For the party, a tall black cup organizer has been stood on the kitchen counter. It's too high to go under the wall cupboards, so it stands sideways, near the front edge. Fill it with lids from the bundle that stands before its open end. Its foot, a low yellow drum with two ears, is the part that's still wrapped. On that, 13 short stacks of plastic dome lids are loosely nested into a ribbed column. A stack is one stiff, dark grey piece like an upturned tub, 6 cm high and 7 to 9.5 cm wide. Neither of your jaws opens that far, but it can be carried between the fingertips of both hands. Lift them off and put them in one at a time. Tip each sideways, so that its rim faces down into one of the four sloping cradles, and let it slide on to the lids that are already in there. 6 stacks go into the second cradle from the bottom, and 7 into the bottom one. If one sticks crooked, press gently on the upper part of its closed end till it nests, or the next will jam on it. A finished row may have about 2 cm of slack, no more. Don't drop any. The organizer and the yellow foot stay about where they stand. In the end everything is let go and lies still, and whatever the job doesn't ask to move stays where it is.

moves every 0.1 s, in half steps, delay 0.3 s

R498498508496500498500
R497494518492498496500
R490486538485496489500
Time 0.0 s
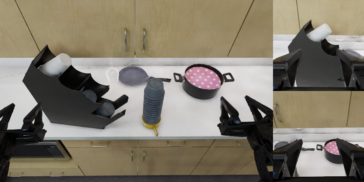C548 R569595331497495600600500503068 L421596326495497600600500505069

R485480555479496485500
R480478569473494481500
R474476577471490478500
R477480555481492485500
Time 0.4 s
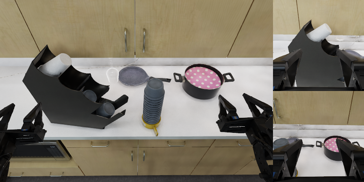C548 R568595336496504600600495504068 L421596326495497600600500505068

R475482555479490483500
R473480565475488479500
R466484574471484474500
R462488574469482476500
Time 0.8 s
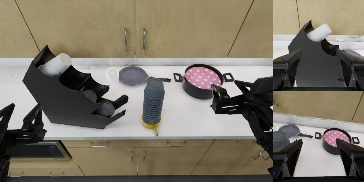C548 R565594347493522597598485510068 L421596326495497600600500505068

R458490570469480478500
R458492568471480478500
R457496562471478478500
R457496560471478478500
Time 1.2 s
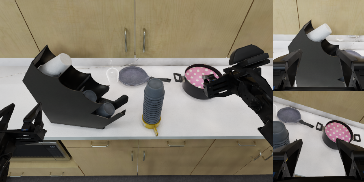C548 R560595360489544589593474525068 L421596326495497600600500505068

R455500554473476481500
R453504550473474481500
R454506544473474481500
R454506540473474483500
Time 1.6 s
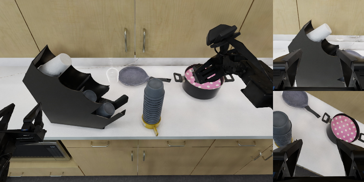C548 R554599371485563576585469543068 L421596326495497600600500505068

R454508534475472483500
R454510530475470485500
R455512524475470485500
R453512522477470487500
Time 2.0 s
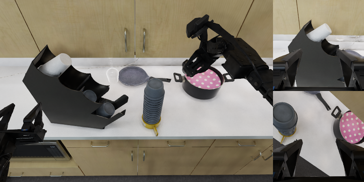C548 R547606379483579559572470562068 L421596326495497600600500505068

R455512516477468487500
R455514510477468489500
R460514504477468489500
R460514502476466491500
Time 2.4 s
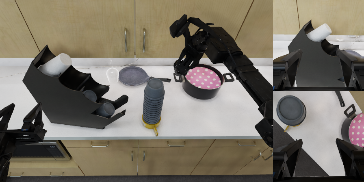C548 R542613383483589542559476577068 L421596326495497600600500505068

R460516496476466491500
R464518490478468493500
R470500490488476495500
R476494491494482500500
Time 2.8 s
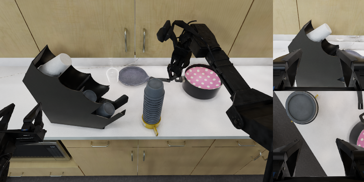C548 R536622384484597518539490592068 L421596326495497600600500505068

R480492493498486500500
R482494493498486500500
R482490493500488500500
R482486495500490502500
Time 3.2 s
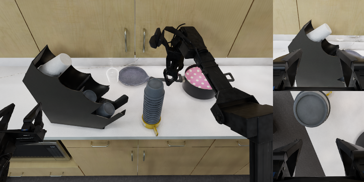C548 R533629383486599505528499596068 L421596326495497600600500505068

R486478495504492502500
R488476497506494502500
R488478497506494502500
R488484493504494502500
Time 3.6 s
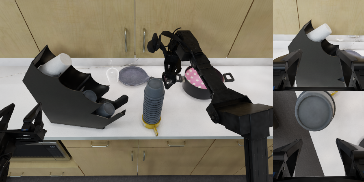C548 R532633382487599501524502597068 L421596326495497600600500505068

R488486493504494502500
R488482493504496502500
R488476493504496502500
R488472495506496502500
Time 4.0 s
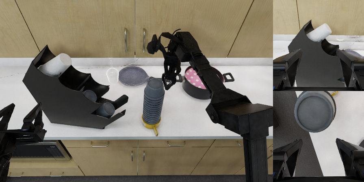C548 R532635382487599501522502597068 L421596326495497600600500505068

R488472495506496502500
R488472495506496502500
R490470493504496502500
R490472495
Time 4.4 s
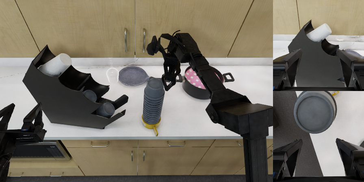C548 R532635383487599501522502597068 L421596326495497600600500505068

R494472498
R498476502
R500482502
R500490502
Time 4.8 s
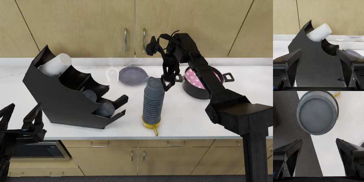C548 R530634382487599500521503598068 L421596326495497600600500505068

R500494502
hold
hold
hold
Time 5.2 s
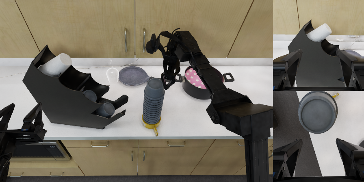C548 R530632382486599502521501598068 L421596326495497600600500505068

hold
R494508498
R488514497
R486514495
R488518495
R492520498
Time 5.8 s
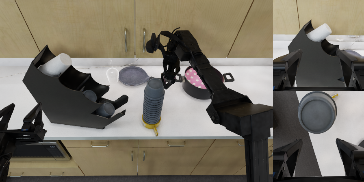C548 R530632382486599502520500598068 L421596326495497600600500505068

R494524498
R494524496
R492524496
R488522497
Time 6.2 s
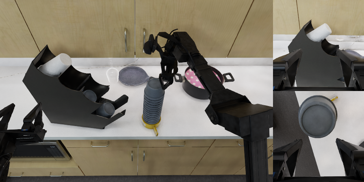C548 R528633382485599503519499598068 L421596326495497600600500505068

R490520495
R494520498
R498520500
R500520500
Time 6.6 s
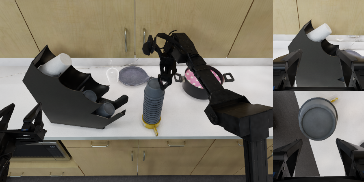C548 R527634382485599504520499598068 L421596326495497600600500505068

R500520500
R500520500
R500516500
R500510500
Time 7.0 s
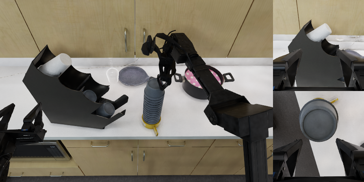C548 R526634382485599503520500598068 L421596326495497600600500505068

R500504500
hold
hold
hold
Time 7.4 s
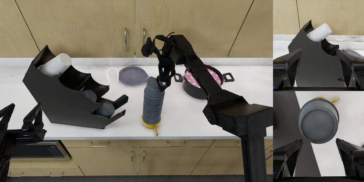C548 R526636382486599502520501598068 L421596326495497600600501505068

hold
R492500500
R488500501
R484500503
R482500503
R482502503
R490500503
R494500502
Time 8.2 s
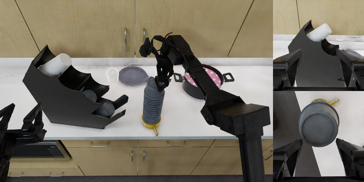C548 R524636382486599502520501598068 L421596326495497600600501505068

hold
hold
hold
hold
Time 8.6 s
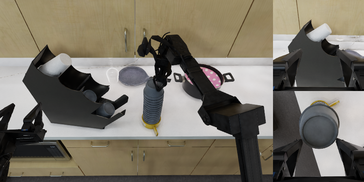C548 R523636383486599502520501598068 L421596326495497600600501505068

R498500500500500500488
R498500500500500500488
R498500500500500500489
R500500500500500500489
R500500500500500500489
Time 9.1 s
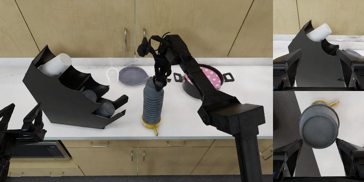C548 R523636383486599502520501598067 L421596326495497600600501505068

R504492498
R508482498
R510466499502500500490
R508454500504500502490
R508442498510500505490
R508432496516500507490
R506426496516500509490
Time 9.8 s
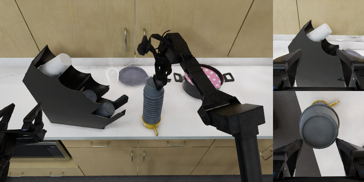C548 R523633382486599502520501598067 L421596326495497600600501505068

R506430496512500509490
R486446497505500516490
R466446500507498524490
R444458503506498530490
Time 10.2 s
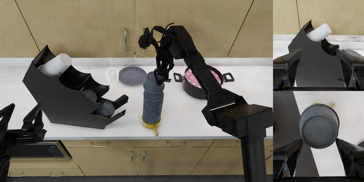C548 R522625382482598508520496598067 L421596326495497600600501505068

R432474502506498530490
R428482502505498528490
R420492500503498528490
R416504500503498526490
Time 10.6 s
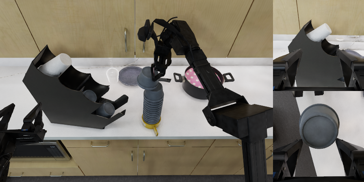C548 R514619382468594510519496598067 L421596326495497600600501505068

R416510500503498526490
R420522500501498524490
R420530498499498522490
R422532498499498522490
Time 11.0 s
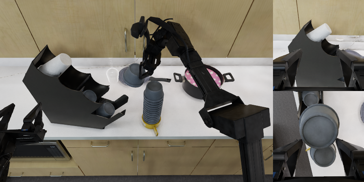C548 R501618382455588512518496598067 L421596326495497600600501505068

R424536498499498522490
R426536500499496520490
R434534501499496518490
R454524500501498514490
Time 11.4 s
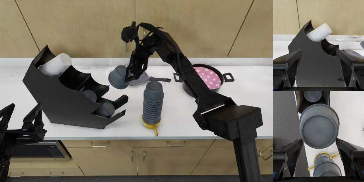C548 R485622382441580512517498598067 L421596326495497600600501505068

R462516500503498512490
R470518500501500510490
R474518501499500510490
R476518499500498508490
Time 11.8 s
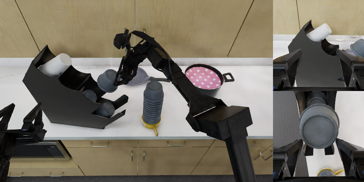C548 R475627382434575511516499599067 L421596326495497600600501505068

R482518499500498506490
R484514499
R492512500
R492510500500500504490
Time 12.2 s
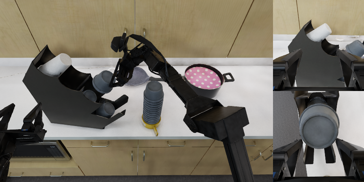C548 R470629382431571511516499599067 L421596326495497600600501505068

R490506501
R490510501
R490510499
R494506500
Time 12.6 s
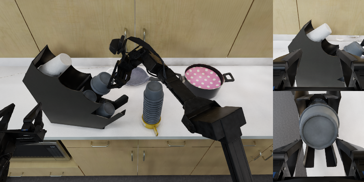C548 R468631382430570512516499599067 L421596326495497600600501505068

R498496502
R500494502
R502494504
R502494504
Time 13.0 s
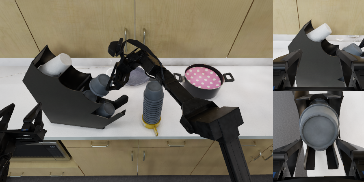C548 R467633382430571511515500599067 L421596326495497600600501505068

R502494502
R502496502
R502494502
R504494502
R504498502
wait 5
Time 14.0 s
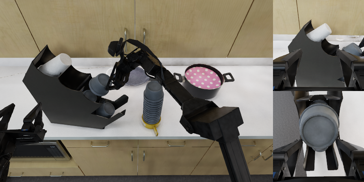C548 R467633382430570511515500599067 L421596326495497600600501505068

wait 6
R490510501
R478520505502500502490
R474530505
R468540502
R464546498
R462550498
R462552498
R464554500
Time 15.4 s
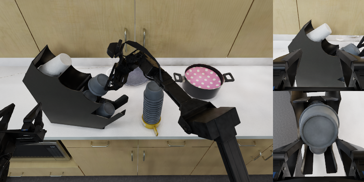C548 R464636383429569513516499599067 L421596326495497600600501505068

R466552500
R464552498
R464552498
R466550496
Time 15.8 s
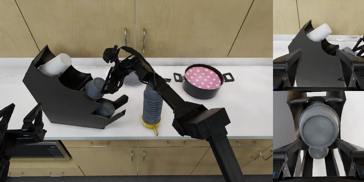C548 R459642384429569512516498599067 L421596326495497600600501505068

R472540497
R476534497
R478532497
R478532495
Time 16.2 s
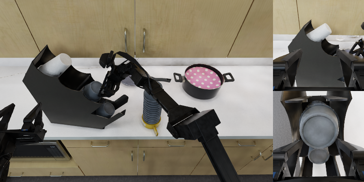C548 R455648384429569512515499599067 L421596326495497600600501505068

R482528495
R482528493
R482526493
R482532493
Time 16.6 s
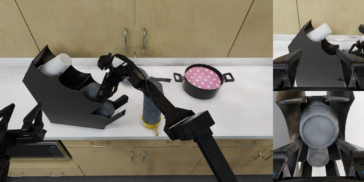C548 R453650385429569513516498599067 L421596326495497600600501505068

R482532491
R484526491496500500514
R486520491
R488516493
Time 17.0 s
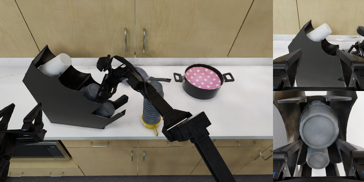C548 R452653385429569512516498599067 L421596326495497600600501505068

R490516493
R490518493
R490520491
R490514491
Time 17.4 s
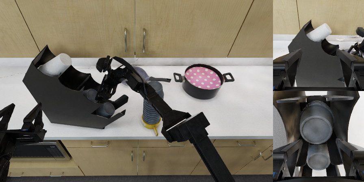C548 R452653385428569513516499599068 L421596326495497600600501505068

R494506494
R498502498
hold
hold
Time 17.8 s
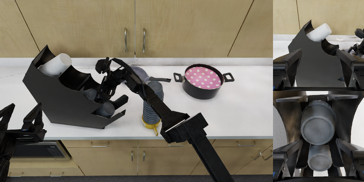C548 R451655384428569511516500599068 L421596326495497600600501505068

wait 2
R502504502
R502504502
hold
R502496502
R500496502
hold
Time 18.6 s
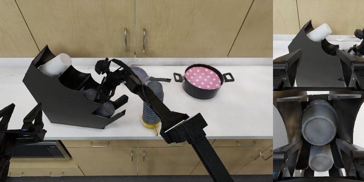C548 R451656384429569511515500599068 L421596326495497600600501505068

R508488500
R516482499
R532458498
R546440496
R564422497502500496500
R578416500503502490500
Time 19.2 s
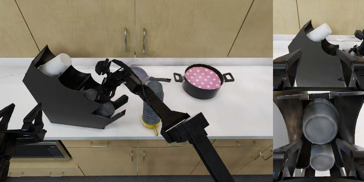C548 R452655383429570510515501599068 L421596326495497600600501505068

R586428498501500486500
R588446497499500482500
R590458497497502480500
R560470497499502488500
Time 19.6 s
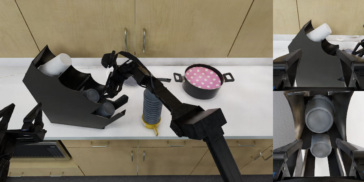C548 R463644382432573510515500599068 L421596326495497600600501505068

R562474497499502488500
R572480496497502484500
R586476496497502480500
R566480499497502486500
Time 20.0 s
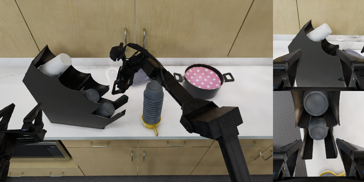C548 R475640382440579510516500599068 L421596326495497600600501505068

R570484502497502484500
R576486498497502482500
R586480496497502480500
R564482499499502486500
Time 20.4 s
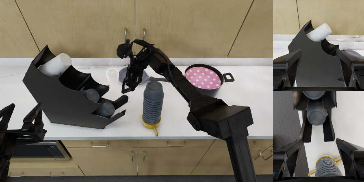C548 R487638382448585508516501599068 L421596326495497600600501505068

R568488500497502484500
R576488498497502480500
R588486495495502476500
R564484499499502484500
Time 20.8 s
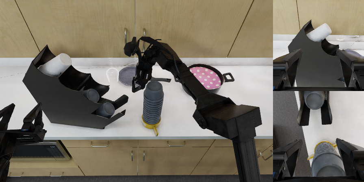C548 R498637382457590507517501599068 L421596326495497600600501505068

R570488500499502482500
R576488500497500480500
R588486499495500476500
R596494501495502474500
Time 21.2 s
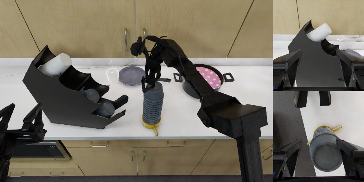C548 R509636382468595505518501598068 L421596326495497600600501505068

R594500501497502474500
R564498501499500482500
R540508498499500490500
R528522495
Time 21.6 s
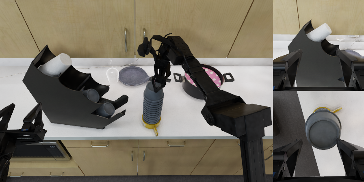C548 R524636382483599502519502598068 L421596326495497600600501505068

R514530497
R504528500
R500516500
R494512500
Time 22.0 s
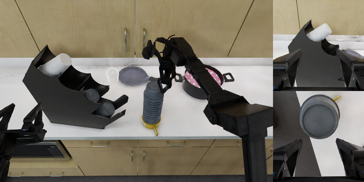C548 R528640382487599501520502598068 L421596326495497600600501505068

R488510499
R482510499
R480512499
R480510499
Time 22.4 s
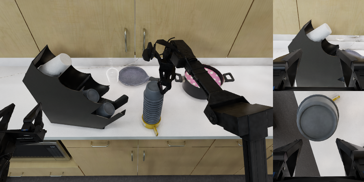C548 R528641383486599502520500598068 L421596326495497600600501505068

R482506499
R482504499
R484504497
R490506497
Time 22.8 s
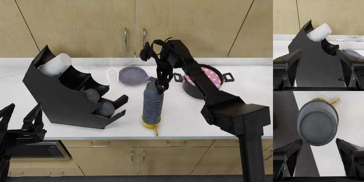C548 R525641383486599502520501598068 L421596326495497600600501505068

R494508498
R496510498
R496508498
R496508498
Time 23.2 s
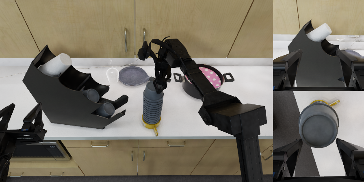C548 R523640383487599502520501598068 L421596326495497600600501505068

R496508498
R498504498
R498504498
hold
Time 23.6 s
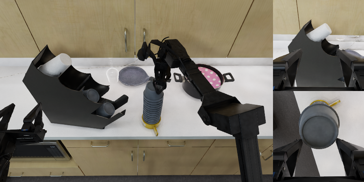C548 R523641383487599501520501598068 L421596326495497600600501505068

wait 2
R500502500500500500487
R500502500500498500487
R500502500500500500489
R500502498500500500489
R500502498500500500489
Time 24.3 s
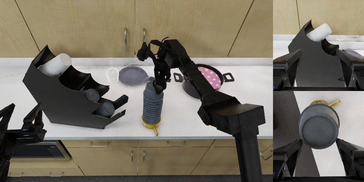C548 R523641383487599501520501598068 L421596326495497600600501505068

R502492498
R506484498
R506466498
R506452500502500500490
R504436502508500502490
R504430500514500505490
R504428498514500507490
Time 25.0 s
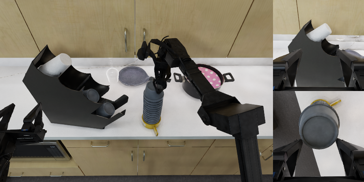C548 R523638382487599501519502598068 L421596326495497600600501505068

R502422498514500509490
R484436499509500516490
R466440500509500526490
R442446503508498532490
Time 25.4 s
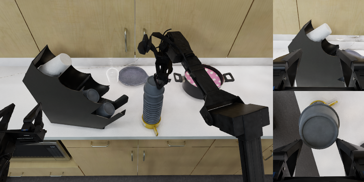C548 R523631382485599505519498598068 L421596326495497600600501505068

R430450504510500535490
R432460504508500530490
R426470502509498528490
R420480500507498528490
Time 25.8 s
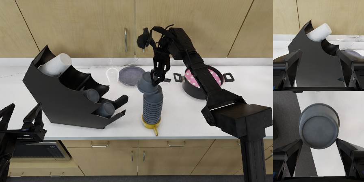C548 R514626382470595506518499598068 L421596326495497600600501505068

R418488500506500530490
R418500498503498528490
R418506500503498528490
R420510502503498526490
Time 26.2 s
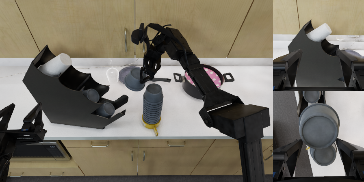C548 R500624382454588509517498599068 L421596326495497600600501505068

R420518500503498524490
R422522500503498524490
R428520500503498522490
R450514501501500516490
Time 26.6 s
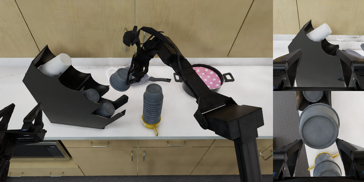C548 R486626382441580510516499599067 L421596326495497600600501505068

R462512500501500514490
R468508502501500512490
R470508504501500512490
R474508503501498510490
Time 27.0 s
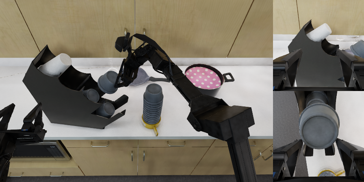C548 R475630382433574511516500599067 L421596326495497600600501505068

R480502503502498508490
R482500501502500508490
R490496503
R490496503
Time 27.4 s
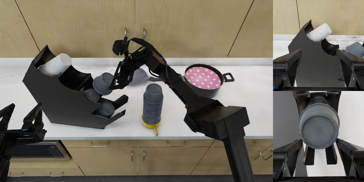C548 R471632382430570510515501599067 L421596326495497600600501505068

R490500501
R486502501502500504490
R488496503
R494494504
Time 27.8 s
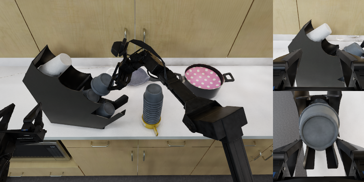C548 R468634382428569510515501599067 L421596326495497600600501505068

R498492502
R500488504
R500488504
R500490502
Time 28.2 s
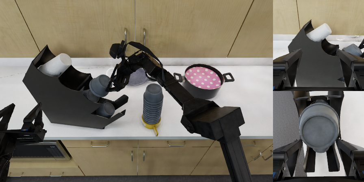C548 R467635382428568510515501599067 L421596326495497600600501505068

R502490502
R502490504
R502492502
R502492502
R502494502
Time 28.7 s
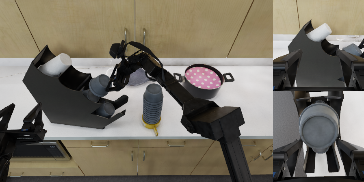C548 R466635382427568510515501599067 L421596326495497600600501505068

R504494502
R502494502
R502494502
R502494502
R504494502
R502494502
R502496502
R500494500
R500494500
R500496500
R500496500
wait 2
R492506502
R486514501500498502490
R480526503
R478542503
R474560499
R470566496494500498490
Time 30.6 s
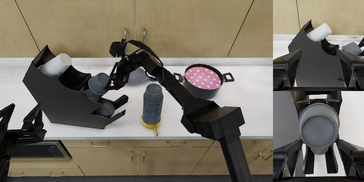C548 R466632383426566512515499599067 L421596326495498600600501505068

R466570494494498498490
R466570492
R466570492
R468568494
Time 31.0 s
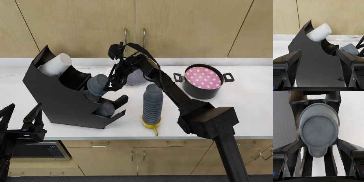C548 R463638384426566512515499599067 L421596326495498600600501505068

R468564494
R468558492
R470554494
R472550493
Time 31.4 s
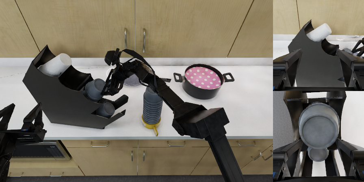C548 R459645385426566512515500599067 L421596326495498600600501505068

R476546493
R482540491
R483546489496500496490
R480548491496500496490
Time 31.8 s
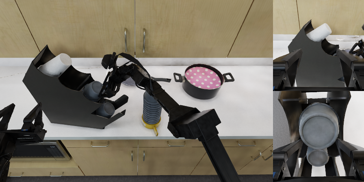C548 R456648385425566512515499599067 L421596326495498600600501505068

R477552489496500496490
R475558489494500496490
R479556487494500494490
R481556485494498494514
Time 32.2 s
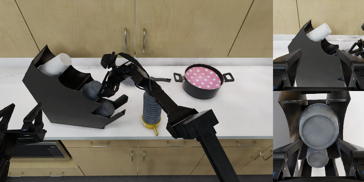C548 R454648386425565512515499599067 L421596326495498600600501505068

R485556481494498494500
R487556483494498494500
R487546481494498494500
R491540486494498496500
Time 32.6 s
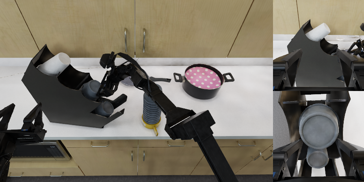C548 R453650387425565513516498599068 L421596326495498600600501505068

R495528490
R498516494
R500510498
R502506500
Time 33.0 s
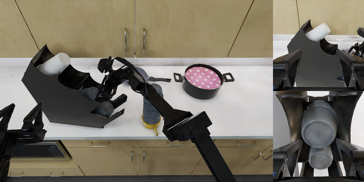C548 R452654385426567511514500599068 L421596326495498600600501505068

R502506500
R502504500
hold
R500506498
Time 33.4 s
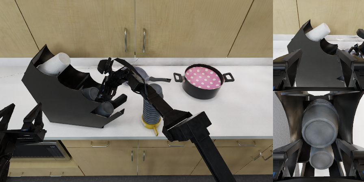C548 R452655384426567511514500599068 L421596326495498600600501505068

R502504500
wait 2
R510490499
R518476497
R518472499501500514500
R512468503504500530500
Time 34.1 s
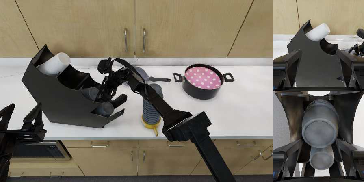C548 R451655384426566511514500599068 L421596326495498600600501505068

R500464506506502540460
R491464510506504542460
R479458517506504544460
R479456527506504542477
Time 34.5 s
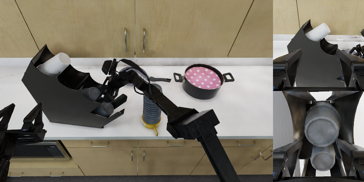C548 R453653383420559510513501599062 L421596326495498600600501505068

R487468525502504530490
R497478522501504516500
R501478518504504508500
R497484514506502506500
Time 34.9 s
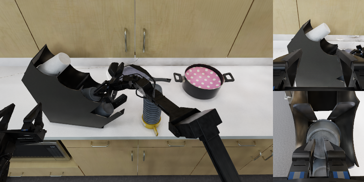C548 R448650384408538511513502599014 L421596326495498600600501505068

R495492516506502504500
R497492516
R495486514
R493490512
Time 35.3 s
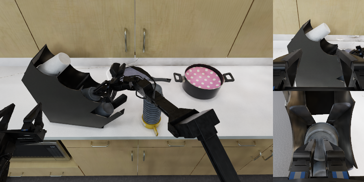C548 R447650385407534512514503599014 L421596326495498600600501505068

R491492510
R491492510
R490494507
R488498505
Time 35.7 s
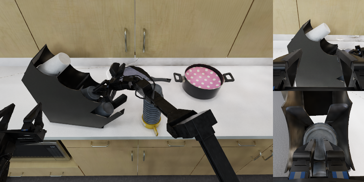C548 R446650387407533513514502599014 L421596326495498600600501505068

R486498503
R484500501
R484500497
R486500495
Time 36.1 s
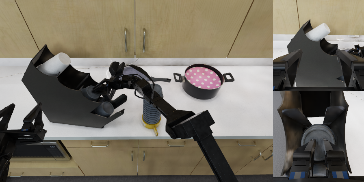C548 R446649388406533514515502599014 L421596326495498600600501505068

R486502493
R488504491
R488502491
R488504491
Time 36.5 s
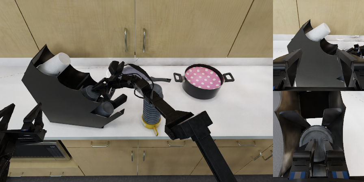C548 R445649389406532514516502599014 L421596326495498600600501505068

R488502491
R488502491
R490502491
R490502491
R490502491
R490502491
R490502491
R490502491
R503490490
R517476489
R525480485500498494540
R529480489501500490540
R530482496503500490540
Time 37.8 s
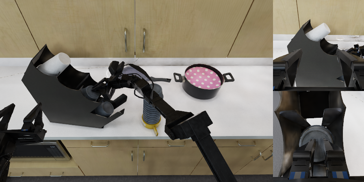C548 R446649389407533514515502599014 L421596326495498600600501505068

R528474501502500492522
R530474506502502494510
R532476510502504494500
R532474510502504494500
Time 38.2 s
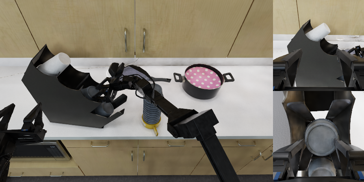C548 R448651385409539512514502599062 L421596326495498600600501505068

R534476510502504494500
R527476511
R523476515
R521474517
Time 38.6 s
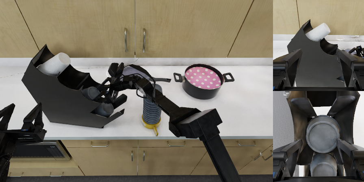C548 R450652383411544511513502599068 L421596326495498600600501505068

R521476517
R521474517
R521474517
R519476517
R511478513
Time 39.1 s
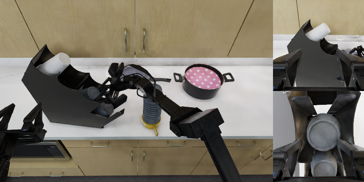C548 R451652383411545511513501599068 L421596326495498600600501505068

R502484504
R496490498
R494492496
R494496496
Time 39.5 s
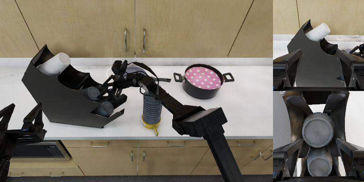C548 R454650386412545513515501599068 L421596326495498600600501505068

R494500496
R496500498
R496500498
R496500498
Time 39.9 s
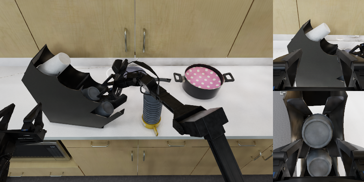C548 R454649386411544513515501599068 L421596326495498600600501505068

R496500498
R496500498
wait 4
R508494498
R518488499
R542468496498500494500
R566456497499500486500
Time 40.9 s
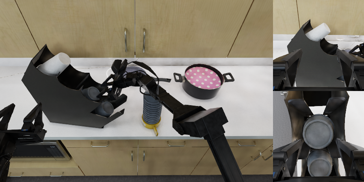C548 R454648385411544513515501599068 L421596326495498600600501505068

R588458503497502478500
R600470509497504472500
R602484507496502470500
R570494504497502480500
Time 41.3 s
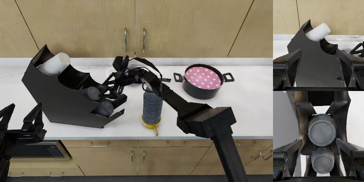C548 R460641383414550511514501599068 L421596326495498600600501505068

R568500501497502478500
R580504502497502474500
R592502503496502470500
R600504505496502470500
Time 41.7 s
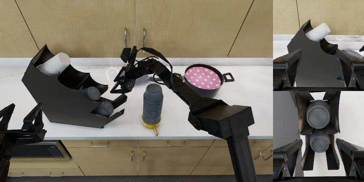C548 R473638383422561511515501599068 L421596326495498600600501505068

R604506507496504468500
R598506503496502468500
R596506503496502468500
R596506503494502468500
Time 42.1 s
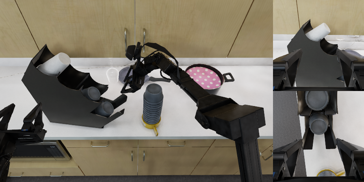C548 R485638382432573509514501599068 L421596326495498600600501505068

R590500507496502470500
R594498509498504468500
R596498507498504466500
R584498508498502470500
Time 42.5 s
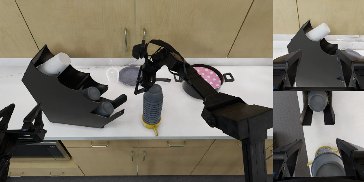C548 R499639381447584506514502599068 L421596326495498600600501505068

R586500508498502470500
R592502509498504466500
R576506508497504472500
R568508507497504474500
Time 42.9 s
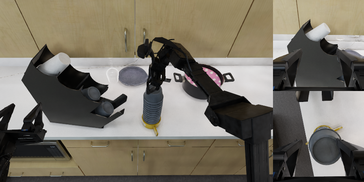C548 R514638381465594504514501599068 L421596326495498600600501505068

R566514507495502474500
R556528507497502482500
R546546506497504490500
R528558507496504494500
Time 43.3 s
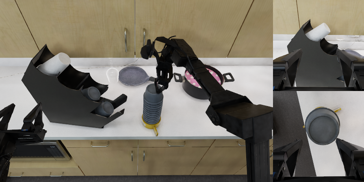C548 R523637381479598503515500599068 L421596326495498600600501505068

R514552507
R508542504
R500540504
R492536502494500496500
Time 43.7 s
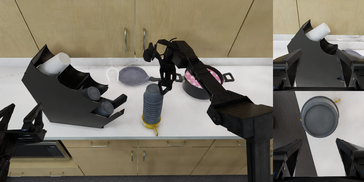C548 R527641382484599504517499599068 L421596326495498600600501505068

R488532503494500496500
R486524505
R488522505
R490520503
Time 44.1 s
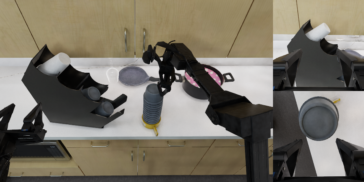C548 R526644382484599503517500599068 L421596326495498600600501505068

R488516503
R492518504
R498520504
R502522502
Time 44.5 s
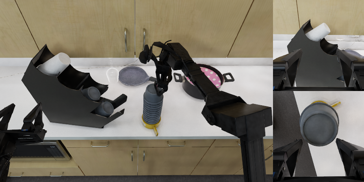C548 R524643382484599503517500599068 L421596326495498600600501505068

R504520502
R504520502
R502516502
R502510502
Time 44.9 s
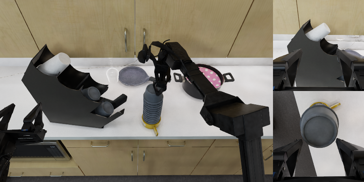C548 R523643383485599503517500599068 L421596326495498600600501505068

R502508500
hold
hold
hold
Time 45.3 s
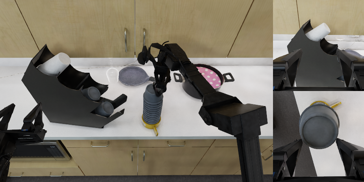C548 R523645383486599502517501599068 L421596326495498600600501505068

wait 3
R500502500500500500487
R500500500500500502487
R500502500500500500488
R498502500500500500489
R500500500500500500489
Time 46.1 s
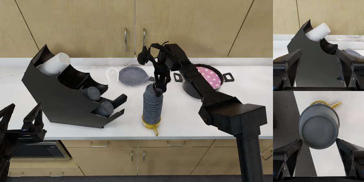C548 R523645383486599502517501599068 L421596326495498600600501505068

R504490502
R506482502
R504466502
R504448504504500502490
R504436502506500502490
R506426500508500502490
R504424500510500507490
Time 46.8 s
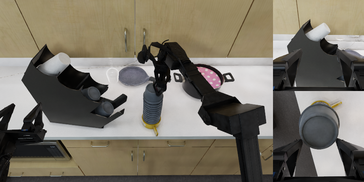C548 R523643383486599501516502599068 L421596326495498600600501505068

R502422502510502509490
R482430503511502519490
R466442502511502527490
R444450505510502533490
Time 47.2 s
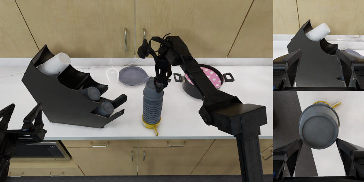C548 R522635382484599502515501599068 L421596326495498600600501505068

R430462502508502534490
R438470499506500530490
R432474499507500528490
R420472496508500530490
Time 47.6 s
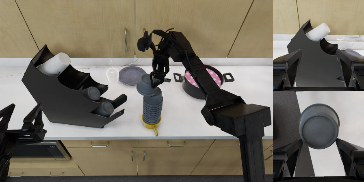C548 R515631383470595505515500599068 L421596326495498600600501505068

R414474494508498530490
R410474493508498530490
R410476493508498530490
R412478495506498530490
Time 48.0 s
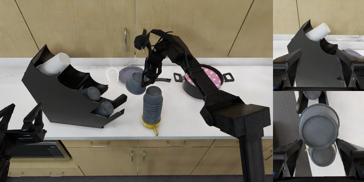C548 R501631383452588507516501599067 L421596326495498600600501505068

R440480495505498520490
R440492497503498518490
R432502499503498520490
R424506498505498522490
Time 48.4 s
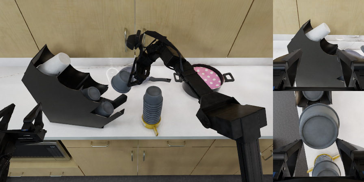C548 R488628383439578510516500599067 L421596326495498600600501505068

R438502495505496518490
R450504495503498514490
R458506498501498512490
R462508498501498510490
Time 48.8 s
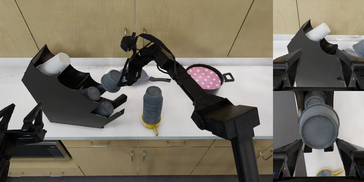C548 R477629383430571511516500599067 L421596326495498600600501505068

R466504498501498510490
R468496498504498508490
R472494499504498508490
R480490499504498506490
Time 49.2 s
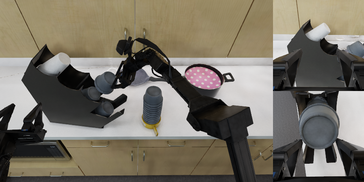C548 R471632383427567511516501599067 L421596326495498600600501505068

R484488501504498504490
R484492501
R482494501
R482494499
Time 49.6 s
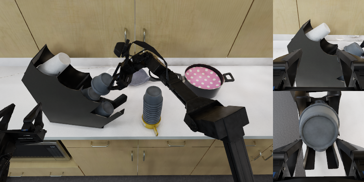C548 R469634383425565511515501599067 L421596326495498600600501505068

R484488497
R490486499
R494484502
R496484502
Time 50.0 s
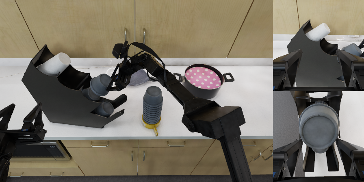C548 R467635383425565511515501599067 L421596326495498600600501505068

R494482502
R494482502
R496488500
R498492498
R498496498
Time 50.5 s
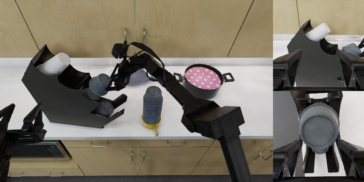C548 R466634383424565511515500599067 L421596326495498600600501505068

R498496500
R498496500
R500496500
hold
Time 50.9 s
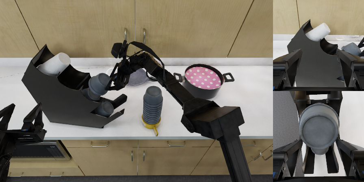C548 R466634383424564511515500599067 L421596326495498600600501505068

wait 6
R494504500
R488512499500502502490
R482516499
R482524499
R482528499
R484536501
R484538501
R486540501
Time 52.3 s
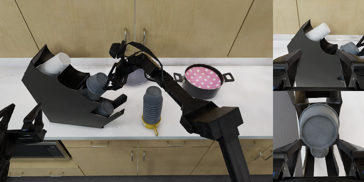C548 R463634383424563513515499599067 L421596326495498600600501505068

R488540503
R488544503
R486546501
R486544501
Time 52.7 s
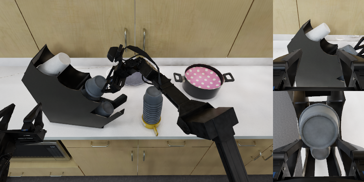C548 R461639383424563513516500599067 L421596326495498600600501505068

R486536501
R486530503
R486524503
R486524501
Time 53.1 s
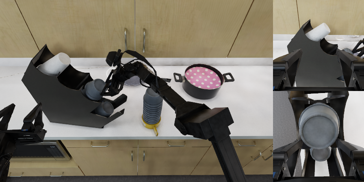C548 R459644384424564512516500599067 L421596326495498600600501505068

R484528503
R480530503
R486526503
R486524501
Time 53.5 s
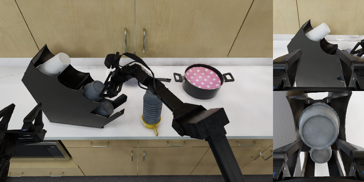C548 R457647384424563512516500599067 L421596326495498600600501505068

R486522501
R484524501
R484526499
R484524499
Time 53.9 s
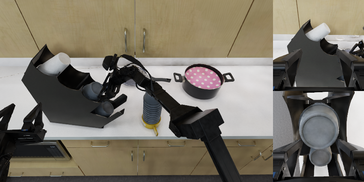C548 R455649385424563512516500599067 L421596326495498600600501505068

R484522499
R488518499
R492516500500498498514
R494512498
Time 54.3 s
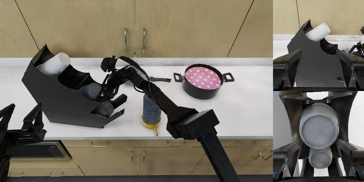C548 R453652385424563513516500599067 L421596326495498600600501505068

R496512498
R496514498
R496514498
R498510498
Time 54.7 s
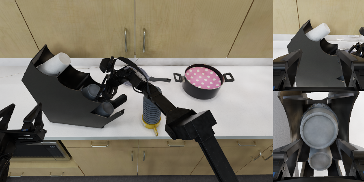C548 R452652385424563512515499599068 L421596326495498600600501505068

R498506498
hold
hold
hold
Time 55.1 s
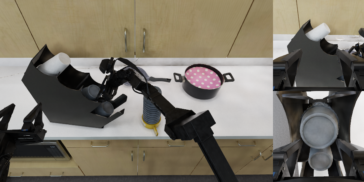C548 R452653385424564512515499599068 L421596326495498600600501505068

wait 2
R508492498
R514484497
R534464496
R550444499
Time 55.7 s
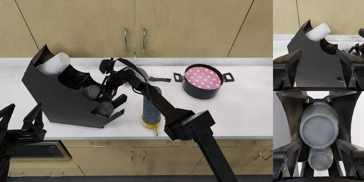C548 R452654385424564512515500599068 L421596326495498600600501505068

R578430502500502492500
R600424503499502484500
R612440508497504478500
R612458510497504476500
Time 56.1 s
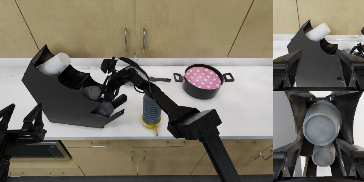C548 R456649382425566510513500599068 L421596326495498600600501505068

R604472505497502476500
R602480503497502476500
R602482503497504478500
R604484505497504478500
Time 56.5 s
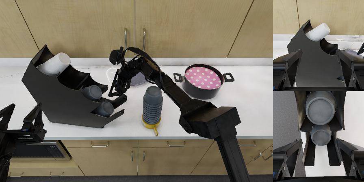C548 R472643382435576508513501599068 L421596326495498600600501505068

R606488505497504476500
R606490505497504474500
R606490503497504474500
R604490503497504474500
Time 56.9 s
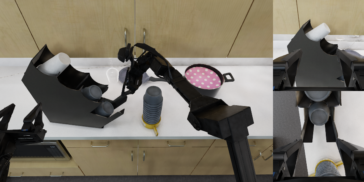C548 R485642382445583507513501599068 L421596326495498600600501505068

R606494501495504474500
R606496501495504472500
R606498501495504472500
R606498503496504470500
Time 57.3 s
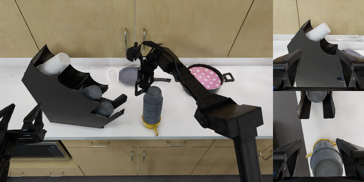C548 R500642382458591505513501599068 L421596326495498600600501505068

R600498503495502472500
R594500503497502474500
R590504505499502474500
R570516504499502484500
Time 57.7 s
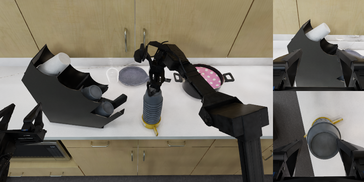C548 R515643381475597502514502599068 L421596326495498600600501505068

R552526501498502492500
R528528501
R514524503
R508518502
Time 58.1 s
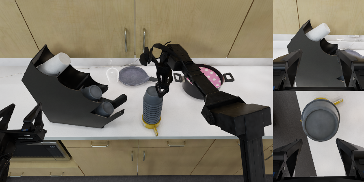C548 R526646382487599500514502599068 L421596326495498600600501505068

R502514502
R496512500
R492512500
R492508500
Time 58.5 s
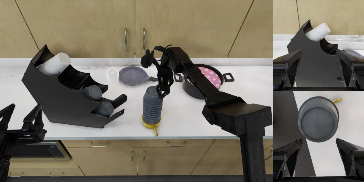C548 R527649383487599502515500599068 L421596326495498600600501505068

R492506502
R494502504
R494502504
hold
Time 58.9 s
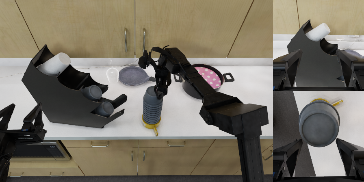C548 R524649383487599501515501599068 L421596326495498600600501505068

R502504500
R502504500
R502504500
R502504500
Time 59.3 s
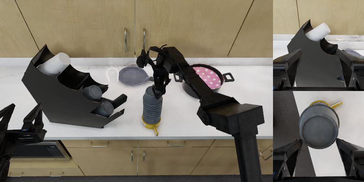C548 R523649383487599501515501599068 L421596326495498600600501505068

R504504500
R504506500
R504506498
R504504498
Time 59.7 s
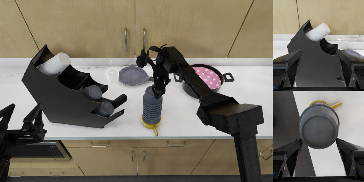C548 R523649383488599501515501599068 L421596326495498600600501505068

R504502500
R504502500
R502504498
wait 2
R502502498500500500487
R502502498500500500487
R502500500500500500489
R502500500500500500489
R502502500500500500489
R504492500
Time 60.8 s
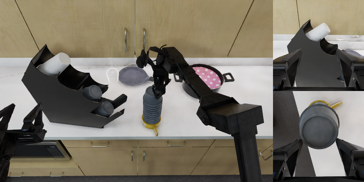C548 R523649383487599501515501599068 L421596326495498600600501505068

R504482502
R506466502
R502448504
R502434506506500502490
R502428502506500502490
R502428504508500504490
R498426504508500506490
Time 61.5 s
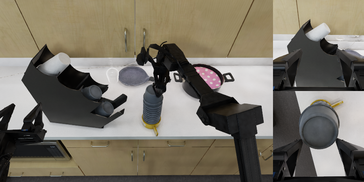C548 R523644382488599499514502599068 L421596326495498600600501505068

R480432505509502518490
R464436506511502527490
R444444507512502535490
R428452506512502537490
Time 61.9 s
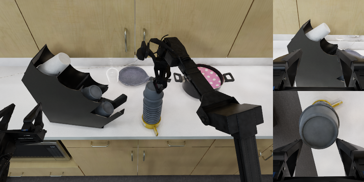C548 R522638382485599499514503599068 L421596326495498600600501505068

R436462503510502531490
R432466502509500528490
R418468498508498530490
R410472495508498530490
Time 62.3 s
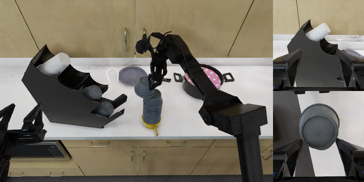C548 R512634383467594503515502599067 L421596326495498600600501505068

R406476495506498530490
R404476495508498530490
R406484497506498530490
R404490497504498530490
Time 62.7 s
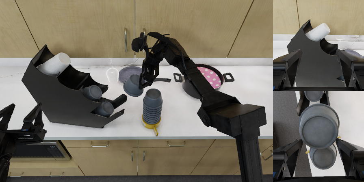C548 R499632383452587506515501599067 L421596326495498600600501505068

R406496497505498528490
R414500498505498526490
R434498497505498520490
R446498497503498516490
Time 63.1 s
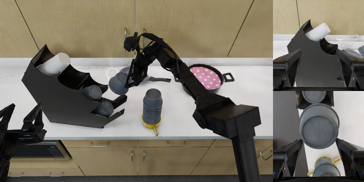C548 R484632383438578509515501599067 L421596326495498600600501505068

R454498498503498514490
R456498498503498514490
R458496498503498512490
R464498496503498510490
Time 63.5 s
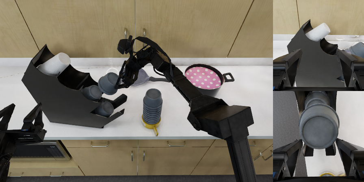C548 R475633383430571510515502599067 L421596326495498600600501505068

R470494496504496508490
R478492497502498506490
R478494499502498506490
R476490499504498508490
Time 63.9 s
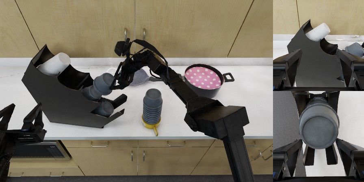C548 R470634383427568510515501599067 L421596326495498600600501505068

R472490499506498508490
R474488497506496506490
R480492497
R486490497
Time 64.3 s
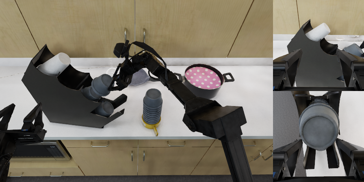C548 R468635383425565511516502599067 L421596326495498600600501505068

R490484499
R490480499
R490480499
R490482497
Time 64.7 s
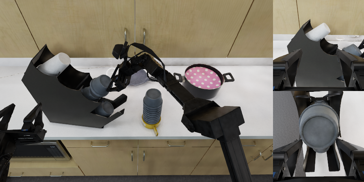C548 R467636383425565510515502599067 L421596326495498600600501505068

R492490498
R496492500
R500496500
hold
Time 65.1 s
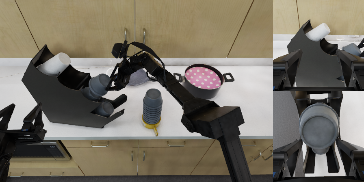C548 R466635383424564510514501599067 L421596326495498600600501505068

hold
hold
hold
R496508500
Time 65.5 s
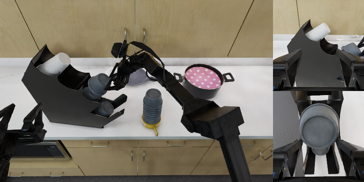C548 R465634383424564510514500599067 L421596326495498600600501505068

R490516501500502498490
R484524501
R480532501
R486530501
R492526504
R496526504
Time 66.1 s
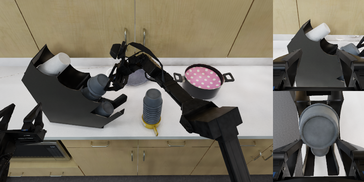C548 R464636383424564511514500599067 L421596326495498600600501505068

R496532502
R494530502
R490530497
R488528499
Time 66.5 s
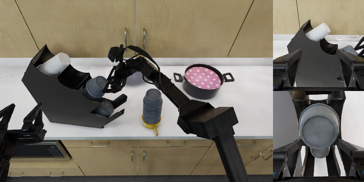C548 R462639384424564512515499599067 L421596326495498600600501505068

R486522499
R486520501
R486520503
R486522505
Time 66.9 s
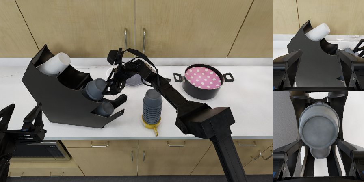C548 R461643383424564511514500599067 L421596326495498600600501505068

R486522505
R490518501
R490514503
R490514503
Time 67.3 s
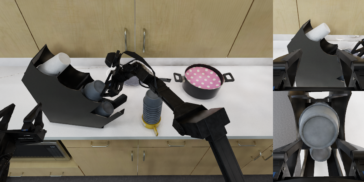C548 R458646384424564511514500599067 L421596326495498600600501505068

R490516501
R488516501
R488516503
R488514501
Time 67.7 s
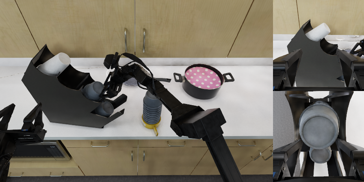C548 R457648384424564511514500599067 L421596326495498600600501505068

R490510499500502500514
R494506500
R496506498
R498506498
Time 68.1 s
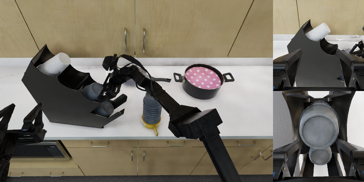C548 R455650385424564511514499599068 L421596326495498600600501505068

R498506498
R498508498
R498506498
R498506498
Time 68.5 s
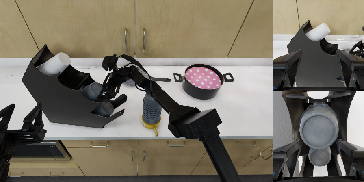C548 R455649385424564512515499599068 L421596326495498600600501505068

hold
hold
hold
hold
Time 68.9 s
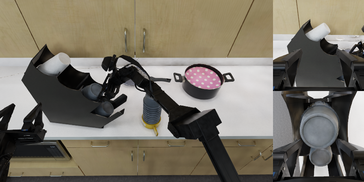C548 R455650384424564511515500599068 L421596326495498600600501505068

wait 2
R510492501
R518484499
R542464496498500496500
R564438497500500492500
R582436500501500484500
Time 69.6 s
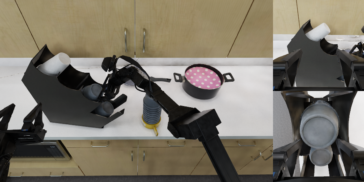C548 R455652384425565510515501599068 L421596326495498600600501505068

R598450507499502480500
R602464507499502478500
R572474504499502486500
R572478504499502484500
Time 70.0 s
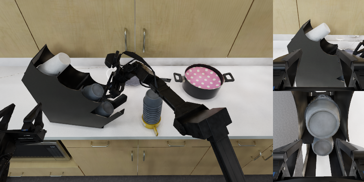C548 R463646382429570509513501599068 L421596326495498600600501505068

R580484500499502480500
R594486501497502478500
R574484504499504484500
R578488506499504484500
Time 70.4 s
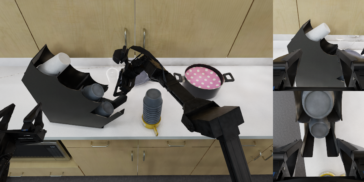C548 R477643382439579507512501599068 L421596326495498600600501505068

R584492502499502480500
R596494501497502476500
R574490502499502484500
R576492504499502482500
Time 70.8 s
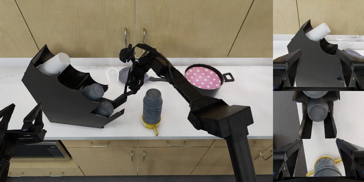C548 R488643382448585506513501599068 L421596326495498600600501505068

R584496502497500478500
R598498501497500474500
R574492504499502482500
R578492504499502482500
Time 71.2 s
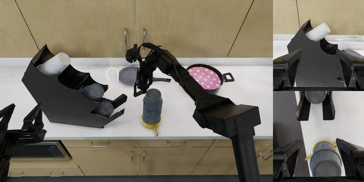C548 R500645382459591504513502599068 L421596326495498600600501505068

R584496500499500476500
R594500499497500472500
R600506501498500470500
R600510501496500470500
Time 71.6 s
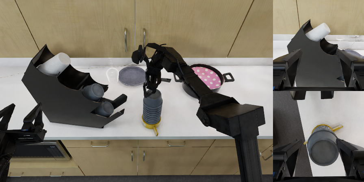C548 R510645382469595503514502599068 L421596326495498600600501505068

R572506500497500480500
R550516499499500490500
R538530498
R524532499
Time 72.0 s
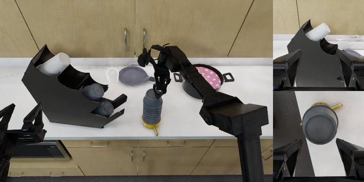C548 R525647382487599500513501599068 L421596326495498600600501505068

R514526503
R508514500
R500512500
R494512498
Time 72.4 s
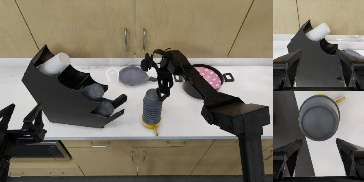C548 R527653382488599501513501599068 L421596326495498600600501505068

R490510499
R486508499
R486504501
R488502501
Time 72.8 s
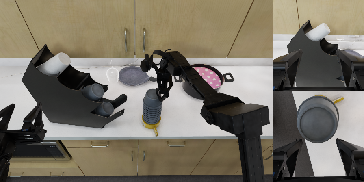C548 R526654383488599501514501599068 L421596326495498600600501505068

R490498501
R492500500
hold
hold
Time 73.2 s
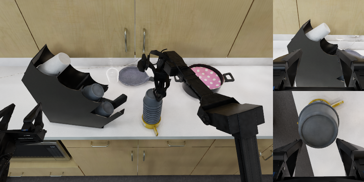C548 R524653383488599501514501599068 L421596326495498600600501505068

R502504498
R502504498
R502504498
R502504498
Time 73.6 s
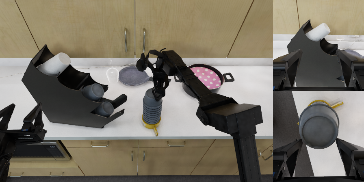C548 R523653383488599501514501599068 L421596326495498600600501505068

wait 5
R500502500498500498487
R500502500500500498487
R498502500500500498489
R500504500500502500489
R500502500500502500489
R502492502
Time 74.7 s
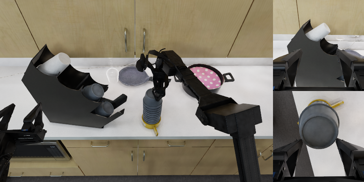C548 R523653383489599501513501599068 L421596326495498600600501505068

R504484502
R506466504
R504452506
R504436506
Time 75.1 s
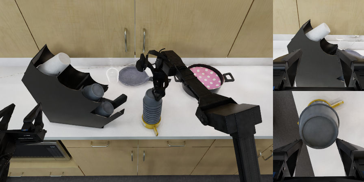C548 R523653383489599500514501599068 L421596326495498600600501505068

R504428504
R504432502504500504490
R502436502504500506490
R484444505505500516490
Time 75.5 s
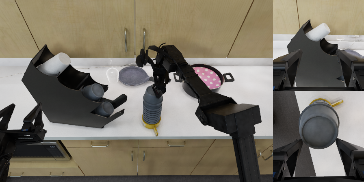C548 R523645383490599499514502599068 L421596326495498600600501505068

R468444506509502526490
R446452507508502534490
R432450504510504537490
R446456503510504531490
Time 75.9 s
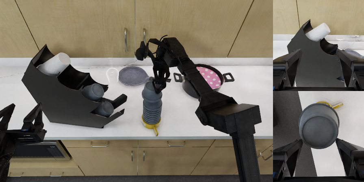C548 R520639382484599499512503599067 L421596326495498600600501505068

R440462503511502529490
R426464500508500530490
R422464498508500530490
R418470496508500530490
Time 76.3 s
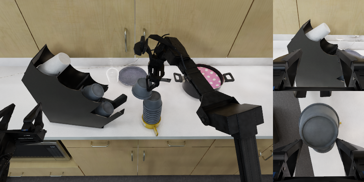C548 R509636383465594503514502599067 L421596326495498600600501505068

R418474498508502530490
R416470500508502532490
R414470500508500532490
R416476500508500530490
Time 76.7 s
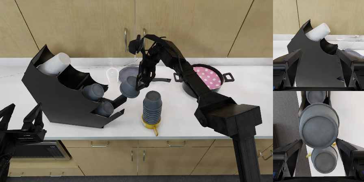C548 R495635383450587505514502599067 L421596326495498600600501505068

R422486498507500526490
R444494499503500520490
R454498500503500518490
R462500502503500516490
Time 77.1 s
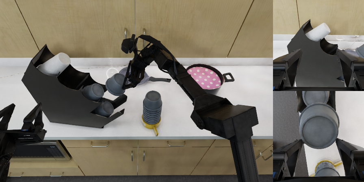C548 R483633383438578508514501599067 L421596326495498600600501505068

R464498502503500514490
R470498502501500512490
R474498501501498510490
R478494501504500508490
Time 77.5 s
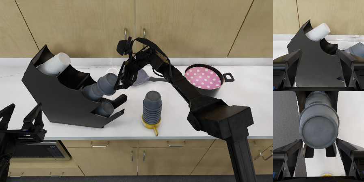C548 R474633383430571510515501599067 L421596326495498600600501505068

R484490503504500506490
R484490503504500506490
R484494501504500506490
R484492505504500506490
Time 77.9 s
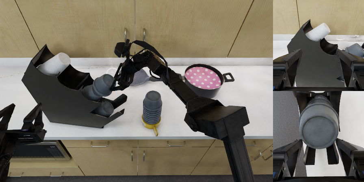C548 R471634382427568510515502599067 L421596326495498600600501505068

R486492501504498506490
R490492501
R494486504
R498488504
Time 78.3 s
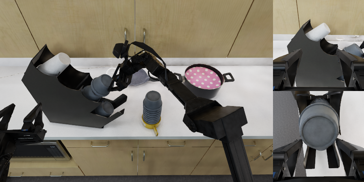C548 R468636382426567510514502599067 L421596326495498600600501505068

R498486504
R498486504
R498486504
R500488504
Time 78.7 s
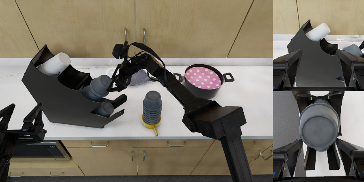C548 R468636382425566510514501599067 L421596326495498600600501505068

R500490502
R500492502
R500492502
R500496500
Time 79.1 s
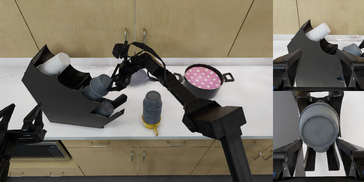C548 R467635383425565510514501599067 L421596326495498600600501505068

R502496502
hold
hold
hold
hold
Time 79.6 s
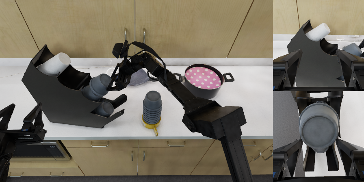C548 R467634383425565510514500599067 L421596326495498600600501505068

R494508500498502498490
R488516501
R484524501
R480534499
R484534499
R486530499
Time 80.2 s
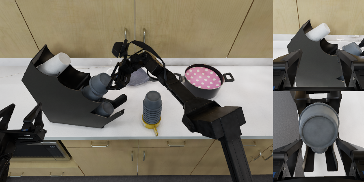C548 R467634383425565511514500599067 L421596326495498600600501505068

R490530499
R488528499
R486528499
R482530499
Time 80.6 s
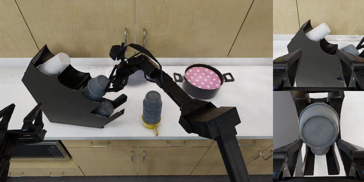C548 R464637383425565511514500599067 L421596326495498600600501505068

R482532501
R480532499
R484526497
R484524497
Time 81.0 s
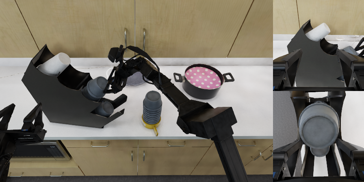C548 R462640384425565511514500599067 L421596326495498600600501505068

R486524499
R486526499
R484524499
R484524497
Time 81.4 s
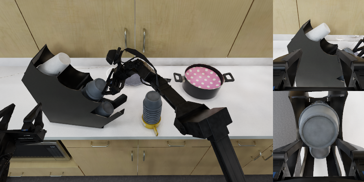C548 R461643384425565511514500599067 L421596326495498600600501505068

R484526497
R486520497498500498514
R490516495
R494512496
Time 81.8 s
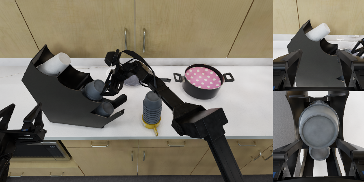C548 R459645385425566511514500599067 L421596326495498600600501505068

R496512496
R496514496
R496514496
R496510496
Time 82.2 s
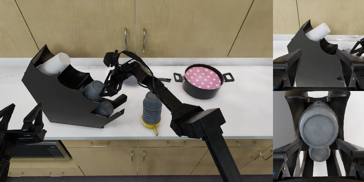C548 R458645385425566511514500599068 L421596326495498600600501505068

R498508496
hold
hold
R500504500
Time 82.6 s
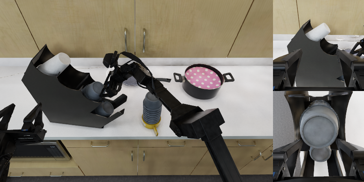C548 R458647384426566511514500599068 L421596326495498600600501505068

R500504500
hold
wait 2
R508490498
R516484497
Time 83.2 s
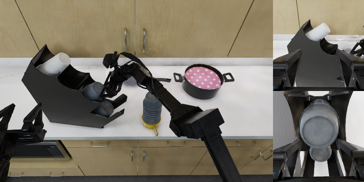C548 R458647384426566510515501599068 L421596326495498600600501505068

R540472496500500494500
R560448499503500490500
R580450502501500482500
R596464507499502478500
R602476509499504476500
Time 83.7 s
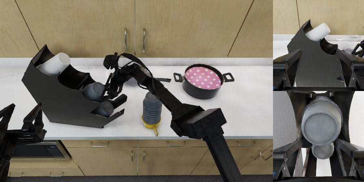C548 R460647382428569508513502599068 L421596326495498600600501505068

R600482507499502476500
R602488507499502476500
R602492505497502476500
R572490506499502486500
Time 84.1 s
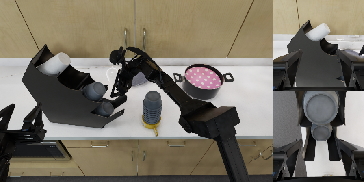C548 R475644382439579507513501599068 L421596326495498600600501505068

R572490506501502484500
R582494504499502480500
R596496503499502476500
R574494506501502484500
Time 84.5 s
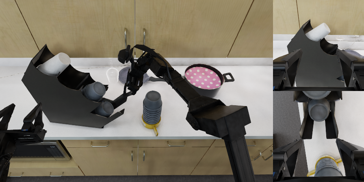C548 R486644382447585505513502599068 L421596326495498600600501505068

R576494508501502484500
R584498504499500480500
R596500503497500474500
R572496504499502482500
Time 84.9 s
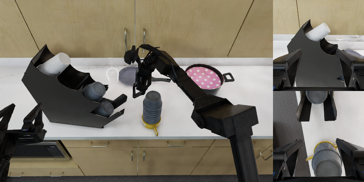C548 R498646382458591504514502599068 L421596326495498600600501505068

R574500504499502482500
R584504502499500476500
R594506501497500472500
R600510503497500472500
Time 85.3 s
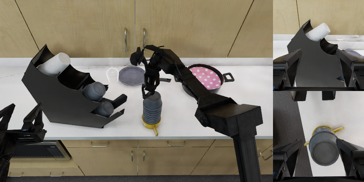C548 R509648382470595502514502599068 L421596326495498600600501505068

R596516503497500472500
R570508504499500480500
R548516502501500490500
R536530500
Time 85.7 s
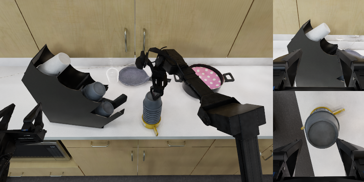C548 R523651382486599500513502599068 L421596326495498600600501505068

R522532501
R512526505
R510516505
R502514502
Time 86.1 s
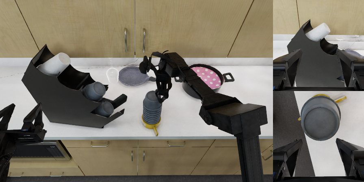C548 R527656382490599500513501599068 L421596326495498600600501505068

R496516500
R492514500
R488506503
R488502503
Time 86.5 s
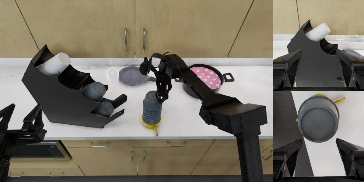C548 R527658383490599501513501599068 L421596326495498600600501505068

R490500503
R490498503
R496500502
hold
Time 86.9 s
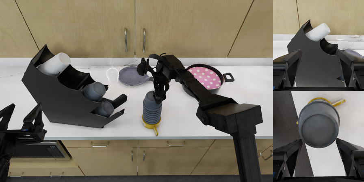C548 R524658383490599501513501599068 L421596326495498600600501505068

hold
hold
hold
hold
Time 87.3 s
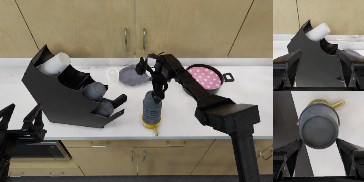C548 R523657383490600500513501599068 L421596326495498600600501505068

R502502500498500498487
R502502500498500498487
R500502500500500500489
R502502500500500500489
R502500500500502500489
R504492500
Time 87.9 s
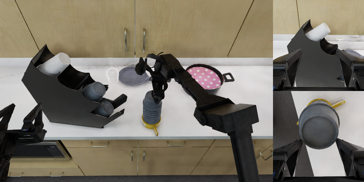C548 R523657383491600500513501599068 L421596326495498600600501505068

R504484502
R504468504
R504454506
R504442502
R504434500
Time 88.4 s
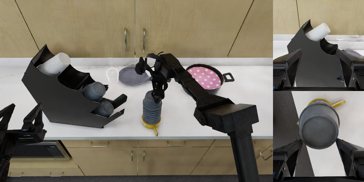C548 R523656383491600500513502599068 L421596326495498600600501505068

R502432500502500504490
R500430500504500506490
R482432501505500518490
R468432502507502528490
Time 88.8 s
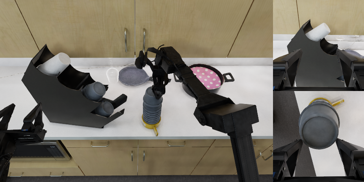C548 R523648383491600498513503599068 L421596326495498600600501505068

R446434505510502535490
R434440507512502539490
R446450507510502531490
R442458503509502528490
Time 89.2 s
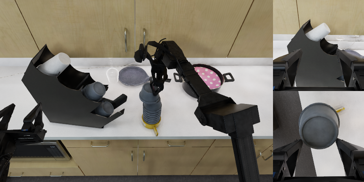C548 R516641382479598498512504599067 L421596326495498600600501505068

R430464498506502530490
R428464496506500530490
R422466494506500530490
R418468496506500530490
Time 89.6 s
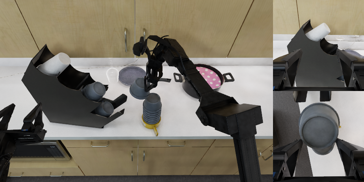C548 R506637384462592503514503599067 L421596326495498600600501505068

R420468498508500530490
R416474496506500530490
R418480496507500528490
R424484496505500526490
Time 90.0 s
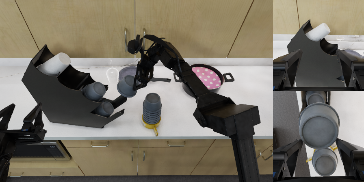C548 R492635383447584506514502599067 L421596326495498600600501505068

R444492497503498520490
R456500498501498516490
R462504500501500514490
R464504500501500514490
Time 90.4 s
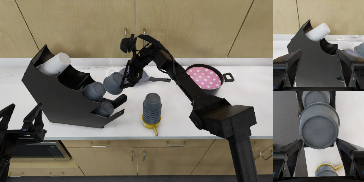C548 R480632383435575508514501599067 L421596326495498600600501505068

R468504498501498512490
R474504497501498510490
R478502497502500508490
R484500497
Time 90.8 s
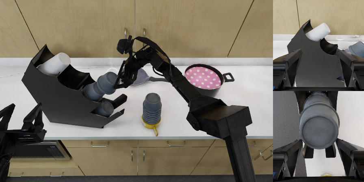C548 R474632383429570509514501599067 L421596326495498600600501505068

R486502499
R484504499500498504490
R482504499500498506490
R484496501502500506490
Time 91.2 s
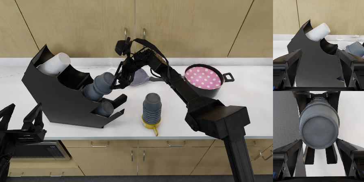C548 R471633383427568510514501599067 L421596326495498600600501505068

R490492501
R494490502
R496492500
R498490500
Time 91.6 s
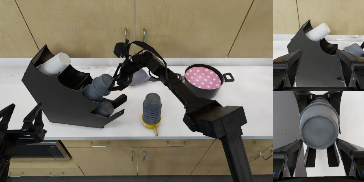C548 R469635383426567509515502599067 L421596326495498600600501505068

R498490500
R498494500
R498494500
R500496500
R500496500
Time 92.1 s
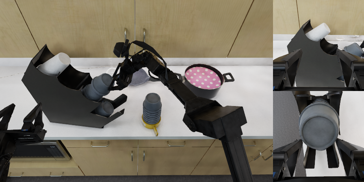C548 R469634383426566509514502599067 L421596326495498600600501505068

R500496500
R500496500
R500496500
R500496500
R500496500
R500496500
R500496500
R494502500
R488510499500498498490
R484514501
R486520503
R488528503
R490530503
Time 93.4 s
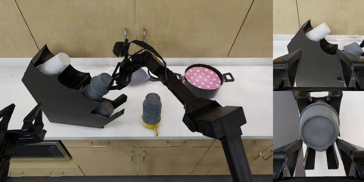C548 R467633383425566509513500599067 L421596326495498600600501505068

R490532505
R486536505
R484536505
R484536505
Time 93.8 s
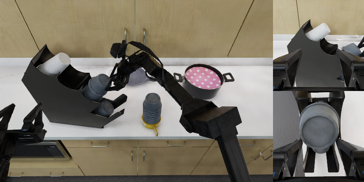C548 R466635383426566509512500599067 L421596326495498600600501505068

R480536501
R482532501
R486528503
R484526501
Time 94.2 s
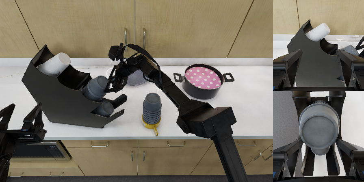C548 R463639384426567509513500599067 L421596326495498600600501505068

R486526501
R484526499
R488522499498502500514
R490516499
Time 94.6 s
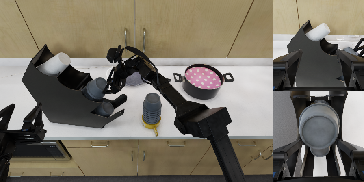C548 R462642384426567509513500599067 L421596326495498600600501505068

R492514498
R496516500
R496514500
R496516498
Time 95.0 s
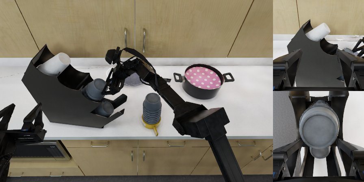C548 R460642384426566510513500599068 L421596326495498600600501505068

R498512500
R498508500
R498504498
hold
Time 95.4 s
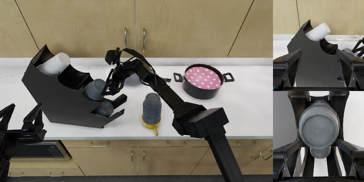C548 R460644384426567509513501599068 L421596326495498600600501505068

hold
R508494498
R516486497
R530474498500500496500
R544456500502500494500
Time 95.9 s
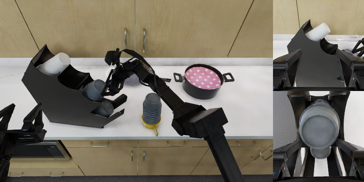C548 R460644384426567509514501599068 L421596326495498600600501505068

R570458502501500484500
R590470505499502476500
R586480510499504478500
R590488511499504478500
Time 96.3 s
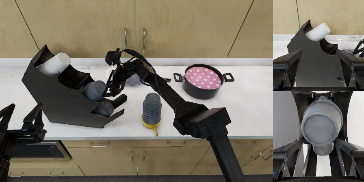C548 R464643381429570507512502599068 L421596326495498600600501505068

R594494507499504476500
R602496507499504474500
R576494508501504482500
R576496506499502482500
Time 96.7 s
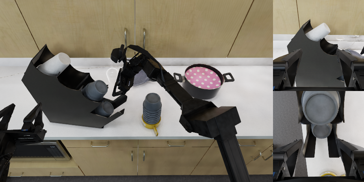C548 R475643381439579505512502599068 L421596326495498600600501505068

R586500504499502478500
R598500505497502476500
R578496506499502482500
R580500506499502482500
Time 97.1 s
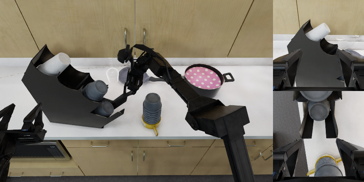C548 R486645382449586504513502599068 L421596326495498600600501505068

R588504505499502478500
R598504505499500474500
R576500504501502480500
R580504506499502478500
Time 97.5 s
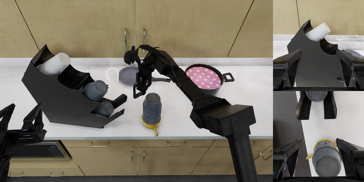C548 R498647382460592503513503599068 L421596326495498600600501505068

R588506505499500476500
R596512503497500472500
R602520505498502470500
R602526503498502468500
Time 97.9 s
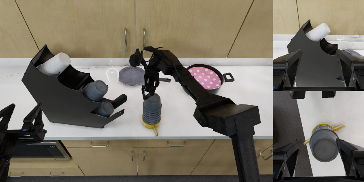C548 R509649382472596501513502599068 L421596326495498600600501505068

R580518502497502476500
R558526501499500486500
R548536500499500490500
R536528502498500494500
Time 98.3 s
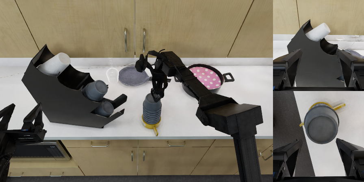C548 R524654382490600500514501599068 L421596326495498600600501505068

R522528501
R512534503
R510532501
R506524500
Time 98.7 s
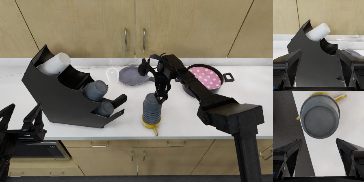C548 R527658382493600500514501599068 L421596326495498600600501505068

R498514500
R494512502
R490506503
R490502501
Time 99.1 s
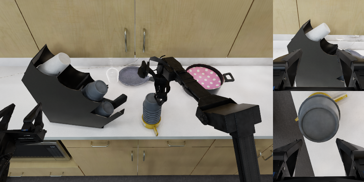C548 R527662383494600499514502599068 L421596326495498600600501505068

R492500502
R494496504
R496500502
hold
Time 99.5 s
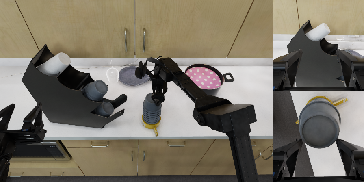C548 R524662383494600499514502599068 L421596326495498600600501505068

hold
hold
hold
hold
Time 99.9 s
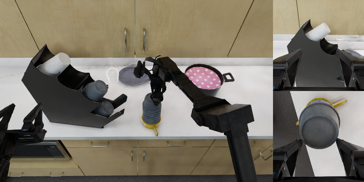C548 R523661383494600499514502599068 L421596326495498600600501505068

hold
R502502500500500500487
R502500500500500500487
R502500500500500500489
R502500500500500500489
R502500500500500500489
R504490502
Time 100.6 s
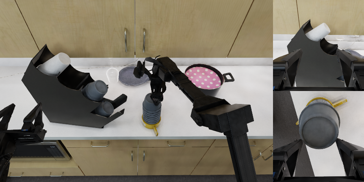C548 R523661383494600499514502599068 L421596326495498600600501505068

R504480506
R504462506
R504452506
R506438502
R506430498
R504434498504502504490
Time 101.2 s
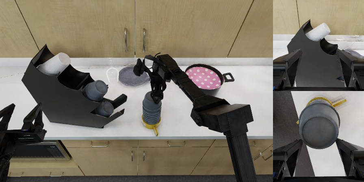C548 R523657383494600498514502599068 L421596326495498600600501505068

R502438500506502508490
R484444501507502522490
R474450503508502532490
R456462500508502542490
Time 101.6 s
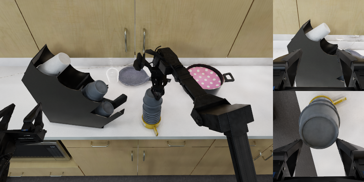C548 R522650382494600497513504599068 L421596326495498600600501505068

R450472497508502544490
R438480495508502546490
R430482492508502548490
R426488492508502548490
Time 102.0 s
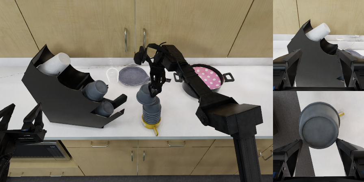C548 R514645382472596500513504599067 L421596326495498600600501505068

R432492495508502542490
R450490497506502532490
R458492498505502526490
R460494496503500520490
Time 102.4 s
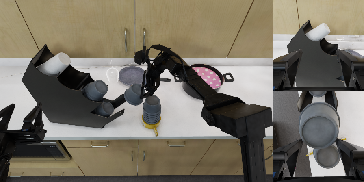C548 R502646380450587503513504599067 L421596326495498600600501505068

R462496496503500518490
R468500494503500514490
R474502495501500512490
R482502495501500510490
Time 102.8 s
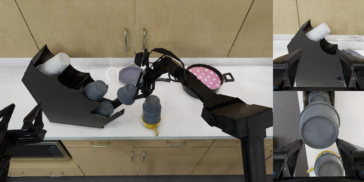C548 R494647381438578506513503599067 L421596326495498600600501505068

R486506497500500506490
R486510497
R486512497
R484514497500498504490
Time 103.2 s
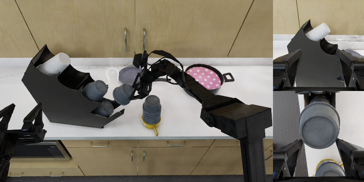C548 R491647380434574507513503599067 L421596326495498600600501505068

R488510499
R494504500
R496502500
hold
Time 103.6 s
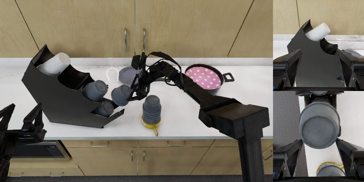C548 R489649380433574506513503599067 L421596326495498600600501505068

hold
R486514503500500500490
R476528505502502498490
R472528507
R472526505
R474526507
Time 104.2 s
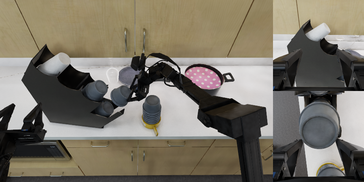C548 R487652380433574507513503599067 L421596326495498600600501505068

R476528509
R476530507
R474532505
R474530507
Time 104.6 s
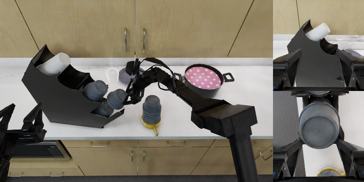C548 R483657381433574507513502599067 L421596326495498600600501505068

R472530507
R472528509
R472530507
R474526507
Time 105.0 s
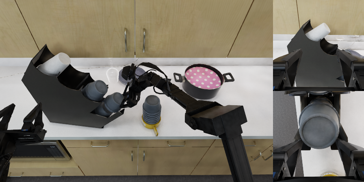C548 R479664381434575507513502599067 L421596326495498600600501505068

R478520505
R480516505
R488508505
R488506503
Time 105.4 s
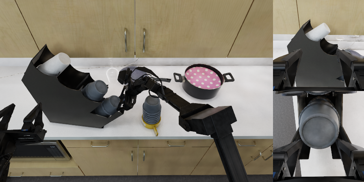C548 R475670382434574507513502599067 L421596326495498600600501505068

R490504503
R488506503
R486506503
R490506503
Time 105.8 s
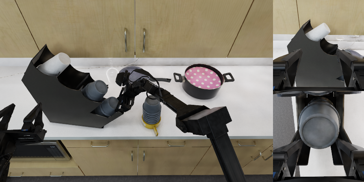C548 R473672382433574507513502599067 L421596326495498600600501505068

R492504504
R496500504500500502514
R496498502
R496496502
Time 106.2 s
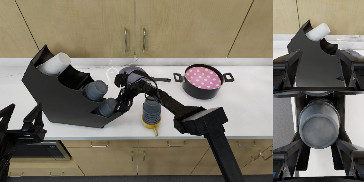C548 R471675382433574507513502599067 L421596326495498600600501505068

R498496502
R498496502
hold
R498496502
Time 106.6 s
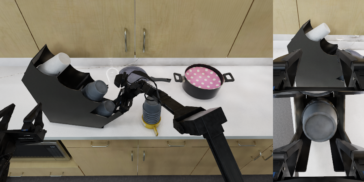C548 R471675383433574507513502599068 L421596326495498600600501505068

R500496502
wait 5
R508490500
R516482499
R534462496
R552442495
R562428495500500496500
R572424500500502492500
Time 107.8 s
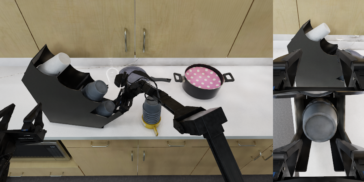C548 R472674382433574506513503599068 L421596326495498600600501505068

R584442498499502484500
R590456499497502476500
R590468499497502472500
R594476499498500470500
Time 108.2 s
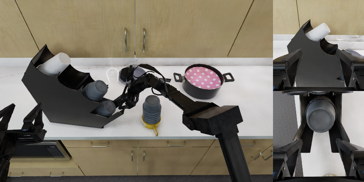C548 R480664381435576506512502599068 L421596326495498600600501505068

R598482501498500470500
R598486501496502470500
R600486503496502468500
R598486505498502466500
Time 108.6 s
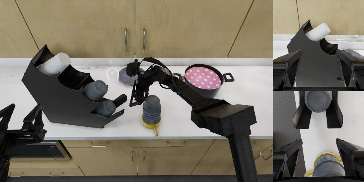C548 R495660381450586504512502599068 L421596326495498600600501505068

R588482507500502470500
R588482509500502468500
R594484509498502464500
R578486510500502470500
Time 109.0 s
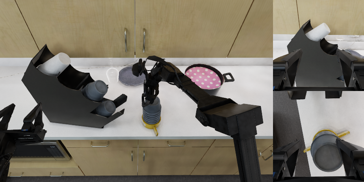C548 R510660380467594501513503599068 L421596326495498600600501505068

R570496508497502474500
R570506508497502472500
R560524503497502478500
R546538502497502486500
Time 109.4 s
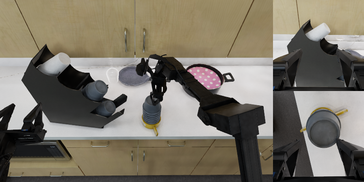C548 R522658382484599501513502599068 L421596326495498600600501505068

R526548501496502492500
R512552497496502496500
R508540494
R500528494
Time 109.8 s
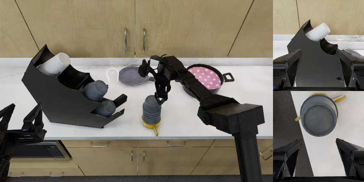C548 R527661383493600501513500599068 L421596326495498600600501505068

R494522496494502496500
R488518495
R484514495
R486508497
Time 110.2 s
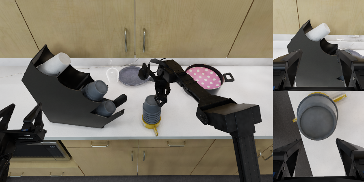C548 R527664383493600501514500599068 L421596326495498600600501505068

R488502499
R490500499
R492504498
R496506498
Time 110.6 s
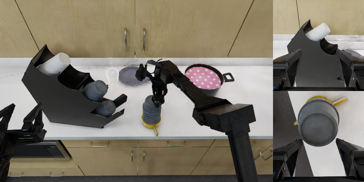C548 R524665383494600500514501599068 L421596326495498600600501505068

R500508498
R500506498
R502506496
R502506496
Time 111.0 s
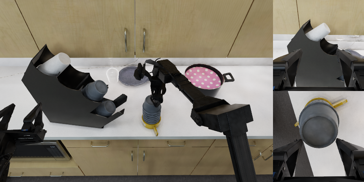C548 R523665384494600499514501599068 L421596326495498600600501505068

R500506496
R500506496
R502506498
R502506498
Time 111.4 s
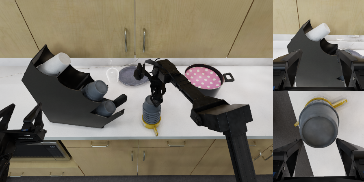C548 R523665384494600500514501599068 L421596326495498600600501505068

hold
hold
hold
R500502498500500500487
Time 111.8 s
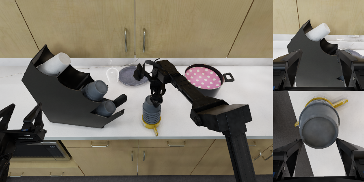C548 R523665383495600499514502599068 L421596326495498600600501505068

R500502500500500500487
R500502498500500500489
R500500500500500500489
R500500500500500500489
R502490502
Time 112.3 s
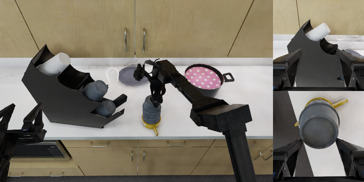C548 R523665383495600499514502599067 L421596326495498600600501505068

R504482504
R504464506
R502448508
R502432506
R504424502
R502420504506500506490
R500418506507500510490
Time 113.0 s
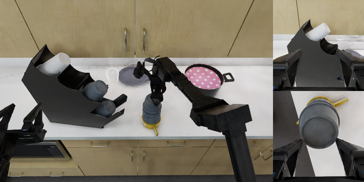C548 R523661383495600497514504599067 L421596326495498600600501505068

R484426507509502520490
R472434509510502531490
R454446508512500539490
R444456503512500545490
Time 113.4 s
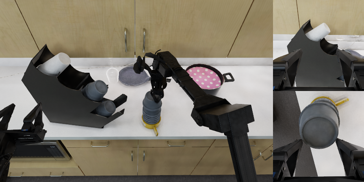C548 R521653381491600496514505599067 L421596326495498600600501505068

R430466500512502547490
R424470500510502547490
R448472501508500532490
R450474501509500528490
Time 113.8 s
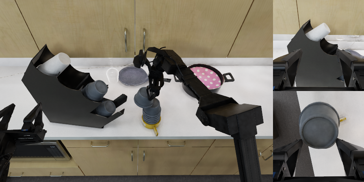C548 R511650381468595501513504599067 L421596326495498600600501505068

R446476501508500530490
R440476499508500530490
R458474500507500520490
R464474500507500518490
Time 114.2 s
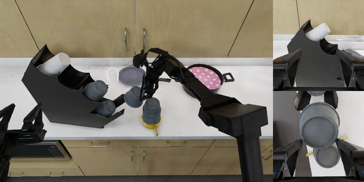C548 R501651381451587503514504599067 L421596326495498600600501505068

R466476500507498518490
R468476502507498518490
R472476503507500514490
R474480501505500512490
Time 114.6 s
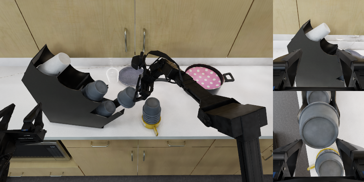C548 R495651380442582504514505599067 L421596326495498600600501505068

R478480499505498510490
R482482501506498508490
R482484501504498508490
R482488503504498508490
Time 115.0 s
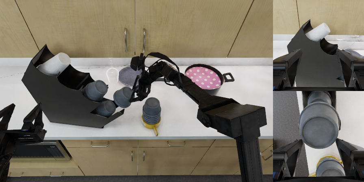C548 R491651380438578506514504599067 L421596326495498600600501505068

R486488503504498506490
R490490503504500504490
R494492502
R496492502
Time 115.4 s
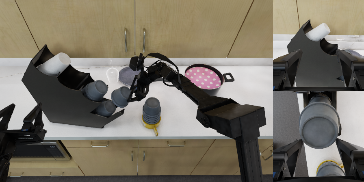C548 R489651380435576507514503599067 L421596326495498600600501505068

R494490500
R494490500
R496490502
R498492500
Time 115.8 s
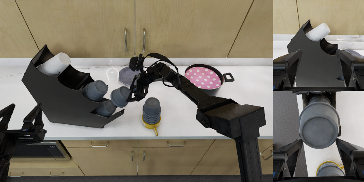C548 R488651380435576507514503599067 L421596326495498600600501505068

R498492502
R498494502
R500494502
R500494500
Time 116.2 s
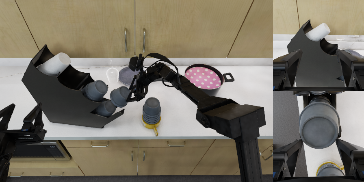C548 R488651380435575507514503599067 L421596326495498600600501505068

R500494502
R500494502
R500494502
R500494502
R500494502
R500494500
R500494500
R500496502
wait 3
R492506502
R484514501
R480524501
R476538501
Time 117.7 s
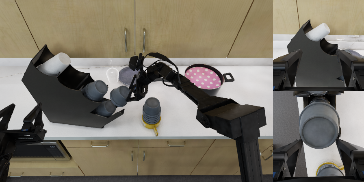C548 R488650381434575508514502599067 L421596326495498600600501505068

R476554499
R476558501
R476560501
R474562501
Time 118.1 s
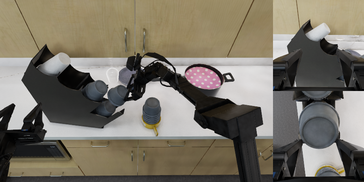C548 R484651381434575509513500599067 L421596326495498600600501505068

R474560501
R476560501
R476560499
R476558499
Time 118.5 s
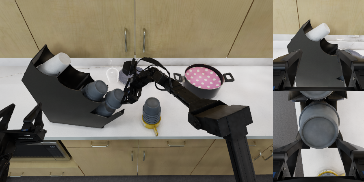C548 R480658382434575509514501599067 L421596326495498600600501505068

R484548499
R484542499
R484540499
R486540497
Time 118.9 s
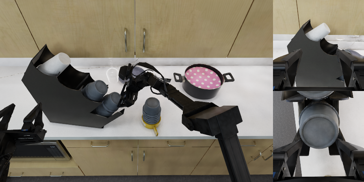C548 R476664382434575508513501599067 L421596326495498600600501505068

R486536495
R488534495
R490536497
R488538495
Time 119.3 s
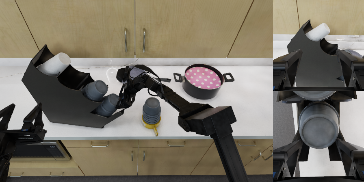C548 R474667383434574509513500599067 L421596326495498600600501505068

R486540495
R488534493
R494528494496500498514
R496522494
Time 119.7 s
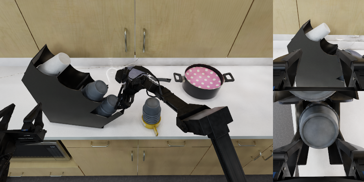C548 R472669383434574509514501599067 L421596326495498600600501505068

R496522494
R498522494
R500524496
R500518496
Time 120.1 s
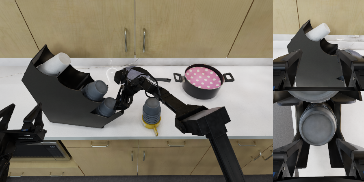C548 R471670383434574508513501599068 L421596326495498600600501505068

R502512498
R502504498
R502504498
R502504498
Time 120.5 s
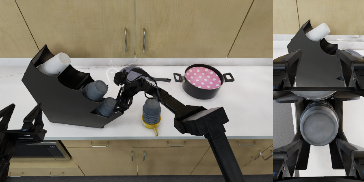C548 R471672383434575508514502599068 L421596326495498600600501505068

hold
R512488497
R522474495
R518464497500500496500
R512452507502500494500
R508462508502500492460
R501464510504500492460
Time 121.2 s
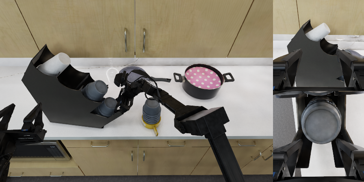C548 R472673381435576506513503599068 L421596326495498600600501505068

R491466512504500492460
R481470511503498490478
R484484507502498494490
R490498501
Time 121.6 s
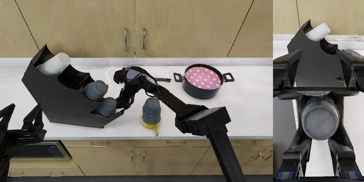C548 R474669382440580506515503599023 L421596326495498600600501505068

R490504503
R488510507
R490512505
R492510502
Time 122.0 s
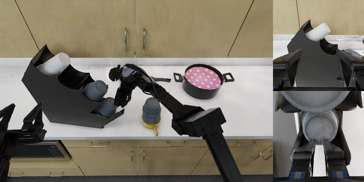C548 R471668383442581506513503599013 L421596326495498600600501505068

R494504504
R496508504
R494506502
R494506502
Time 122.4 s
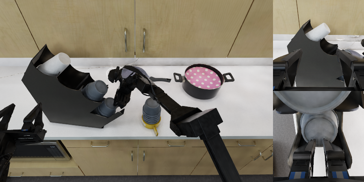C548 R470670383442582506514503599013 L421596326495498600600501505068

R494506502
R496508500
R496510500
R494510500
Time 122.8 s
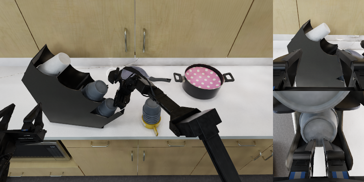C548 R470672383442582506515503599013 L421596326495498600600501505068

R496514498
R496512498
R496508500
R498510498
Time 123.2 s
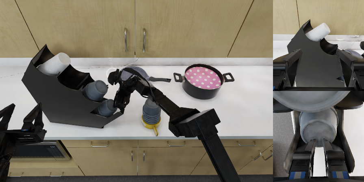C548 R470674383442581507515502599013 L421596326495498600600501505068

R496508498
R496508498
R498508498
R496508498
R498508498
R498508498
R498508498
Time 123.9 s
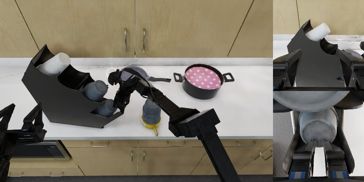C548 R469674384442581507514502599013 L421596326495498600600501505068

R498508498
R498508498
R498506498
R498506498
R512494497
R524482495
R530472494500500502540
R528460497502500506540
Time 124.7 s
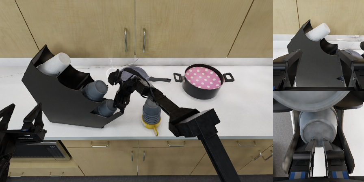C548 R470674384442581507514502599013 L421596326495498600600501505068

R522454507504502508540
R517458513504504506522
R515466513504504504510
R510470509
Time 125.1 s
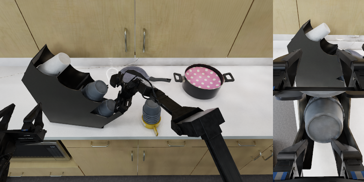C548 R472674380441581504512504599052 L421596326495498600600501505068

R508470508
R507468510
R506476508
R506486506
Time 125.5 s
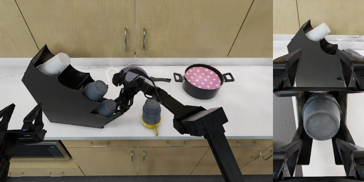C548 R473673381440580505513503599068 L421596326495498600600501505068

R506494504
R504498502
hold
hold
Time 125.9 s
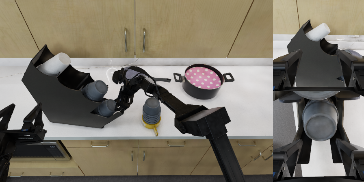C548 R474670382439579507514502599068 L421596326495498600600501505068

hold
R506492498
R514484497
R532468496
R544456496500500498500
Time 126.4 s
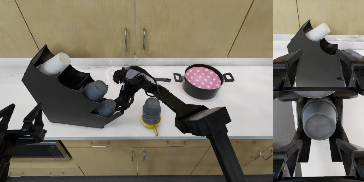C548 R474670382440579507514502599068 L421596326495498600600501505068

R562460497499500488500
R576472498497500478500
R584488498495500472500
R588496499495500472500
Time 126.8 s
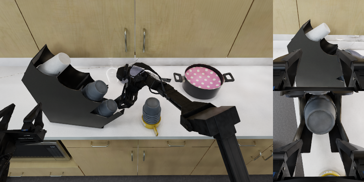C548 R479664381440580507513502599068 L421596326495498600600501505068

R590500501495502472500
R562504499495502480500
R562504501495502480500
R570506500495502476500
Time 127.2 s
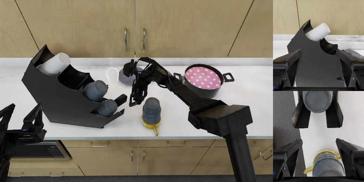C548 R495660381455589505513501599068 L421596326495498600600501505068

R584502502497502474500
R562502505499502482500
R566508503497502478500
R572512502495502474500
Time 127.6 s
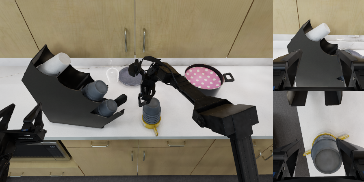C548 R506660381467594503513502599068 L421596326495498600600501505068

R578512502496502470500
R578514506496502470500
R580520508498502470500
R552518509499502480500
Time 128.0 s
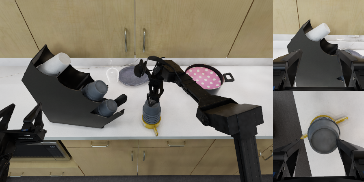C548 R518661381480598501513502599068 L421596326495498600600501505068

R534532506499502488500
R522548501496502492500
R508558500496502494500
R498562498494500496500
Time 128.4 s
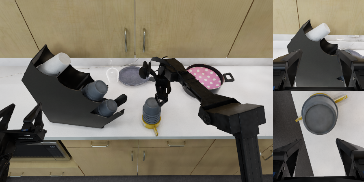C548 R527661382491600501513500599068 L421596326495498600600501505068

R496552496494500498500
R490542497494500498500
R484532499
R478528499
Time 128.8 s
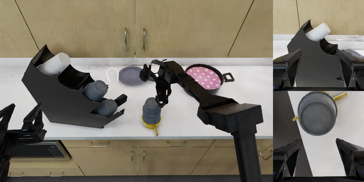C548 R529666383493600501514500599068 L421596326495498600600501505068

R476526499
R472520499
R474518499
R474516499
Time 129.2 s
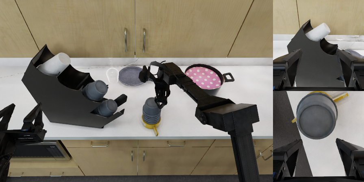C548 R528668383493600500514501599068 L421596326495498600600501505068

R480518499
R486520497
R490520497
R492520498
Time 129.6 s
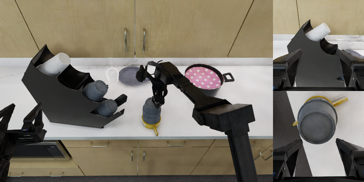C548 R525667384493600500514501599068 L421596326495498600600501505068

R492520498
R492520498
R494516498
R496510498
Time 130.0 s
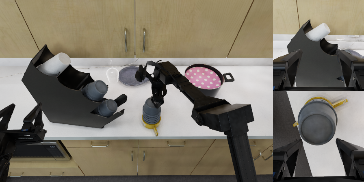C548 R524667384493600500514501599068 L421596326495498600600501505068

R498506498
hold
hold
R498502500500500498487
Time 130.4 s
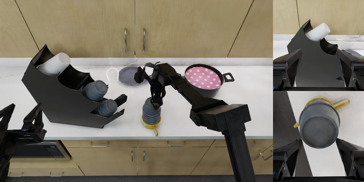C548 R523669383494600499514502599068 L421596326495498600600501505068

R500500500500502500487
R500502500500500500489
R500502498500500500489
R500500500500500500489
R502492502
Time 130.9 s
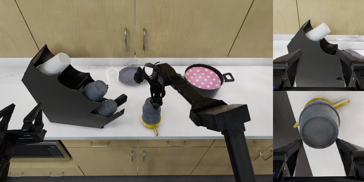C548 R523669383494600499514502599067 L421596326495498600600501505068

R504482504
R504464506
R504450506
R506434502
R506422500
R502416500506502506490
R500414504507502510490
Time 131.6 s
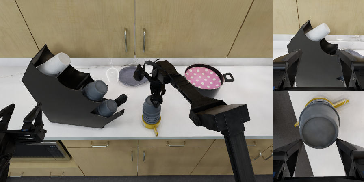C548 R523665383495600497514504599067 L421596326495498600600501505068

R484422505509502522490
R470430502508500532490
R454440502510500541490
R446452499508502544490
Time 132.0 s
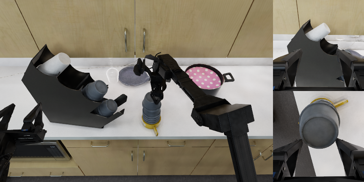C548 R522657382492600497514504599067 L421596326495498600600501505068

R436462497508502546490
R430466496508502546490
R430472496508502544490
R434474497508500540490
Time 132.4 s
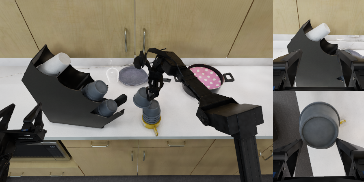C548 R510651381466594501513504599067 L421596326495498600600501505068

R446476497508502532490
R454478498507502526490
R460478496505500522490
R466480496505498518490
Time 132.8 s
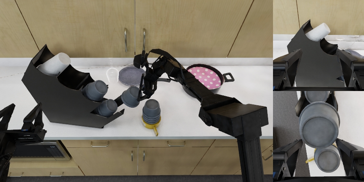C548 R499651381445584504514504599067 L421596326495498600600501505068

R474480497505498514490
R478484497503500512490
R482486497503500510490
R486488497504498508490
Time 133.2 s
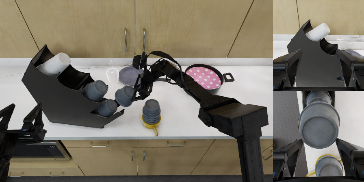C548 R493650381437577506513504599067 L421596326495498600600501505068

R486492497502498508490
R486496497502498508490
R488498495
R494500496
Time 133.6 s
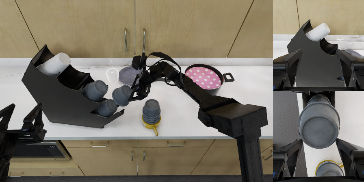C548 R490650381433574507513503599067 L421596326495498600600501505068

R498500496
hold
hold
R492512498
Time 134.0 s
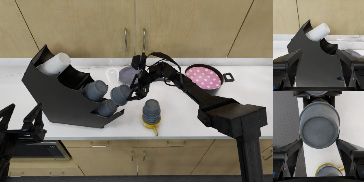C548 R489649381432573507513503599067 L421596326495498600600501505068

R484522499
R476528499
R474526501
R476526503
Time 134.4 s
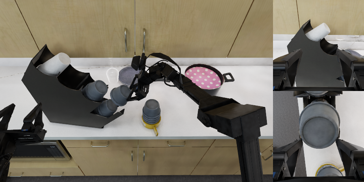C548 R488650381432573507513503599067 L421596326495498600600501505068

R476526507
R478528509
R476530509
R476530509
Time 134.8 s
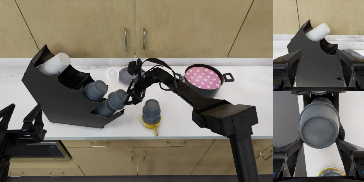C548 R484658380432573506513504599067 L421596326495498600600501505068

R476530509
R476528507
R476522507
R476518507
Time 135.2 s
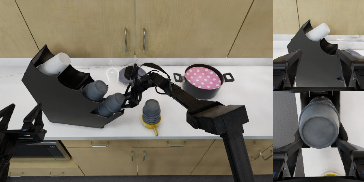C548 R481664381432573506513504599067 L421596326495498600600501505068

R476514507
R478510507
R486502505
R488500505
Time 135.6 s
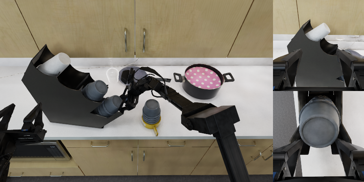C548 R476670381432573506512504599066 L421596326495498600600501505068

R490500507
R486502507
R484502505
R484500505
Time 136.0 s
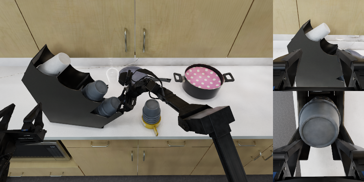C548 R475672382432573506512504599066 L421596326495498600600501505068

R488498503502502502514
R492496504
R494494502
R498496502
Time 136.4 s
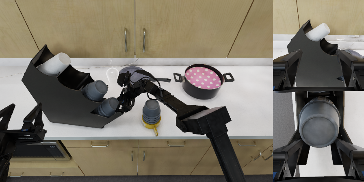C548 R473674382432573506513503599066 L421596326495498600600501505068

R498496502
R498496502
R498496502
R500496502
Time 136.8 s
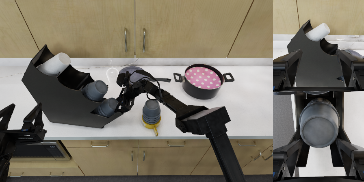C548 R472673383431572507513503599068 L421596326495498600600501505068

R500496502
R500496502
R500496502
R500496502
R500496502
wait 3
R508490500
R516482499
R532462496
R550442497
R562438499502500494500
R570442502501502488500
R580464500499502478500
R590478499497500472500
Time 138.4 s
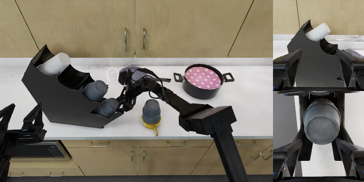C548 R476668381432573506512503599068 L421596326495498600600501505068

R584488500497500474500
R588492503497502472500
R594496503498502470500
R594498503498502470500
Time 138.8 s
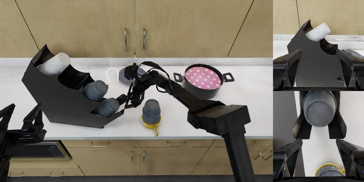C548 R489663381442582505512503599068 L421596326495498600600501505068

R600498505498502470500
R602498503498502468500
R592498503498502470500
R590500505498502468500
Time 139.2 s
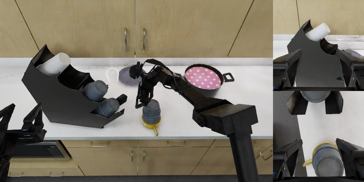C548 R501664381455589504513502599068 L421596326495498600600501505068

R594504505496500464500
R578498508497500472500
R574510508497502472500
R574522508497502472500
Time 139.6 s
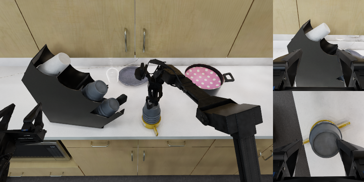C548 R516665381476597501513502599068 L421596326495498600600501505068

R558540503497502478500
R544546504499502488500
R524548503498502494500
R512550499496502496500
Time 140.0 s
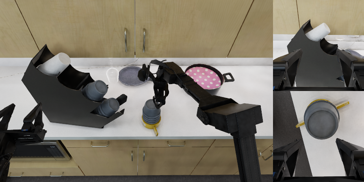C548 R525666382488599500513501599068 L421596326495498600600501505068

R508540494496502496500
R500526496
R494520498
R488518495
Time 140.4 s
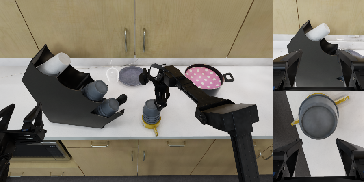C548 R527672383491600501514500599068 L421596326495498600600501505068

R488512497
R486506499
R488504499
R488502499
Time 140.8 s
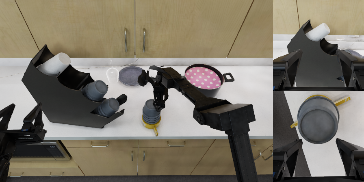C548 R525674383492600501515501599068 L421596326495498600600501505068

R494504500
R498506498
R500506498
R502508498
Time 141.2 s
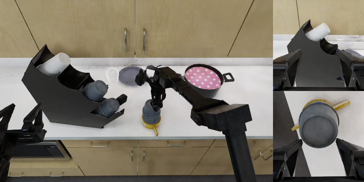C548 R523673383492600500515501599068 L421596326495498600600501505068

R502506498
R502508498
R502508498
R502506498
R500504498
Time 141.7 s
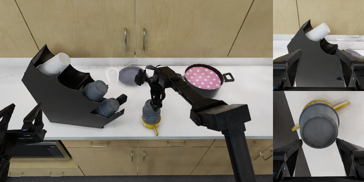C548 R523673383492600500515501599068 L421596326495498600600501505068

hold
hold
R500502498498498500487
R500502498498498500487
R500502500500500500489
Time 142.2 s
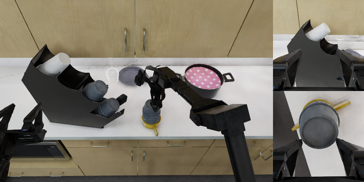C548 R523674383493600500515501599068 L421596326495498600600501505068

R500502500500500500489
R500500498500500500489
R502492502
R502482506
R502464508
R502448508
R504430504
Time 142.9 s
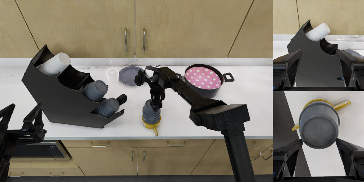C548 R523674383493600499515502599068 L421596326495498600600501505068

R504416500
R500408504506500508490
R496410506507500512490
R480416507511502527490
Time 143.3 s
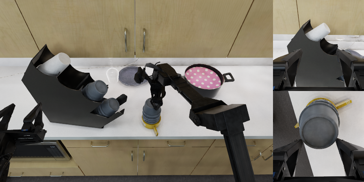C548 R523668382494600496514505599068 L421596326495498600600501505068

R468422506512502537490
R454432504512504543490
R448444501510504547490
R436452499510504549490
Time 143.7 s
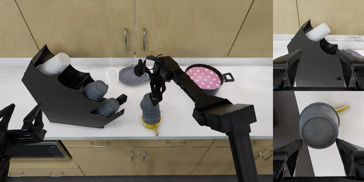C548 R519659382484599498513504599068 L421596326495498600600501505068

R430456498512504549490
R430462498510504545490
R438466501510504541490
R448472499508504534490
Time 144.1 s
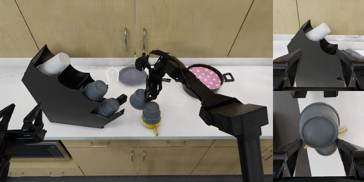C548 R506653381456590502512504599067 L421596326495498600600501505068

R470472500505502520490
R472474499505502516490
R472476499505502516490
R470478498505502518490
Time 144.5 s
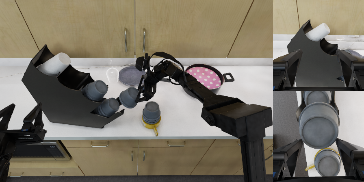C548 R498652381441580506513503599067 L421596326495498600600501505068

R474478499505500516490
R480480499505500512490
R486482501503502510490
R486486501504502508490
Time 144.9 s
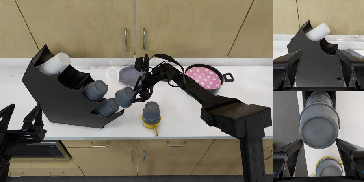C548 R492651380433574507513503599067 L421596326495498600600501505068

R486490499502500508490
R484494499502500508490
R490494499
R494498500
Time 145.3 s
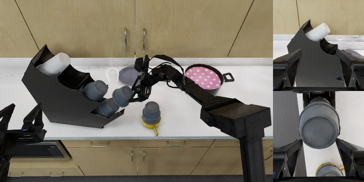C548 R490651380430571508514502599067 L421596326495498600600501505068

hold
hold
hold
hold
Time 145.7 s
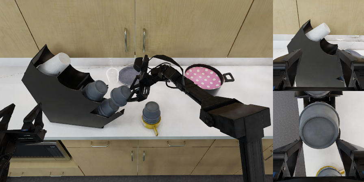C548 R488650380428569508514502599067 L421596326495498600600501505068

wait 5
R494506502
R488514503
R480526503
R476526503
R474526505
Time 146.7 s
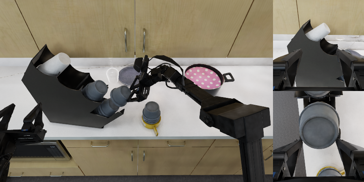C548 R488651380428569509514502599067 L421596326495498600600501505068

R476526509
R478528509
R478530509
R476528507
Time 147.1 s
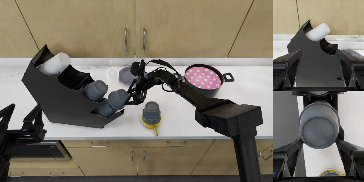C548 R484657380428569508514503599067 L421596326495498600600501505068

R476522509
R474524509
R474522509
R478520507
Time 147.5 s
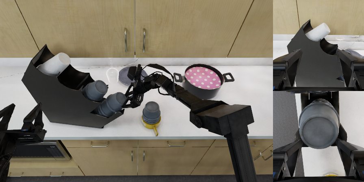C548 R481663381428569508514503599067 L421596326495498600600501505068

R484510505
R488506507
R488508505
R486510505
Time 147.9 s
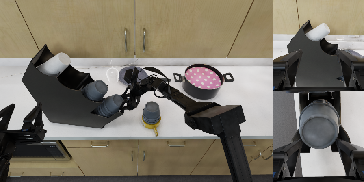C548 R478667381428569508514503599067 L421596326495498600600501505068

R486512505
R486510505
R488508505
R490502503502498498514
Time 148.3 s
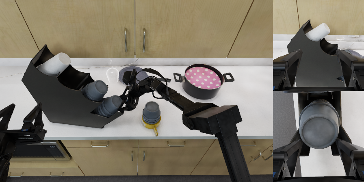C548 R476669382428569508514503599067 L421596326495498600600501505068

R494500504
R496496504
R496496504
R496496502
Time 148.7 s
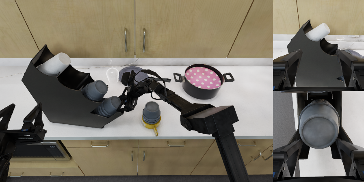C548 R475670382428569508513502599068 L421596326495498600600501505068

R496498502
R496496502
hold
hold
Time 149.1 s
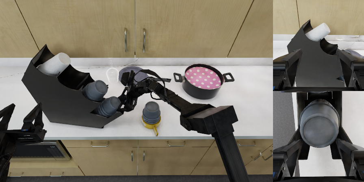C548 R475670382429570508513502599068 L421596326495498600600501505068

hold
R508492498
R516484499
R530468496
R546448496
R562446499501502490500
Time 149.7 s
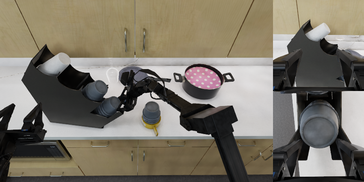C548 R475670382429570508513502599068 L421596326495498600600501505068

R574454506501502480500
R588474507499502472500
R596486505498502468500
R590490505497502472500
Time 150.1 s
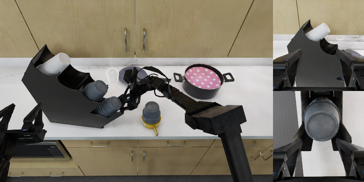C548 R482665380433574506513503599068 L421596326495498600600501505068

R590494505497502472500
R594496507500502470500
R588496507499502472500
R590496507500502470500
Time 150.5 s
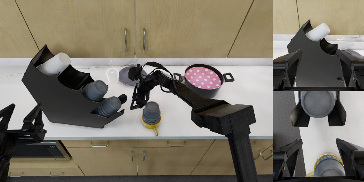C548 R495665380447585504513503599068 L421596326495498600600501505068

R594498509498502468500
R580494510499502472500
R581498512500502470500
R589506513500500466500
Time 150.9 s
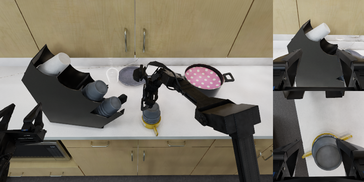C548 R509668380464593501513504599068 L421596326495498600600501505068

R571506512499500474500
R566518509497502476500
R564528507497502474500
R552538505497502480500
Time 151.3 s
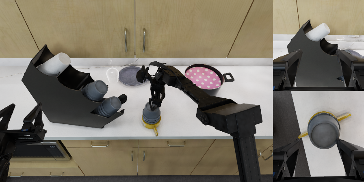C548 R519668381479598501513502599068 L421596326495498600600501505068

R540544506499502490500
R520544507
R510540505
R506528500
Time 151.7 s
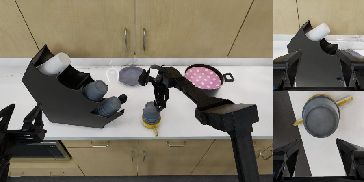C548 R527673382492600499513502599068 L421596326495498600600501505068

R498518502
R494510502
R488506503
R486504501
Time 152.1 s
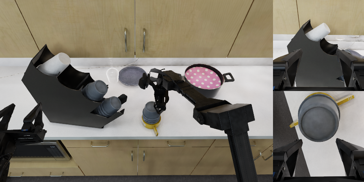C548 R527678383492600499514502599068 L421596326495498600600501505068

R484502501
R486498503
R486496501
R492496502
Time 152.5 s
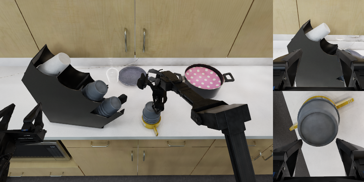C548 R525679383492600499515502599068 L421596326495498600600501505068

hold
hold
hold
hold
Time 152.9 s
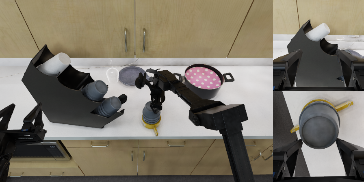C548 R523678383492600499515502599068 L421596326495498600600501505068

R498500500500498498487
R498500500500498500487
R500500500500500500489
R500500500500500500489
R500500500500500500489
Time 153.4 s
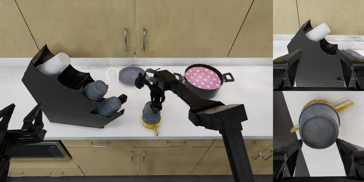C548 R523678383493600499514502599068 L421596326495498600600501505068

R502492502
R504484506
R504470508
R504460506
R504448502
R504434500
R502422498504500504490
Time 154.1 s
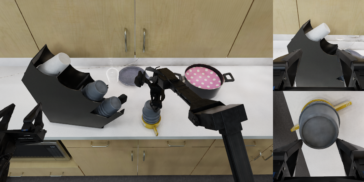C548 R523675384493600499514502599068 L421596326495498600600501505068

R500410500506502506490
R490418499507502516490
R482426499507502526490
R470434498508502536490
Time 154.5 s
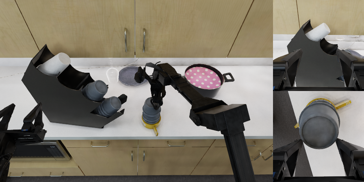C548 R523667383492600498514503599068 L421596326495498600600501505068

R462442498508502540490
R456450498508502542490
R448454497506502542490
R442462495506502542490
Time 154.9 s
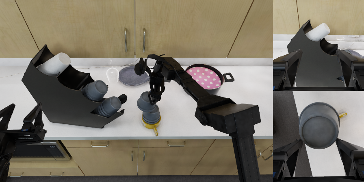C548 R516658382476597500513503599067 L421596326495498600600501505068

R438464495506502544490
R442472495506502540490
R450476495504504534490
R460478496505504528490
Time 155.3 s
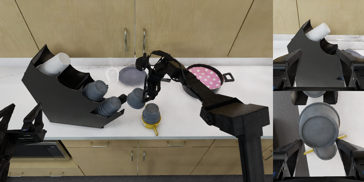C548 R503653381450586503512503599067 L421596326495498600600501505068

R476480497503502520490
R478484497503500516490
R478484495503500514490
R480488495503502514490
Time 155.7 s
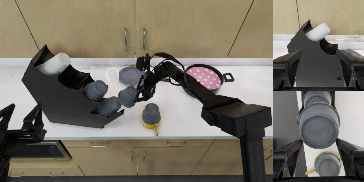C548 R495652381436577506513503599067 L421596326495498600600501505068

R482490495501500512490
R484490495501500510490
R486494495502500508490
R486500495502500508490
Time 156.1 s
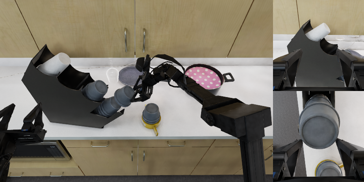C548 R492651381431572507513503599067 L421596326495498600600501505068

R488500495500500506490
R494502496
R498504496
R502504498
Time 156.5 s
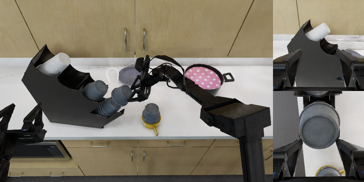C548 R489650381427568508513502599067 L421596326495498600600501505068

R504504498
R504504498
R504506498
R504506500
R504506500
R504502500
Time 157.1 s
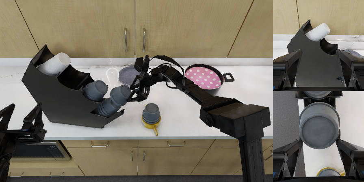C548 R488650380427568508513502599067 L421596326495498600600501505068

R504500500
hold
hold
hold
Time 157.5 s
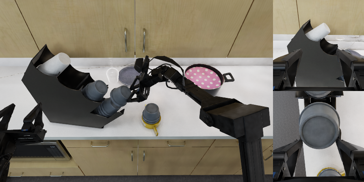C548 R488651380427568508513503599067 L421596326495498600600501505068

hold
R494508502
R486518503500500502490
R480526505
R476528505
R474530503
R476534501
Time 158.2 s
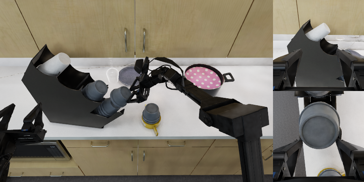C548 R488654380427568508514504599067 L421596326495498600600501505068

R474532501
R472528503
R472526505
R472524503
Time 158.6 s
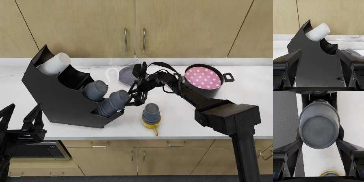C548 R485660381427567508514504599067 L421596326495498600600501505068

R474518503
R480510503
R482506503
R482506503
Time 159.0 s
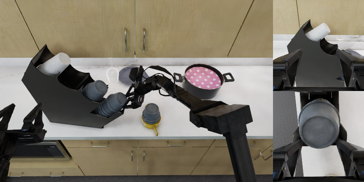C548 R482665381427568507514504599067 L421596326495498600600501505068

R480510503
R480510503
R480508503
R482504503
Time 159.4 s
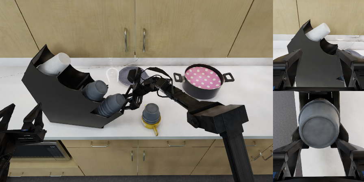C548 R480667381427568507514504599066 L421596326495498600600501505068

R488502501502500500514
R488496501
R490496499
R490496499
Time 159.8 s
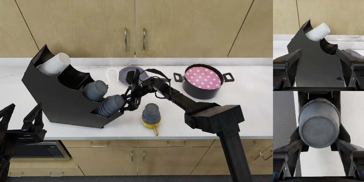C548 R479669382427568508514504599066 L421596326495498600600501505068

R490496499
R490496499
R494500498
hold
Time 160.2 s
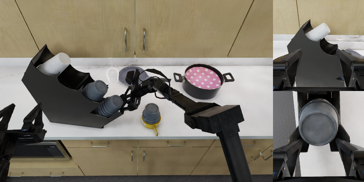C548 R478668382427567508514503599068 L421596326495498600600501505068

hold
hold
R510492501
R516486499
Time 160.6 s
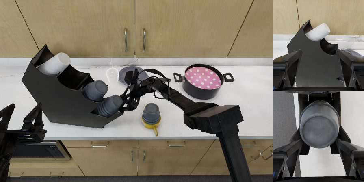C548 R478668382427567508513503599068 L421596326495498600600501505068

R528474497500500496500
R542466498500500494500
R564464501501500484500
R584470504499502474500
R596484507498502468500
R600494505498502466500
R584496504499502472500
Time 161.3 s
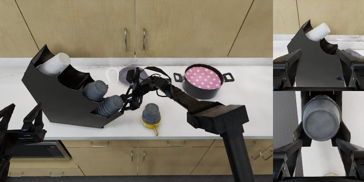C548 R485666380433574506512503599068 L421596326495498600600501505068

R584494506499502472500
R590500505498500468500
R580498506499500472500
R581496512502502470500
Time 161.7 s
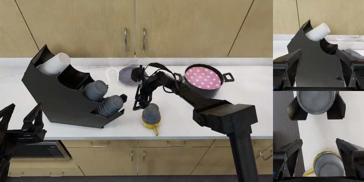C548 R497667381446584504513503599068 L421596326495498600600501505068

R585496512500502468500
R571494512501500474500
R575504512499502472500
R581514512500502466500
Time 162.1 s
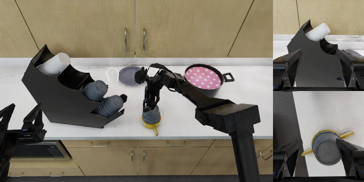C548 R510670380463593501513504599068 L421596326495498600600501505068

R564512509497502474500
R556520507497502478500
R556528507497502476500
R550540505499502482500
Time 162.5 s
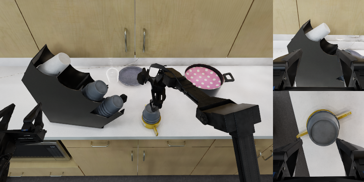C548 R522672382482598501513502599068 L421596326495498600600501505068

R538544504499500490500
R518542503
R508542500
R504528498
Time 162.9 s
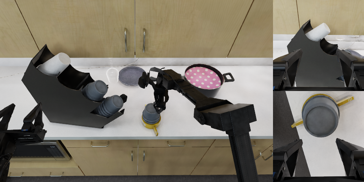C548 R527677383492600501513501599068 L421596326495498600600501505068

R498514502
R490504505
R486504503
R484502501
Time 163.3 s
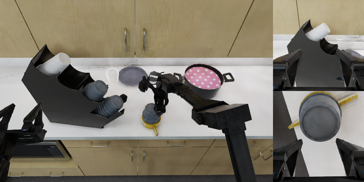C548 R528682383493600499514502599068 L421596326495498600600501505068

R484500499
R488496501
R488494501
R492498502
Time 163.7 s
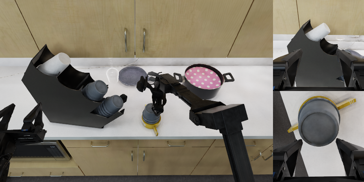C548 R525683383493600499514502599068 L421596326495498600600501505068

R496500500
hold
hold
hold
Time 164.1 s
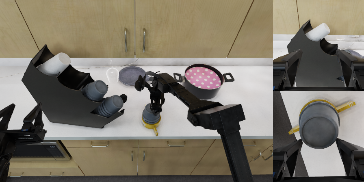C548 R523682383493600499514502599068 L421596326495498600600501505068

R498498500500500500487
R498498500500500500487
R498498500500500500489
R500500500500500500489
R500500500500500500489
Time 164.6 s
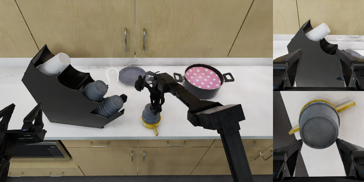C548 R523682383493600499514502599067 L421596326495498600600501505068

R502490504
R503482510
R504468508
R504456506
R506440500
R506422498
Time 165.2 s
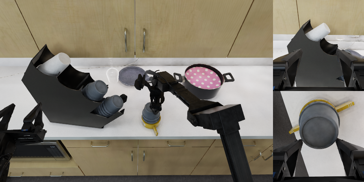C548 R523680384493600499514502599067 L421596326495498600600501505068

R502410500506500506490
R498408502507500512490
R480416501507502526490
R470424496506502536490
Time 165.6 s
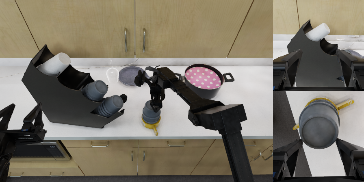C548 R523672383493600497514504599067 L421596326495498600600501505068

R458434494508502542490
R452440496508502544490
R444448497508502546490
R436454495508502546490
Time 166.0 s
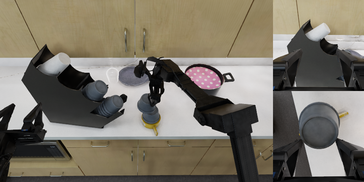C548 R515660382474597501513503599067 L421596326495498600600501505068

R438462495506504544490
R446468497506504538490
R456474498504502532490
R476480499503502520490
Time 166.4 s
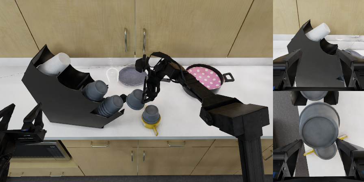C548 R503654381450586504513503599067 L421596326495498600600501505068

R480482497503502516490
R478484497503502516490
R476484497503500516490
R480486495503500514490
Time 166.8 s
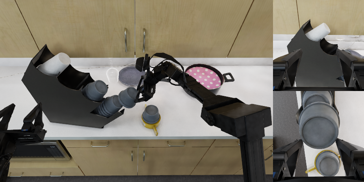C548 R496653381438578506514503599067 L421596326495498600600501505068

R484490497503500512490
R490490497501500510490
R490494497502500508490
R490498497502500506490
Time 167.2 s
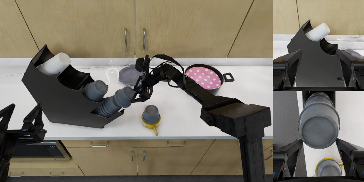C548 R492652381432573507513503599067 L421596326495498600600501505068

R488500497502500506490
R494502496
R500504496
R504506496
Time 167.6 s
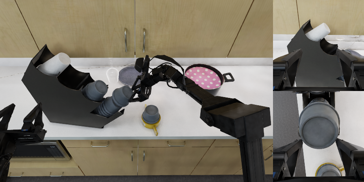C548 R490651381429570508513502599067 L421596326495498600600501505068

R504504498
R504504498
R506502498
R506502500
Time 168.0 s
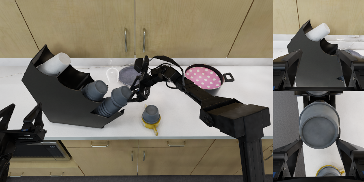C548 R489651380429569508513502599067 L421596326495498600600501505068

R506498502
R504498502
R504498502
hold
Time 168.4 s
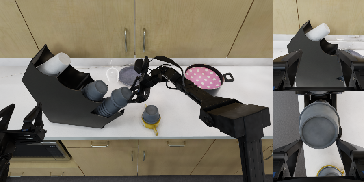C548 R489652380428569508513502599067 L421596326495498600600501505068

hold
R502496502
R502498502
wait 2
R496502502
R490504503500500502490
R484512503
R480520503
R486530503
R486532499
R480530499
R476530497
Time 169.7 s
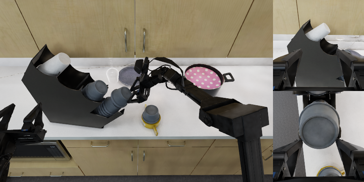C548 R489654381428569508514503599067 L421596326495498600600501505068

R470532496
R464534494
R462540492
R465538486
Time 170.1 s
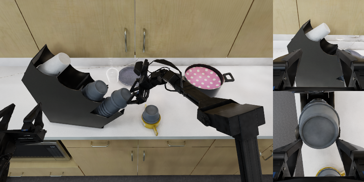C548 R488656382428568510515502599067 L421596326495498600600501505068

R465542484
R463548482496494496490
R461552482496496496490
R459556478496494496490
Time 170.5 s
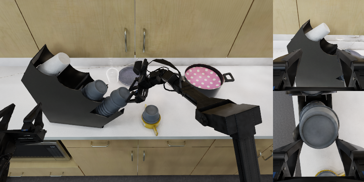C548 R487656384427567511516501599067 L421596326495498600600501505068

R457558476496494496490
R459558474494492496490
R461558470494492494514
R462558468494492494500
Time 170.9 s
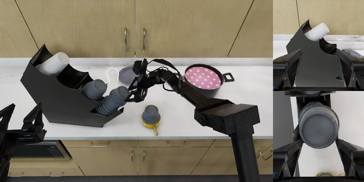C548 R486656385426566513517500599067 L421596326495498600600501505068

R464556466492492494500
R473528475496492496500
R491520488
R496512496
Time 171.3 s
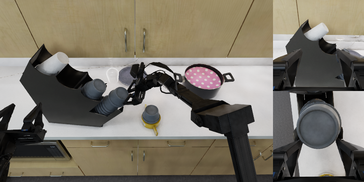C548 R482661383427568510515501599068 L421596326495498600600501505068

R496504498
R496500498
R496498498
hold
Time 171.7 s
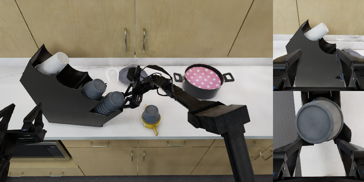C548 R481664382428569508513502599068 L421596326495498600600501505068

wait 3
R512486499
R526474499
R538458500
R544444502
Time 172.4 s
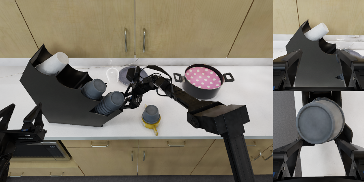C548 R481664381428569508513502599068 L421596326495498600600501505068

R536444508
R523456511
R505464510500504502460
R495464514502504502460
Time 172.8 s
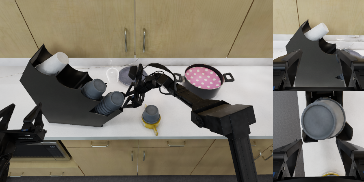C548 R484660380428569506511503599068 L421596326495498600600501505068

R485462519504502502460
R475464519504502500478
R475482511502500500490
R482500503
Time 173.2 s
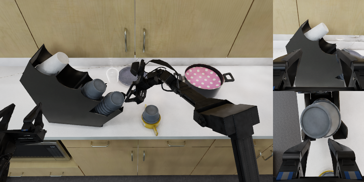C548 R484654382428569508513503599023 L421596326495498600600501505068

R488510503
R488516505
R490516507
R494514508
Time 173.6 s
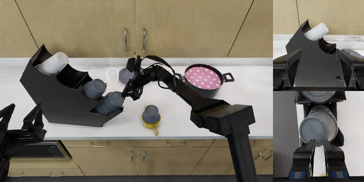C548 R481653383428569508512502599013 L421596326495498600600501505068

R494516506
R496512508
R497510510
R497510510
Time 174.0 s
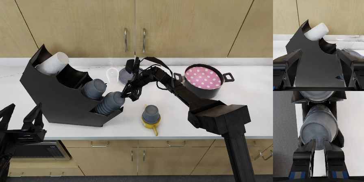C548 R480655384428569508512502599013 L421596326495498600600501505068

R499510510
R499510510
R499510512
R499510512
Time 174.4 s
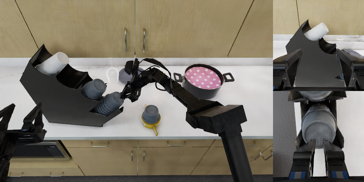C548 R479658385428569507512502599013 L421596326495498600600501505068

R499512512
R501510510
R501510512
R501510512
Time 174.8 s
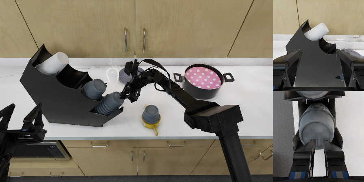C548 R478660386428569508512502599013 L421596326495498600600501505068

R503510510
R504508506
R502510502
R502510502
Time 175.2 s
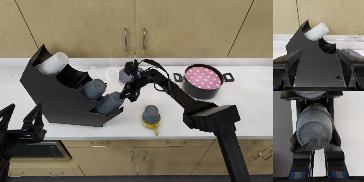C548 R478661388428569508512501599013 L421596326495498600600501505068

R502510502
R502508502
R502508500
R502508500
R502508500
R502506498
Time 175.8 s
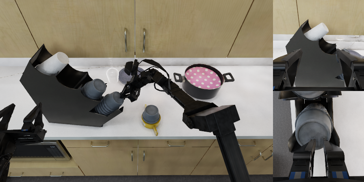C548 R478661388428568508512501599013 L421596326495498600600501505068

R500506496
R500506498
R500506498
hold
R500504498
R500504498
R500504498
R500504498
R500504498
R500504498
R500504498
R512492497
R526478495
R527474489500500500540
R521468489502500502540
R514458493504500502540
R512452495506500502523
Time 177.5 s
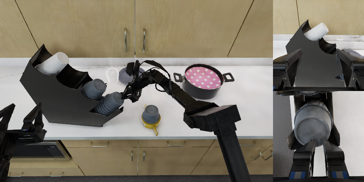C548 R481663387429570507513504599027 L421596326495498600600501505068

R514450497506500502510
R514452497508500504500
R512456503508500504500
R508460506506502504500
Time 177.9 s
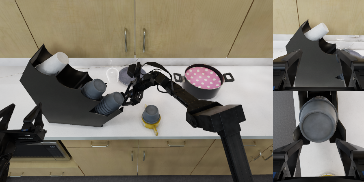C548 R482663384429570506513505599067 L421596326495498600600501505068

R506460508506502502500
R506462508506500502500
R508460508506500502500
R509460511506502504500
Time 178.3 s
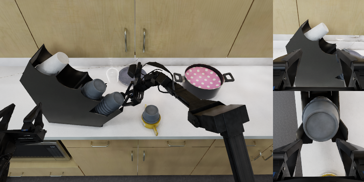C548 R483662383429570506513505599068 L421596326495498600600501505068

R506468508
R506484504
R504494502
hold
hold
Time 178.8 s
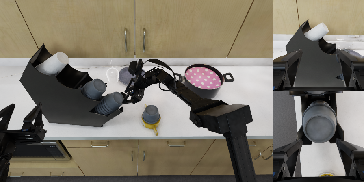C548 R483657384428569508513503599068 L421596326495498600600501505068

hold
R499504480500496502460
R500506464502492504460
R497508450502494504466
R493510448500498502486
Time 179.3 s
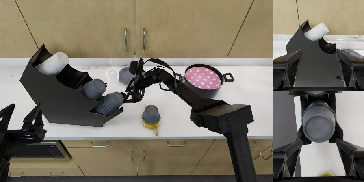C548 R483657383427568507512503599055 L421596326495498600600501505068

R492510460498500500495
R484512461
R482516463
R482516467
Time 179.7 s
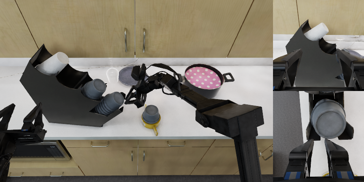C548 R485658377426567507511502599021 L421596326495498600600501505068

R485510475
R485512481
R483514485
R481518485
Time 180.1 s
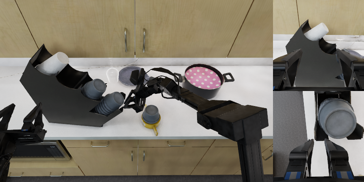C548 R483660372426567507511502599021 L421596326495498600600501505068

R479520487
R479522489
R483524489
R484522491
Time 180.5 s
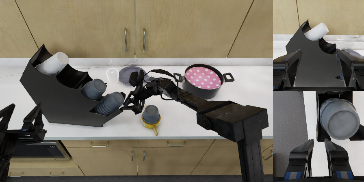C548 R482660371426567508511501599021 L421596326495498600600501505068

R488522491
R490524491
R490524491
R490522491
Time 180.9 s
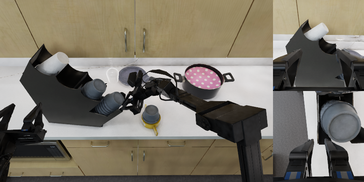C548 R481660371426566508511501599021 L421596326495498600600501505068

R492516494
R494508498
R496502502
hold
hold
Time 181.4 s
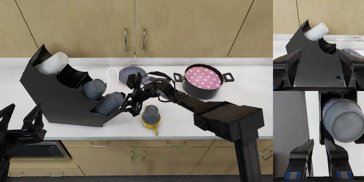C548 R480663370426567506510502599021 L421596326495498600600501505068

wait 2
R494506500
R490512499
R484516499
R482518501
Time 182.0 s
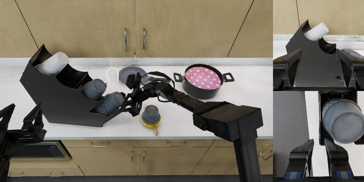C548 R480663370426567506510502599021 L421596326495498600600501505068

R482516501
R484516501
R490508501500500502480
R496502502500500502480
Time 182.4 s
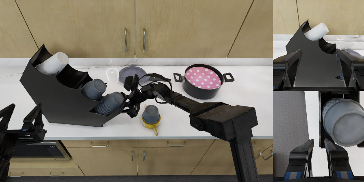C548 R477666370426567506510502599021 L421596326495498600600501505068

R498498500500500502492
hold
hold
hold
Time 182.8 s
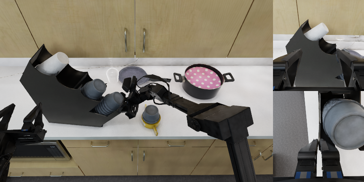C548 R476668371426567506510502600004 L421596326495498600600501505068

R500498498
R500498498
R504498494500504500498
R505498488
R507498486
R509498482498502500498
R513500481498504498498
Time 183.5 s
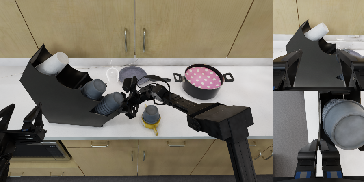C548 R476668371426567507511501599004 L421596326495498600600501505068

R515498481
R515498483
R517498485
R517498489
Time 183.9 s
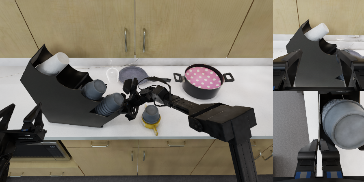C548 R476668369425566509513501599004 L421596326495498600600501505068

R516500491
R514498495
R514498495
R514498495
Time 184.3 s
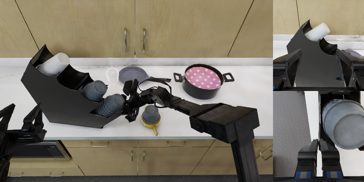C548 R476668367426566509513501599004 L421596326495498600600501505068

R514498495
R510498495
R508498498
R506498500
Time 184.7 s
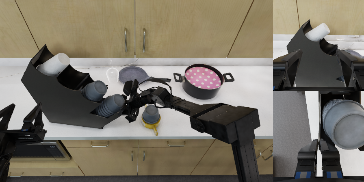C548 R477668367426566509513502599004 L421596326495498600600501505068

R506498500
R506498500
R506498502
R504498502
R504498502
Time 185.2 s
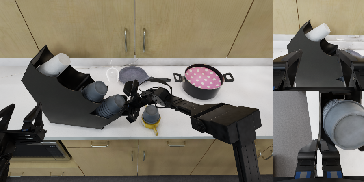C548 R477668366426567508513502599004 L421596326495498600600501505068

R502498502
R502498504
R502498504
R502498504
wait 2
R502498502500502500514
R502500502500502500512
R500500502500502502508
R492502498
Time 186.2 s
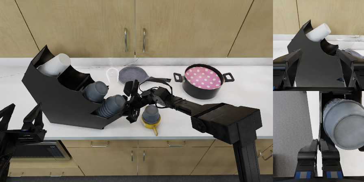C548 R478668366426567508512502599005 L421596326495498600600501505068

R488500497
R492500498
R496494496
R502488494
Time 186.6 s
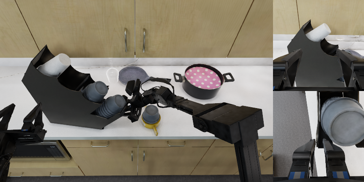C548 R479667367426567509514502599014 L421596326495498600600501505068

R510480493
R518472493
R526468493
R534468494
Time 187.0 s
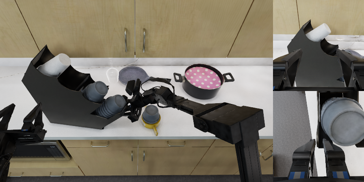C548 R479666366426567509514502599014 L421596326495498600600501505068

R536474498500502498540
R532484502500502496540
R542494506497502486540
R556500511495502476521
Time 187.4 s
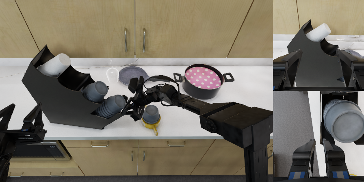C548 R483660365426567509513501599028 L421596326495498600600501505068

R571506524496502470509
R578510534498500468500
R568512534499500472500
R568522534498500470500
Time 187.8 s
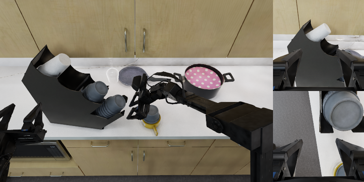C548 R492661365435575507514503599068 L421596326495498600600501505068

R572532534496500468500
R567536529496500470500
R570540534496502470500
R574544538496502468500
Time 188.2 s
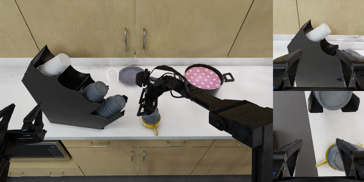C548 R502662369447585506513502599068 L421596326495498600600501505068

R564542531495502472500
R564544533496502470500
R568546538496502466500
R556542531496502470500
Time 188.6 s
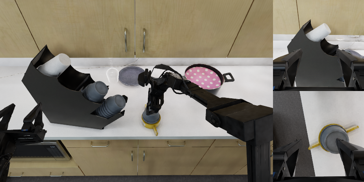C548 R514667374465594503514501599068 L421596326495498600600501505068

R556546531496502470500
R556554531496502470500
R541544522497502478500
R529544516499502488500
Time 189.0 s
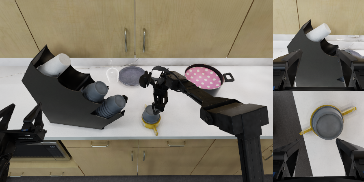C548 R524673379483598501514501599068 L421596326495498600600501505068

R519548513498500494500
R515540511
R505536510
R497534510
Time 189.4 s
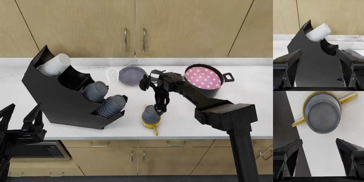C548 R528680381492600499514502599068 L421596326495498600600501505068

R496530508
R492522508
R484516509
R478512507
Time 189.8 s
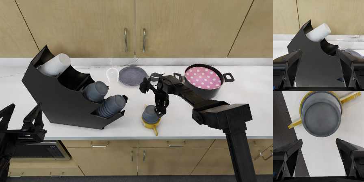C548 R529685382492600499514502599068 L421596326495498600600501505068

R478512503
R478508503
R480506503
R480504505
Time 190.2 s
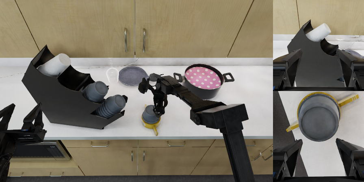C548 R526686383492600499515502599068 L421596326495498600600501505068

R486504503
R492506502
R494508502
R494508502
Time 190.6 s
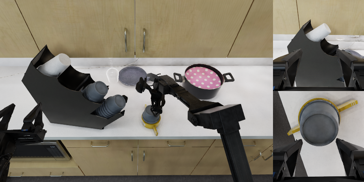C548 R524685383492600499515502599068 L421596326495498600600501505068

R494510502
R496508502
R498504500
hold
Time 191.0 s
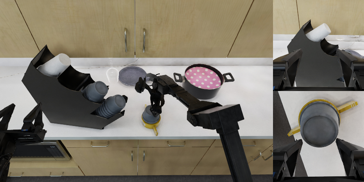C548 R523685383493600499515502599068 L421596326495498600600501505068

hold
R500502500500500500487
R500502500500502500487
R500502500500502500489
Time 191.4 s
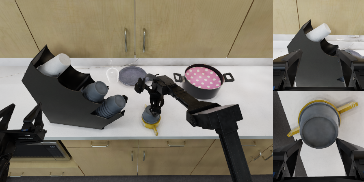C548 R523686383493600499515502599068 L421596326495498600600501505068

R500502500500500500489
R500502500500500500489
R502494504
R504484508
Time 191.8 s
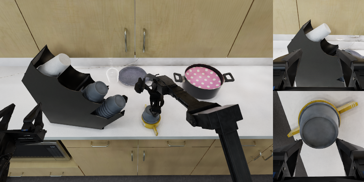C548 R523686383493600499515502599067 L421596326495498600600501505068

R503466510
R501450510
R504432504
R504416502
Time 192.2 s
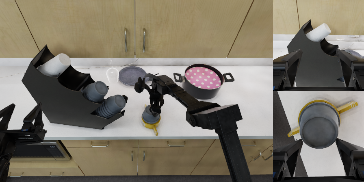C548 R523685384493600499515503599067 L421596326495498600600501505068

R498402504508500508490
R496400502507500512490
R482402499509502526490
R472406495508500536490
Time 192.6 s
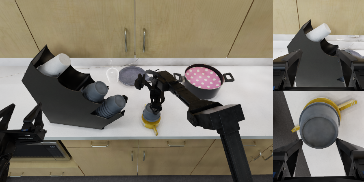C548 R523676383493600497515504599067 L421596326495498600600501505068

R460412494508502542490
R454418494508502546490
R444430489510502547490
R440436489510502549490
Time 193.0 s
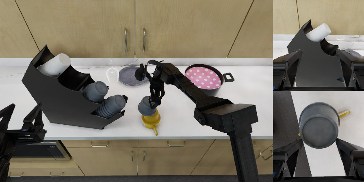C548 R516663382475597500514503599067 L421596326495498600600501505068

R440444489508504544490
R448452491508504540490
R458460494506502532490
R476468497505502520490
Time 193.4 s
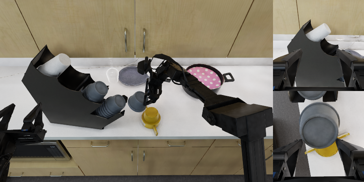C548 R505655379450586504513503599067 L421596326495498600600501505068

R480472499505502518490
R480476499505502518490
R480476499505502518490
R482476497505502514490
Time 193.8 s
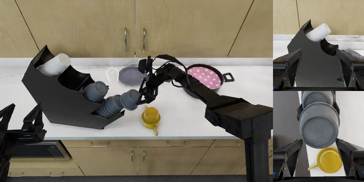C548 R499653378438578506514504599067 L421596326495498600600501505068

R484476495503500514490
R488474497503500510490
R488480497504500508490
R486486497504500508490
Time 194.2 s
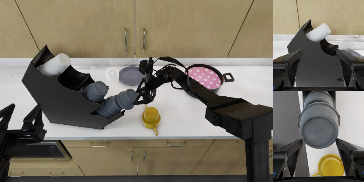C548 R496653378432573507514504599067 L421596326495498600600501505068

R484488495504498508490
R488486495504498506490
R494488496
R498488496
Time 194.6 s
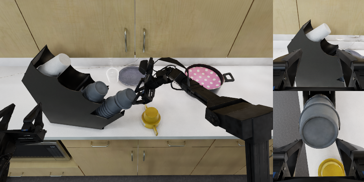C548 R494652378429570508514503599067 L421596326495498600600501505068

R498488498
R498486498
R498486498
R500490498
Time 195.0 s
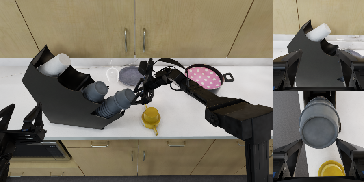C548 R493652378428569508514503599067 L421596326495498600600501505068

R500488500
R500490500
R500496500
hold
hold
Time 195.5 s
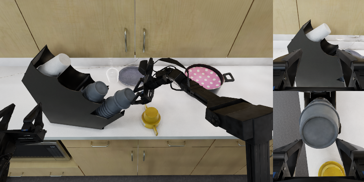C548 R493651378428569508514502599067 L421596326495498600600501505068

hold
R496504500
R492508500498500498490
R492508500
R490512499
R488514505
R492514506
R492518506
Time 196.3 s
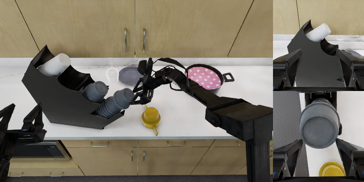C548 R492651377428569508513502599067 L421596326495498600600501505068

R490524505
R490522503
R494520506
R496516504
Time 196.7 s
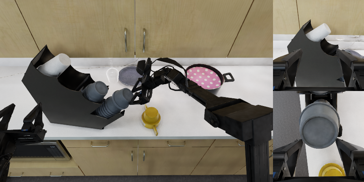C548 R491651377428569508513502599067 L421596326495498600600501505068

R498514504
R500516504
R500516504
R500512504
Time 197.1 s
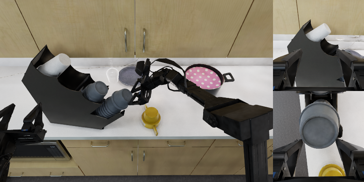C548 R490652377428569508513502599067 L421596326495498600600501505068

R500504502
R500504502
hold
hold
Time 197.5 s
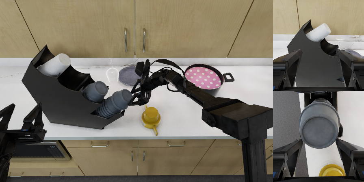C548 R490653378428569508514503599067 L421596326495498600600501505068

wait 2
R496498502
R494498504
R492500502
R490502499
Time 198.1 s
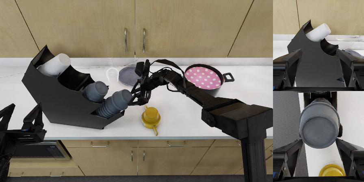C548 R490654378428569508514503599067 L421596326495498600600501505068

R490504499
R492506500
R492510502
R490510501
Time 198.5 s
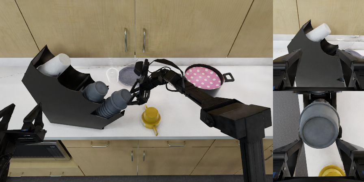C548 R489654378428569508514503599067 L421596326495498600600501505068

R488512501
R486514499
R486514499
R488512501
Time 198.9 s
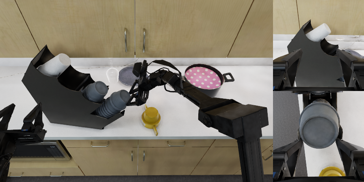C548 R487655379429570508514503599067 L421596326495498600600501505068

R488512501
R488510501
R486512499
R486510501
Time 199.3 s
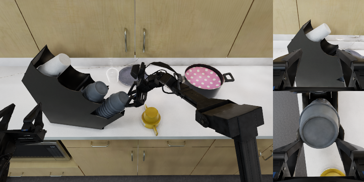C548 R485658379429570508514503599067 L421596326495498600600501505068

R490506499502500502514
R494500500
hold
hold
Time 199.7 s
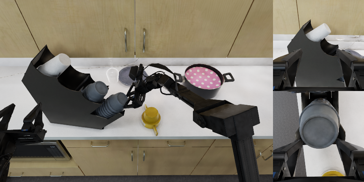C548 R484660379429570508514503599067 L421596326495498600600501505068

hold
hold
hold
hold
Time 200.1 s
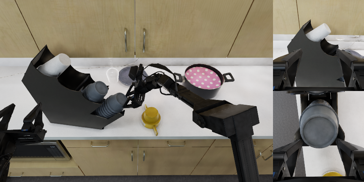C548 R483660379428569509515502599068 L421596326495498600600501505068

hold
hold
hold
hold
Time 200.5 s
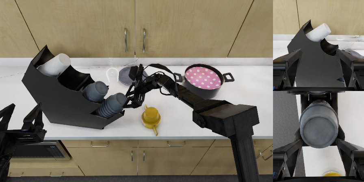C548 R483660379428569509514502599068 L421596326495498600600501505068

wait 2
R508490498
R516480499
R536452496
R556426497
R564406501
R564400503
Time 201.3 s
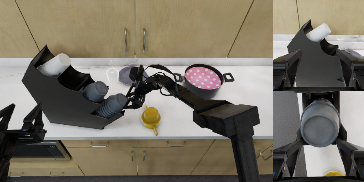C548 R485659377428569507513504599068 L421596326495498600600501505068

R548420502
R532442502
R520468505
R514482505
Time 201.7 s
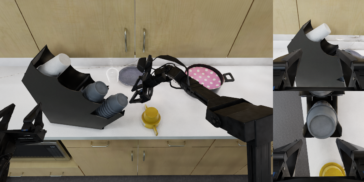C548 R493644377428569508513502599068 L421596326495498600600501505068

R512486509
R510486509
R510486509
R510486509
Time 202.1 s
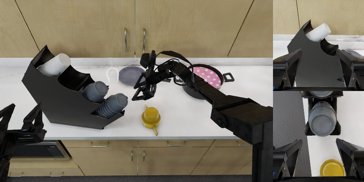C548 R494642376428569507512503599068 L421596326495498600600501505068

R510488509
R508492508
R502492504
R500496502
R498496502
hold
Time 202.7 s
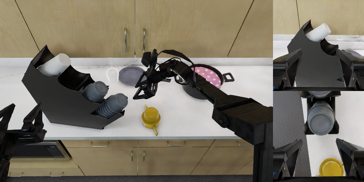C548 R496641377428569508514503599068 L421596326495498600600501505068

hold
hold
hold
hold
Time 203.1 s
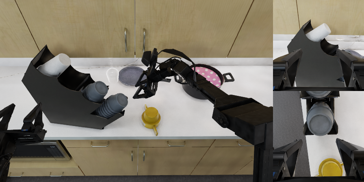C548 R496641377428569508514502599068 L421596326495498600600501505068

hold
hold
hold
hold
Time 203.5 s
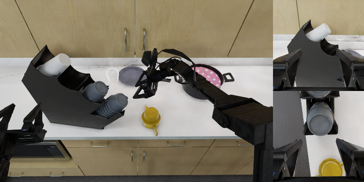C548 R496641377428569508514502599068 L421596326495498600600501505068

hold
hold
hold
hold
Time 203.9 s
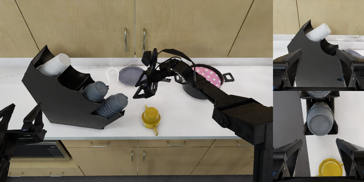C548 R496641377428569508514502599068 L421596326495498600600501505068

hold
hold
hold
hold
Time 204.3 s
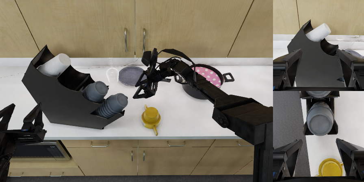C548 R496641377428569508514502599068 L421596326495498600600501505068

done
